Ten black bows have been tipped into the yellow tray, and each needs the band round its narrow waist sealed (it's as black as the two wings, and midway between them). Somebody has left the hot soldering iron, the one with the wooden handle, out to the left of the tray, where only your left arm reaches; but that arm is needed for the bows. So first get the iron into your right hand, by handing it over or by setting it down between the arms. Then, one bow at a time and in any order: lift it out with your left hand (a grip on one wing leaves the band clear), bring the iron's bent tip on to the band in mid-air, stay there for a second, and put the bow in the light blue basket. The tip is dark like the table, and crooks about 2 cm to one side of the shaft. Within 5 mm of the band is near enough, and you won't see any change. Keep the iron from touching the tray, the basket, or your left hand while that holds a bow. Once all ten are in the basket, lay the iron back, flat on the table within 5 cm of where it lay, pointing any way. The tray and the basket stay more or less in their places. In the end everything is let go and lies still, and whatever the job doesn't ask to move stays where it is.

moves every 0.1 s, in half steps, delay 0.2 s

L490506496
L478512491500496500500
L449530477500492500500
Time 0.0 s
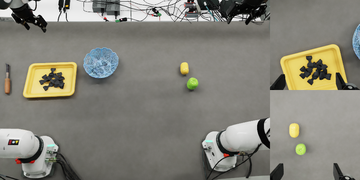C566 R629650404499600491600500496089e633593292 L373676413499600503599502483089e371594291

L419546466500488500500
L387562451502484498500
L368572436502482498500
L360574424502480498500
L360574418504480498500
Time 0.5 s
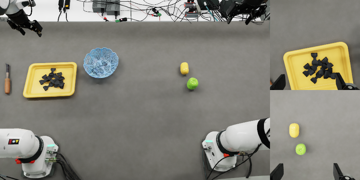C566 R629650404499600491600500496089e633593292 L361684409498600501600502490089e369594291

L366572418504480498500
L368572418504482498500
L370572420504482498500
L370572424504482498500
L370572428504482498500
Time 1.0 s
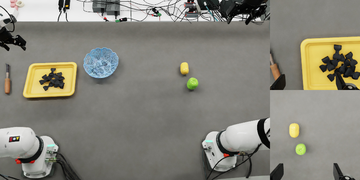C566 R629650404499600491600500496089e633593292 L333701397499600499600501505089e365593288

L368576432502480498500
L370580438502480498500
L371584446502482498500
L389576457502484496500
L403566465502486496500
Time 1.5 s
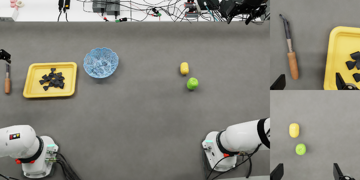C566 R629650404499600491600500496089e633593292 L307715382498600499598502519089e360594288

L433546480502490498500
L452530493504494498500
L474512505
L486502512
L492498514
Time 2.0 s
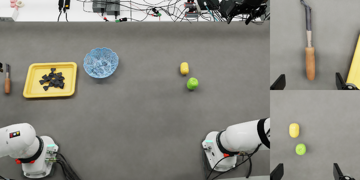C566 R629650404499600491600500496089e633593292 L291726374499600498596501528089e355597294

L494496514
L494498510
L494500504
L496502502
hold
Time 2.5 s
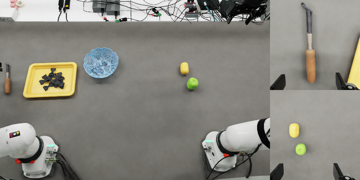C566 R629650404499600491600500496089e633593292 L290726375500600500596500528089e354597295

hold
hold
hold
hold
L500514500500500500473
L498530500500500500473
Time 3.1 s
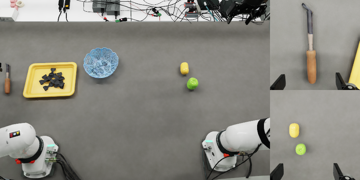C566 R629650404499600491600500496089e633593292 L290726376500600500596500528089e354598296

L494572502500498500474
L488608502498498500491
L490630500
L492638498
L498620500
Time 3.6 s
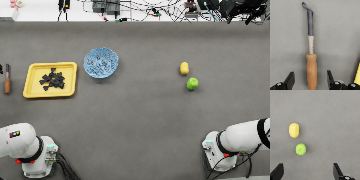C566 R629650404499600491600500496089e633593292 L288735376500600501596500528062e352600300

L502600504
L502568506
L502546508
L502522508
L504506506
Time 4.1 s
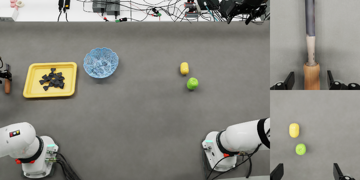C566 R629650404499600491600500496089e633593292 L287757375500600499596501529062e347609313

L506498506
L506496504
L508496504
L508496502
L508496502
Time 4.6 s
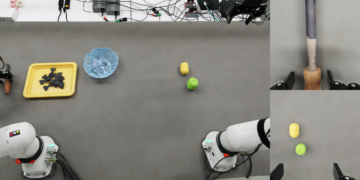C566 R629650404499600491600500496089e633593292 L287758376499600499596501529062e346610314

L506496500
L504496500
L502494498
L502494498
L502494498
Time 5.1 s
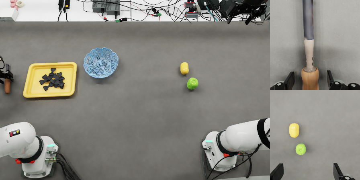C566 R629650404499600491600500496089e633593292 L288758376500600499596500528062e346610314

L502494498
L502496498
L502496498
L502498496
L504500496
L504500494
L504500494
L502500496
hold
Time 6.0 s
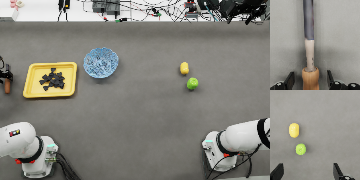C566 R629650404499600491600500496089e633593292 L288758377500600500596500528062e346610314

hold
hold
L500500500500498500460
L500500500500498500460
L500500500500498500460
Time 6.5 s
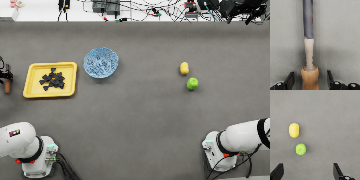C566 R629650404499600491600500496089e633593292 L288758376500600500596500528062e346610314

L500500500500498500460
L500500500500498500470
L500500500500498500469
L500500500500498500469
hold
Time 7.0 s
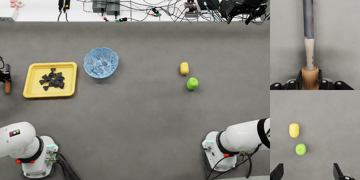C566 R629650404499600491600500496089e633593292 L288758376500600500596500529031e346610313

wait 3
L500486500
L500472500
R488504496502498500475 L502432500
R474508493504496502475 L504394500
R436518484508492504476 L520360499
R403528473514488506491 L534342495498500502490
R363538458520484511500 L574348492496498500490
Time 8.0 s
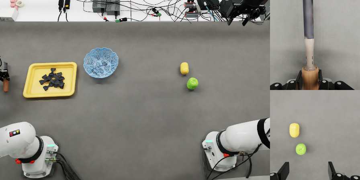C566 R628651404499600491600500497068e633593291 L288751377502600501595498530031e348607309

R340542442524482513500 L604362491496496500490
R332544431526482513500 L640398490494494498490
R332546427528482513500 L660430490494492498490
R334548427528482513500 L674460491494490498490
R338550430528482513500 L678476493494490500490
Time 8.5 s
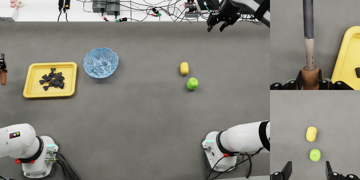C566 R602658400495600502599505511064e631592282 L305726378506600500594494533031e357596293

R340550434528482511500 L676482493494490500490
R340550438528482511500 L674482495496490500490
R340548440528482511500 L672480497496490498490
R340546442528482511500 L674478501496490496490
R342544442528484509500 L680476503498488494490
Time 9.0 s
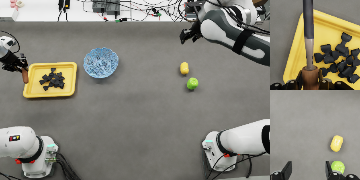C566 R569668390488598517596507527064e630591271 L340723377510600498591492540031e365592282

R341544444528484507500 L682476505498488494490
R343544448528484505500 L684476505498488494490
R341546456530482505500 L684478505496488492490
R337550460528482505500 L684478507496488492490
R333552463528482503500 L682478509496488492490
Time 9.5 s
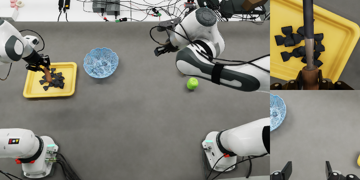C566 R538677379481593532591505540064e627592269 L375720377514599496588489546031e370591278

R329552463526482503500 L684476513496486492490
R325550467526482505500 L686476519496486492490
R319544471526482507500 L689478523496486492490
R315542475524482507500 L691484527496488492490
R313542475522482507500 L693490531494488492490
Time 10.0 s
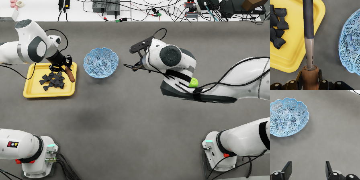C566 R508688369477585548585494552064e618593280 L409717375519598495584486553031e375591278

R315544473522484503500 L693496533494488490490
R333538477520488501500 L675500537494488490490
R352532482518492500500 L657502536494490492490
R390520495514494502500 L619504535496492494490
R420510504512498502500 L589502534498494494490
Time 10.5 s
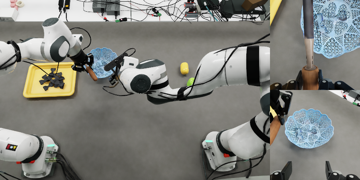C566 R476697360469576557578485561064e604601300 L444714375524597494579484559031e380593284

R454498511508500502500 L555502532500496496490
R474490513506502502500 L535502529
R486486512506502504500 L525500527
R492486510506502502500 L523500525
R492488508504504502500 L521500523
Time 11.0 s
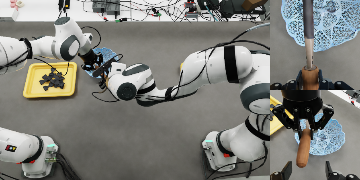C566 R467700359468574559576484563064e597607305 L452714376525597493578484560031e382595289

R492488506 L521502523
R494490506 L519502521
R494494504 L516504514
R498500502 L508504510
L502504504
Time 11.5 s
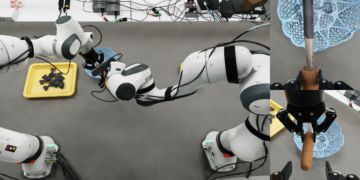C566 R466698360468573560577483562064e596607305 L454714378526596494577483561031e383595290

L496500502
L492498500
L492496498
L492496498
L494496498
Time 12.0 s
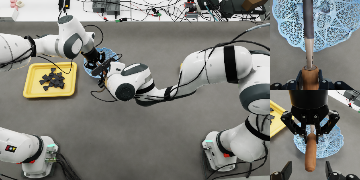C566 R466699361468573561577483561064e596607305 L455715379527596493577483561031e384596292

L494496496
L494496496
L494496496
L496496496
L496496496
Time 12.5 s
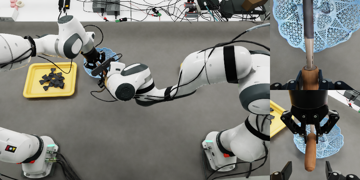C566 R466699361468573561577483561064e596607305 L455715380526596494577483561031e384596292

L496498496
L496498496
L496500494
L496502494
L496502496
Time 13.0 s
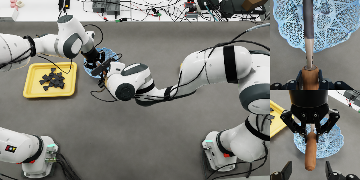C566 R466699361468573561577483561064e596607305 L455714380526596494577483561030e383596292

hold
hold
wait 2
R496508508502498500500
R490516514
R479540531504500502500
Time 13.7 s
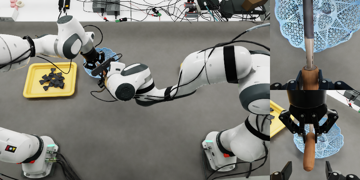C566 R466699361468573561577483561064e595608306 L454715379526596494577483561030e383595291

R469560547504502504500
R463568551
R461568547500500504500
R463554537
R469538529
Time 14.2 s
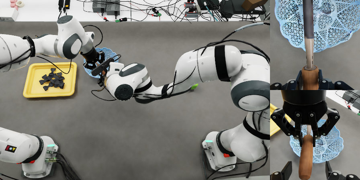C566 R464705367468570564578481560064e592612309 L454715379526596494577483561030e383595291

R478520515
R484508508
R488502502
R490500498
R492500498500498504460
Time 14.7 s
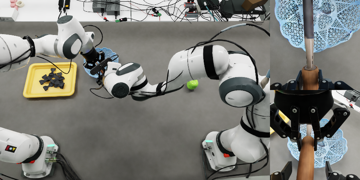C566 R461712371468570564578481560064e588617313 L454715379526596494577483561030e383595291

R494502500500498504460
R498502500500500502460
R500502500498500500460
R500502500500500500469
R500502500500500500470
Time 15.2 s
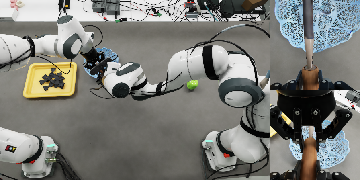C566 R459711371466570563578483561030e588617313 L454715379526596494577483561030e383595291

R500502500500500500470
hold
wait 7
L502500500498500500527
L502500500498500500527
L502500500498500500527
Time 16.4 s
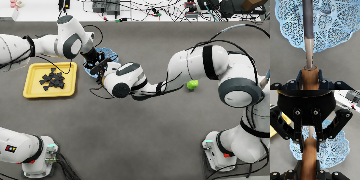C566 R459711371466570563578483561030e588618313 L454715379526596494577483561030e383595291

L502500500500500500520
R500490502 L500504500500498500506
R498482502 L498508498
R498482502 L498508498
R500484500 L498508498
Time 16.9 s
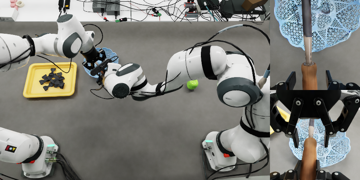C566 R460714371467570563578483561030e587618313 L455714379526596494577483561057e383595291

R502488498 L498508498
R504492498 L498506498
R504494498 L500506500
R504498496
R506500496 L498488504
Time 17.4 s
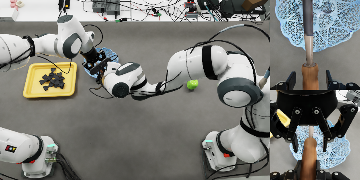C566 R459712371466570563578483561030e587618313 L454714379526596493577484561058e383595291

R506502496 L494472506
R506504496 L474440505
R506504498 L456408505
R506502498 L406408495
R504500498 L366420484
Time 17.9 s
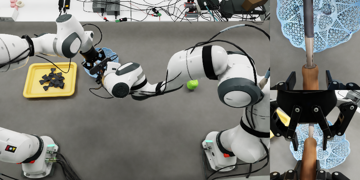C566 R459711371466569563578483561030e587618313 L453712380526596494577483562058e382595290

R506496498502496496490 L337470474498496504490
R510494496506492494490 L323516463498488508490
R518490488516480486490 L335568458496476514491
R524484483527468479490 L349602458496468518500
R535480475535458469490 L361620464499462522500
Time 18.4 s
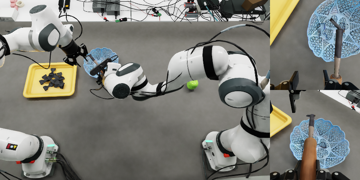C566 R460711370465568564576480562030e588616311 L425706378523597494571488569048e377592279

R541474469541452463490 L367628468499456526500
R545470469547450459490 L371626472501454526500
R549468469549450457490 L375626477501454526500
R549466467551452455490 L388614483501460520500
R547466467553454455490 L404602487502466518500
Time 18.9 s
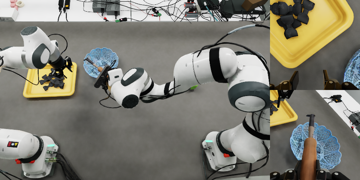C566 R465708365460560569552453571030e592611307 L401727372510599498552496585048e375592279

R545464467555458453490 L430576496502476512500
R545462469557460454490 L452554501500482510500
R545460471559464454490 L474530505500490506500
R545460471559464454490 L488514506
R545458473559468452490 L494506508
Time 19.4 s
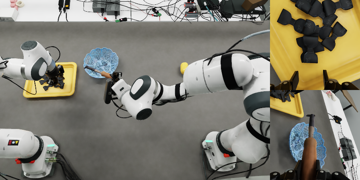C566 R472704358453549574515422561030e597604299 L386742369501600499534500594048e374593287

R545458473561470452490 L496504508
R539458477555474457490 L496504508
R533462479551478463490 L496504508
R522466487539486473490 L496504506
R514470492531490479490 L496504506
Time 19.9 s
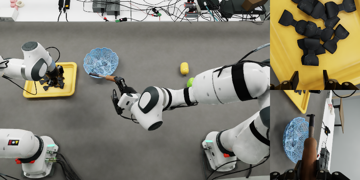C566 R481699352449535578478406528030e602599291 L385743369500600500533500594048e373593288

R506476498518494486490 L498504504
R500480502512496492490 L500502504
R496482506508498496490 L502502504
R494484506508500498490 L502500504
R494484506506500498490
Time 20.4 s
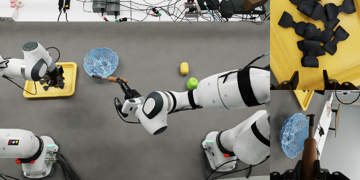C566 R483697350448532579469406517030e605598288 L385744370500600500533500594048e373594288

R494484504506500498490
R494486504
R494488502
R494492502
R494498502
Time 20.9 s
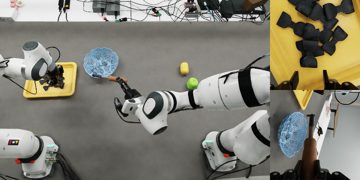C566 R483696351448530580469406515030e605598288 L385744370500600500533500594048e373594289

R496500502
R496502502
R496502502
R496504502
R498504500
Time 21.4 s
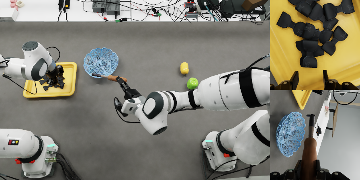C566 R483695351448529580469406514030e605598287 L385744370500600500533500594048e373594289

R498506500
R498506500
R498506500
R498506500
R498506500
R498506500
R498506500
R500504500
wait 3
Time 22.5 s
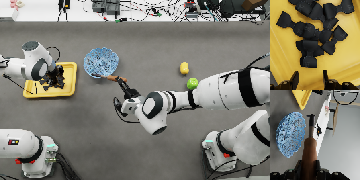C566 R482695351448530580469406514030e605598288 L385744370500600500533500594048e373594289

hold
L496508498500504500500
L494516498500506500500
L492536496500510500500
L490554494500512498500
L492562498502512498500
L492560500502510498500
L494548504502508498500
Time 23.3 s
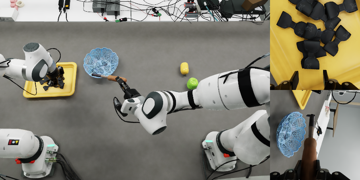C566 R482695351448530580469406515030e604598288 L384748369499600499535501594048e373595292

L494536506502506498500
L494522508502506500500
L494512510504506500500
L494506512504506500500
L494506512
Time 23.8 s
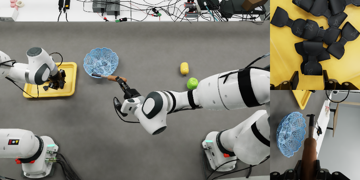C566 R482695351448530580469406515030e604598288 L384754368500600498537502593048e373597297

L494506510
L494506510
L494506508
L496506504
L500506502
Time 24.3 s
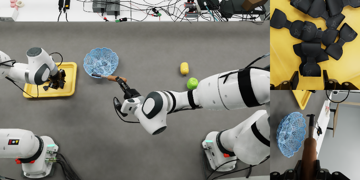C566 R482696351448530580469406515030e604598288 L384754369499600499537501593048e373597298

hold
L504500500
L504498500
L504498502
hold
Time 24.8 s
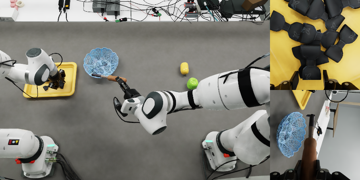C566 R482696351448530580469406515030e604598288 L383755369500600500539500592048e373597299

hold
hold
hold
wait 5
L500498498500498500460
L500498498500498500460
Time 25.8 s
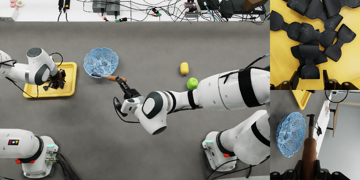C566 R482695351448530580469406514030e605598288 L383754370500600500539500592048e373597299

L500498498500498500460
L500498498500498500467
L500498498500498500467
L500498498500498500467
hold
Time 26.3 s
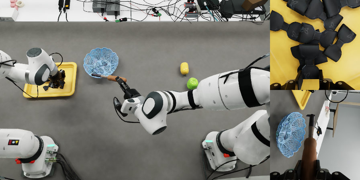C566 R482695351448530580469406514030e605598288 L383754370500600500539500592033e373597299

hold
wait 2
L500484498
L500468498
L510438502500522500490
L520410507500544500490
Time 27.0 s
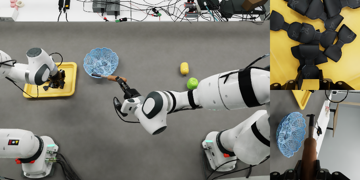C566 R482695351448530580469406515030e605598288 L383754369500600500538500592033e373597298

L536412513500582498490
L550426515500610498490
L558446518500626496490
L560462518500634498490
L561470520498636498490
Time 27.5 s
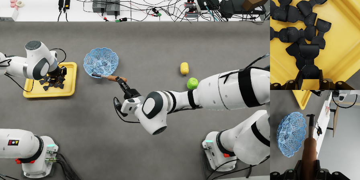C566 R482695351448530580469406515030e605598288 L387743372499600500571501570033e374594290

L559472522498638498490
L559470524498638498490
L559470526498638498490
L559472526498638498490
L559474526498640500490
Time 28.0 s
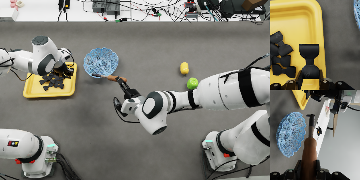C566 R482695351448530580469406515030e605598288 L398738375499600500600501492033e376594288

L559476528498640500490
L561478528498640500490
R488504510 L559480530498638500490
R475506519 L559482532498638500490
R451512541 L553486529498622500490
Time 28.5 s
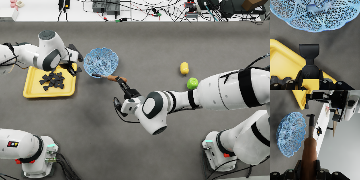C566 R483695351448530580469406515030e604598288 L408732379499600501557501418033e377594288

R426518558 L547490527496608500490
R418526560 L535496523496580500490
R420534556 L526500519498560500490
R437534540 L516504514498538500490
R451528525 L510506510498522500490
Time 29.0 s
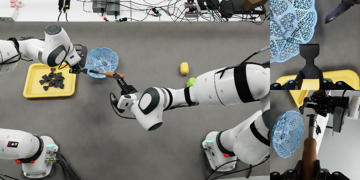C566 R478694356449529581469406515030e602599291 L416728382500600501493501400033e378594290

R464520515 L506506510498514500490
R470514509 L506506510498510500490
R474510509504494500490 L506506510498510500490
R474512509504494500490 L506506510498508500490
R478514509 L504506508498506500490
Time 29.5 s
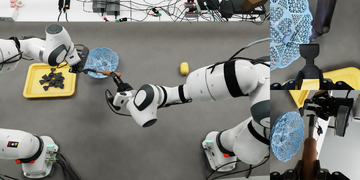C566 R474697359450530581469406516030e598602295 L417728382500600501484501401033e379595291

R484514508 L502506508
R488510502 L498504506
R492502498 L496500504
R498496494 L494498502
R502492494 L494496500
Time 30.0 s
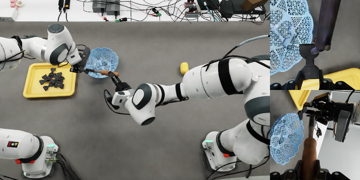C566 R471699361448530580468406514030e596604297 L419729384500600499481500402033e379595293

R504494498 L496498498
R506494500 L498498498
R508494502 L498498496
R508494500 L498498496
R506494498 L498498496
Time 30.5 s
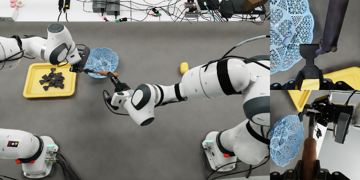C566 R470699360448530580468406514030e595605297 L418729384500600499480500402033e379595293

R506494498 L498498496
R506494498 L498498496
R506498498 L498498496
R506500498 L498498496
R506502496 L498498496
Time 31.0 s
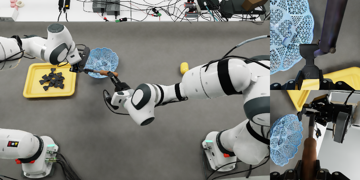C566 R470698361448529580468406514030e596604297 L418729384500600499480500402033e379595293

R506502498 L498498496
R504502498 L498498496
L498498498
L498496498
hold
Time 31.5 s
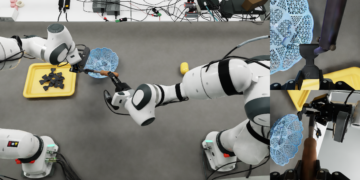C566 R471698360448529580468406514030e596604297 L418729384500600499480499402033e379595293

hold
hold
hold
hold
hold
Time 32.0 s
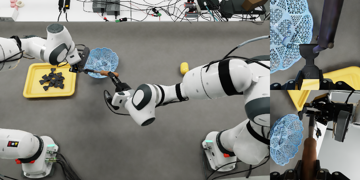C566 R471698360448529580468406514030e596604297 L418728383500600500480500402033e379595292

hold
R492508504
R486516506
R478526509
R468536513
R464540513
R460540515
R460536515
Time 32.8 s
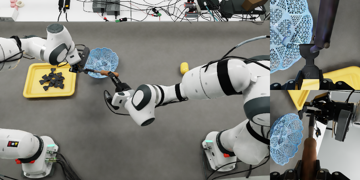C566 R471699361448529581469406513030e595605297 L418728383500600500480500402033e379595292

R462532515
R468526513
R472520511
R476516509
R478514507
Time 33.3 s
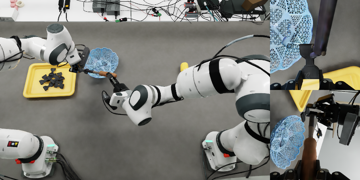C566 R468703362448529581469406514030e592608300 L418728383500600500480500402033e379595292

R480514507
R480514507
R482514506
R486512506
R492508504
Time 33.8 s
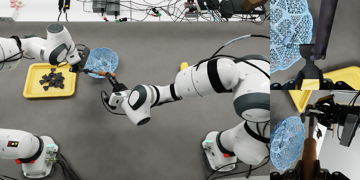C566 R467704362448529580469406514030e591608301 L418728383500600500481500402033e379595292

hold
hold
R504498498
R504498496
R504498496
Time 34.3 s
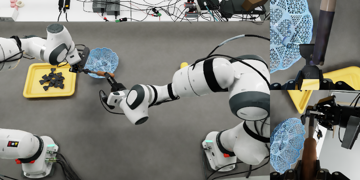C566 R465705363448529580469406514030e589610302 L418728383500600500481500402033e379595292

R504498496
R504498496
R504498496
R504498498
R504498498
R506498498
R506498498
R506498498
R506498498
R506500498
R506500498
R504500498
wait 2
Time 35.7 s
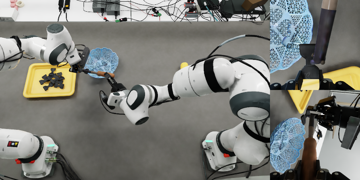C566 R465705363448529580468406513030e590610302 L418728383500600500481500402033e379595292

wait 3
R508490498
R516478494
R543464471
R567452450
R584448432 L512502512
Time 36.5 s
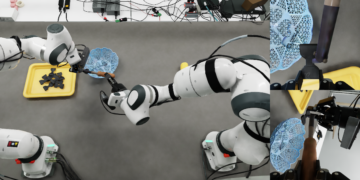C566 R466704362448529580468406514030e591608300 L418728383500600500481500402033e379595292

R592448420 L519504521
R578458434 L549508551
R561468450 L574512574
R537480473498504506490 L601518605
R518490488498504506490 L619524623
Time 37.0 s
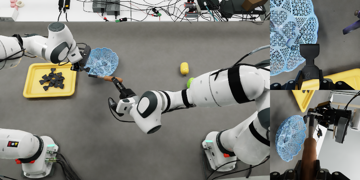C566 R478697351448530580466407513030e601600291 L421728387501600501481501402033e380597296

R504494496498502506490 L613546621496502504490
R498498498498502506490 L603564615496502504490
R496496500498502506490 L566594582496502504490
R494496500498502506490 L535614555498502506490
R494496500 L509610528498500506490
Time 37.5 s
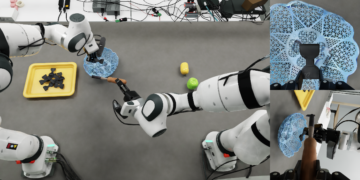C566 R482696348448530580466407513030e604598287 L441734406502600501481501402033e385608315

R494496500 L502594518
R496496500 L500564512
R496496502 L500540510504502504490
R496496504 L500514510504502504490
R498496504 L498498508504502504490
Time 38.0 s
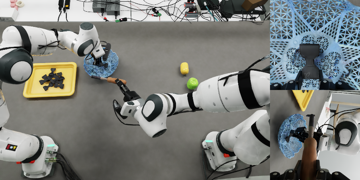C566 R482696348448530580468406514030e604598287 L444754410502600498481498402033e389621327

R498496504 L498490508504502504490
R498498502 L498490508504502504490
L496492506504502504490
L496492504504502504490
L496494502
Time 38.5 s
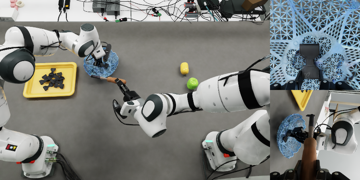C566 R482695348448529580469406514030e604598287 L444756411502600498481498402033e390622328

L498494500
L498494498
L498494498
L496494498
L496494498
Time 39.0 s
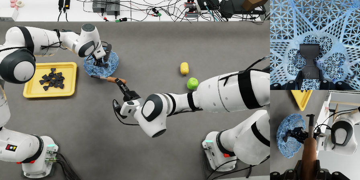C566 R482695348448529580469406514030e604598287 L444756412500600499480500402033e390622328

L496494498
L498496496
L498498496
L498500494
L498502494
L498502494
L498500496
hold
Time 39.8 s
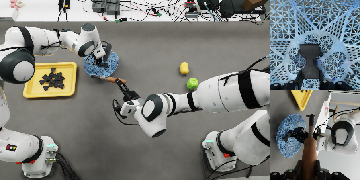C566 R482695348448529580469406514030e604598287 L444755412500600500481500402033e390622328

hold
hold
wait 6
L500502500500500500515
L500502500500500500515
L500500500500500500515
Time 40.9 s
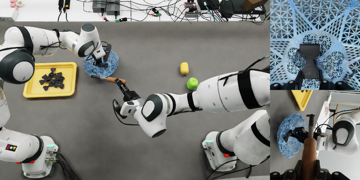C566 R482695348448529580469406514030e604598287 L444755411500600500480500402033e390622328

L500500500500500500511
hold
hold
hold
hold
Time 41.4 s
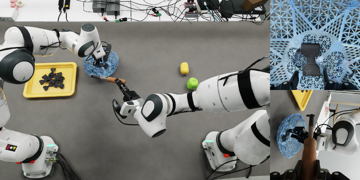C566 R482695348448529580469406514030e604598287 L444755411500600500480500402048e390621327

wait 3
L500486500
L500470500
L498426500500498500500
L496386496500494500500
L477368477498460500500
L461368457496426498500
L444412438494396496500
L430456428494380496500
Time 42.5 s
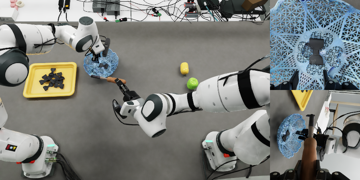C566 R482695348448529580469406514030e604598287 L442741413499600502490502400048e389615322

L424492424496372496500
L428508426496368496500
L436510430498366494500
L440506434500366494500
L442500436502366494500
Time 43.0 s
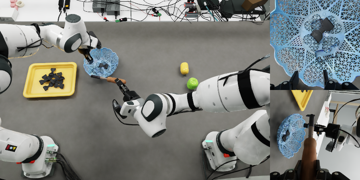C566 R482695348448529580469406514030e604598287 L428733403497600500564502423048e385605310

L442498436502366494500
L442496436502366494500
L442496436502368494500
L442496436502368494500
L442498438502366494500
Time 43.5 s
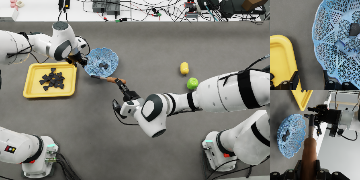C566 R482695348448529580469406514030e604598287 L414735392497600500600503500048e382599302

L442498438502366494500
L442496440502366494500
L436504434502370494500
L428510430502372494500
L424524428502404494500
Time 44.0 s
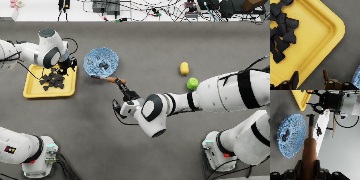C566 R482695348448529580469406514030e604598287 L400737382497600499564503577048e378595294

L422534430502434494500
L439530446502464494500
L457522463502482494500
L482508484502490494500
L498498498504496494500
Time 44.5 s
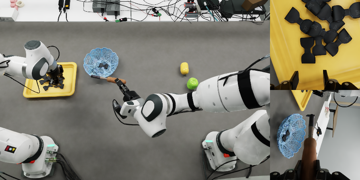C566 R482695348448529580469406514030e604598287 L385743369498600498519502598048e374593288

L506492506504498496500
L506490508
L506488506
L506488506
L506490504
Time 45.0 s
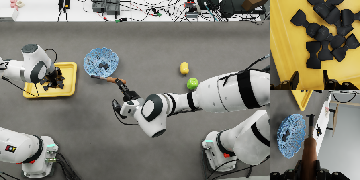C566 R482695348448529580469406514030e604598287 L383745367498600499516501599048e373593288

L504494502
L504498500
hold
hold
hold
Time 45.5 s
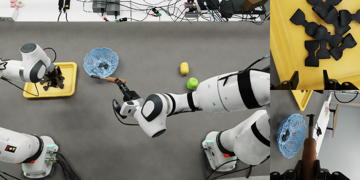C566 R482695348448529580469406514030e604598287 L383743368499600500515500599048e373593286

hold
hold
hold
hold
hold
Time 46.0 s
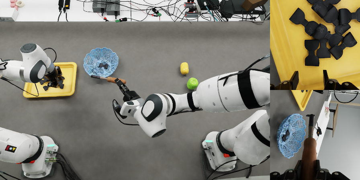C566 R482695348448529580469406514030e604598287 L384743368500600500516500599048e373593287

hold
L500512500
L500524500
L498550500
L498574502
L496582504
L498582506
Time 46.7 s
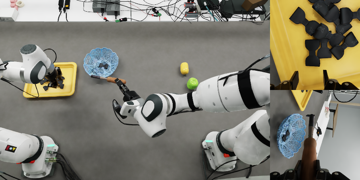C566 R482695348448529580469406514030e604598287 L384745367500600501516499599048e373593288

L498566508
L500548510
L500530514
L500518516
L500512516
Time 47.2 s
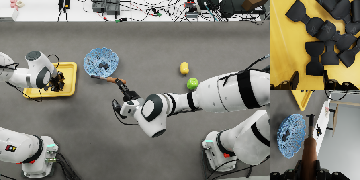C566 R482695348448529580469406514030e604598287 L383756365500600500516500599048e376597297

L500512516
L500512514
L500512512
L500512508
L500508504
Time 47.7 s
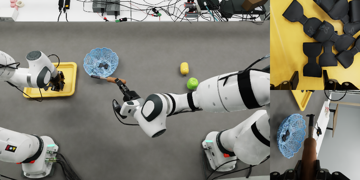C566 R482695348448529580469406514030e604598287 L383756367500600500516500599048e376597299

L500504502
hold
L500496498
L500494498
L500494498
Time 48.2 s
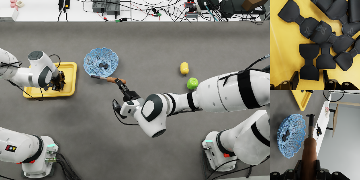C566 R482695348448529580469406514030e604598287 L383758368499600500516500599048e377598301

L500494498
L500494498
L500494498
L500494498
L500494498
L500494498
L500494498
L500496498
L500496496
L500498496
L500500494
L500500494
L500500494
L500500496
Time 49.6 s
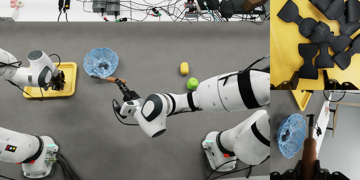C566 R482695348448529580469406514030e604598287 L383758368500600501516500599048e377598300

hold
hold
hold
hold
L500500500498500500460
L500500500498500500460
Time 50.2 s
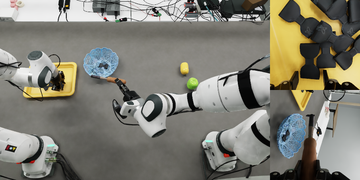C566 R482695348448529580469406514030e604598287 L383758367500600500516500599048e377598300

L500500500498500500460
L500500502500500500466
L500500502500500500466
L500500502500500500466
hold
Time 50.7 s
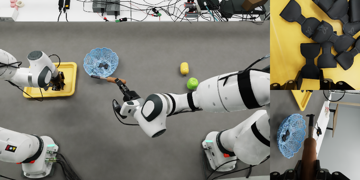C566 R482695348448529580469406514030e604598287 L383758367500600500516500599034e377598300

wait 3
L500484502
L500470502
L504434504500512500490
L508402506500522500490
L518406512502558500490
L528420517504590502490
L537448519504616502490
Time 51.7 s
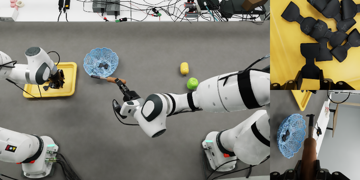C566 R482695348448529580469406514030e604598287 L385750368501600498522501597034e375596294

L545472519502628504490
L549484523502634506490
L549488527502634506490
L549488531502636506490
L547488533502636506490
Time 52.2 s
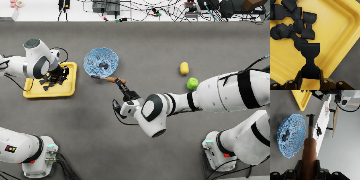C566 R482695348448529580469406514030e604598287 L393739371503600500582498557034e374593285

L547488533502636506490
L547490535502636508490
L547494535502636508490
L547496535502634508490
R494502508 L547498537502634508490
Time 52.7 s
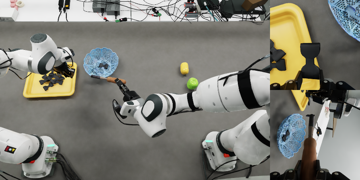C566 R482695348448529580469406514030e604598287 L402733374503600500596497472034e376593285

R488504516 L547500539502636508490
R471508535 L547502539502634508490
R457514553 L547502539502632508490
R446520567 L543504537502618508490
R438526570 L537506535502604508490
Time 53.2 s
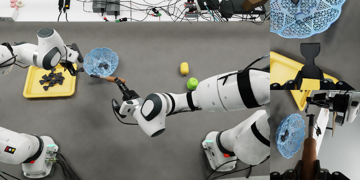C566 R480695350449529581469406514030e603598288 L411728378503600500540499408034e377593286

R444526559 L527512531500576508490
R453524545 L519516527500554508490
R467518525 L509520524500532508490
R478512513 L503522520500518506490
R486506506500494498490 L500522518500508506490
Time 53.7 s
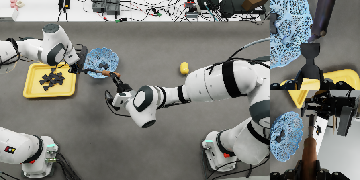C566 R473697360450529582469406515030e597603295 L418726381503600500486500401034e379594288

R490504504500494498490 L498522516500504506490
R492504504500494498490 L498522516500504506490
R492504504500494500490 L498522516500504506490
R492504504 L500520516500502506490
R496506504 L502516512
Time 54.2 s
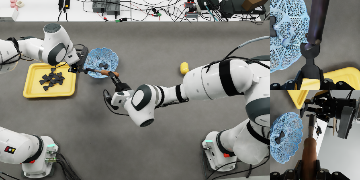C566 R472698360450529581469406515030e596604296 L418726382502600500481500402034e379594289

R496506502 L502510510
R498504500 L502502504
hold
L500494498
L500494496
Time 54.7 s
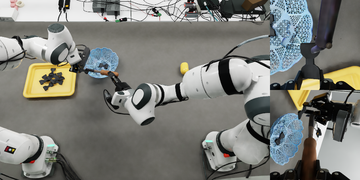C566 R471698361448530580468406514030e596604297 L418729384500600499479499402034e380596293

L500494496
L500494496
L500494496
L500494496
L498494496
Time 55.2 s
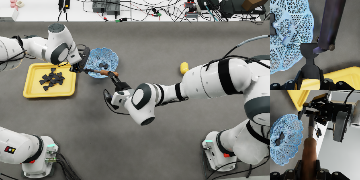C566 R471698361448530580469406514030e596604297 L418729384499600499480499402034e380596293

L498496496
L498498494
L496500494
L498502494
L498502496
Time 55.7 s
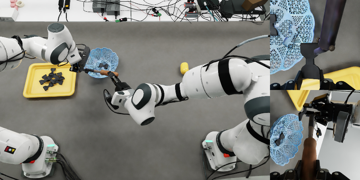C566 R471698361448530580469406515030e596604297 L418728384500600500480500402034e380595292

hold
hold
hold
hold
R494506502
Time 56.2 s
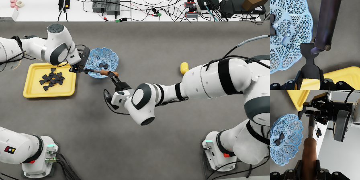C566 R471698361448530580469406515030e596604297 L418729383500600500480499402034e380595292

R488512504
R482522508
R476528511
R472528513
R472526513
R476522513
R478518513
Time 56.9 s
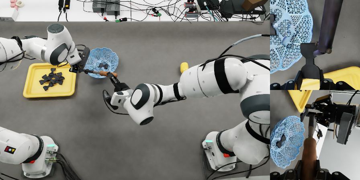C566 R469701361447530579468406515030e594606299 L418729383500600500480500402034e380595292

R484512510
R488506510
R492504506
R494504506
R494504506
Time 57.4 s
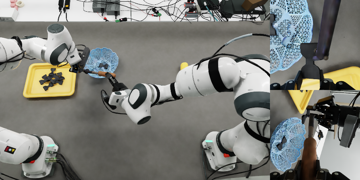C566 R467704362447531579469406515030e592608301 L418729383500600500480500402034e380595292

R494504506
R494504506
R496504504
R498502504
hold
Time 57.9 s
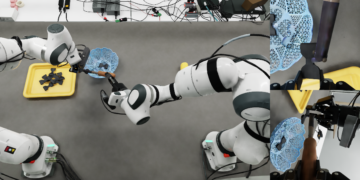C566 R466704363448530580469406515030e591609301 L418729383500600500480500402034e380595292

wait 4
R510490494
R516480490
R543466467
R568452444
R588446422 L510500508
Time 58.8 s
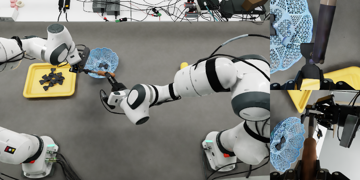C566 R466704363448529580469406514030e591608301 L418729383500600500480500402034e380595292

R603446409 L520502517
R596456421 L547506539
R584466438 L572514558
R565478464 L602526583
R546488483 L621540601
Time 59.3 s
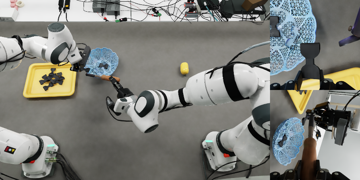C566 R474697352447529580469406513030e598602293 L421727386500600501480501402034e381596293

R534494491 L613566599494500502490
R528496495 L600590591494500502490
R526496495 L562618562494498504490
R526496495 L533632539494498504490
R522494495 L515620524
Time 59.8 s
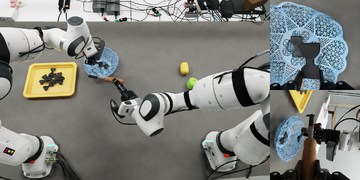C566 R478696349447528580469406513030e602599289 L439732400501600502479502402034e389604307

R516492494 L506604516
R510492496 L502576512
R506496498 L500556512
L500534512
R498504502 L498522510
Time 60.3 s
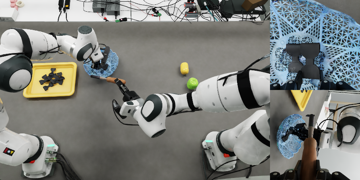C566 R481695348448529580469406514030e604598287 L443751403500600500480500402034e394614319

R496504502 L498516510
R494504502 L498516510
R494504502 L496516508
R494504500 L496516508
R494504500 L498516506
R494504502 L500514506
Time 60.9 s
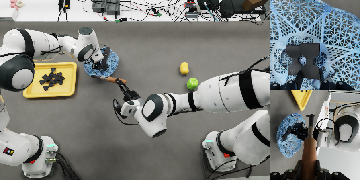C566 R482695348448529580469406514030e605597287 L442753403500600500480500402034e395615320

R494504502 L502508504
R494504502 L502504502
R494504502
R494502502 L500496498
R494500502 L500496498
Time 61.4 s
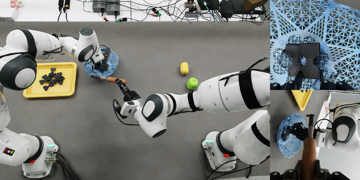C566 R482695348448529580469406514030e605598287 L442755404500600500480500402034e395617321

R494500502 L498496498
R496498502 L498496498
L498496498
L498496498
L498496498
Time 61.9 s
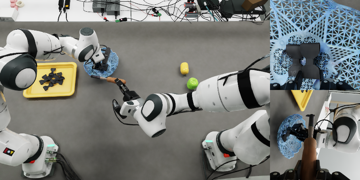C566 R481695348448530580469406515030e604598287 L443755404499600500480500402034e395617321

L498496498
L498496498
L498496498
L498496498
L498496498
L498496498
L498498496
L498498496
L498500496
L498500496
L498500494500500500514
L498500496500500500514
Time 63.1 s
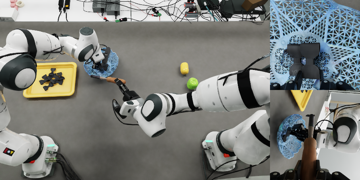C566 R481695348448530580469406515030e604598287 L443754405500600500480500402034e395617321

L498500496500500500514
L498500498500500500509
hold
hold
hold
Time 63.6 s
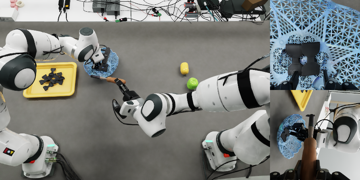C566 R481695348448530580469406515030e604598287 L442754404499600500480500402048e395616321

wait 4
L500488502
L502476502
L500438500
L496404498
L458382487498510500500
L425370478496520500500
L377408467496534500500
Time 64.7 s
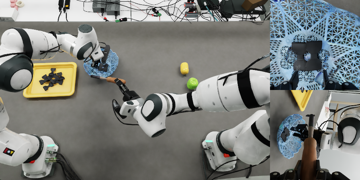C566 R481695348448530580469406515030e604598287 L442747405499600501480501402048e393613318

L345448456494542498500
L329486449494546498500
L331506447494548496500
L339512452496548494500
L347510454496548492500
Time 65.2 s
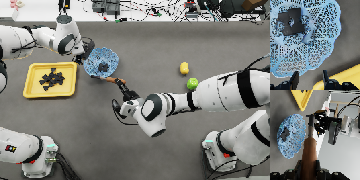C566 R481695348448530580469406515030e604598287 L416733402497600501461500408048e383602307

L349506458498548492500
L349502460498548492500
L345500464500548492500
L345502466500548492500
L349512468500542494500
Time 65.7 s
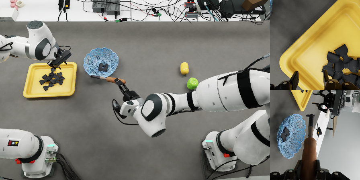C566 R481695348448530580469406515030e604598287 L383736394497600499435497424048e373598300

L357522472500536494500
L383532479502526494500
L404538485502518494500
L438536494502510494500
L462534503500506494500
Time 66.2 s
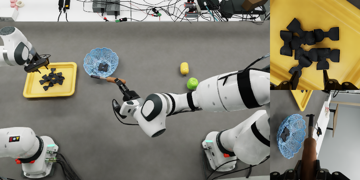C566 R481695348448530580469406515030e604598287 L353739387497600499420497440048e367597297

L486526512500504492500
L498520516500504492500
L502514518500504494500
L502512518500502494500
L502510518502502494500
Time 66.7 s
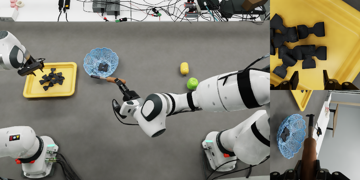C566 R481695348448530580469406515030e604598287 L346742385497600499418498442048e364597298

L502510518502502494500
L502510518
L500510514
L500506512
L502504508
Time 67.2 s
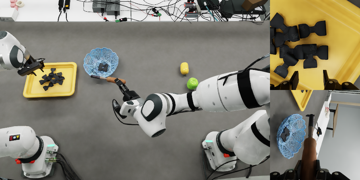C566 R481695348448530580469406514030e604598287 L346743386499600500418500443048e364598299

L504500504
L504496500
L502496498
L500496496
L500496496
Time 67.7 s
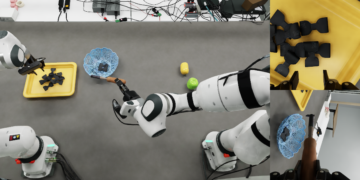C566 R481695348448529580469406514030e604598287 L346744387500600500418500443048e364599301

L500496496
L500496496
L500496496
L502496496
L502496496
L502496496
L500496496
L500496496
L500496496
L500496496
L500498494
L500498494
L500500496
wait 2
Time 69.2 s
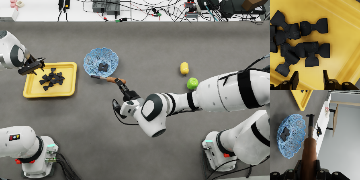C566 R481695348448529580469406514030e604598287 L347744387500600500418500443048e364598301

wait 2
L494508508
L490516518
L485538524
L483558532498502500500
L485578532
L489590532e460550579
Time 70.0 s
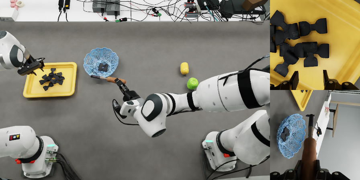C566 R481695348448529580469406514030e604598287 L346744387500600500418500442048e363599301

L493582528e458546569
L493568526
L496546516
L504532508
L510520500
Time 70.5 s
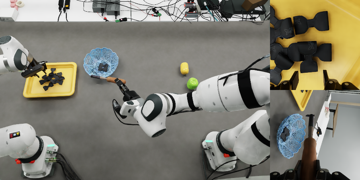C566 R481695348448529580469406514030e604598287 L345755388502600499417501444048e359603309

L512516494e484506504
L508516494e484506504
L504514498
L498512502
L498510504
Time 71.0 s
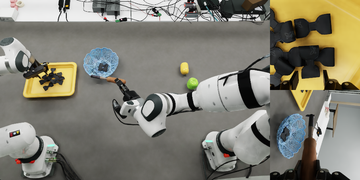C566 R481695348448529580469406514030e604598287 L347756387502600499417501444048e358604309

L500510504
L500510504
L500510504
L500510504
L498510504
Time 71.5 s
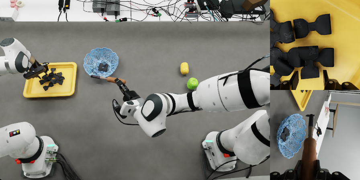C566 R481695348448529580469406514030e604598287 L347757387500600499417500444048e357604309

L498510504
L498506504
L500504504
L500500506
L500498506
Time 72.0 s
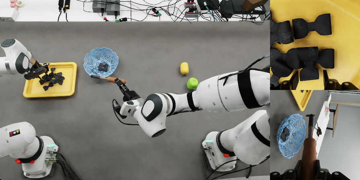C566 R481695348448529580469406514030e604598287 L347758387500600499418500443048e356604310

L500498506
hold
hold
hold
hold
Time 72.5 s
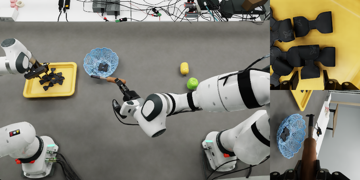C566 R481695348448529580469406514030e604598287 L347758388500600500418500443048e356605310

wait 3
L500498498500500500460
L500498498500500500460
L500498498500500500460
L500498498500500500467
L500498498500500500467
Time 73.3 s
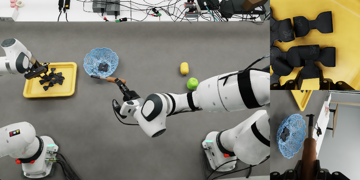C566 R481695348448529580469406514030e604598287 L347758388500600500418500443033e356605310

L500498498500500500467
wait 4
L500486498
L500474498
L506440498
L510410498500496500490
L548396495502484500490
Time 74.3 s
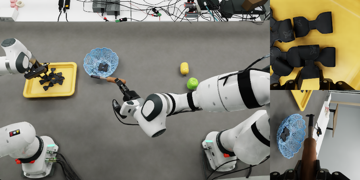C566 R481695348448529580469406514030e604598287 L347757387500600499417500444033e357604309

L586396490502472500490
L632416484502460500490
L665436476502452498490
L679450475502448498490
L679456475502446498490
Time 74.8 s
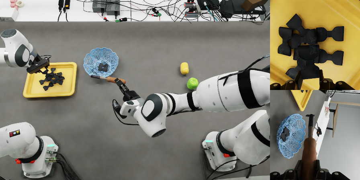C566 R481695348448529580469406514030e604598287 L358743389498600499426498433033e363598301

R494502508 L673456477502444498490
R488502514 L669454479502444498490
R469506533 L663454480502446498490
R453508551 L658452484502448496490
R438512562 L636456490502454496490
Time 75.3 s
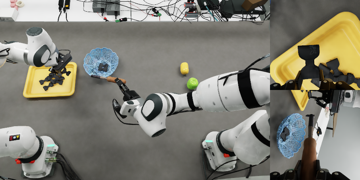C566 R482695349448529581469406514030e603598288 L395735385498600499456498410033e373596295

R430518568 L618462493502460496490
R436522558 L584472496500472496490
R447522547498498494490 L558478500500480498490
R461520529498496494490 L532486501500488498490
R472514517498496494490 L518492502500492498490
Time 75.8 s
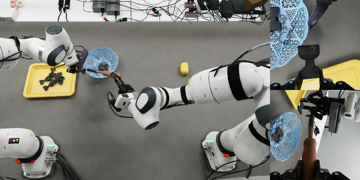C566 R474695359449528581472405514030e599601293 L416730383498600500477500403033e377595293

R480510511500496494490 L510496502
R484506510500496494490 L510496500
R486506510500496494490 L510496500
R486506510500496494490 L510496500
R486508508498496494490 L510496500
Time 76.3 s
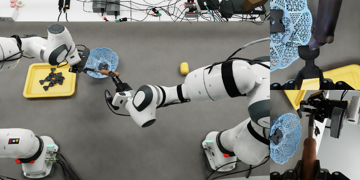C566 R472696360449528581471405514030e597603295 L417729383498600500480500402033e378595293

R490508506 L508498500
R492506502 L504498500
R496504498
R498502496
R500500496
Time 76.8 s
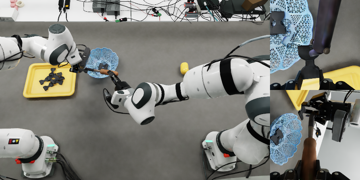C566 R471697361448530580468406514030e596604297 L418728384498600500480500402033e378595293

R502498498
R504496500
R504496500
R504496500
R504498500
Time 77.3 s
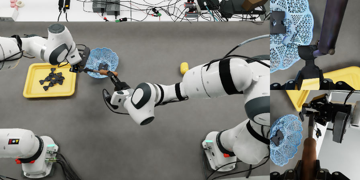C566 R470697361448530580468406514030e596604297 L418728384499600500481500402033e378595293

R504498500
R496504502
R490510506
R484518510
R478526511
R476528513
R476528515
R478526515
R480522513
R486516512
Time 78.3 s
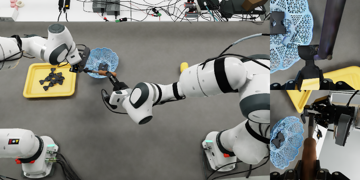C566 R468700362447531579468406515030e594606299 L418728384499600500480500402033e378595293

R490510508
R494506506
R496504506
R496502504
R496502504
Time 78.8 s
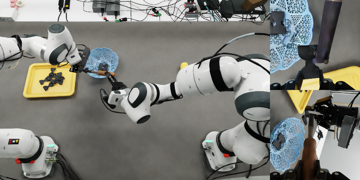C566 R466702363447531579468406515030e592608301 L418728384499600500480500402033e378595293

R496504504
R494504502
R496504500
R496502498
hold
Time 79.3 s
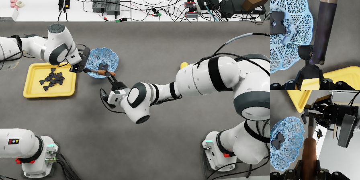C566 R466702363448530580468406515030e592608301 L418728384499600500480500402033e378595293

hold
hold
hold
R510488496
R518478492
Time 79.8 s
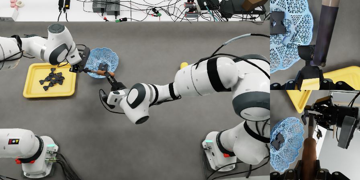C566 R465703363448530580468406514030e591608301 L418728384499600500480500402033e378595293

R545468469
R570456444
R592456422 L510502512
R607458407 L519502525
R600466419 L548506559
R588474438 L576514592
R567482464498506502490 L603524629
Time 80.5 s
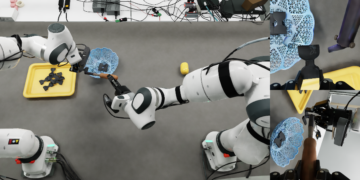C566 R472698355447529580467406513030e597603295 L419728385499600500480500402033e378596294

R548490483498506502490 L618536655498498500490
R536496491496506502490 L620554665
R530498493496506504490 L614568667
R528498495496506504490 L582600632498494504490
R528496495496506504490 L555626598500494504490
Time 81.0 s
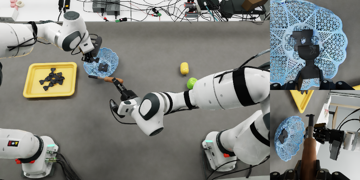C566 R478696349447529580467406512030e602599289 L436727404501600500478500402033e382605311

R524494495 L526632561502494504490
R520490495 L509622538502494504490
R512490496 L503592528506496504490
R506494500 L501564524506496504490
L501536522508496504490
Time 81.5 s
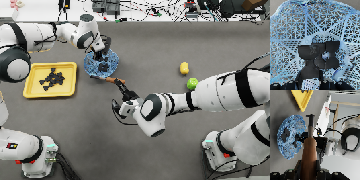C566 R481696348448530580469406514030e604598288 L445747416502600497478497402033e387622329

R498504504 L501520522508496504490
R496506504 L501512522508496504490
R494506502 L501512520508496504490
R494506500 L500514518508496504490
R494506500 L500514516508496504490
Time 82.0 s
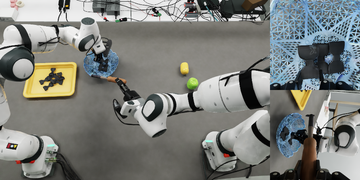C566 R482694348448529581469406514030e605597287 L445752416502600497478497402033e388625331

R494506500 L502514514506496504490
R494506500 L502512510
R494506502 L502508506
R494504502 L500502504
R494502502
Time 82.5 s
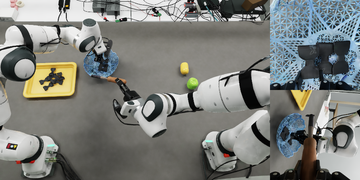C566 R482695348448529581469406514030e605598287 L445753418500600500480500402033e389626331

R494500502
R494498502
R494496502
R494496502
R496498500
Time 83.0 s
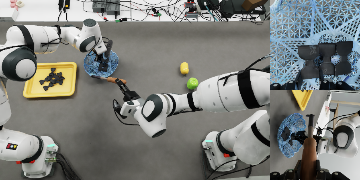C566 R482695348449530580469406515030e604598287 L445754419500600500480500402033e389627332

hold
hold
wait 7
L498498498498500500515
L498498498498500500515
L498498498498500500515
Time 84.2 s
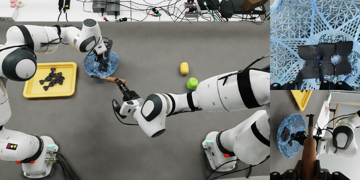C566 R481695348448530580469406515030e604598287 L445754419500600500480500402033e389627332

L498498498500500500510
hold
hold
hold
hold
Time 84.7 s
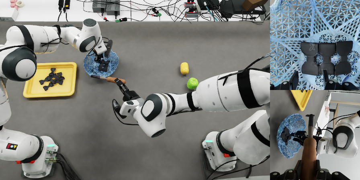C566 R481695348448529580469406515030e604598287 L445754419500600500480500402048e389626332

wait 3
L500486498
L500470498
L498430496
L494394492498498500500
L457380467498484498500
L422382442498472496500
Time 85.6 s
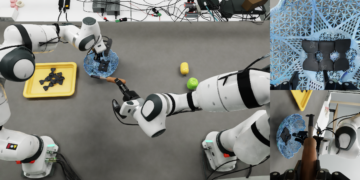C566 R481695348448529580469406514030e604598287 L445749419499600501480500402048e388623329

L378424415498458496500
L353464394498452496500
L343494386498446496500
L343508386500444494500
L347510390502444494500
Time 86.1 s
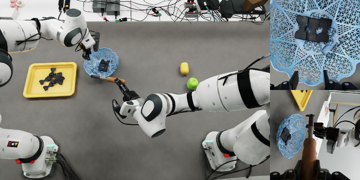C566 R481695348448529580469406514030e604598287 L426733410497600499499499400048e381608316

L349504396504444494500
L353500400506444496500
L353496402506444496500
L354494406508444496500
L354494408508444496500
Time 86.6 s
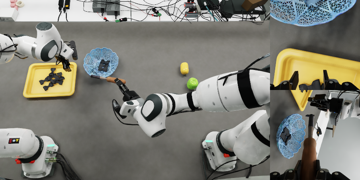C566 R481695348448529580469406514030e604598287 L392736387498600497535498406048e373597298

L358502412508448496500
L362510416508454496500
L384522433508468496500
L401530447508478496500
L435526472508490496500
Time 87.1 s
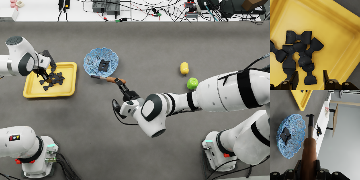C566 R481695348448529580469406514030e604598287 L365739370498600497560498420048e370593285

L456520489506496496500
L480506507506500498500
L491500520506502498500
L497496526506502498500
L497496526506502498500
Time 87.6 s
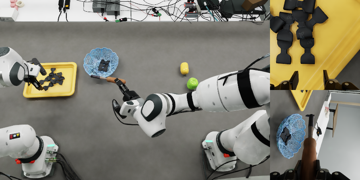C566 R481695348448529580469406514030e604598287 L354744361499600497566498425048e368592283

L497496526506502498500
L497496526506502498500
L497496522506502498500
L500498518
L502500512
L502502508
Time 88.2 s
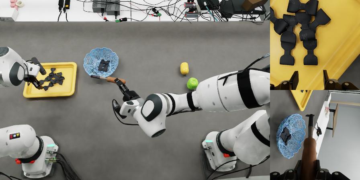C566 R481695348448529580469406514030e604598287 L353743363499600500566501425048e368592283

L504504504
L504504502
L504506500
L504504500
L502504502
hold
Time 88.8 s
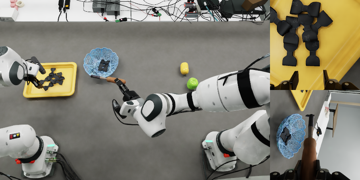C566 R481695348448529580469406514030e604598287 L353743364500600500566501425048e368592283

hold
hold
hold
hold
hold
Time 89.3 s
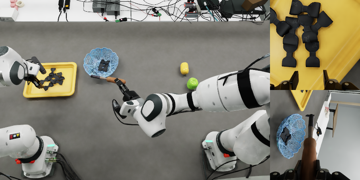C566 R481695348448529580469406514030e604598287 L353744364500600500566500425048e367593285

L500510498
L500522498
L502548496
L500568492
L500574490
L500570490
L498552492
L498534496
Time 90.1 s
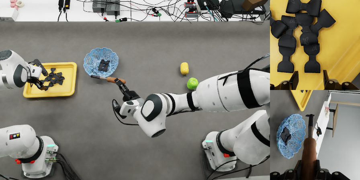C566 R481695348448529580469406514030e604598287 L353753364501600501566500425048e365595292

L498516500
L498504502
hold
hold
hold
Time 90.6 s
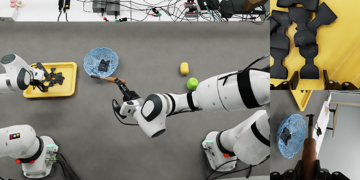C566 R481695348448529580469406514030e604598287 L353758363501600500566499425048e364597298

hold
hold
hold
hold
hold
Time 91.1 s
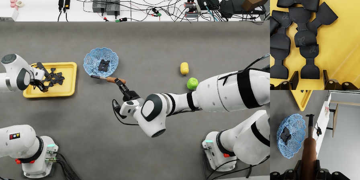C566 R481695348448529580469406514030e604598287 L353758363500600500566500424048e364597298

L500498498500500500460
L500498498500500500460
L500498498500500500460
L500498498500500500467
L500498498500500500467
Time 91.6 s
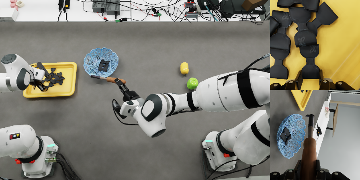C566 R481695348448529580469406514030e604598287 L353758363500600500566500425033e364597298

L500498498500500500467
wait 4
L492492492
L486484486
L479470479
L473460473
L477434475
L483414480
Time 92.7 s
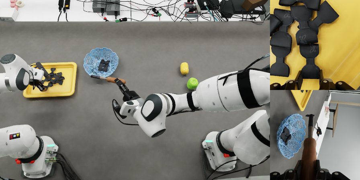C566 R481695348448529580469406514030e604598287 L352756363499600500566501425033e364596296

L512404490500512498490
L538402501500518496490
L594420517500536496490
L639440532500552496490
L675458547498564496490
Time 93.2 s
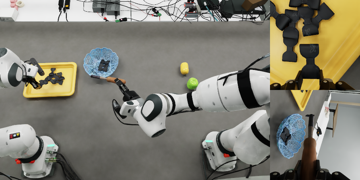C566 R481695348448529580469406514030e604598287 L351743362498600500563501422033e368592283

L689468555496568494490
R494502508 L690470563496570494490
R488504516 L688472567494570494490
R471510535 L686478569494570494490
R453514551 L686484569492570494490
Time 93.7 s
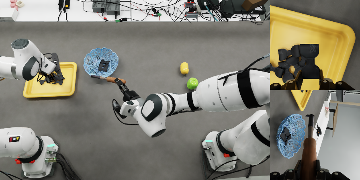C566 R481695349448529580469406514030e604598288 L380733370496600502529503404033e374591278

R434520562 L666492565492564494490
R422530568 L646498560490558494490
R428536558 L605506547490544496490
R437538548 L575510538492532498490
R451532533 L545512527492522498490
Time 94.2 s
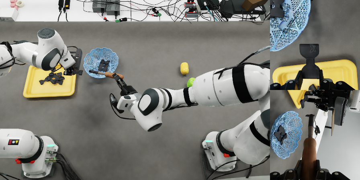C566 R477694356449528581470406514030e601600291 L410727380498600503492503400033e377593285

R463524521 L528512517494514498490
R472516513 L518512510494510498490
R476512511 L514510506494508498490
R478512511 L514510506494508498490
R480514511 L514510506494508498490
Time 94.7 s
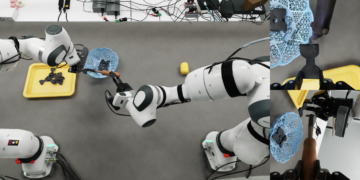C566 R473697360449529581470406515030e597603295 L416727383499600502484502401033e378594290

R482514510 L514510506494506498490
R486514508 L514510506496504498490
R490510504 L510508504
R494504500 L504504500
R498498496 L500498498
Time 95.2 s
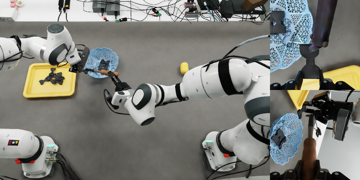C566 R471699361448529581469406514030e596604297 L418728384499600500480500402033e378595292

R502494496 L498496498
R504494496 L498494498
R506494498 L498494496
R506496500 L496494496
R506496500 L496494496
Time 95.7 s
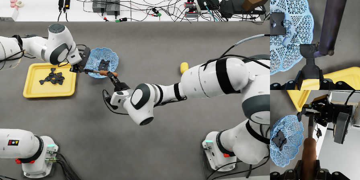C566 R470699361448530580469406515030e595605298 L418729384499600499480499402033e378596294

R506496500 L496494496
R506496500 L496494496
R506496500 L496494496
R506496500 L496496496
R506496498 L498498496
R506498498 L498500494
R506500498 L500502494
R506500498 L500502496
R504500498
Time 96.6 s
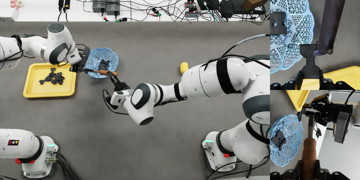C566 R470699361448529580469406514030e595605298 L418728384499600500480500402033e378595293

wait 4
R494508504
R488516508
R480526509
R474534513
R468538515
R464538515
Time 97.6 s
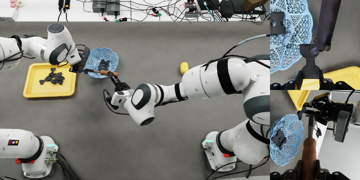C566 R471699361448530580469406514030e595605298 L418729383499600499480499402033e378595293

R462534515
R462530513
R464524511
R468518509
R472514507
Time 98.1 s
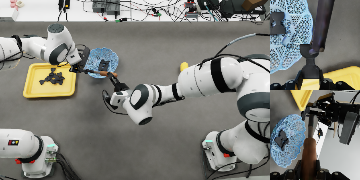C566 R469703362449530580468406514030e593607300 L418729384499600500480499402033e378595293

R474512505
R476510505
R478512503
R484510504
R490508502
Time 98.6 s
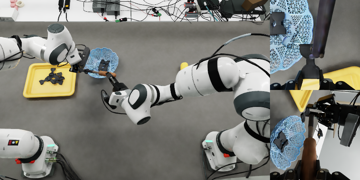C566 R467704363448530580468406514030e591608301 L418728384499600500480500402033e378595293

R496502502
hold
R504500498
R504500498
R504500498
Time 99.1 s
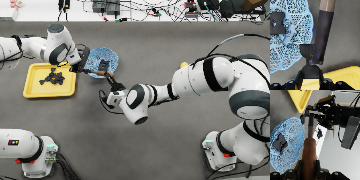C566 R465705364448529581469406514030e589610302 L418729384499600500480500402033e378595293

R504500498
R504500498
R504500498
R504500498
R504500498
R504500498
R504500498
R504500498
R504500498
R504500498
R504500498
R504500498
R504498498
R504498498
R504500498
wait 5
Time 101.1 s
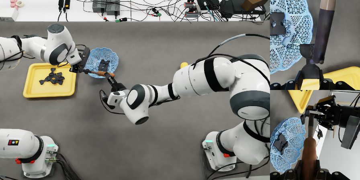C566 R465705363448529580469406514030e590609302 L418729383499600500480500402033e378595293

R508488496
R516478492
R543462469
R565450448
R582444430 L508502508
R590442420 L518502518
R576450434 L545506547
R561458452 L570512572
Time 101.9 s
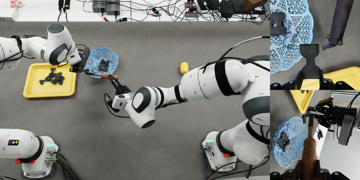C566 R472701356447530579468406514030e596604296 L418728384500600500480500402033e379596294

R537470475 L599522603
R518480490 L615532623
R504486498 L615552629496498504490
R496490500 L605568627496498506490
R494490500 L569598596496496506490
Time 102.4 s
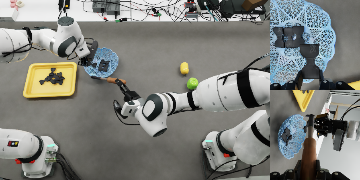C566 R482696348447530580468406513030e604598288 L432727397502600502479502402033e381601304

R492488502 L538618567496496508490
R492488504 L513618538498496508490
R494490506 L501604524500498508490
R496494506 L498576518502498506490
R498500504 L496552516504498506490
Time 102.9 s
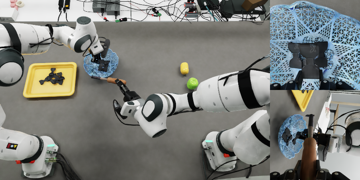C566 R482696348448530580469406515030e604598287 L444744409503600498479499402033e387615323

L496528514504498506490
L496514514504498508490
R500504500 L496508512504498508490
R500504500 L496506512504498508490
R500504500 L496508510504498508490
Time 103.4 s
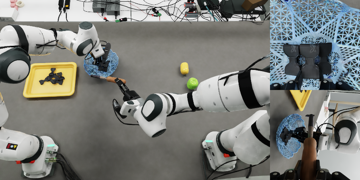C566 R481695348448529580470406515030e604598287 L444752410503600498479499402033e388620327

R500504500 L494510508504498508490
R500504500 L496508506502498506490
R498504500 L498508504
R498504500 L498504502
R498504500
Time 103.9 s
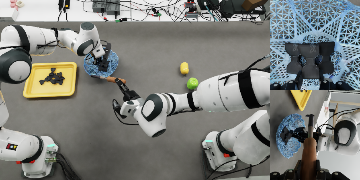C566 R482695348448529580469406514030e604598287 L444752411500600500480500402033e389620327

hold
hold
hold
hold
hold
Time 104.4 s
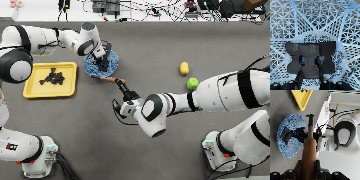C566 R482695348448529580469406514030e604598287 L444753411499600500480500402033e389621328

hold
L500498498500500500515
L500498498500500500515
L500498498500500500515
L500498498500500500510
hold
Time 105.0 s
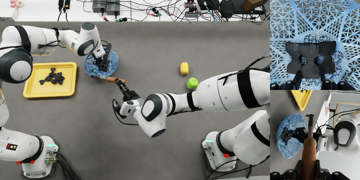C566 R481695348448529580469406514030e604598288 L444753411499600500480499402043e389621328

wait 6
L500484498
L500470498
L494428496
L490392494500498498500
L447380479500486498500
L405384459498474496500
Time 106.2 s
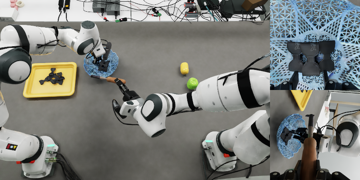C566 R481695348448529580469406514030e604598288 L444749412498600500480500402048e388619326

L358426436498464496500
L328466419498458494500
L316496411498454494500
L318508411500454494500
L324510415502452494500
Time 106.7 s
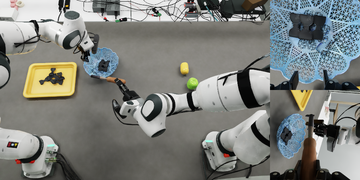C566 R481695348448529580469406514030e604598288 L424733407497600500497499400048e381606313

L330506419504452494500
L332502421504452494500
L334500423504452494500
L334500425506452494500
L334500427506452494500
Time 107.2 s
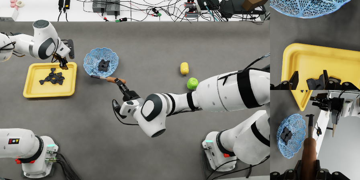C566 R481695348448529580469406514030e604598288 L390735393497600497525498403048e373598301

L338510430506458494500
L344518434506462494500
L367530444508474494500
L389538455508486494500
L425532470506494494500
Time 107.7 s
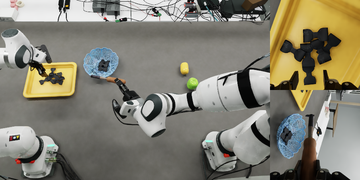C566 R481695348448529580469406514030e604598288 L357738380497600497551499414048e368595292

L450528483506498494500
L476518495506500494500
L490514504506502496500
L496512508504502496500
L496510508504502496500
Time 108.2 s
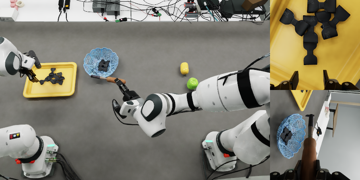C566 R481695348448529580469406514030e604598288 L344742374498600498556499417048e364595291

L496510508504502496500
L496510508504502496500
L496510508504502496500
L496510504
L496506502
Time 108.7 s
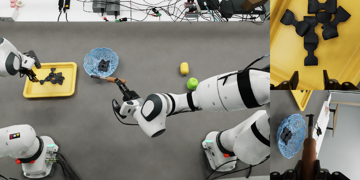C566 R481695348448529580469406514030e604598288 L344742375499600499556500417048e364595292

hold
hold
L502496500
L502496500
L502496500
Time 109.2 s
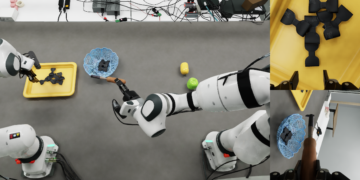C566 R481695348448529580469406514030e604598288 L343744375500600500555500417048e364595293

L502496500
L502496500
L502496500
L502496500
L502496500
L502496500
L502496500
L502496500
L502496500
L502496500
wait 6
L502512498
L502524498
L502550498
L500574500
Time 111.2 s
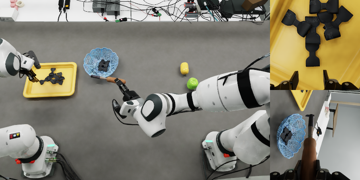C566 R481695348448529580469406514030e604598288 L344743375500600500555500417048e364595293

L500586502
L498588504
L498574506
L496556510
L494536512
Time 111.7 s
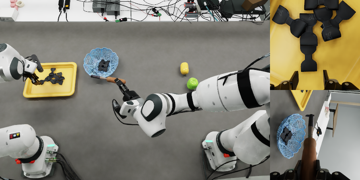C566 R481695348448529580469406514030e604598288 L344752374500600500555500416048e362597298

L494524514
L494518514
L494518514
L494518512
L494518512
L494518512
L494516508
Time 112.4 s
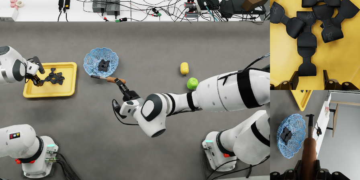C566 R481695348448529580469406514030e604598288 L344756374500600500555500416048e361599302

L496512506
L496504502
hold
L498494498
L500494498
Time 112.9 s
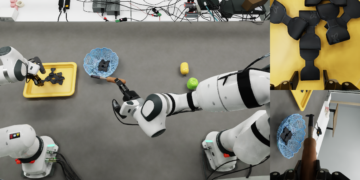C566 R481695348448529580469406514030e604598288 L344758375500600500555499417048e360601305

L500494496
L500494496
L500494496
L500494496
L500494496
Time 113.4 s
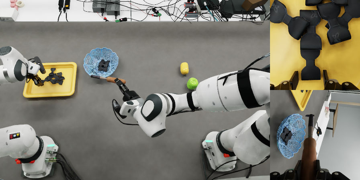C566 R481695348448529580469406514030e604598288 L344758375500600500555500417048e360601306

L500494496
L502494496
L502494496
L502496496
L502498494
L502498494
L502500496
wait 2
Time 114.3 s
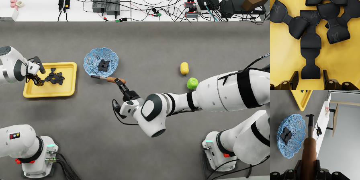C566 R481695348448529580469406514030e604598288 L344758375500600500555500417048e361601305

hold
hold
L500500500500500500460
L500500500500500500460
L500500500500500500460
L500500500500500500467
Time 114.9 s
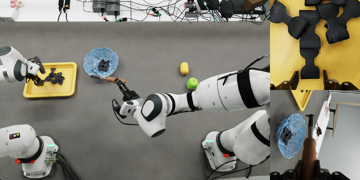C566 R481695348448529580469406514030e604598288 L344758375500600500555500417040e361601305

L500500500500500500467
L500500500500500500467
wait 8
L492494496
L486486490
L478476485
L471466479
L472442481
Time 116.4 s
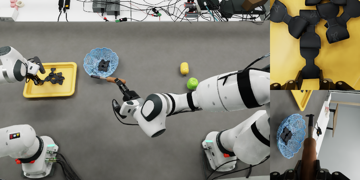C566 R481695348448529580469406514030e604598288 L343757375500600500555500417033e361600304

L478424485
L498412490500508498490
L516408494500512498490
L564424502500526498490
L610442511502536498490
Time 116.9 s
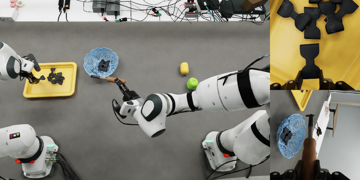C566 R481695348448529580469406514030e604598288 L341747373499600499556500417033e363596295

L652460518502546498490
L673472523500552498490
L679476523500556496490
L677476525500556496490
R494502508 L675472531498556496490
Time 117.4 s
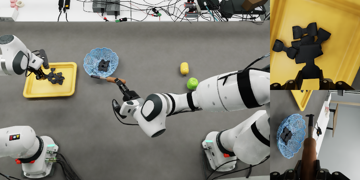C566 R481695348448529580469406514030e604598288 L363737375498600500537501407033e369593286

R488504516 L675470535498556496490
R471510533 L675470539498554496490
R455516553 L673474541498554496490
R442524566 L653482538496548496490
R434534572 L633492540496544496490
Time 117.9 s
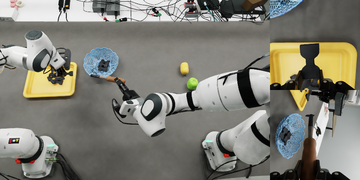C566 R480694350448529581469406514030e603598288 L395731378498600501505501400033e375593285

R440536562 L597504537494534496490
R451536549 L571512534494526496490
R465530529 L543516527494518496490
R476522517 L527516525494512494490
R484516510 L517514520496510496490
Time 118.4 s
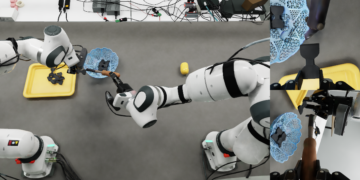C566 R473696359449528581470406513030e598603295 L415726381498600502485501401033e378594287

R488512508 L516512518496508496490
R490512506 L516512516496508496490
R490512506 L516512516496508496490
R492512506 L514512514496506496490
R494512508 L512510512496502496490
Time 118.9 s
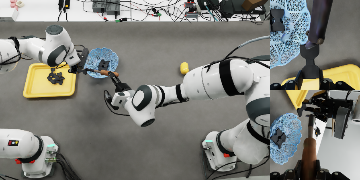C566 R471697360449528581470406514030e596604297 L416727382498600501482501402033e378594290

R496510506 L508508506
R498504502 L504502502
hold
R500496496 L498494496
R500496496 L498494496
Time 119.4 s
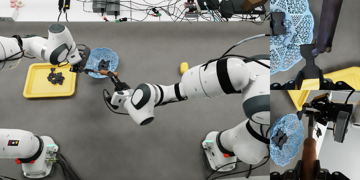C566 R470699361448530580469406515030e595605298 L418729384499600500480499402033e378596294

R502496496 L498494494
R502496496 L498494494
R502496496 L498494494
R502496498 L498494494
R502496498 L496494496
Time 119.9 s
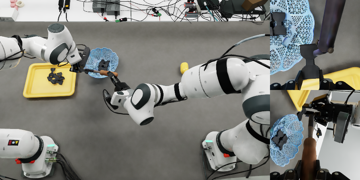C566 R470699361448530580469406515030e595605298 L418729384500600499480499402033e378596294

R504498500 L496494496
R504498500 L496496496
R504498500 L496498496
R504498500 L498502496
R504498500 L498502496
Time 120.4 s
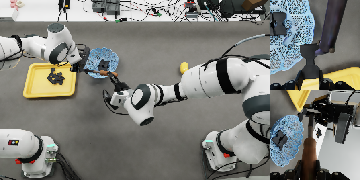C566 R470699361448530580469406515030e595605298 L418728384500600499480500402033e378595293

R504498500
R504498500
R504498500
R504498500
R504498500
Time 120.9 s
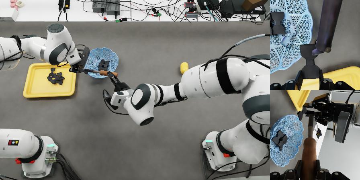C566 R470699361448530580469406515030e595605298 L418728383500600499480499402033e378595292

R504500500
hold
R504500500
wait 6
R494508506
R488514508
R482522512
R474530513
R470534515
R464536515
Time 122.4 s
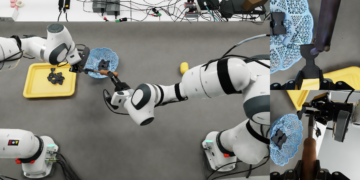C566 R471699361449529581469406514030e595605298 L418728384500600500480500402033e378595292

R460532515
R460530513
R462524511
R466518507
R470514505
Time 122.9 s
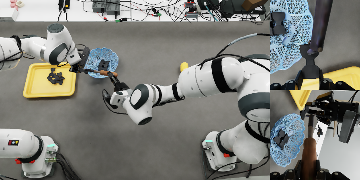C566 R469702363449530581469406515030e593607300 L418728384500600500480500402033e378595292

R472512505
R472512505
R472512503
R476512503
R482512502
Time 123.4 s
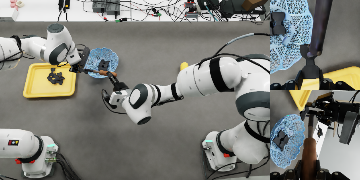C566 R468703363449530581469406515030e592608301 L418728384500600500480500402033e378595292

R490508502
R496502500
hold
R504498498
R504498498
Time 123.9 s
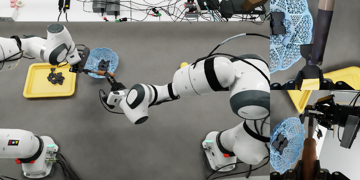C566 R465705364448529580469406514030e590610302 L418729383500600500481500402033e378595292

R504498498
R504498498
R504498498
R504498498
R504498498
R504498498
R504498498
R504498498
R504498498
R504498498
R504500498
R504500498
R504500498
R504500498
R504500498
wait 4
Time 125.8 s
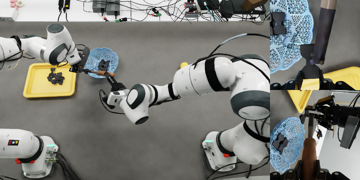C566 R465704363448529580469406514030e590609302 L418728384500600500480500402033e378595292

hold
R510490498
R518480494
R543466469
R565454446
R582450428 L512504508
R588450416 L524504519
R576458430 L559510548
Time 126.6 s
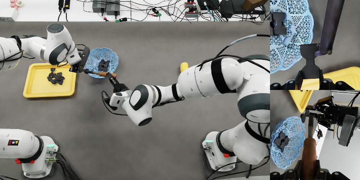C566 R471701358448530580467407514030e595605297 L418728384500600500480500402033e379596294

R559468448 L588520574
R537480471 L615534599
R516488486 L631550618
R504494494 L605588601498496504490
R496494496 L574620582498496504490
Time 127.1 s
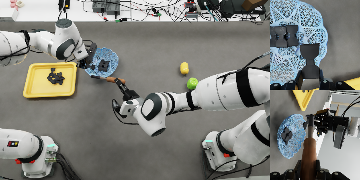C566 R481696349448530580467407513030e604598288 L431727392502600501479501402033e381599301

R494494498 L533632553498496506490
R494494498 L509626536500496504490
R494492498 L497596528502496504490
R492492498 L495566522504496504490
R494492500 L496536518506496504490
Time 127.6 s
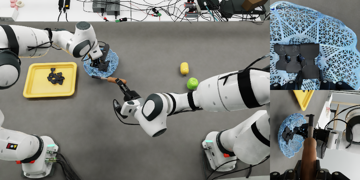C566 R482696348448530580468406514030e604598287 L443746401502600497478498402033e386612319

R494492502 L498516516506496504490
R496494504 L498508514506496504490
R498496504 L498506514506496504490
L496508512506496504490
L496508512506496506490
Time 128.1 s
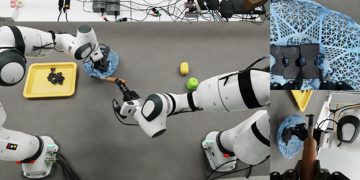C566 R481695348448530580469406515030e604598287 L443751402502600497479498402033e387615323

L496510510504496504490
L500508506
L500508504
L500506504
hold
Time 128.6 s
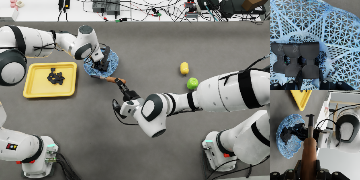C566 R481695348448529580469406514030e604598287 L442751404500600499480499402033e388616323

hold
hold
hold
hold
hold
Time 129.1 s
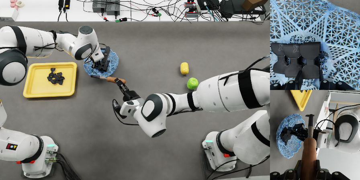C566 R481695348448529580469406514030e604598287 L442752404500600500481500402033e388616324

L500498498500502500515
L500498498500502500515
L500498498500502500515
L500498498500500500510
hold
hold
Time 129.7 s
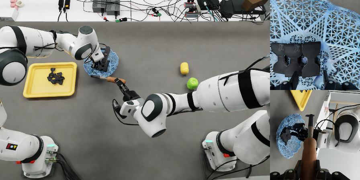C566 R481695348448529580469406514030e604598287 L442752404500600500480500402048e388616324

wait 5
L500484498
L500468498
L490424496500496500500
L482384490500492500500
L431376468498470500500
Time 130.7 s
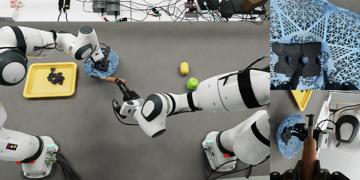C566 R481695348448529580469406515030e604598287 L443751405500600500480500402048e387615323

L385386445496448498500
L338430422496428498500
L311470405496418498500
L303496399496414498500
L309506401498412496500
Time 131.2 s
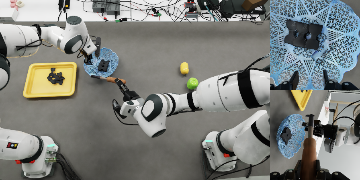C566 R481695348448529580469406515030e604598287 L429734402499600501504501400048e382605311

L317506403500412496500
L320502407502412496500
L326508411502420496500
L332514413502426496500
L356524424502446496500
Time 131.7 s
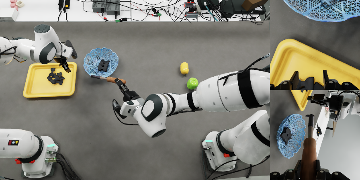C566 R481695348448529580469406514030e604598287 L389737387498600499559500419048e374597297

L380532435504462496500
L419528452504478494500
L449522465502488494500
L477510477502494496500
L490502488
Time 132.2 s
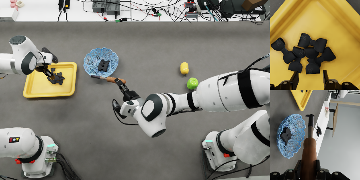C566 R481695348448529580469406514030e604598287 L366743377498600499577501436048e369595292

L498498492
L498496494
L498496492
L498496492
L498496492
L496496494
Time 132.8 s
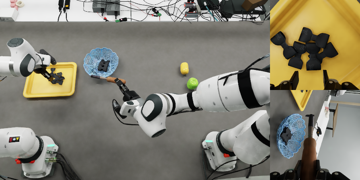C566 R481695348448529580469406514030e604598287 L365744376498600499578501437048e369595292

L496494496
L498494498
L500494498
hold
hold
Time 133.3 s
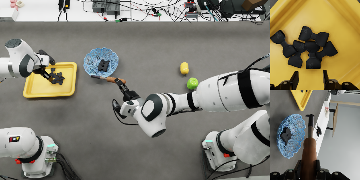C566 R481695348448529580469406514030e604598287 L364744375500600500578500437048e369594292

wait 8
L502512500
L502524500
L502546498
L502568500
L502576504
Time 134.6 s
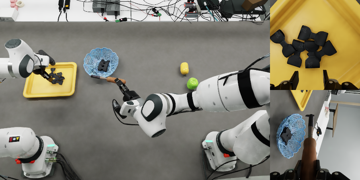C566 R481695348448529580469406514030e604598287 L364744374500600500578500437048e369594292

L500576506
L500562508
L498546512
L496530514
L494518516
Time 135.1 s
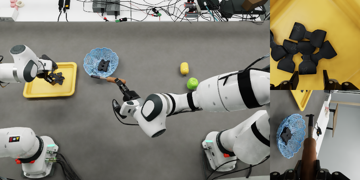C566 R481695348448529580469406514030e604598287 L365754372501600499577499437048e368597299

L494514518
L494512516
L494512516
L494514516
L494514514
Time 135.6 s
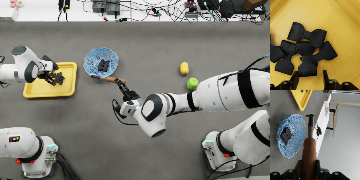C566 R481695348448529580469406514030e604598287 L365754373501600500577499437048e368598300

L494512510
L496508506
L500504502
hold
L502496498
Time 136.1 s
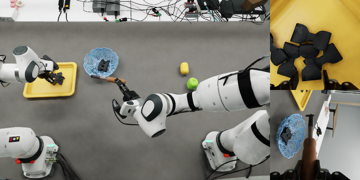C566 R481695348448529580469406514030e604598287 L364756375500600500577500437048e367599303

L502494498
L502494498
L502494498
L502494498
L500494498
L500494498
L500494498
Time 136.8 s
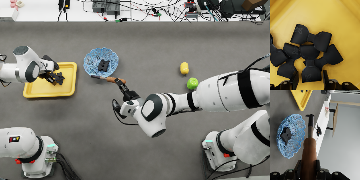C566 R481695348448529580469406514030e604598287 L365757375500600500578500437048e367599303

L500494498
L500494498
L500496496
L500496496
L500498494
L500500494
L500500492
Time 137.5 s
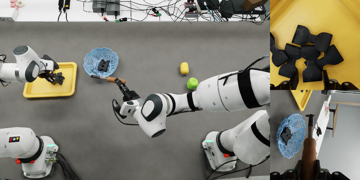C566 R481695348448529580469406514030e604598287 L365756375499600500578501437048e367599303

L500502494
L500500496
hold
hold
hold
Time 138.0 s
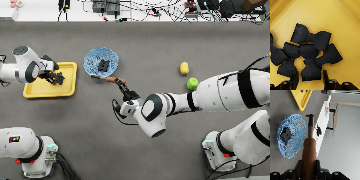C566 R481695348448529580469406514030e604598287 L365756374499600500578500437048e367599303

L500500500500502500460
L500500500500502500460
L500500500498502500460
L500500500500502500467
L500500500500502500467
L500500500500502500467
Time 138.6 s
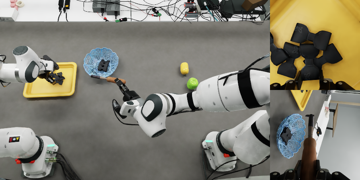C566 R481695348448529580469406514030e604598287 L365756374499600500578500437033e367599303

hold
hold
hold
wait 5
L494494494
L488486486
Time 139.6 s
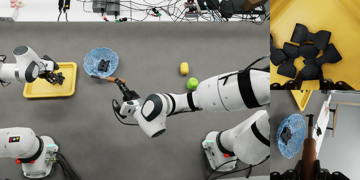C566 R481695348448529580469406514030e604598287 L365756374499600500577500436033e368599302

L483474480
L477464473
L481440477
L484420484
L514412494500510498490
L542412505502522496490
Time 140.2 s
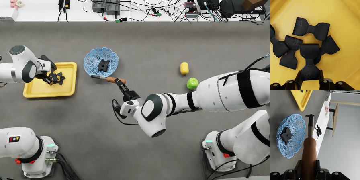C566 R481695348448529580469406514030e604598287 L362751372499600499576501435033e368596296

L598430517502548496490
L643446528500568496490
R494502508 L677460537498584496490
R488504516 L691466545498590494490
R471510533 L691468551496592494490
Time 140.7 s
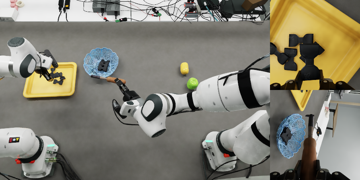C566 R481695348448529580469406514030e604598288 L373737373497600500556502417033e371592284

R457514551 L685472553496592494490
R446518563 L663480552494580494490
R438520566 L647492550494570494490
R446520555 L609504543494550494490
R455516539 L581512536494536496490
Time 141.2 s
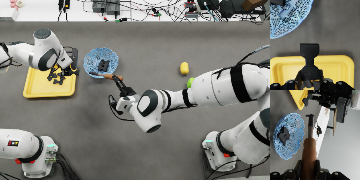C566 R477696355450530581469406515030e601600292 L405728378497600502500502400033e377593284

R469510521 L549518529494520496490
R482502508502494498490 L529518523494510496490
R490498500502494500490 L519518521496504496490
R494496498504494500490 L518516518
R496496498504494500490 L516514516
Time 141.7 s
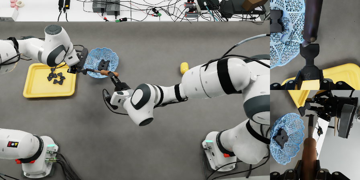C566 R471699361450531581469406516030e596605298 L416727381498600501480501402033e378594288

R496496500 L516514516
L516514516
L512512512
L508508508
L504504502
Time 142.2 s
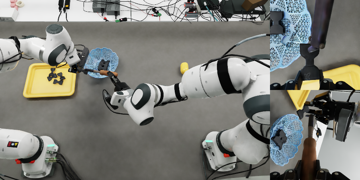C566 R470698361448530580468406514030e596605298 L417728383499600501480500402033e379595291

R502498496
R502498496 L498494496
L498494496
L498494496
L498494496
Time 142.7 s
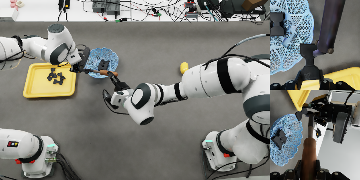C566 R470698361448530580468406514030e596605298 L418729384500600500480500402033e379595293

L498494496
L498494496
L498494496
L498494496
L496496496
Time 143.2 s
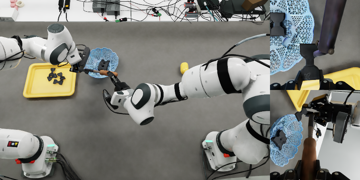C566 R470698361448530580469406514030e596605298 L418729384500600500480500402033e379595293

L496498494
R504498500 L496502494
R504498500 L498502494
R504498500
R504498502
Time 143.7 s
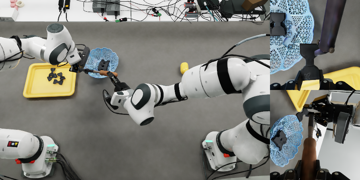C566 R470699361448530580469406514030e596605298 L418728384500600500480500402033e379595292

hold
hold
hold
hold
hold
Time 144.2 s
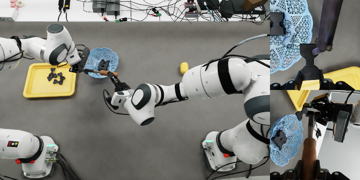C566 R470698361448529580469406514030e596604298 L418728383500600500480500402033e379595292

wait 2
R492508502
R488514506
R480524509
R474534513
R470538513
R466538513
R464532513
R464528513
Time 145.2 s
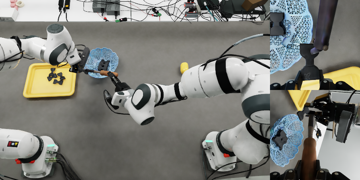C566 R470701362448529580468406513030e595605299 L418728383500600500480500402033e379595292

R468522511
R472518509
R476514509
R478512507
R480510507
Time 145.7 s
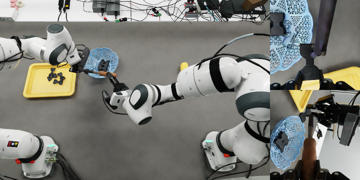C566 R468703362448529580468406514030e592608301 L418728384500600500480500402033e379595292

R486510506
R492506504
hold
hold
R504498498
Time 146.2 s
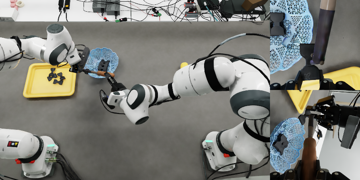C566 R465705363448529580470406514030e590610302 L418728384500600500480500402033e379595292

R504498498
R504498498
R504498498
R504500498
R504500498
R504500498
R506500498
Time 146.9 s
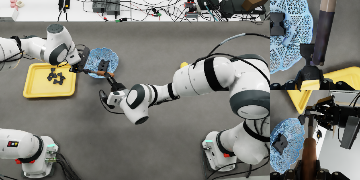C566 R465705363448529580469406514030e590610303 L418728384500600500480500402033e379595292

R506500498
R506500498
R506500498
R506500498
R506500498
R506500498
R506500498
R504500498
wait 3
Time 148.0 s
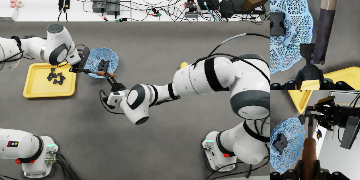C566 R465705363448529580468406513030e590610302 L418728384500600500480500402033e379595292

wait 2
R508490498
R516478494
R543464469
R565452448
R580448428 L508502510
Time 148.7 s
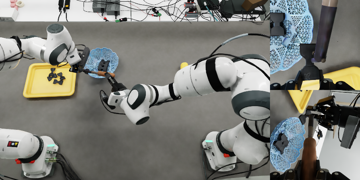C566 R466704363448530580468406514030e592608301 L418728384500600500480500402033e379595292

R586448416 L517504522
R574456430 L543508555
R557466448 L566514586
R533478473 L591524621
R514486488500502506490 L606534645496500506490
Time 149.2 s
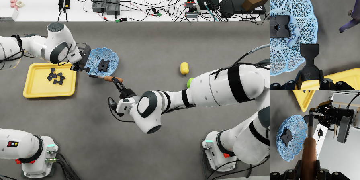C566 R478698351448531580466407514030e601600291 L421727387502600502480502402033e379596295

R500492496498502506490 L610546657494498506490
R494494498498502506490 L608556661496498506490
R492492498498502506490 L574588630496498506490
R490492498498500506490 L545614599498498508490
R490492498500500506490 L512624560498498508490
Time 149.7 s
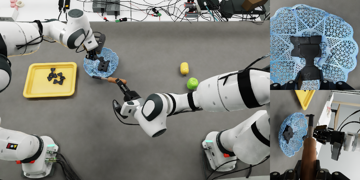C566 R482696349449530580466407514030e604598288 L442728409503600501479501402033e385608314

R490492498 L495618538500498508490
R492492500 L489588528502498508490
R492492502 L487564522504498508490
R494492504 L487536520504500508490
R496494504 L488520518506500506490
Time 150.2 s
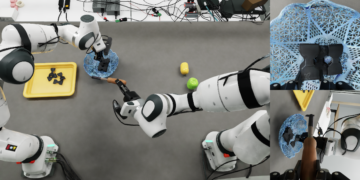C566 R482696348448530580468406515030e604598287 L447747416503600498480498402033e390622328

R498498504 L488512518506500506490
L486512516504500506490
L484512514504500508490
L484514514504500508490
L488514512504498506490
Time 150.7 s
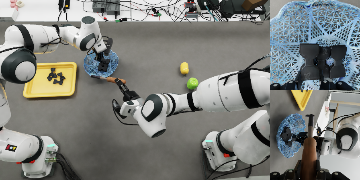C566 R481695348449529581469406514030e604598287 L447749417503600498480499402033e391623329

L494512508
R500504500 L498508506
R500504500 L500504504
R500504500
R500504500
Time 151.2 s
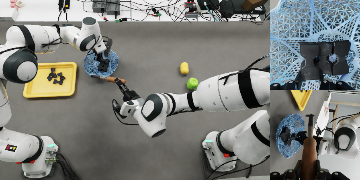C566 R481695348448529580469406514030e604598287 L445751419499600500480500402033e391624329

R500506500
R500506500
R500504500
hold
hold
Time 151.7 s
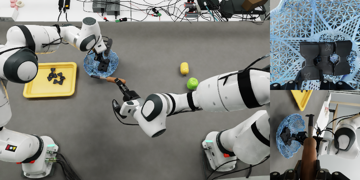C566 R481695348448529580468406514030e604598288 L445751419500600500480500402033e391625330

hold
hold
L500498498498500500515
L500498498498500500515
L500498498498500500515
L500498498498500500510
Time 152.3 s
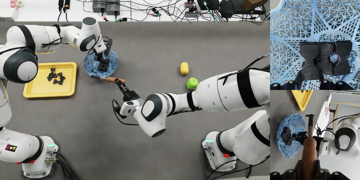C566 R481695348448529580468406514030e604598288 L445751419500600500480500402036e391625330

hold
hold
hold
hold
hold
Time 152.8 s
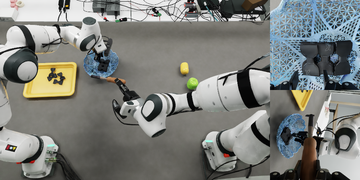C566 R481695348448529580468406514030e604598288 L445751419500600500481500402048e391625330

hold
hold
L502486498
L502470498
L492430494500498498500
L482392488500496498500
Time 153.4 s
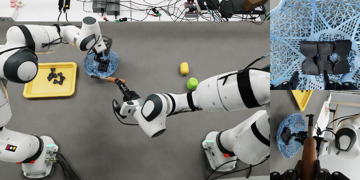C566 R481695348448529580468406514030e604598288 L445750419499600500481499402048e391624329

L433386462500482498500
L386396441500470498500
L340438416498458498500
L313474401498452498500
L305496395500448498500
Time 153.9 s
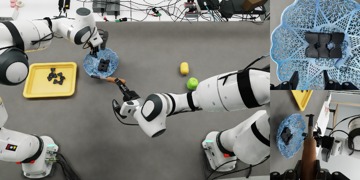C566 R481695348448529580468406514030e604598288 L438735418499600500489500401048e387616323

L311506395502448496500
L317506397504446496500
L323502399504446496500
L325500401506446498500
L327498403506448498500
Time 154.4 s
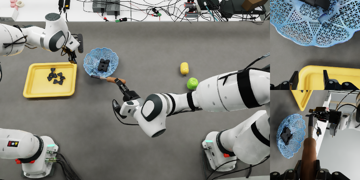C566 R481695348448529580468406514030e604598288 L402735404499600497520498402048e377603309

L333506405506452498500
L336514408506458498500
L360526420506468498500
L382534431506478496500
L421530450506488496500
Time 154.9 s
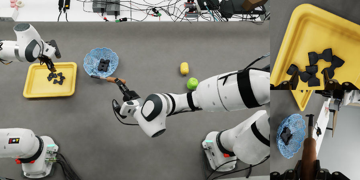C566 R481695348448529580469406514030e604598288 L369738390498600497548498412048e370597299

L449524463506496496500
L477512477506500498500
L492504488506502498500
L498500492506502498500
L500500494506504498500
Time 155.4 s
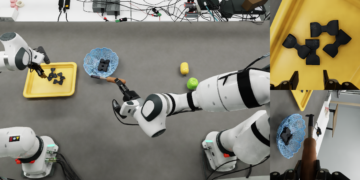C566 R481695348448529580469406514030e604598288 L355743382499600497555499417048e366597298

L500500494504504498500
L500500492504504498500
L498498492
L498496494
L498494494
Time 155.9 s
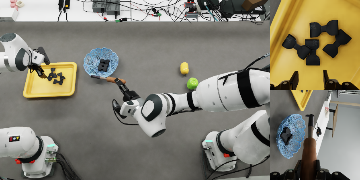C566 R481695348448529580469406514030e604598288 L355744382499600499554499416048e366597297

L496492496
L498492498
L498496500
hold
hold
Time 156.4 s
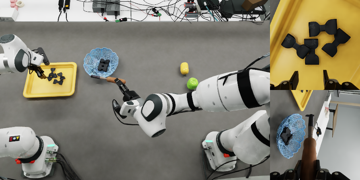C566 R481695348448529580469406514030e604598288 L355743381500600500554500416048e366596296

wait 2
L500514500
L500526500
L500552500
L500576502
L500586506
L500588508
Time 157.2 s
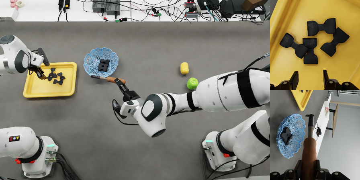C566 R481695348448529580469406514030e604598288 L355745380500600500554500416048e366597297

L498570512
L498552514
L498532516
L498520518
L498514518
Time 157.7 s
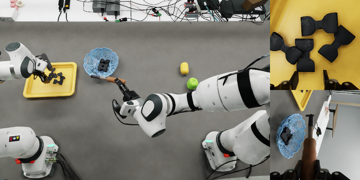C566 R481695348448529580469406514030e604598288 L355756379500600499554500416048e365600305

L498514518
L498514516
L498516514
L498514510
L500510506
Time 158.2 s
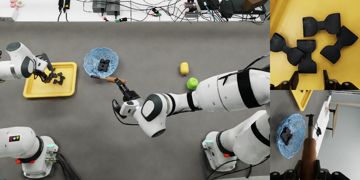C566 R481695348448529580469406514030e604598288 L355757380500600500554500416048e365601306

L500504504
hold
L500496498
L500494496
L500496496
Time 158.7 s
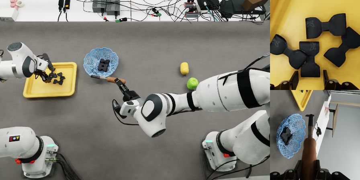C566 R481695348448529580469406514030e604598288 L355759382500600499554500416048e364602309

L500496496
L500496496
L502496496
L502496496
L502496496
L502496496
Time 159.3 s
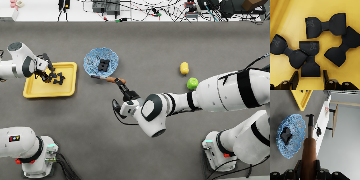C566 R481695348448529580469406514030e604598288 L355758382500600499553500415048e364602309

L502496496
L502496496
L502496496
L500496496
L500496496
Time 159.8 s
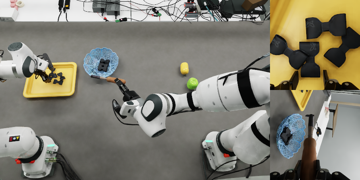C566 R481695348448529580469406514030e604598288 L355758382500600499554500416048e365602309

L500496498
hold
hold
hold
hold
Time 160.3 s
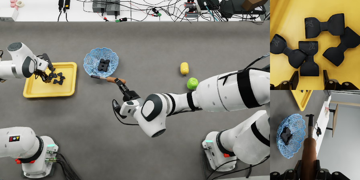C566 R481695348448529580469406514030e604598288 L355758381500600500554500416048e365602308

hold
L500502500500500500460
L500502500500500500460
L500502500500500500460
L500502500500500500467
L500502500500500500467
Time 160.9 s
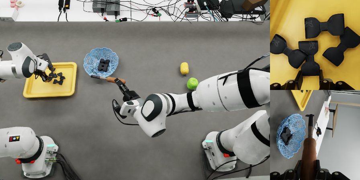C566 R481695348448529580469406514030e604598288 L355758381500600500554500416033e365602308

L500502500500500500467
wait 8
L492494496
L484488492
L476474487
L470462481
L474438481
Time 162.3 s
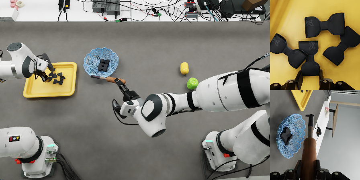C566 R481695348448529580469406514030e604598288 L354758381499600500554500416033e365601307

L480416483
L502400486498508498490
L520394489498514498490
L570410492498530498490
L616428495498544498490
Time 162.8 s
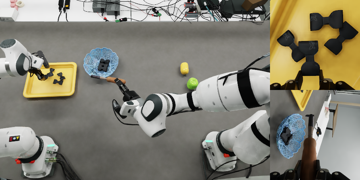C566 R481695348448529580469406514030e604598288 L352748380499600500555501417033e366598300

L658448498498556498490
L678458501498562498490
R496502506 L682462503498564498490
R490504514 L678462505496564498490
R473510533 L672458511496564498490
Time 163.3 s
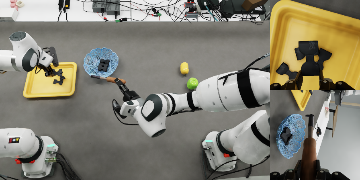C566 R481695348448529580469406514030e604598288 L379737381499600501527501404033e372594290

R459516551 L670456517496562498490
R446522565 L650460518496556498490
R440532570 L632468518496550500490
R444536561 L594482517496538500490
R453534547 L566492518494530500490
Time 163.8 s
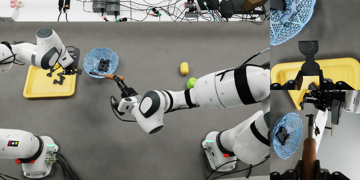C566 R477694355448528581470405513030e602600291 L410729381499600502493502400033e377594289

R465528529 L538502517494520498490
R476522515 L520504517494514498490
R482516510 L512506514494510498490
R486512506 L510504510494508498490
R488512506 L510502510494506498490
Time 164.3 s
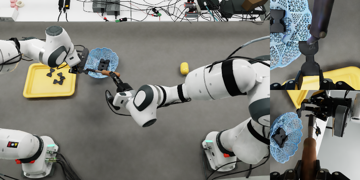C566 R473697360449529581470406514030e598603296 L417728382499600502483502401033e379594290

R488512506 L508502510494506498490
R490514508 L508502510494506498490
R492512506 L508502508
R494510504 L506502504
R496504502
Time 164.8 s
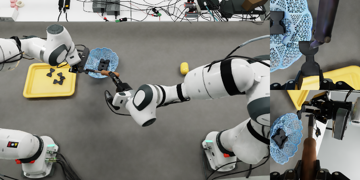C566 R472698360448529580469406514030e597603297 L417728383499600501480500402033e379595291

hold
R502496498 L500498494
R502496498 L500496494
R504496498 L500496496
R504496498 L498496496
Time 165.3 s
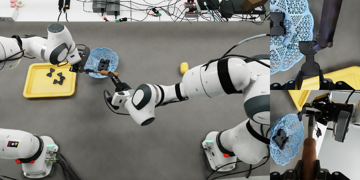C566 R471699361448529580468406514030e596604298 L418729384500600499479499402033e379595293

R504496498 L498496496
R504496498 L498496496
R504496498 L498496496
R504496498 L498496496
R504496498 L498496496
R504496498 L498498496
R504496498 L498498496
R504496498 L498498496
R504498498 L498498496
R504500498
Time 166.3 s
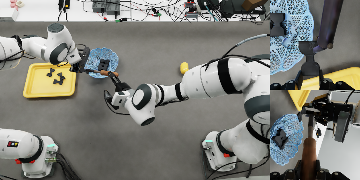C566 R471699361448529580468406514030e596604298 L418729384500600499480499402033e379595293

R504502498
R504502498
hold
hold
hold
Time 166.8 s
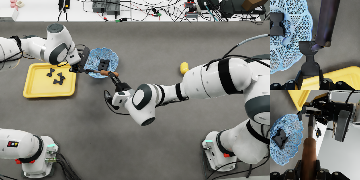C566 R471699361448529580468406514030e596604298 L418728383500600499480499402033e379595292

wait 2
R494508504
R488514508
R482524512
R474532515
R470536515
R466536517
R464532517
R464528515
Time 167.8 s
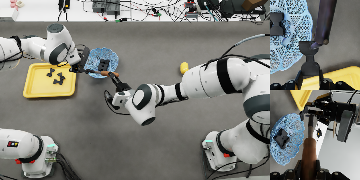C566 R471701361448530580467407514030e596605298 L418728383500600499480499402033e379595292

R468522513
R470518511
R474514509
R476512509
R478512507
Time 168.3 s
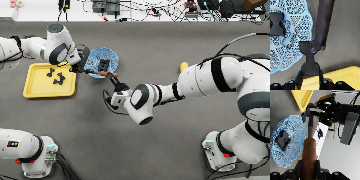C566 R469703362448530580467407514030e593607301 L418728383500600499480499402033e379595292

R478512509
R480512507
R486510506
R492506504
hold
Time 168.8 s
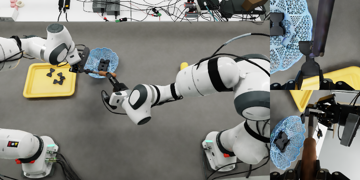C566 R467704363448529580468406513030e592608301 L418728383500600499480499402033e379595292

hold
R504500498
R506500498
R506500498
R506500498
R506500498
R506500498
R506500498
R506500498
R506500498
R504500496
R504500496
R504500496
R504500498
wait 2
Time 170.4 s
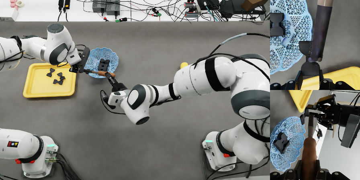C566 R466705363448529581469406514030e591609302 L418728383500600499479499402033e379595292

L496500502
L496500502
L496500502
L496500502
L496500502
L496500502
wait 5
R508490496
R516480492
R539464469
R561450448
R576444430 L510502508
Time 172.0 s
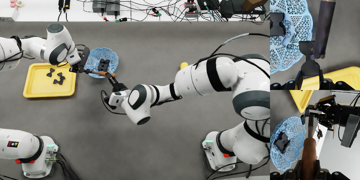C566 R467705362448530580468406514030e592608301 L418728384500600500480500402033e379595292

R582442418 L518504516
R572450432 L543508543
R557458450500506502490 L566514566
R535470475500506502490 L596520593
R516480490500506502490 L615526611
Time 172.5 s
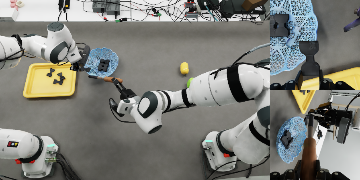C566 R478698350447530579467407514030e601600292 L420728387502600501480501402033e379597295

R504486500500506502490 L619538617496500506490
R498488502500506502490 L615548617496500506490
R496488502500506504490 L582578588498498508490
R496488502500506504490 L550600561498498508490
R494486502 L521604533498500508490
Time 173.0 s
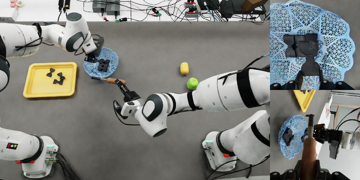C566 R482697348447530579467407514030e604598288 L440731405503600500480501402033e384607313

R494486502 L506594518500500508490
R492486502 L500566512504500508490
R494490502 L500544508504500508490
R496496502 L502520506506500506490
L502504506506500506490
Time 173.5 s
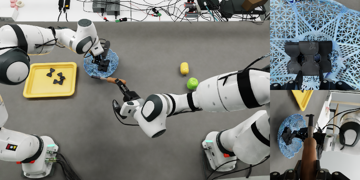C566 R482695348448530580469406515030e604598288 L444749411503600498480498402033e389618325

L500498504506500506490
L500498502504502508490
L498498502504502508490
L498498502504502508490
L500500500502500506490
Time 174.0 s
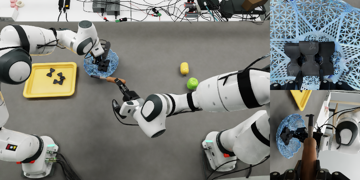C566 R481695348448529581469406514030e604598288 L444751411503600498480499402033e389619326

hold
hold
L496500498
L496500498
hold
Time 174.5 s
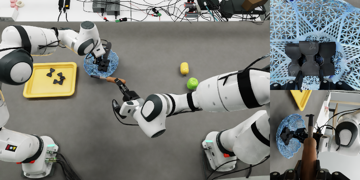C566 R481695348448529581469406514030e604598288 L444751411500600500480500402033e390620326

hold
hold
hold
L500500500500500500515
L500500500500500500515
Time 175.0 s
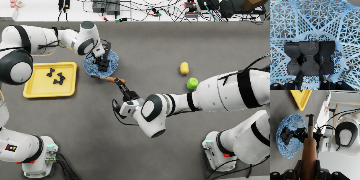C566 R481695348448529581469406514030e604598288 L444751411500600500480499402033e390620326

L500500500500500500515
L500500500500500500510
hold
hold
hold
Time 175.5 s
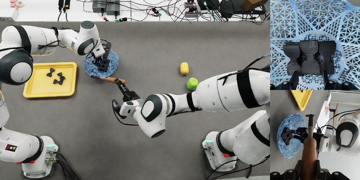C566 R481695348448529581469406514030e604598288 L444751411500600500480499402048e390619326

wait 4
L500484500
L500470500
L490428494
L478390485
L429386460
L384398437500498496500
L342438410
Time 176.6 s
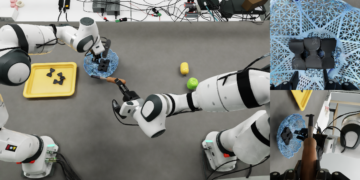C566 R481695348449529581469406514030e604598288 L443743413498600500481500402048e389616323

L319474391496498494500
L317496385498498494500
L321506385500498492500
L327506389502498492500
L327502393502498492500
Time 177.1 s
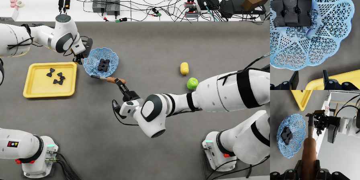C566 R481695348449529581469406514030e604598288 L414735402497600499484498401048e379603309

L329506397504498494500
L333512401504498494500
L358524414506500494500
L382532425506500494500
L421528444506502494500
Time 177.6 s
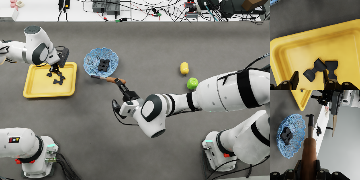C566 R481695348449529581469406514030e604598288 L381738386497600497486497401048e372597297

L449522459506502494500
L477508473506502494500
L492498484506502494500
L498494490504502496500
L500492492504502496500
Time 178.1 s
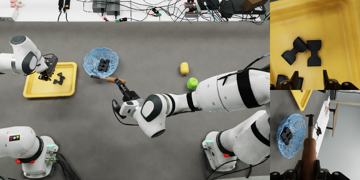C566 R481695348449529581469406514030e604598288 L367744378498600498487497401048e368596295

L500492492504502496500
L500492492504502496500
L498492492504502496500
L498492490
L496494492
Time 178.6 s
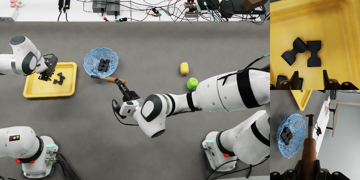C566 R481695348449529581469406514030e604598288 L367744378499600498486498401048e369596295

L496496494
hold
hold
L500502504
L500502504
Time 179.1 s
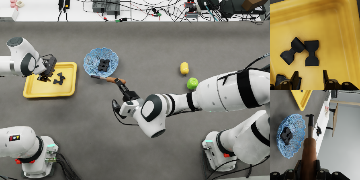C566 R481695348449529581469406514030e604598288 L367743377500600500486500401048e369595292

L500502504
L500502504
L500502504
L500502504
L500502504
L502502504
L502502504
L502502504
L502504504
L502504502
L502504502
L502504500
L504506506500508500500
L506506512500516500500
L511510528500540500500
L519512543500558500500
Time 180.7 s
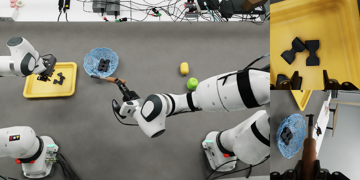C566 R481695348449529581469406514030e604598288 L367743377500600500484500401048e369595293

L526516559500580500500
L532518569498594500500
L528524567498592502500
L522530561498584502500
L511546542498560504500
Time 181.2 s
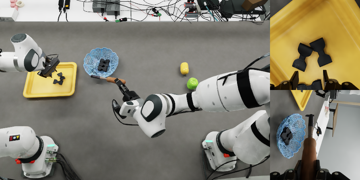C566 R481695348449529581469406514030e604598288 L370744386501600501444501417048e368597299

L503558524498540504500
L498562512498522504500
L498560508500512502500
L496544506500506502500
L494530506502504504500
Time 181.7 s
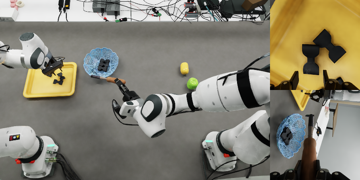C566 R481695348449529581469406514030e604598288 L373753392501600499422501438048e366603309

L492514506502504504500
L492504506502504504500
L492498506502504504500
L492498504502504504500
L492498502502504504500
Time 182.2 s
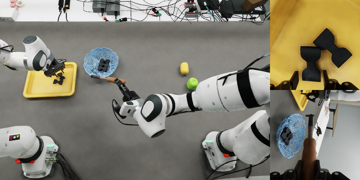C566 R481695348449529581469406514030e604598288 L373758392502600499421501439048e365606314

L492498500502504504500
L494498500
hold
hold
hold
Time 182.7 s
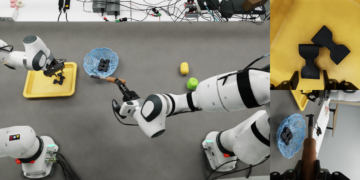C566 R481695348449529581469406514030e604598288 L372758393501600499419500441048e365606314

hold
L502500498
L504500496
L504500496
L502500496
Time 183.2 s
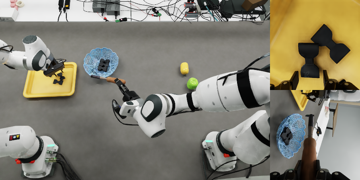C566 R481695348449529581469406514030e604598288 L372758393500600500420500440048e365606314

hold
hold
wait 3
L500498500500500500460
L500498500500500500460
L500498500500500500460
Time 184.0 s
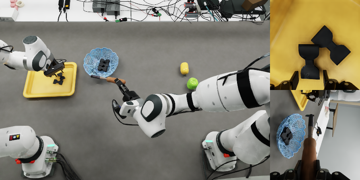C566 R481695348449529581469406514030e604598288 L372758392500600500420500440047e365606314

L500498500500500502467
L500498498500500502467
L500498498500500500467
hold
hold
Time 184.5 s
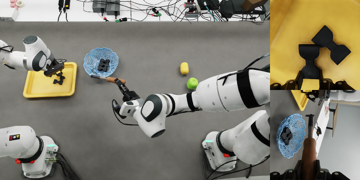C566 R481695348449529581469406514030e604598288 L373758393500600500420500440033e365605313

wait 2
L500484500
L500472500
L506438498500498500490
L512410494498494500490
L551396481498476500490
L587394472498458498490
R494502506 L629408461498442498490
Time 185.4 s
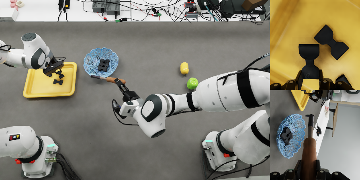C566 R481695348449529581469406514030e604598288 L373751394499600501421500439032e366603309

R488502514 L657424456498432498490
R471506533 L669436455498428498490
R457512549 L667442457498426496490
R448516561 L643450464496434496490
R442520564 L619456471496442496490
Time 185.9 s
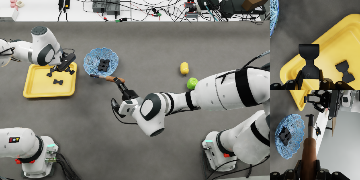C566 R479695350448528581469406514030e603599289 L397736389498600501449500414033e374596297

R453520553 L583466482496458496490
R463516539 L560472492496468496490
R477510521 L536482499496482496490
R488502510 L524488501496488496490
R496498502 L518490500496494496490
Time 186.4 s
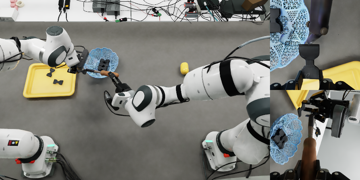C566 R471698360449529581469406514030e596604296 L415730383498600502476501403033e378595292

L516492500496496496490
L516492500496496496490
L516492500496496496490
R502496500 L514492500
R502496500 L510494502
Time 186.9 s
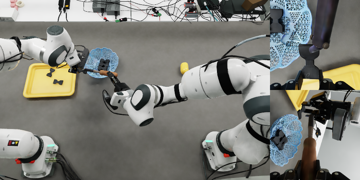C566 R470698360449529581469406514030e595605298 L416729383499600501480501402033e378595292

R502496500 L506498502
hold
hold
L498504502
L498504502
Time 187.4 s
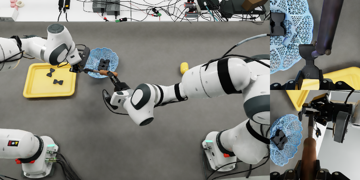C566 R470698361448529581469406514030e596605298 L418728383500600500481500402033e379595292

hold
hold
hold
hold
hold
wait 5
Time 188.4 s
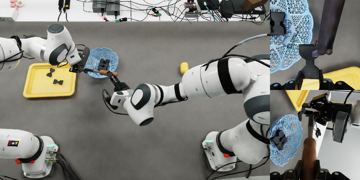C566 R470698361448529581469406514030e596605298 L418728383500600500481500402032e379595292

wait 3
R498510502
R492516506
R484526510
R478536513
R474538515
R468538517
R465532519
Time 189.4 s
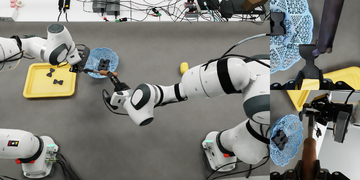C566 R470699361449530580468406515030e595605298 L418728384500600500480500402033e379595292

R466528517
R470520515
R474516511
R478514509
R480512509
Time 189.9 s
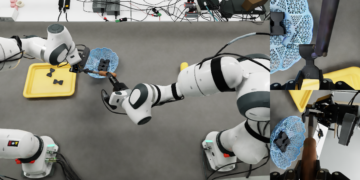C566 R468703362449531580468406516030e593608301 L418729384500600500480500402033e379595293

R482512508
R486510504
R492506502
R496502498
R502502498
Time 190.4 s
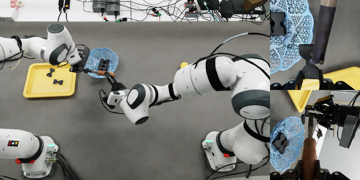C566 R465704363449529581469406514030e591609302 L418729384500600500481500402032e379595293

R504500498
R504500498
R504500498
R504500498
R504500498
R504500498
R504500498
R504500498
R504500498
R504500498
R504500498
R504500498
R504500498
R504500498
R504500498
R504500498
R504500498
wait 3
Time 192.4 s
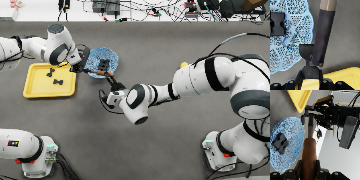C566 R465704363449529581469406514030e590610302 L418729384500600500480500402032e379595293

L496498500
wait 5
R508490496
R516480490
R541466467
R566454444
R580450428 L508500508
R590448418 L520502517
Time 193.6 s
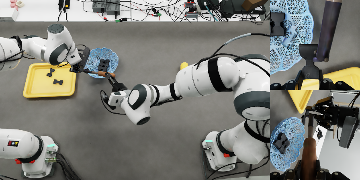C566 R468702360447530579468406514030e594607299 L418729384500600500480500402032e379595293

R578454436 L555510544
R561458456 L586518566
R537466481502506502490 L622532591
R516474494502506502490 L645548606494500502490
R504478502500506504490 L628586593492498502490
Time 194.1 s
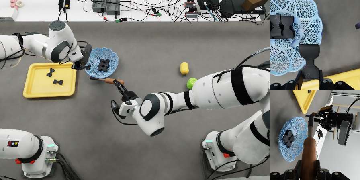C566 R481698348447530579467407514030e602599290 L425726391501600504480504402032e380598298

R496482506500506504490 L600620577492498502490
R494482506500506504490 L559636548492496504490
R494482506500506504490 L529634529494496504490
R494480506 L516606518
R492480504 L510578512
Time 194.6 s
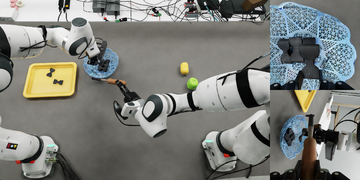C566 R482698347447531579467407514030e604598288 L441738402501600501479501402032e385607314

R492484504 L510548508
R494492504 L510530506
R498500502 L512522504
R500504502 L512522504
R500506502 L510522502
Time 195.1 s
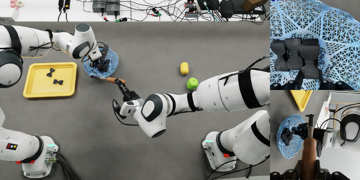C566 R481695348448529580470406515030e605598287 L441747404501600500480500402032e387613321

R500506500 L508520502
R498506500 L502514502
R498506500 L500506504
R498506500
R498506500 L498496500
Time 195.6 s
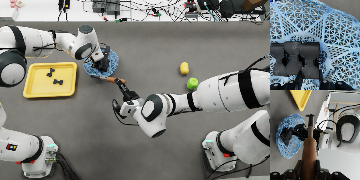C566 R481694348448529580470406515030e604598287 L443750404500600500480500402032e388615322

R498506500 L498494498
R498504500 L498496496
L498496496
L498496496
L498496496
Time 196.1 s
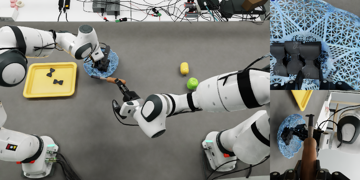C566 R481695348448530580469406514030e604598288 L443750404500600500481500402032e388615323

L498496496
L498496496
L498496496
L498496496
L498496496
L498496496
L498496496
L498498496
L498500496
hold
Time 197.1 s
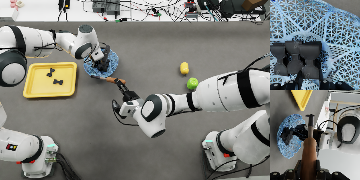C566 R481695348448529581469406514030e604598288 L443750404500600500481500402032e388615322

hold
hold
hold
hold
L500500500500500500515
L500500500500500500515
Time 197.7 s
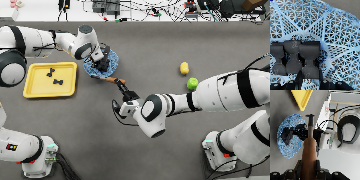C566 R481695348448529580469406514030e604598288 L442750404499600500481500402032e388615322

L500500500500500500515
L500500500500500500510
hold
hold
hold
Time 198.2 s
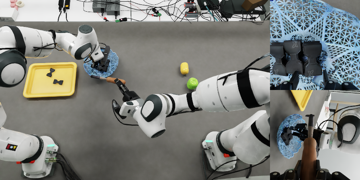C566 R481695348448529580469406514030e604598288 L442750404499600500481500402047e388615322

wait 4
L500486500
L500472500
L488434496
L476400489
L427398468
L383410449496498500500
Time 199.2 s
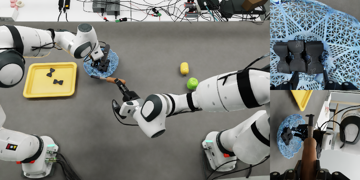C566 R481695348448529580469406514030e604598288 L442746405500600502481501402047e387613320

L348448428494498498500
L328480417494498498500
L326500415494496496500
L332508417496496494500
L336508424498496494500
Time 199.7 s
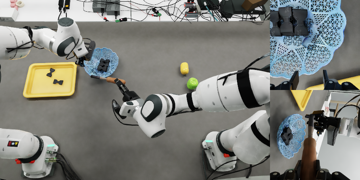C566 R481695348448529580469406514030e604598288 L419734398497600501482500402047e379602307

L338506428500496494500
L342510434502498494500
L348518436502498494500
L371526446
L393532457
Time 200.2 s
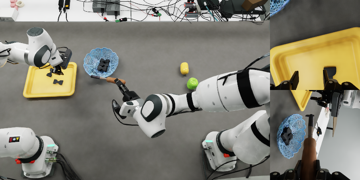C566 R481695348448529580469406514030e604598288 L385738384498600499485499401047e372596295

L431526472
L458520487
L484508500
L498502506
L504498510
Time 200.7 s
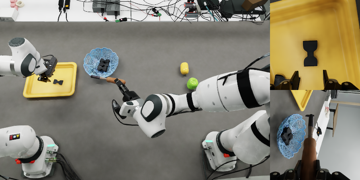C566 R481695348448529580469406514030e604598288 L366744376498600499486499401047e369595292

L506498512
L504498512
L504498512
L504498510
L504498508
L504498508
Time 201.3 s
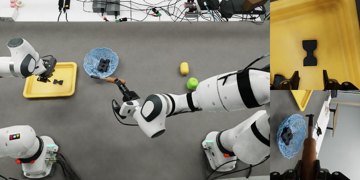C566 R481695348448529580469406514030e604598288 L366744376499600500485500401047e369595292

L506500508
L506500506
L504502502
hold
L500504498
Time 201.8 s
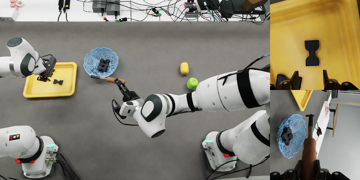C566 R481695348448529580469406514030e604598288 L367743377500600501485501401047e369595292

L498504498
L498504498
L500504498
hold
hold
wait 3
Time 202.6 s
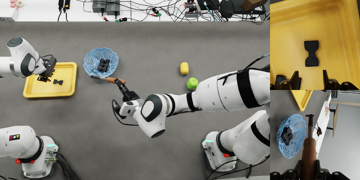C566 R481695348448530580469406515030e604598288 L367743377500600500485500401047e369595293

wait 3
L500512500
L500524500
L500548500
L500570502
L498576504
L496574506
L496554506
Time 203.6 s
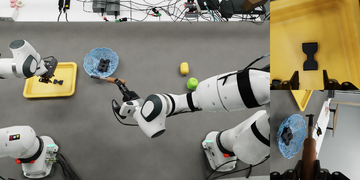C566 R481695348448530580469406515030e604598288 L367749376501600499485499401047e368596297

L496536510
L498516510
L496504510504500504500
L496498508504500504500
L496498506504500504500
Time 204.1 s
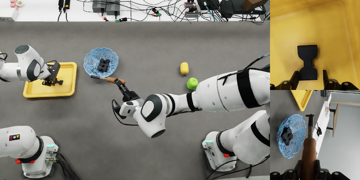C566 R481695348448530580469406515030e604598288 L367758376502600498485498401047e366600305

L496498504504500504500
L496500502504500504500
hold
hold
hold
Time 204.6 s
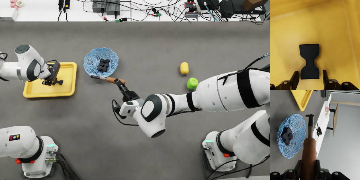C566 R481695348448530580469406515030e604598288 L367758377501600499485499401047e366601306

L500502496
L500500494
hold
hold
hold
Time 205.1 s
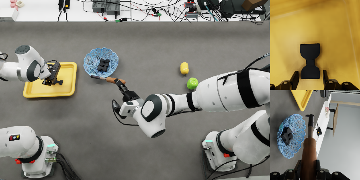C566 R481695348448530580469406515030e604598288 L367758377500600500485500401047e366601306

hold
hold
L500498500500500500460
L500498500500500500460
L500498500500500500460
L500498500500500500468
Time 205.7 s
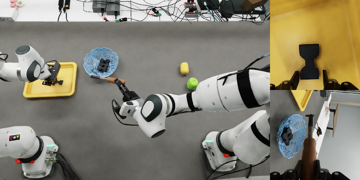C566 R481695348448530580469406515030e604598288 L367758377500600500485500401032e366601306

L500498500500500500468
L500498500500500500468
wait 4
L500482500
L500468500
L508432500
L516402498
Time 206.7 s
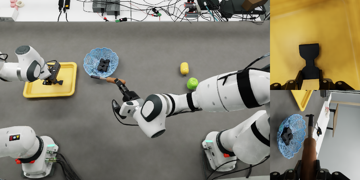C566 R481695348448530580469406515030e604598288 L367758377500600500485500401032e366600305

L564392502
L610394507498502498490
R494502508 L654410510498504498490
R488504516 L680426515
R471508535 L688440517498504496490
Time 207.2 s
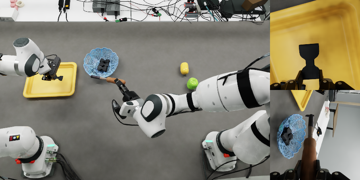C566 R481695348448530580469406515030e604598288 L374743379498600501484501401032e370595294

R455516553 L685446521496504496490
R442522562 L660454520496502496490
R436526568 L638460520494502496490
R444526557 L600474519494500496490
R455524543 L572486516494500496490
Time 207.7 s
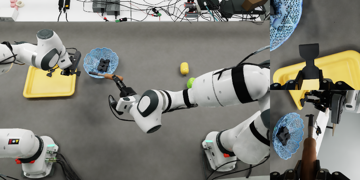C566 R477695354449529581469406515030e601600292 L407731381498600502480502402032e377594289

R469516523 L544500513494500496490
R480508509 L526508511492500496490
R486504502 L518512506492500496490
R490500500 L516512506492500496490
R492502500 L516510506492500496490
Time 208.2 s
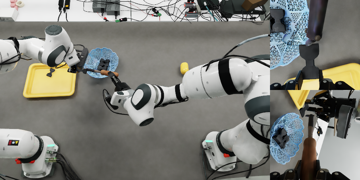C566 R471698361450530581469406516030e596604298 L416727383498600503480503402032e378594289

R494502500 L516510506494500496490
R496504502 L514508506494500496490
R498504502 L512506504
L508504500
hold
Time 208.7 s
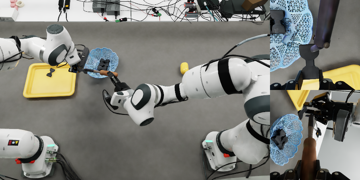C566 R470698361449529581468406514030e596604298 L417728384499600501480501402032e378595292

hold
L496496498
L494496498
L494496498
L496496498
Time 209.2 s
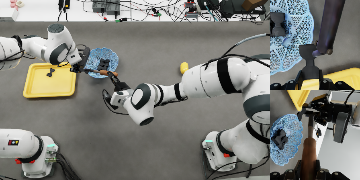C566 R470698361449530580468406514030e596605298 L418729384500600499480499402032e378595293

L498496496
L498496496
L498496496
L498496496
L498496498
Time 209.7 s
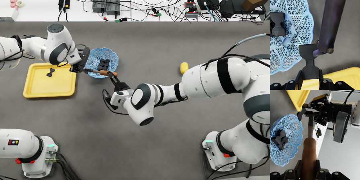C566 R470698361448530580469406515030e596605298 L418729384500600499480500402032e378595293

L498496498
L498496496
L498498496
L498500496
L498500496
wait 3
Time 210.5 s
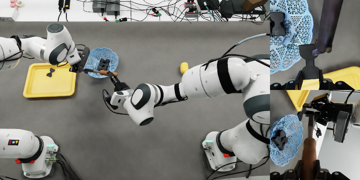C566 R470698361448530580469406515030e596605298 L418728384500600500480500402032e378595293

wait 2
R496506502
R488512506
R482520510
R476526513
R474524515
R474522517
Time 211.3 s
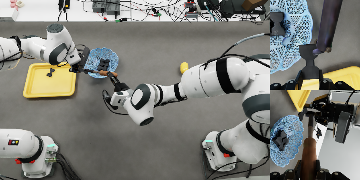C566 R470700361448530580468406515030e595605299 L418728383500600500480500402032e378595292

R476518517
R478516515
R482510512
R486504510
R490502506
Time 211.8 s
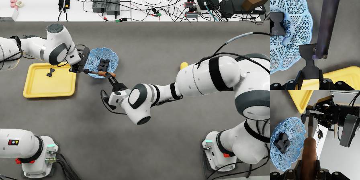C566 R467703362448530580468406515030e592608302 L418728383500600500480500402032e378595292

R492502506
R492502504
R492502504
R492502504
R494502502
R496502502
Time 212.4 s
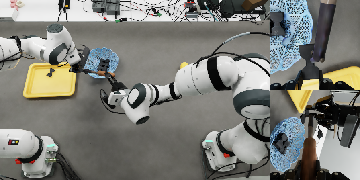C566 R466704363448530580469406515030e591609302 L418728383500600500480500402032e378595292

hold
hold
hold
hold
hold
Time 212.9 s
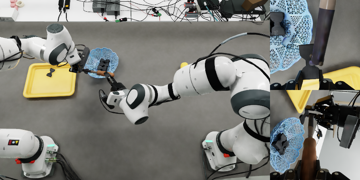C566 R465704363448529581469406515030e591609302 L418728383500600500480500402032e378595292

R510490494
R518478490
R545466465
R570452442
R592448418 L508502510
R607448407 L517504522
R600456421 L543508553
R588466438 L566512584
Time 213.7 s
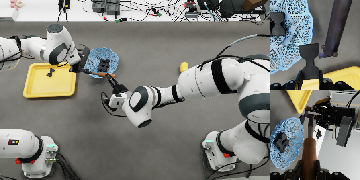C566 R469700357448529580468406513030e594606298 L418728384500600500480500402032e378595293

R567478464 L593524619
R549488481 L606534643496498504490
R534494491 L612546657494498506490
R528496493 L610552665494496506490
R522496493 L582582638494496506490
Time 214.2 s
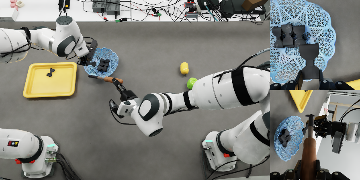C566 R478696349447528580468406512030e602599290 L432726397503600502479503402032e381601303

R516492494 L555608610496496508490
R510492496 L522620571498496508490
R506494500 L501616544498496510490
L493590530500496508490
R498502504 L489566526502496508490
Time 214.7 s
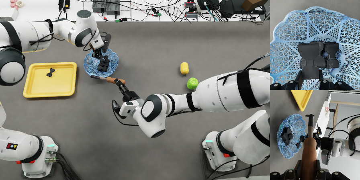C566 R481695348448529580469406514030e604598288 L446739415503600499479500402032e387616324

R496504502 L489540524504496508490
R494504500 L489526522504498508490
R494504500 L489518520504498508490
R494504500 L489518520504498508490
R496504502 L488518518504498508490
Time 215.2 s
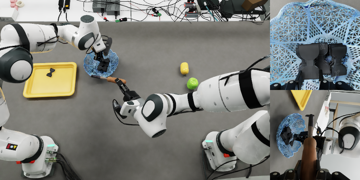C566 R482695348448529581469406514030e605598287 L447747416503600498479499402032e389622328

R496504502 L486520516504498508490
R496504502 L490518514502498506490
R496504502 L496516510
R496504502 L500510506
R496504502 L500504504
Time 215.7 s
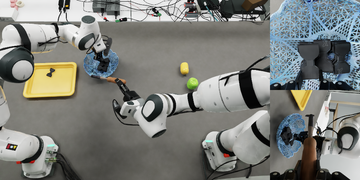C566 R482695348448529580469406514030e605598287 L445748418500600500480500402032e389623329

R496502502
R494500502 L498494498
R494498502 L498494496
R494498502 L496496494
R496498502 L496496494
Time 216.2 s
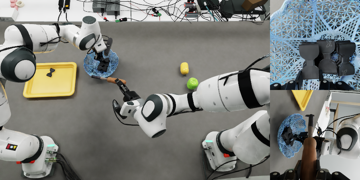C566 R482695348449530580469406515030e604598288 L446750419500600500480500402032e390625330

L496496494
L496496494
L498496496
L498496496
L498496496
L498494496
L498496496
L498496496
L498498496
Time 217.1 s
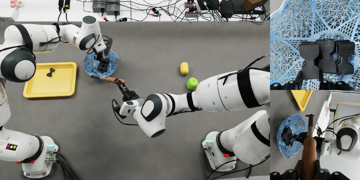C566 R481695348448530580469406515030e604598288 L445749419500600500480500402032e390624330

L500500496
L500502496
hold
hold
hold
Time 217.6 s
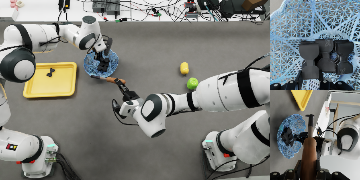C566 R481695348448530580469406515030e604598288 L445749419499600500480499402032e390624330

hold
hold
L500500502500500498516
L500500502500500498516
L500500502500500498516
L500500502500500498510
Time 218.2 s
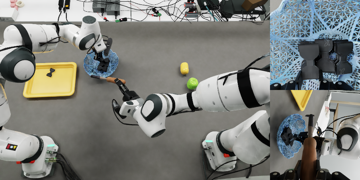C566 R481695348449530580469406515030e604598288 L445749418499600499480499402035e390624330

hold
hold
hold
hold
hold
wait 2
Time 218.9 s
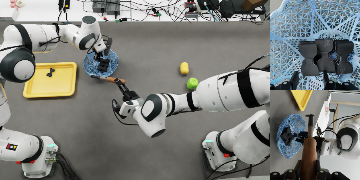C566 R481695348448530580469406514030e604598288 L445749419499600500480500402048e389624330

L504486498
L504474498
L494436492500498500500
L482404486498496500500
L435398460498486500500
L394406437496478502500
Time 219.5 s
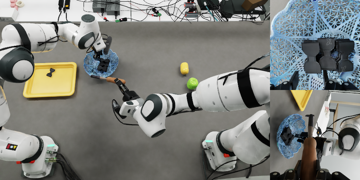C566 R481695348448530580469406514030e604598288 L445744420500600501481501402048e388620327

L354438416496470502500
L333468403496466502500
L329488399498462500500
L333498401500460500500
L337498406500460500500
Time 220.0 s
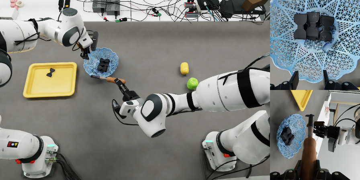C566 R481695348448530580469406514030e604598288 L424732411500600500495500400048e381608315

L342494408502460500500
L344490412502460500500
L346488416502460500500
L350494418502466500500
L354502424502472500500
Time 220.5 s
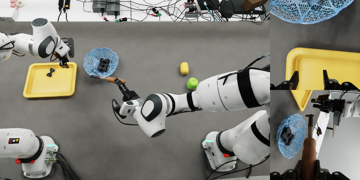C566 R481695348448530580469406514030e604598288 L392734395500600499521499402048e373598300

L378514437504482500500
L397522447504490500500
L433520466
L459514481
L482504496
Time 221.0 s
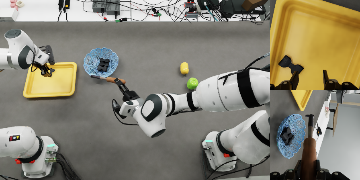C566 R481695348448530580469406514030e604598288 L365737381499600499537500407048e369594290

L496496506
L502492510
L504490512
L504490512
L504490510
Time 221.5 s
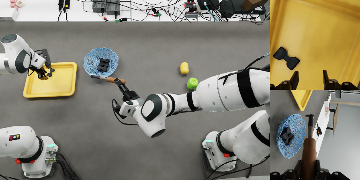C566 R481695348448530580469406514030e604598288 L361739378499600499538500407048e368594290

L504492510
L504494508
L504496506
L504500502
hold
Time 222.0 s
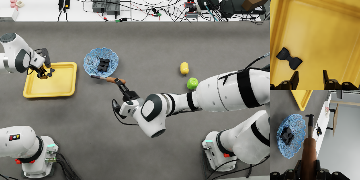C566 R481695348448530580469406514030e604598288 L361738379499600501536501407048e368594289

hold
hold
hold
hold
hold
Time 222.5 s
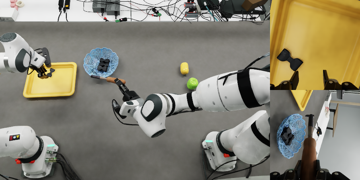C566 R481695348448530580469406514030e604598288 L362738379499600501536501407048e368594289

hold
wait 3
L498504504498490498500
L494508508498482498500
L488518518500456500500
L481528528500434500500
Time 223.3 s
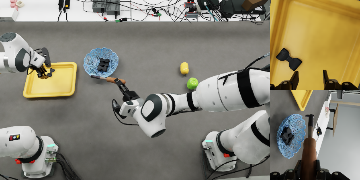C566 R481695348448530580469406514030e604598288 L361738379500600500537500407048e368594290

L477540539500410500500
L473550549500396502500
L473556551500398502500
L473558549500406502500
L479568539502434502500
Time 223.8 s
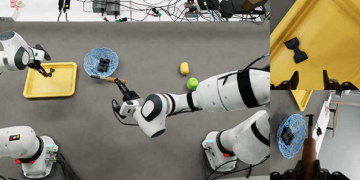C566 R481695348448530580469406514030e604598288 L358740383501600499576499434048e367596295

L485576530502456504500
L491578520502476502500
L496574514502486502500
L498558514502494502500
L498544512502496502500
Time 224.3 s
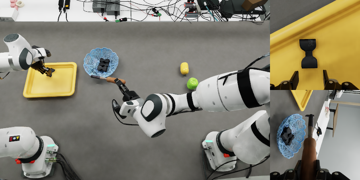C566 R481695348448530580469406514030e604598288 L355752387501600499594498465048e365601306

L498526512
L498516512504496504500
L498510510504496504500
L498508508504496504500
L498508508
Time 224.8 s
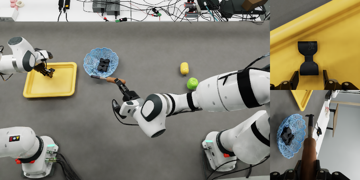C566 R481695348448530580469406514030e604598288 L355757388501600498594498466048e364604311

L498508506
L498508504
L498508502
L498506500
L498504498
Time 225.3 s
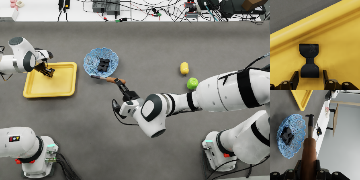C566 R481695348448530580469406514030e604598288 L355757389500600499594500467048e365604311

hold
hold
hold
hold
L500498500500500500460
L500498500500500500460
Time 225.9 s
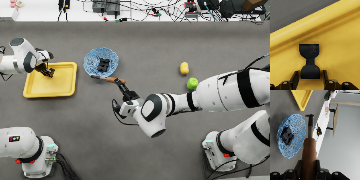C566 R481695348448530580469406514030e604598288 L355758389500600500594500467048e364604312

L500498500500500500460
L500498500500500500467
L500498500500500500467
L500498500500500500467
hold
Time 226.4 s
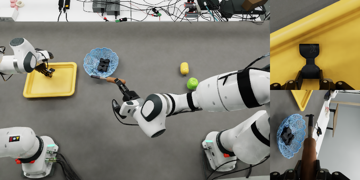C566 R481695348448530580469406514030e604598288 L355758389500600500594500467033e365604312

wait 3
L500484500
L500470500
L508436498500506500490
L514404494500510498490
L560394488498538498490
L603396483498566498490
L647414474498594498490
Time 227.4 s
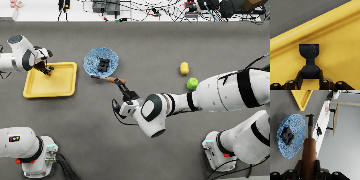C566 R481695348448530580469406514030e604598288 L355752390499600500594501465033e366602308

L671434467498610500490
R494502508 L677446463498618500490
R488502514 L675452463498620500490
R471506533 L665452466496618502490
R453510551 L659452468496616502490
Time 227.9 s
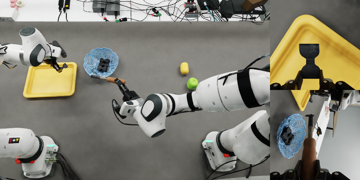C566 R481695348449529581469406514030e604598288 L384738389500600501559501419033e372596297

R438516562 L637454476498604502490
R430526568 L618458483498592500490
R436530558 L582468490498568500490
R445530547 L554476493496550502490
R459522529496498496490 L526484495496530502490
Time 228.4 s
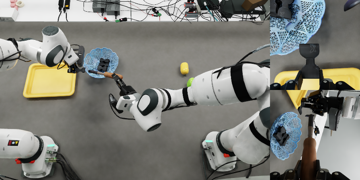C566 R476694356449527581471405513030e601600292 L413731384500600501497501400033e378595293

R472516517 L510490496496518500490
R480510511 L504494496496512500490
R484508508 L502496496496510500490
R486508508 L502496496496508500490
R486508508 L502496496496508500490
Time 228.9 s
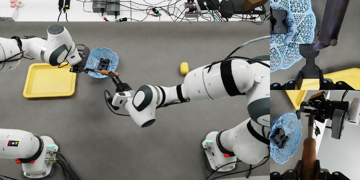C566 R472697360449528581471405514030e597603296 L418729384500600501483501401033e379595293

R486510508 L502496498498506500490
R488510506 L502496498
R492508504
R496506500
R498502496
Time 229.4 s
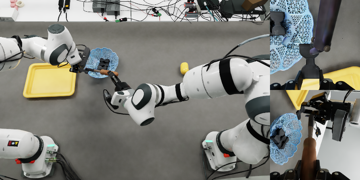C566 R471697361449529581469406514030e596604297 L418729384499600500480500402033e379595293

R500498494
R502496496
R502496498
R504496500
R504496500
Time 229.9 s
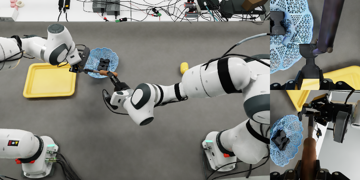C566 R470698361448530580469406515030e596605298 L418729384499600500480500402033e378595293

R504496500
R504496500
R504496500
R504496500
R504496500
R504496500
R504496500
R504496500
R504498500
R504500500
R504502500
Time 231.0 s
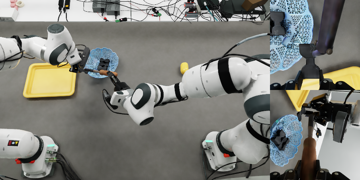C566 R470698361448530580469406515030e596605298 L418729384500600500480500402033e378595293

R504502500
R504502498
R498510502
R494518506
R486526510
R478534513
R474538515
R470538515
R466532515
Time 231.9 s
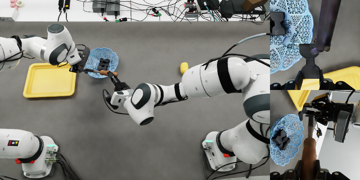C566 R470700361449530580468406515030e595605299 L418729384500600500480500402033e378595292

R464528515
R466522511
R470516509
R474514507
R476514505
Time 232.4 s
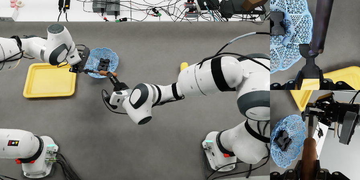C566 R469703363449531580468407515030e593607301 L418729383499600500480500402033e378595292

R478512505
R478512505
R480512503
R484512502
R490508500
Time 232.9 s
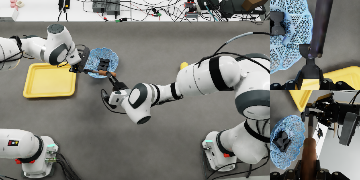C566 R467703363449530580468406515030e592608302 L418729383499600500480500402033e378595292

R496504500
hold
R504502498 L502500504
R504500498 L502500504
R504500498 L502500504
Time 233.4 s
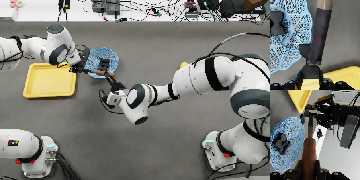C566 R465704364449529581469406514030e590610303 L418729383499600500480500402033e378595292

R504500498 L502500504
R504500498
R504500498
R504500498
R504500498
R504500498
R504500496
R504500496
R504500496
R504500496
R504500496
R504500496
R504500496
R504500496
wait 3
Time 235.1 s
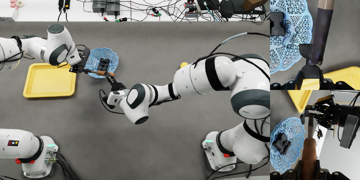C566 R465704363448530580469406515030e591610303 L418729383500600500480500402033e379595292

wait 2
R508492498
R516482494
R541466469
R563454446
R580448428 L506504506
R590446420 L514506514
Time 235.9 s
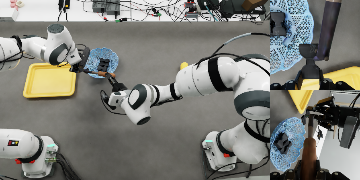C566 R467703361447530580468406515030e593607300 L418728384500600501480501402033e379595293

R576448438 L537510537
R559452458504504502490 L558516558
R534462483504504504490 L588524584
R516470498504506504490 L605530605496498504490
R504476506502506504490 L613538615494498504490
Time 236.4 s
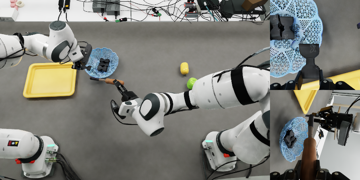C566 R480698348447531579467407515030e602599290 L423727390502600502479502402033e379597297

R496478508502506504490 L611544619494498504490
R494478508502506504490 L579572594496498506490
R494478508502506504490 L552594567498496506490
R494476508502504504490 L523600537498496506490
R492478506 L508590518500496506490
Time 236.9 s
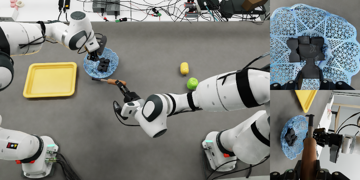C566 R482698347447531579467407515030e604598288 L442733408503600500479501402033e385609316

R492484506 L500566512502498506490
R494492504 L498544508504498506490
L500522504504498506490
R500504502 L502508504504498504490
R500506502 L502502502504498504490
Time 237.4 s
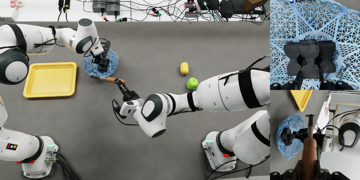C566 R481694348448529580469406514030e605598287 L444748411502600498479498402033e388618325

R500506502 L500500502504498504490
R500506500 L500502502504498504490
R498506500 L498502500504498504490
R498506498
R498506500
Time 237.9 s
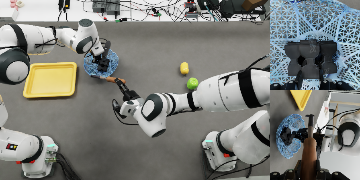C566 R481694348448529580469406515030e605598288 L444748411501600499479499402033e388619326

R498506500 L500504498
R498506500 L498504498
R498504500 L498504498
L498502498
hold
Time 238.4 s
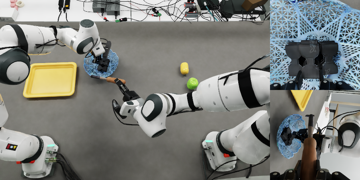C566 R481695348448530580469406514030e604598288 L444748412500600500480500402033e389619326

hold
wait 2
L498498498500500500515
L498498498500500500515
L498498498500500500515
L498498500500500500510
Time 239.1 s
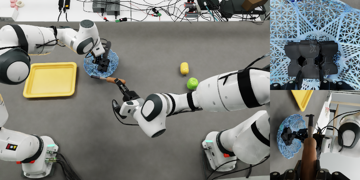C566 R481695348448530580468406514030e604598288 L444749411500600500480500402036e389619326

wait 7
L500482500
L500468498
L500424498
L498384496
L500340486496490500500
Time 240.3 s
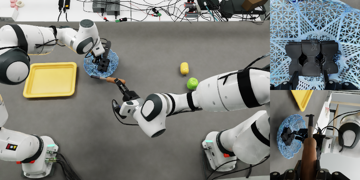C566 R481695348448530580468406514030e604598288 L444747412500600501480501402048e388617324

L505310478494480498500
R498502502496502504490 L511310462490446494514
R496504506494504508490 L515320448488418492514
R490508512482510518490 L520370437484392492513
R483516520469514525490 L526414431484380492500
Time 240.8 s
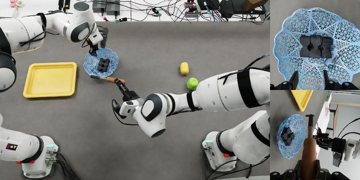C566 R481695348448530580469406514030e604598288 L443719412499600502496502400055e386608314

R475522525457520537490 L530452429482374492500
R469528529449524543490 L530474429480372493500
R465530533445528547490 L526482427478370495500
R461532533443530546490 L524478427478370495500
R459534531443532546490 L522472427478370497500
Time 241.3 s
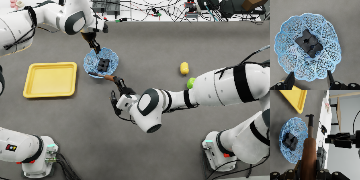C566 R478697352451536579487407534030e602600292 L446703402503600496568495427062e385601304

R459534531443534548490 L522468425476370499500
R459534529445536549490 L522466423476370501500
R457534529445536547490 L522466423474372501500
R457532527445538547490 L522470431476388501500
R457532527447540547490 L520474437478402501500
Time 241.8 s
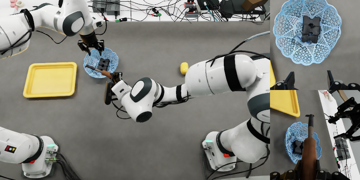C566 R472702360456549575525426563030e597605300 L449699391508599490599493514062e385598298

R457530527447542545490 L517478448482430500500
R455532527449544545490 L515482458484450498500
R455530525451544543490 L515486468488472496500
R455530525453544543490 L515490474490486496500
R457528521457540537490 L515490478492494496500
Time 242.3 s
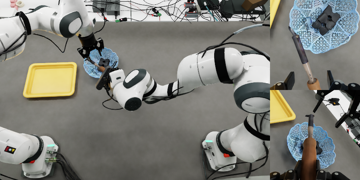C566 R466706366462560570555454569030e593610307 L450697385511599487583498556062e384596294

R462524517463536533490 L517490480492496494500
R468520509471526525490 L517490480494498494500
R476514503479520519490 L517490480494498494500
R484510496488512514490 L512490484496500496500
R488506492492506510490 L508492490
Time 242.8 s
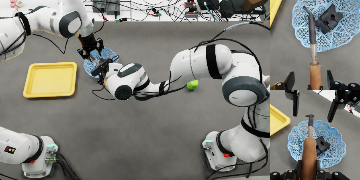C566 R461710371466568565577480561030e590616313 L450697383512598486580499560062e384596294

R492504490494504506490 L504496494
R494502490494504506490
R494502490496502506490
R494504492
R496504494
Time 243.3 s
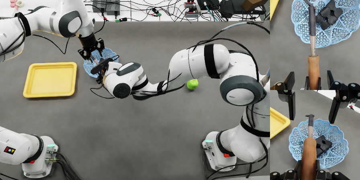C566 R460711371466569564579485559030e589617314 L452695382513598484580499560062e384596293

R498504496
hold
hold
hold
hold
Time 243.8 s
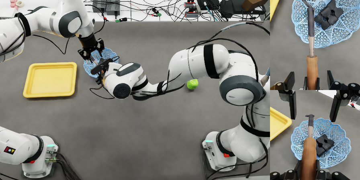C566 R459711370465569563580487559030e589618314 L452696382513598484580499560062e384596293

hold
L502514500
L502526498
L506558492502500496500
L512584488504498494500
L514592486504498494500
L516590486
L516570492
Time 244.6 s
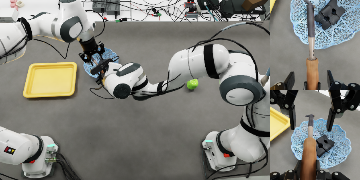C566 R459711370464569563580487559030e589618314 L452703380515598485580497560062e384596293

L518554498
L518534504
L518520508
L516512508
L516510508
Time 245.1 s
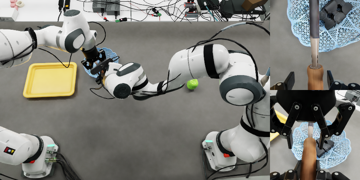C566 R459711370464569563580487559030e589618314 L452713377515598486579497561062e385597294

L516508508502500498460
L516508508502500498460
L514508506502500498460
L510508506500500498460
R502496502 L504506504498500500470
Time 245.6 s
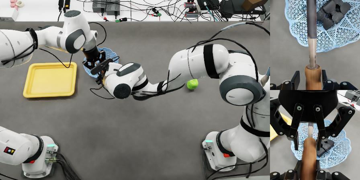C566 R459711370464569563580487559030e589618314 L453714378516598487579495561037e385597294

R500494504 L502504504500500500470
R500492504 L502504504500500500470
R500492504 L500502504
R500492504 L500502504
R500492502
R498492502
R498492502
R498492500
R498492500
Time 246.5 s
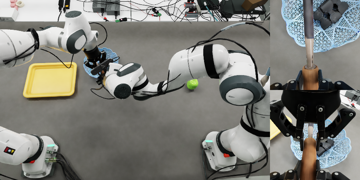C566 R460712370464569563580487559030e589618314 L454714378516598487579495560030e386597295

R498492500
R498492500
R498492500
R498494500
R498494498 L498504498
R498494498 L498504498
R498494498 L498504498
R498494498500500500532 L498504498
R496496498500500500532 L498504498
R496496498500500500532 L496506498
R500504496498500498525 L496504498
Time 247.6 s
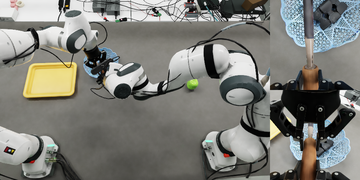C566 R460711371465569563580487559033e589617314 L454714379517598487580494560030e386597295

R510532498496502496512 L498494500
R514548500492502494500 L498486500
R514550500492502494500 L498482500
R508540500492500496500 L498482498
R504524502 L496484498
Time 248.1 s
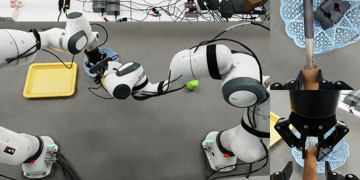C566 R459707370464567565580486559062e589616312 L454717379516598486579495561030e386598297

R502508502 L496488496
R498496500 L496492494
R494490498 L494498492
R498480488 L494502490
R503470480 L494504492
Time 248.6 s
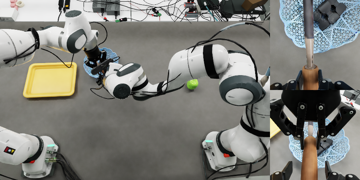C566 R460712371466569563580486558062e589617314 L455714380517598488579494560030e386597296

R521444457 L496504494
R538422437 L498502496
R554410423 L484502500
R566406420 L470500499
R566426438506502498500 L426502500502504502490
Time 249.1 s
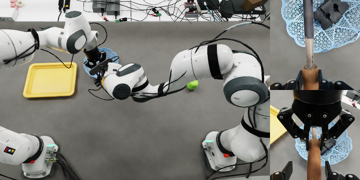C566 R459704363464570561579489560062e592613310 L454715378516598487579495561030e385597295

R561448458506502496500 L386504501504508502490
R549474479506504496500 L342506502506512504490
R536492495504504496500 L312506501508514504490
R526500503 L300506499510516504490
R522500505 L300506497510518504490
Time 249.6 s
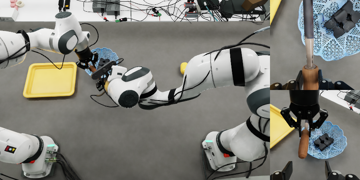C566 R465694354463569562579488560062e598605302 L439716378515598487580496560030e382595291

R518498504 L304508497512518504490
R516496502 L308508499512518504490
R516496500 L310510501512518504490
R512494500 L310510503512518504490
R510494498 L308510505512520504490
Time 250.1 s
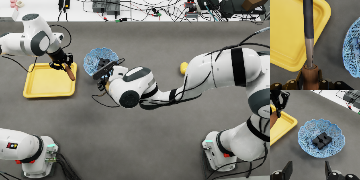C566 R467694355464570562579487560062e599604301 L401718377511599489584497554030e374592282

R506496498 L308510505512520504490
R502498500 L308508505510520504490
L310508505510520504490
L310508507510518506490
L308510509510518506490
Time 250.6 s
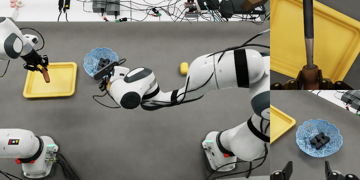C566 R468693354465569563580486559062e600603300 L365720376508599492588496547030e369591279

R496502500 L306514511508520508490
R496502500 L302518515508520508490
R496502500 L297522521506520508490
R496502500 L293524524504520510490
R496502500 L293534526504520510490
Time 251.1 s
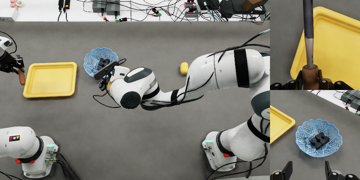C566 R469693355465569563580486559062e600603300 L331720373506600497591496541030e364592280

R496502500 L293542528502520510490
R496502500 L325576527502518508490
R496502500 L357606528502514506490
R496502500 L409638530502510504490
R496502500 L445658529500508504490
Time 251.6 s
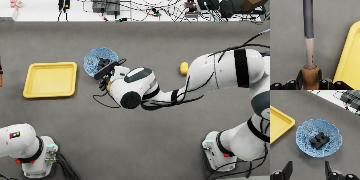C566 R469693355465569563580486558062e600603300 L297724373502600500594499533030e357595290

R496502500 L467652529500508502490
R496502500 L477638527500508502490
R496502500 L479602527502508502490e476558583
R496502500 L477574523502506502490
L477548521502506502490
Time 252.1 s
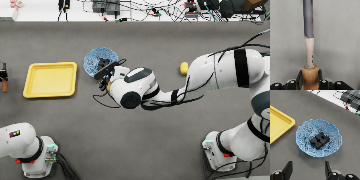C566 R469693355465569563580486558062e600603300 L291749374501600499595500532030e350604307

L479536521502506502490
R496498500 L479524519504506502490
R496498500 L481520520504506502490
R496498500 L484518518504506502490
R496498502 L484518518502506502490
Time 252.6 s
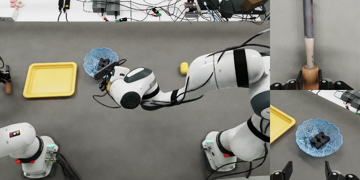C566 R469694354465569563580486559062e600603300 L290755374501600499595499532030e348608312

R496498502 L484518516502508502490
L484518516502508502490
L484516514502506502490
L488514510
L492508506
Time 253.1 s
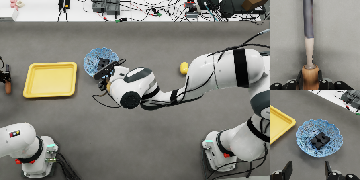C566 R468694355465569563580487558062e600603300 L289756376501600500595499530030e348609313

L496508498
L498508496
L500508494
L500508494
L500508494498500502532
L500508494498500502532
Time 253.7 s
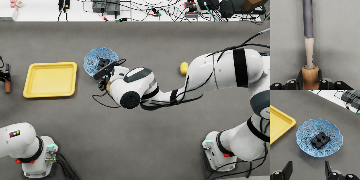C566 R468694354465569563580487559062e600603300 L288757377501600501596499529030e347610314

L500508494498500502532
L500504494498500500524
L502496498500498500510
L502490502
L502486502
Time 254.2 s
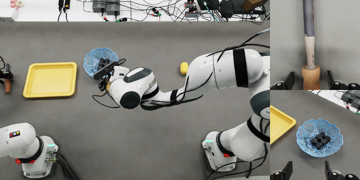C566 R468694354465569563580487559062e600603300 L288759376500600499596500529062e347611316

L504488502
L506488500
L506490498
L506490498
L506492496
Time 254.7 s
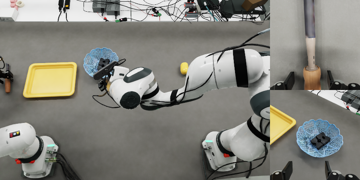C566 R468694354465569563580487559062e600603300 L287758377499600500596501529062e347611316

L506480494
L508468492
L508426492
L506388490
L506366490
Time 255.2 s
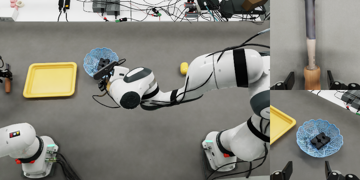C566 R468694354465569563580487559062e600603300 L287755378500600501595500530062e348609313

L504358486
L502388484
L500422482
L498464482494504504500
L496494484494504504500
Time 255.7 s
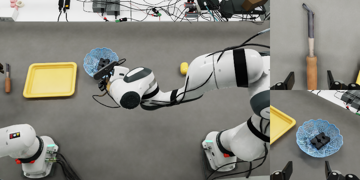C566 R468694355465569563580487559062e600603300 L288733378502600502595498530062e353601302

L494506488494502504500
L492510490494502504500
L490506492494502506500
L490506494494502506500
L492506494496502504500
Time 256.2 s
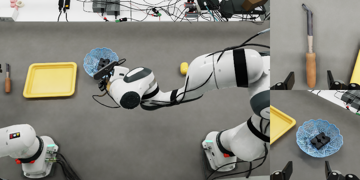C566 R468694355465569563580487559062e600603300 L289729377502600502595497530062e354599299

L494504498
L494504498
L494504500
L496504500
L496504500
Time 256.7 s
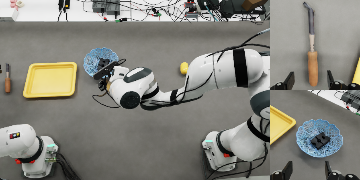C566 R468694355465569563580487559062e600603300 L288729376500600500596500529062e354599299

L496504502
L496502502
L496502502
L496500504
L496498504
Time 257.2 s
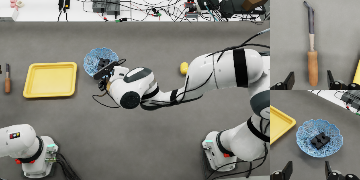C566 R468694355465569563580487559062e600603300 L288730376500600500596500529062e354599299

L496498504
L496498504
L498500502
hold
hold
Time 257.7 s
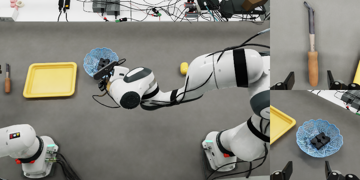C566 R468694355465569563580487559062e600603300 L288730376500600500596500529062e354599299

hold
hold
hold
hold
hold
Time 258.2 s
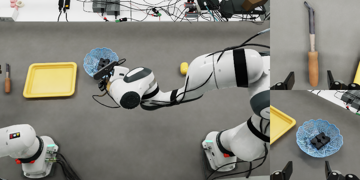C566 R468694355465569563580487559062e600603300 L288730376500600500596500529062e354599299

hold
hold
hold
hold
hold
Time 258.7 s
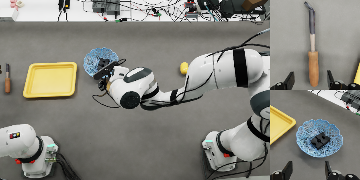C566 R468694355465569563580487559062e600603300 L288730376500600500596500529062e353599299

done
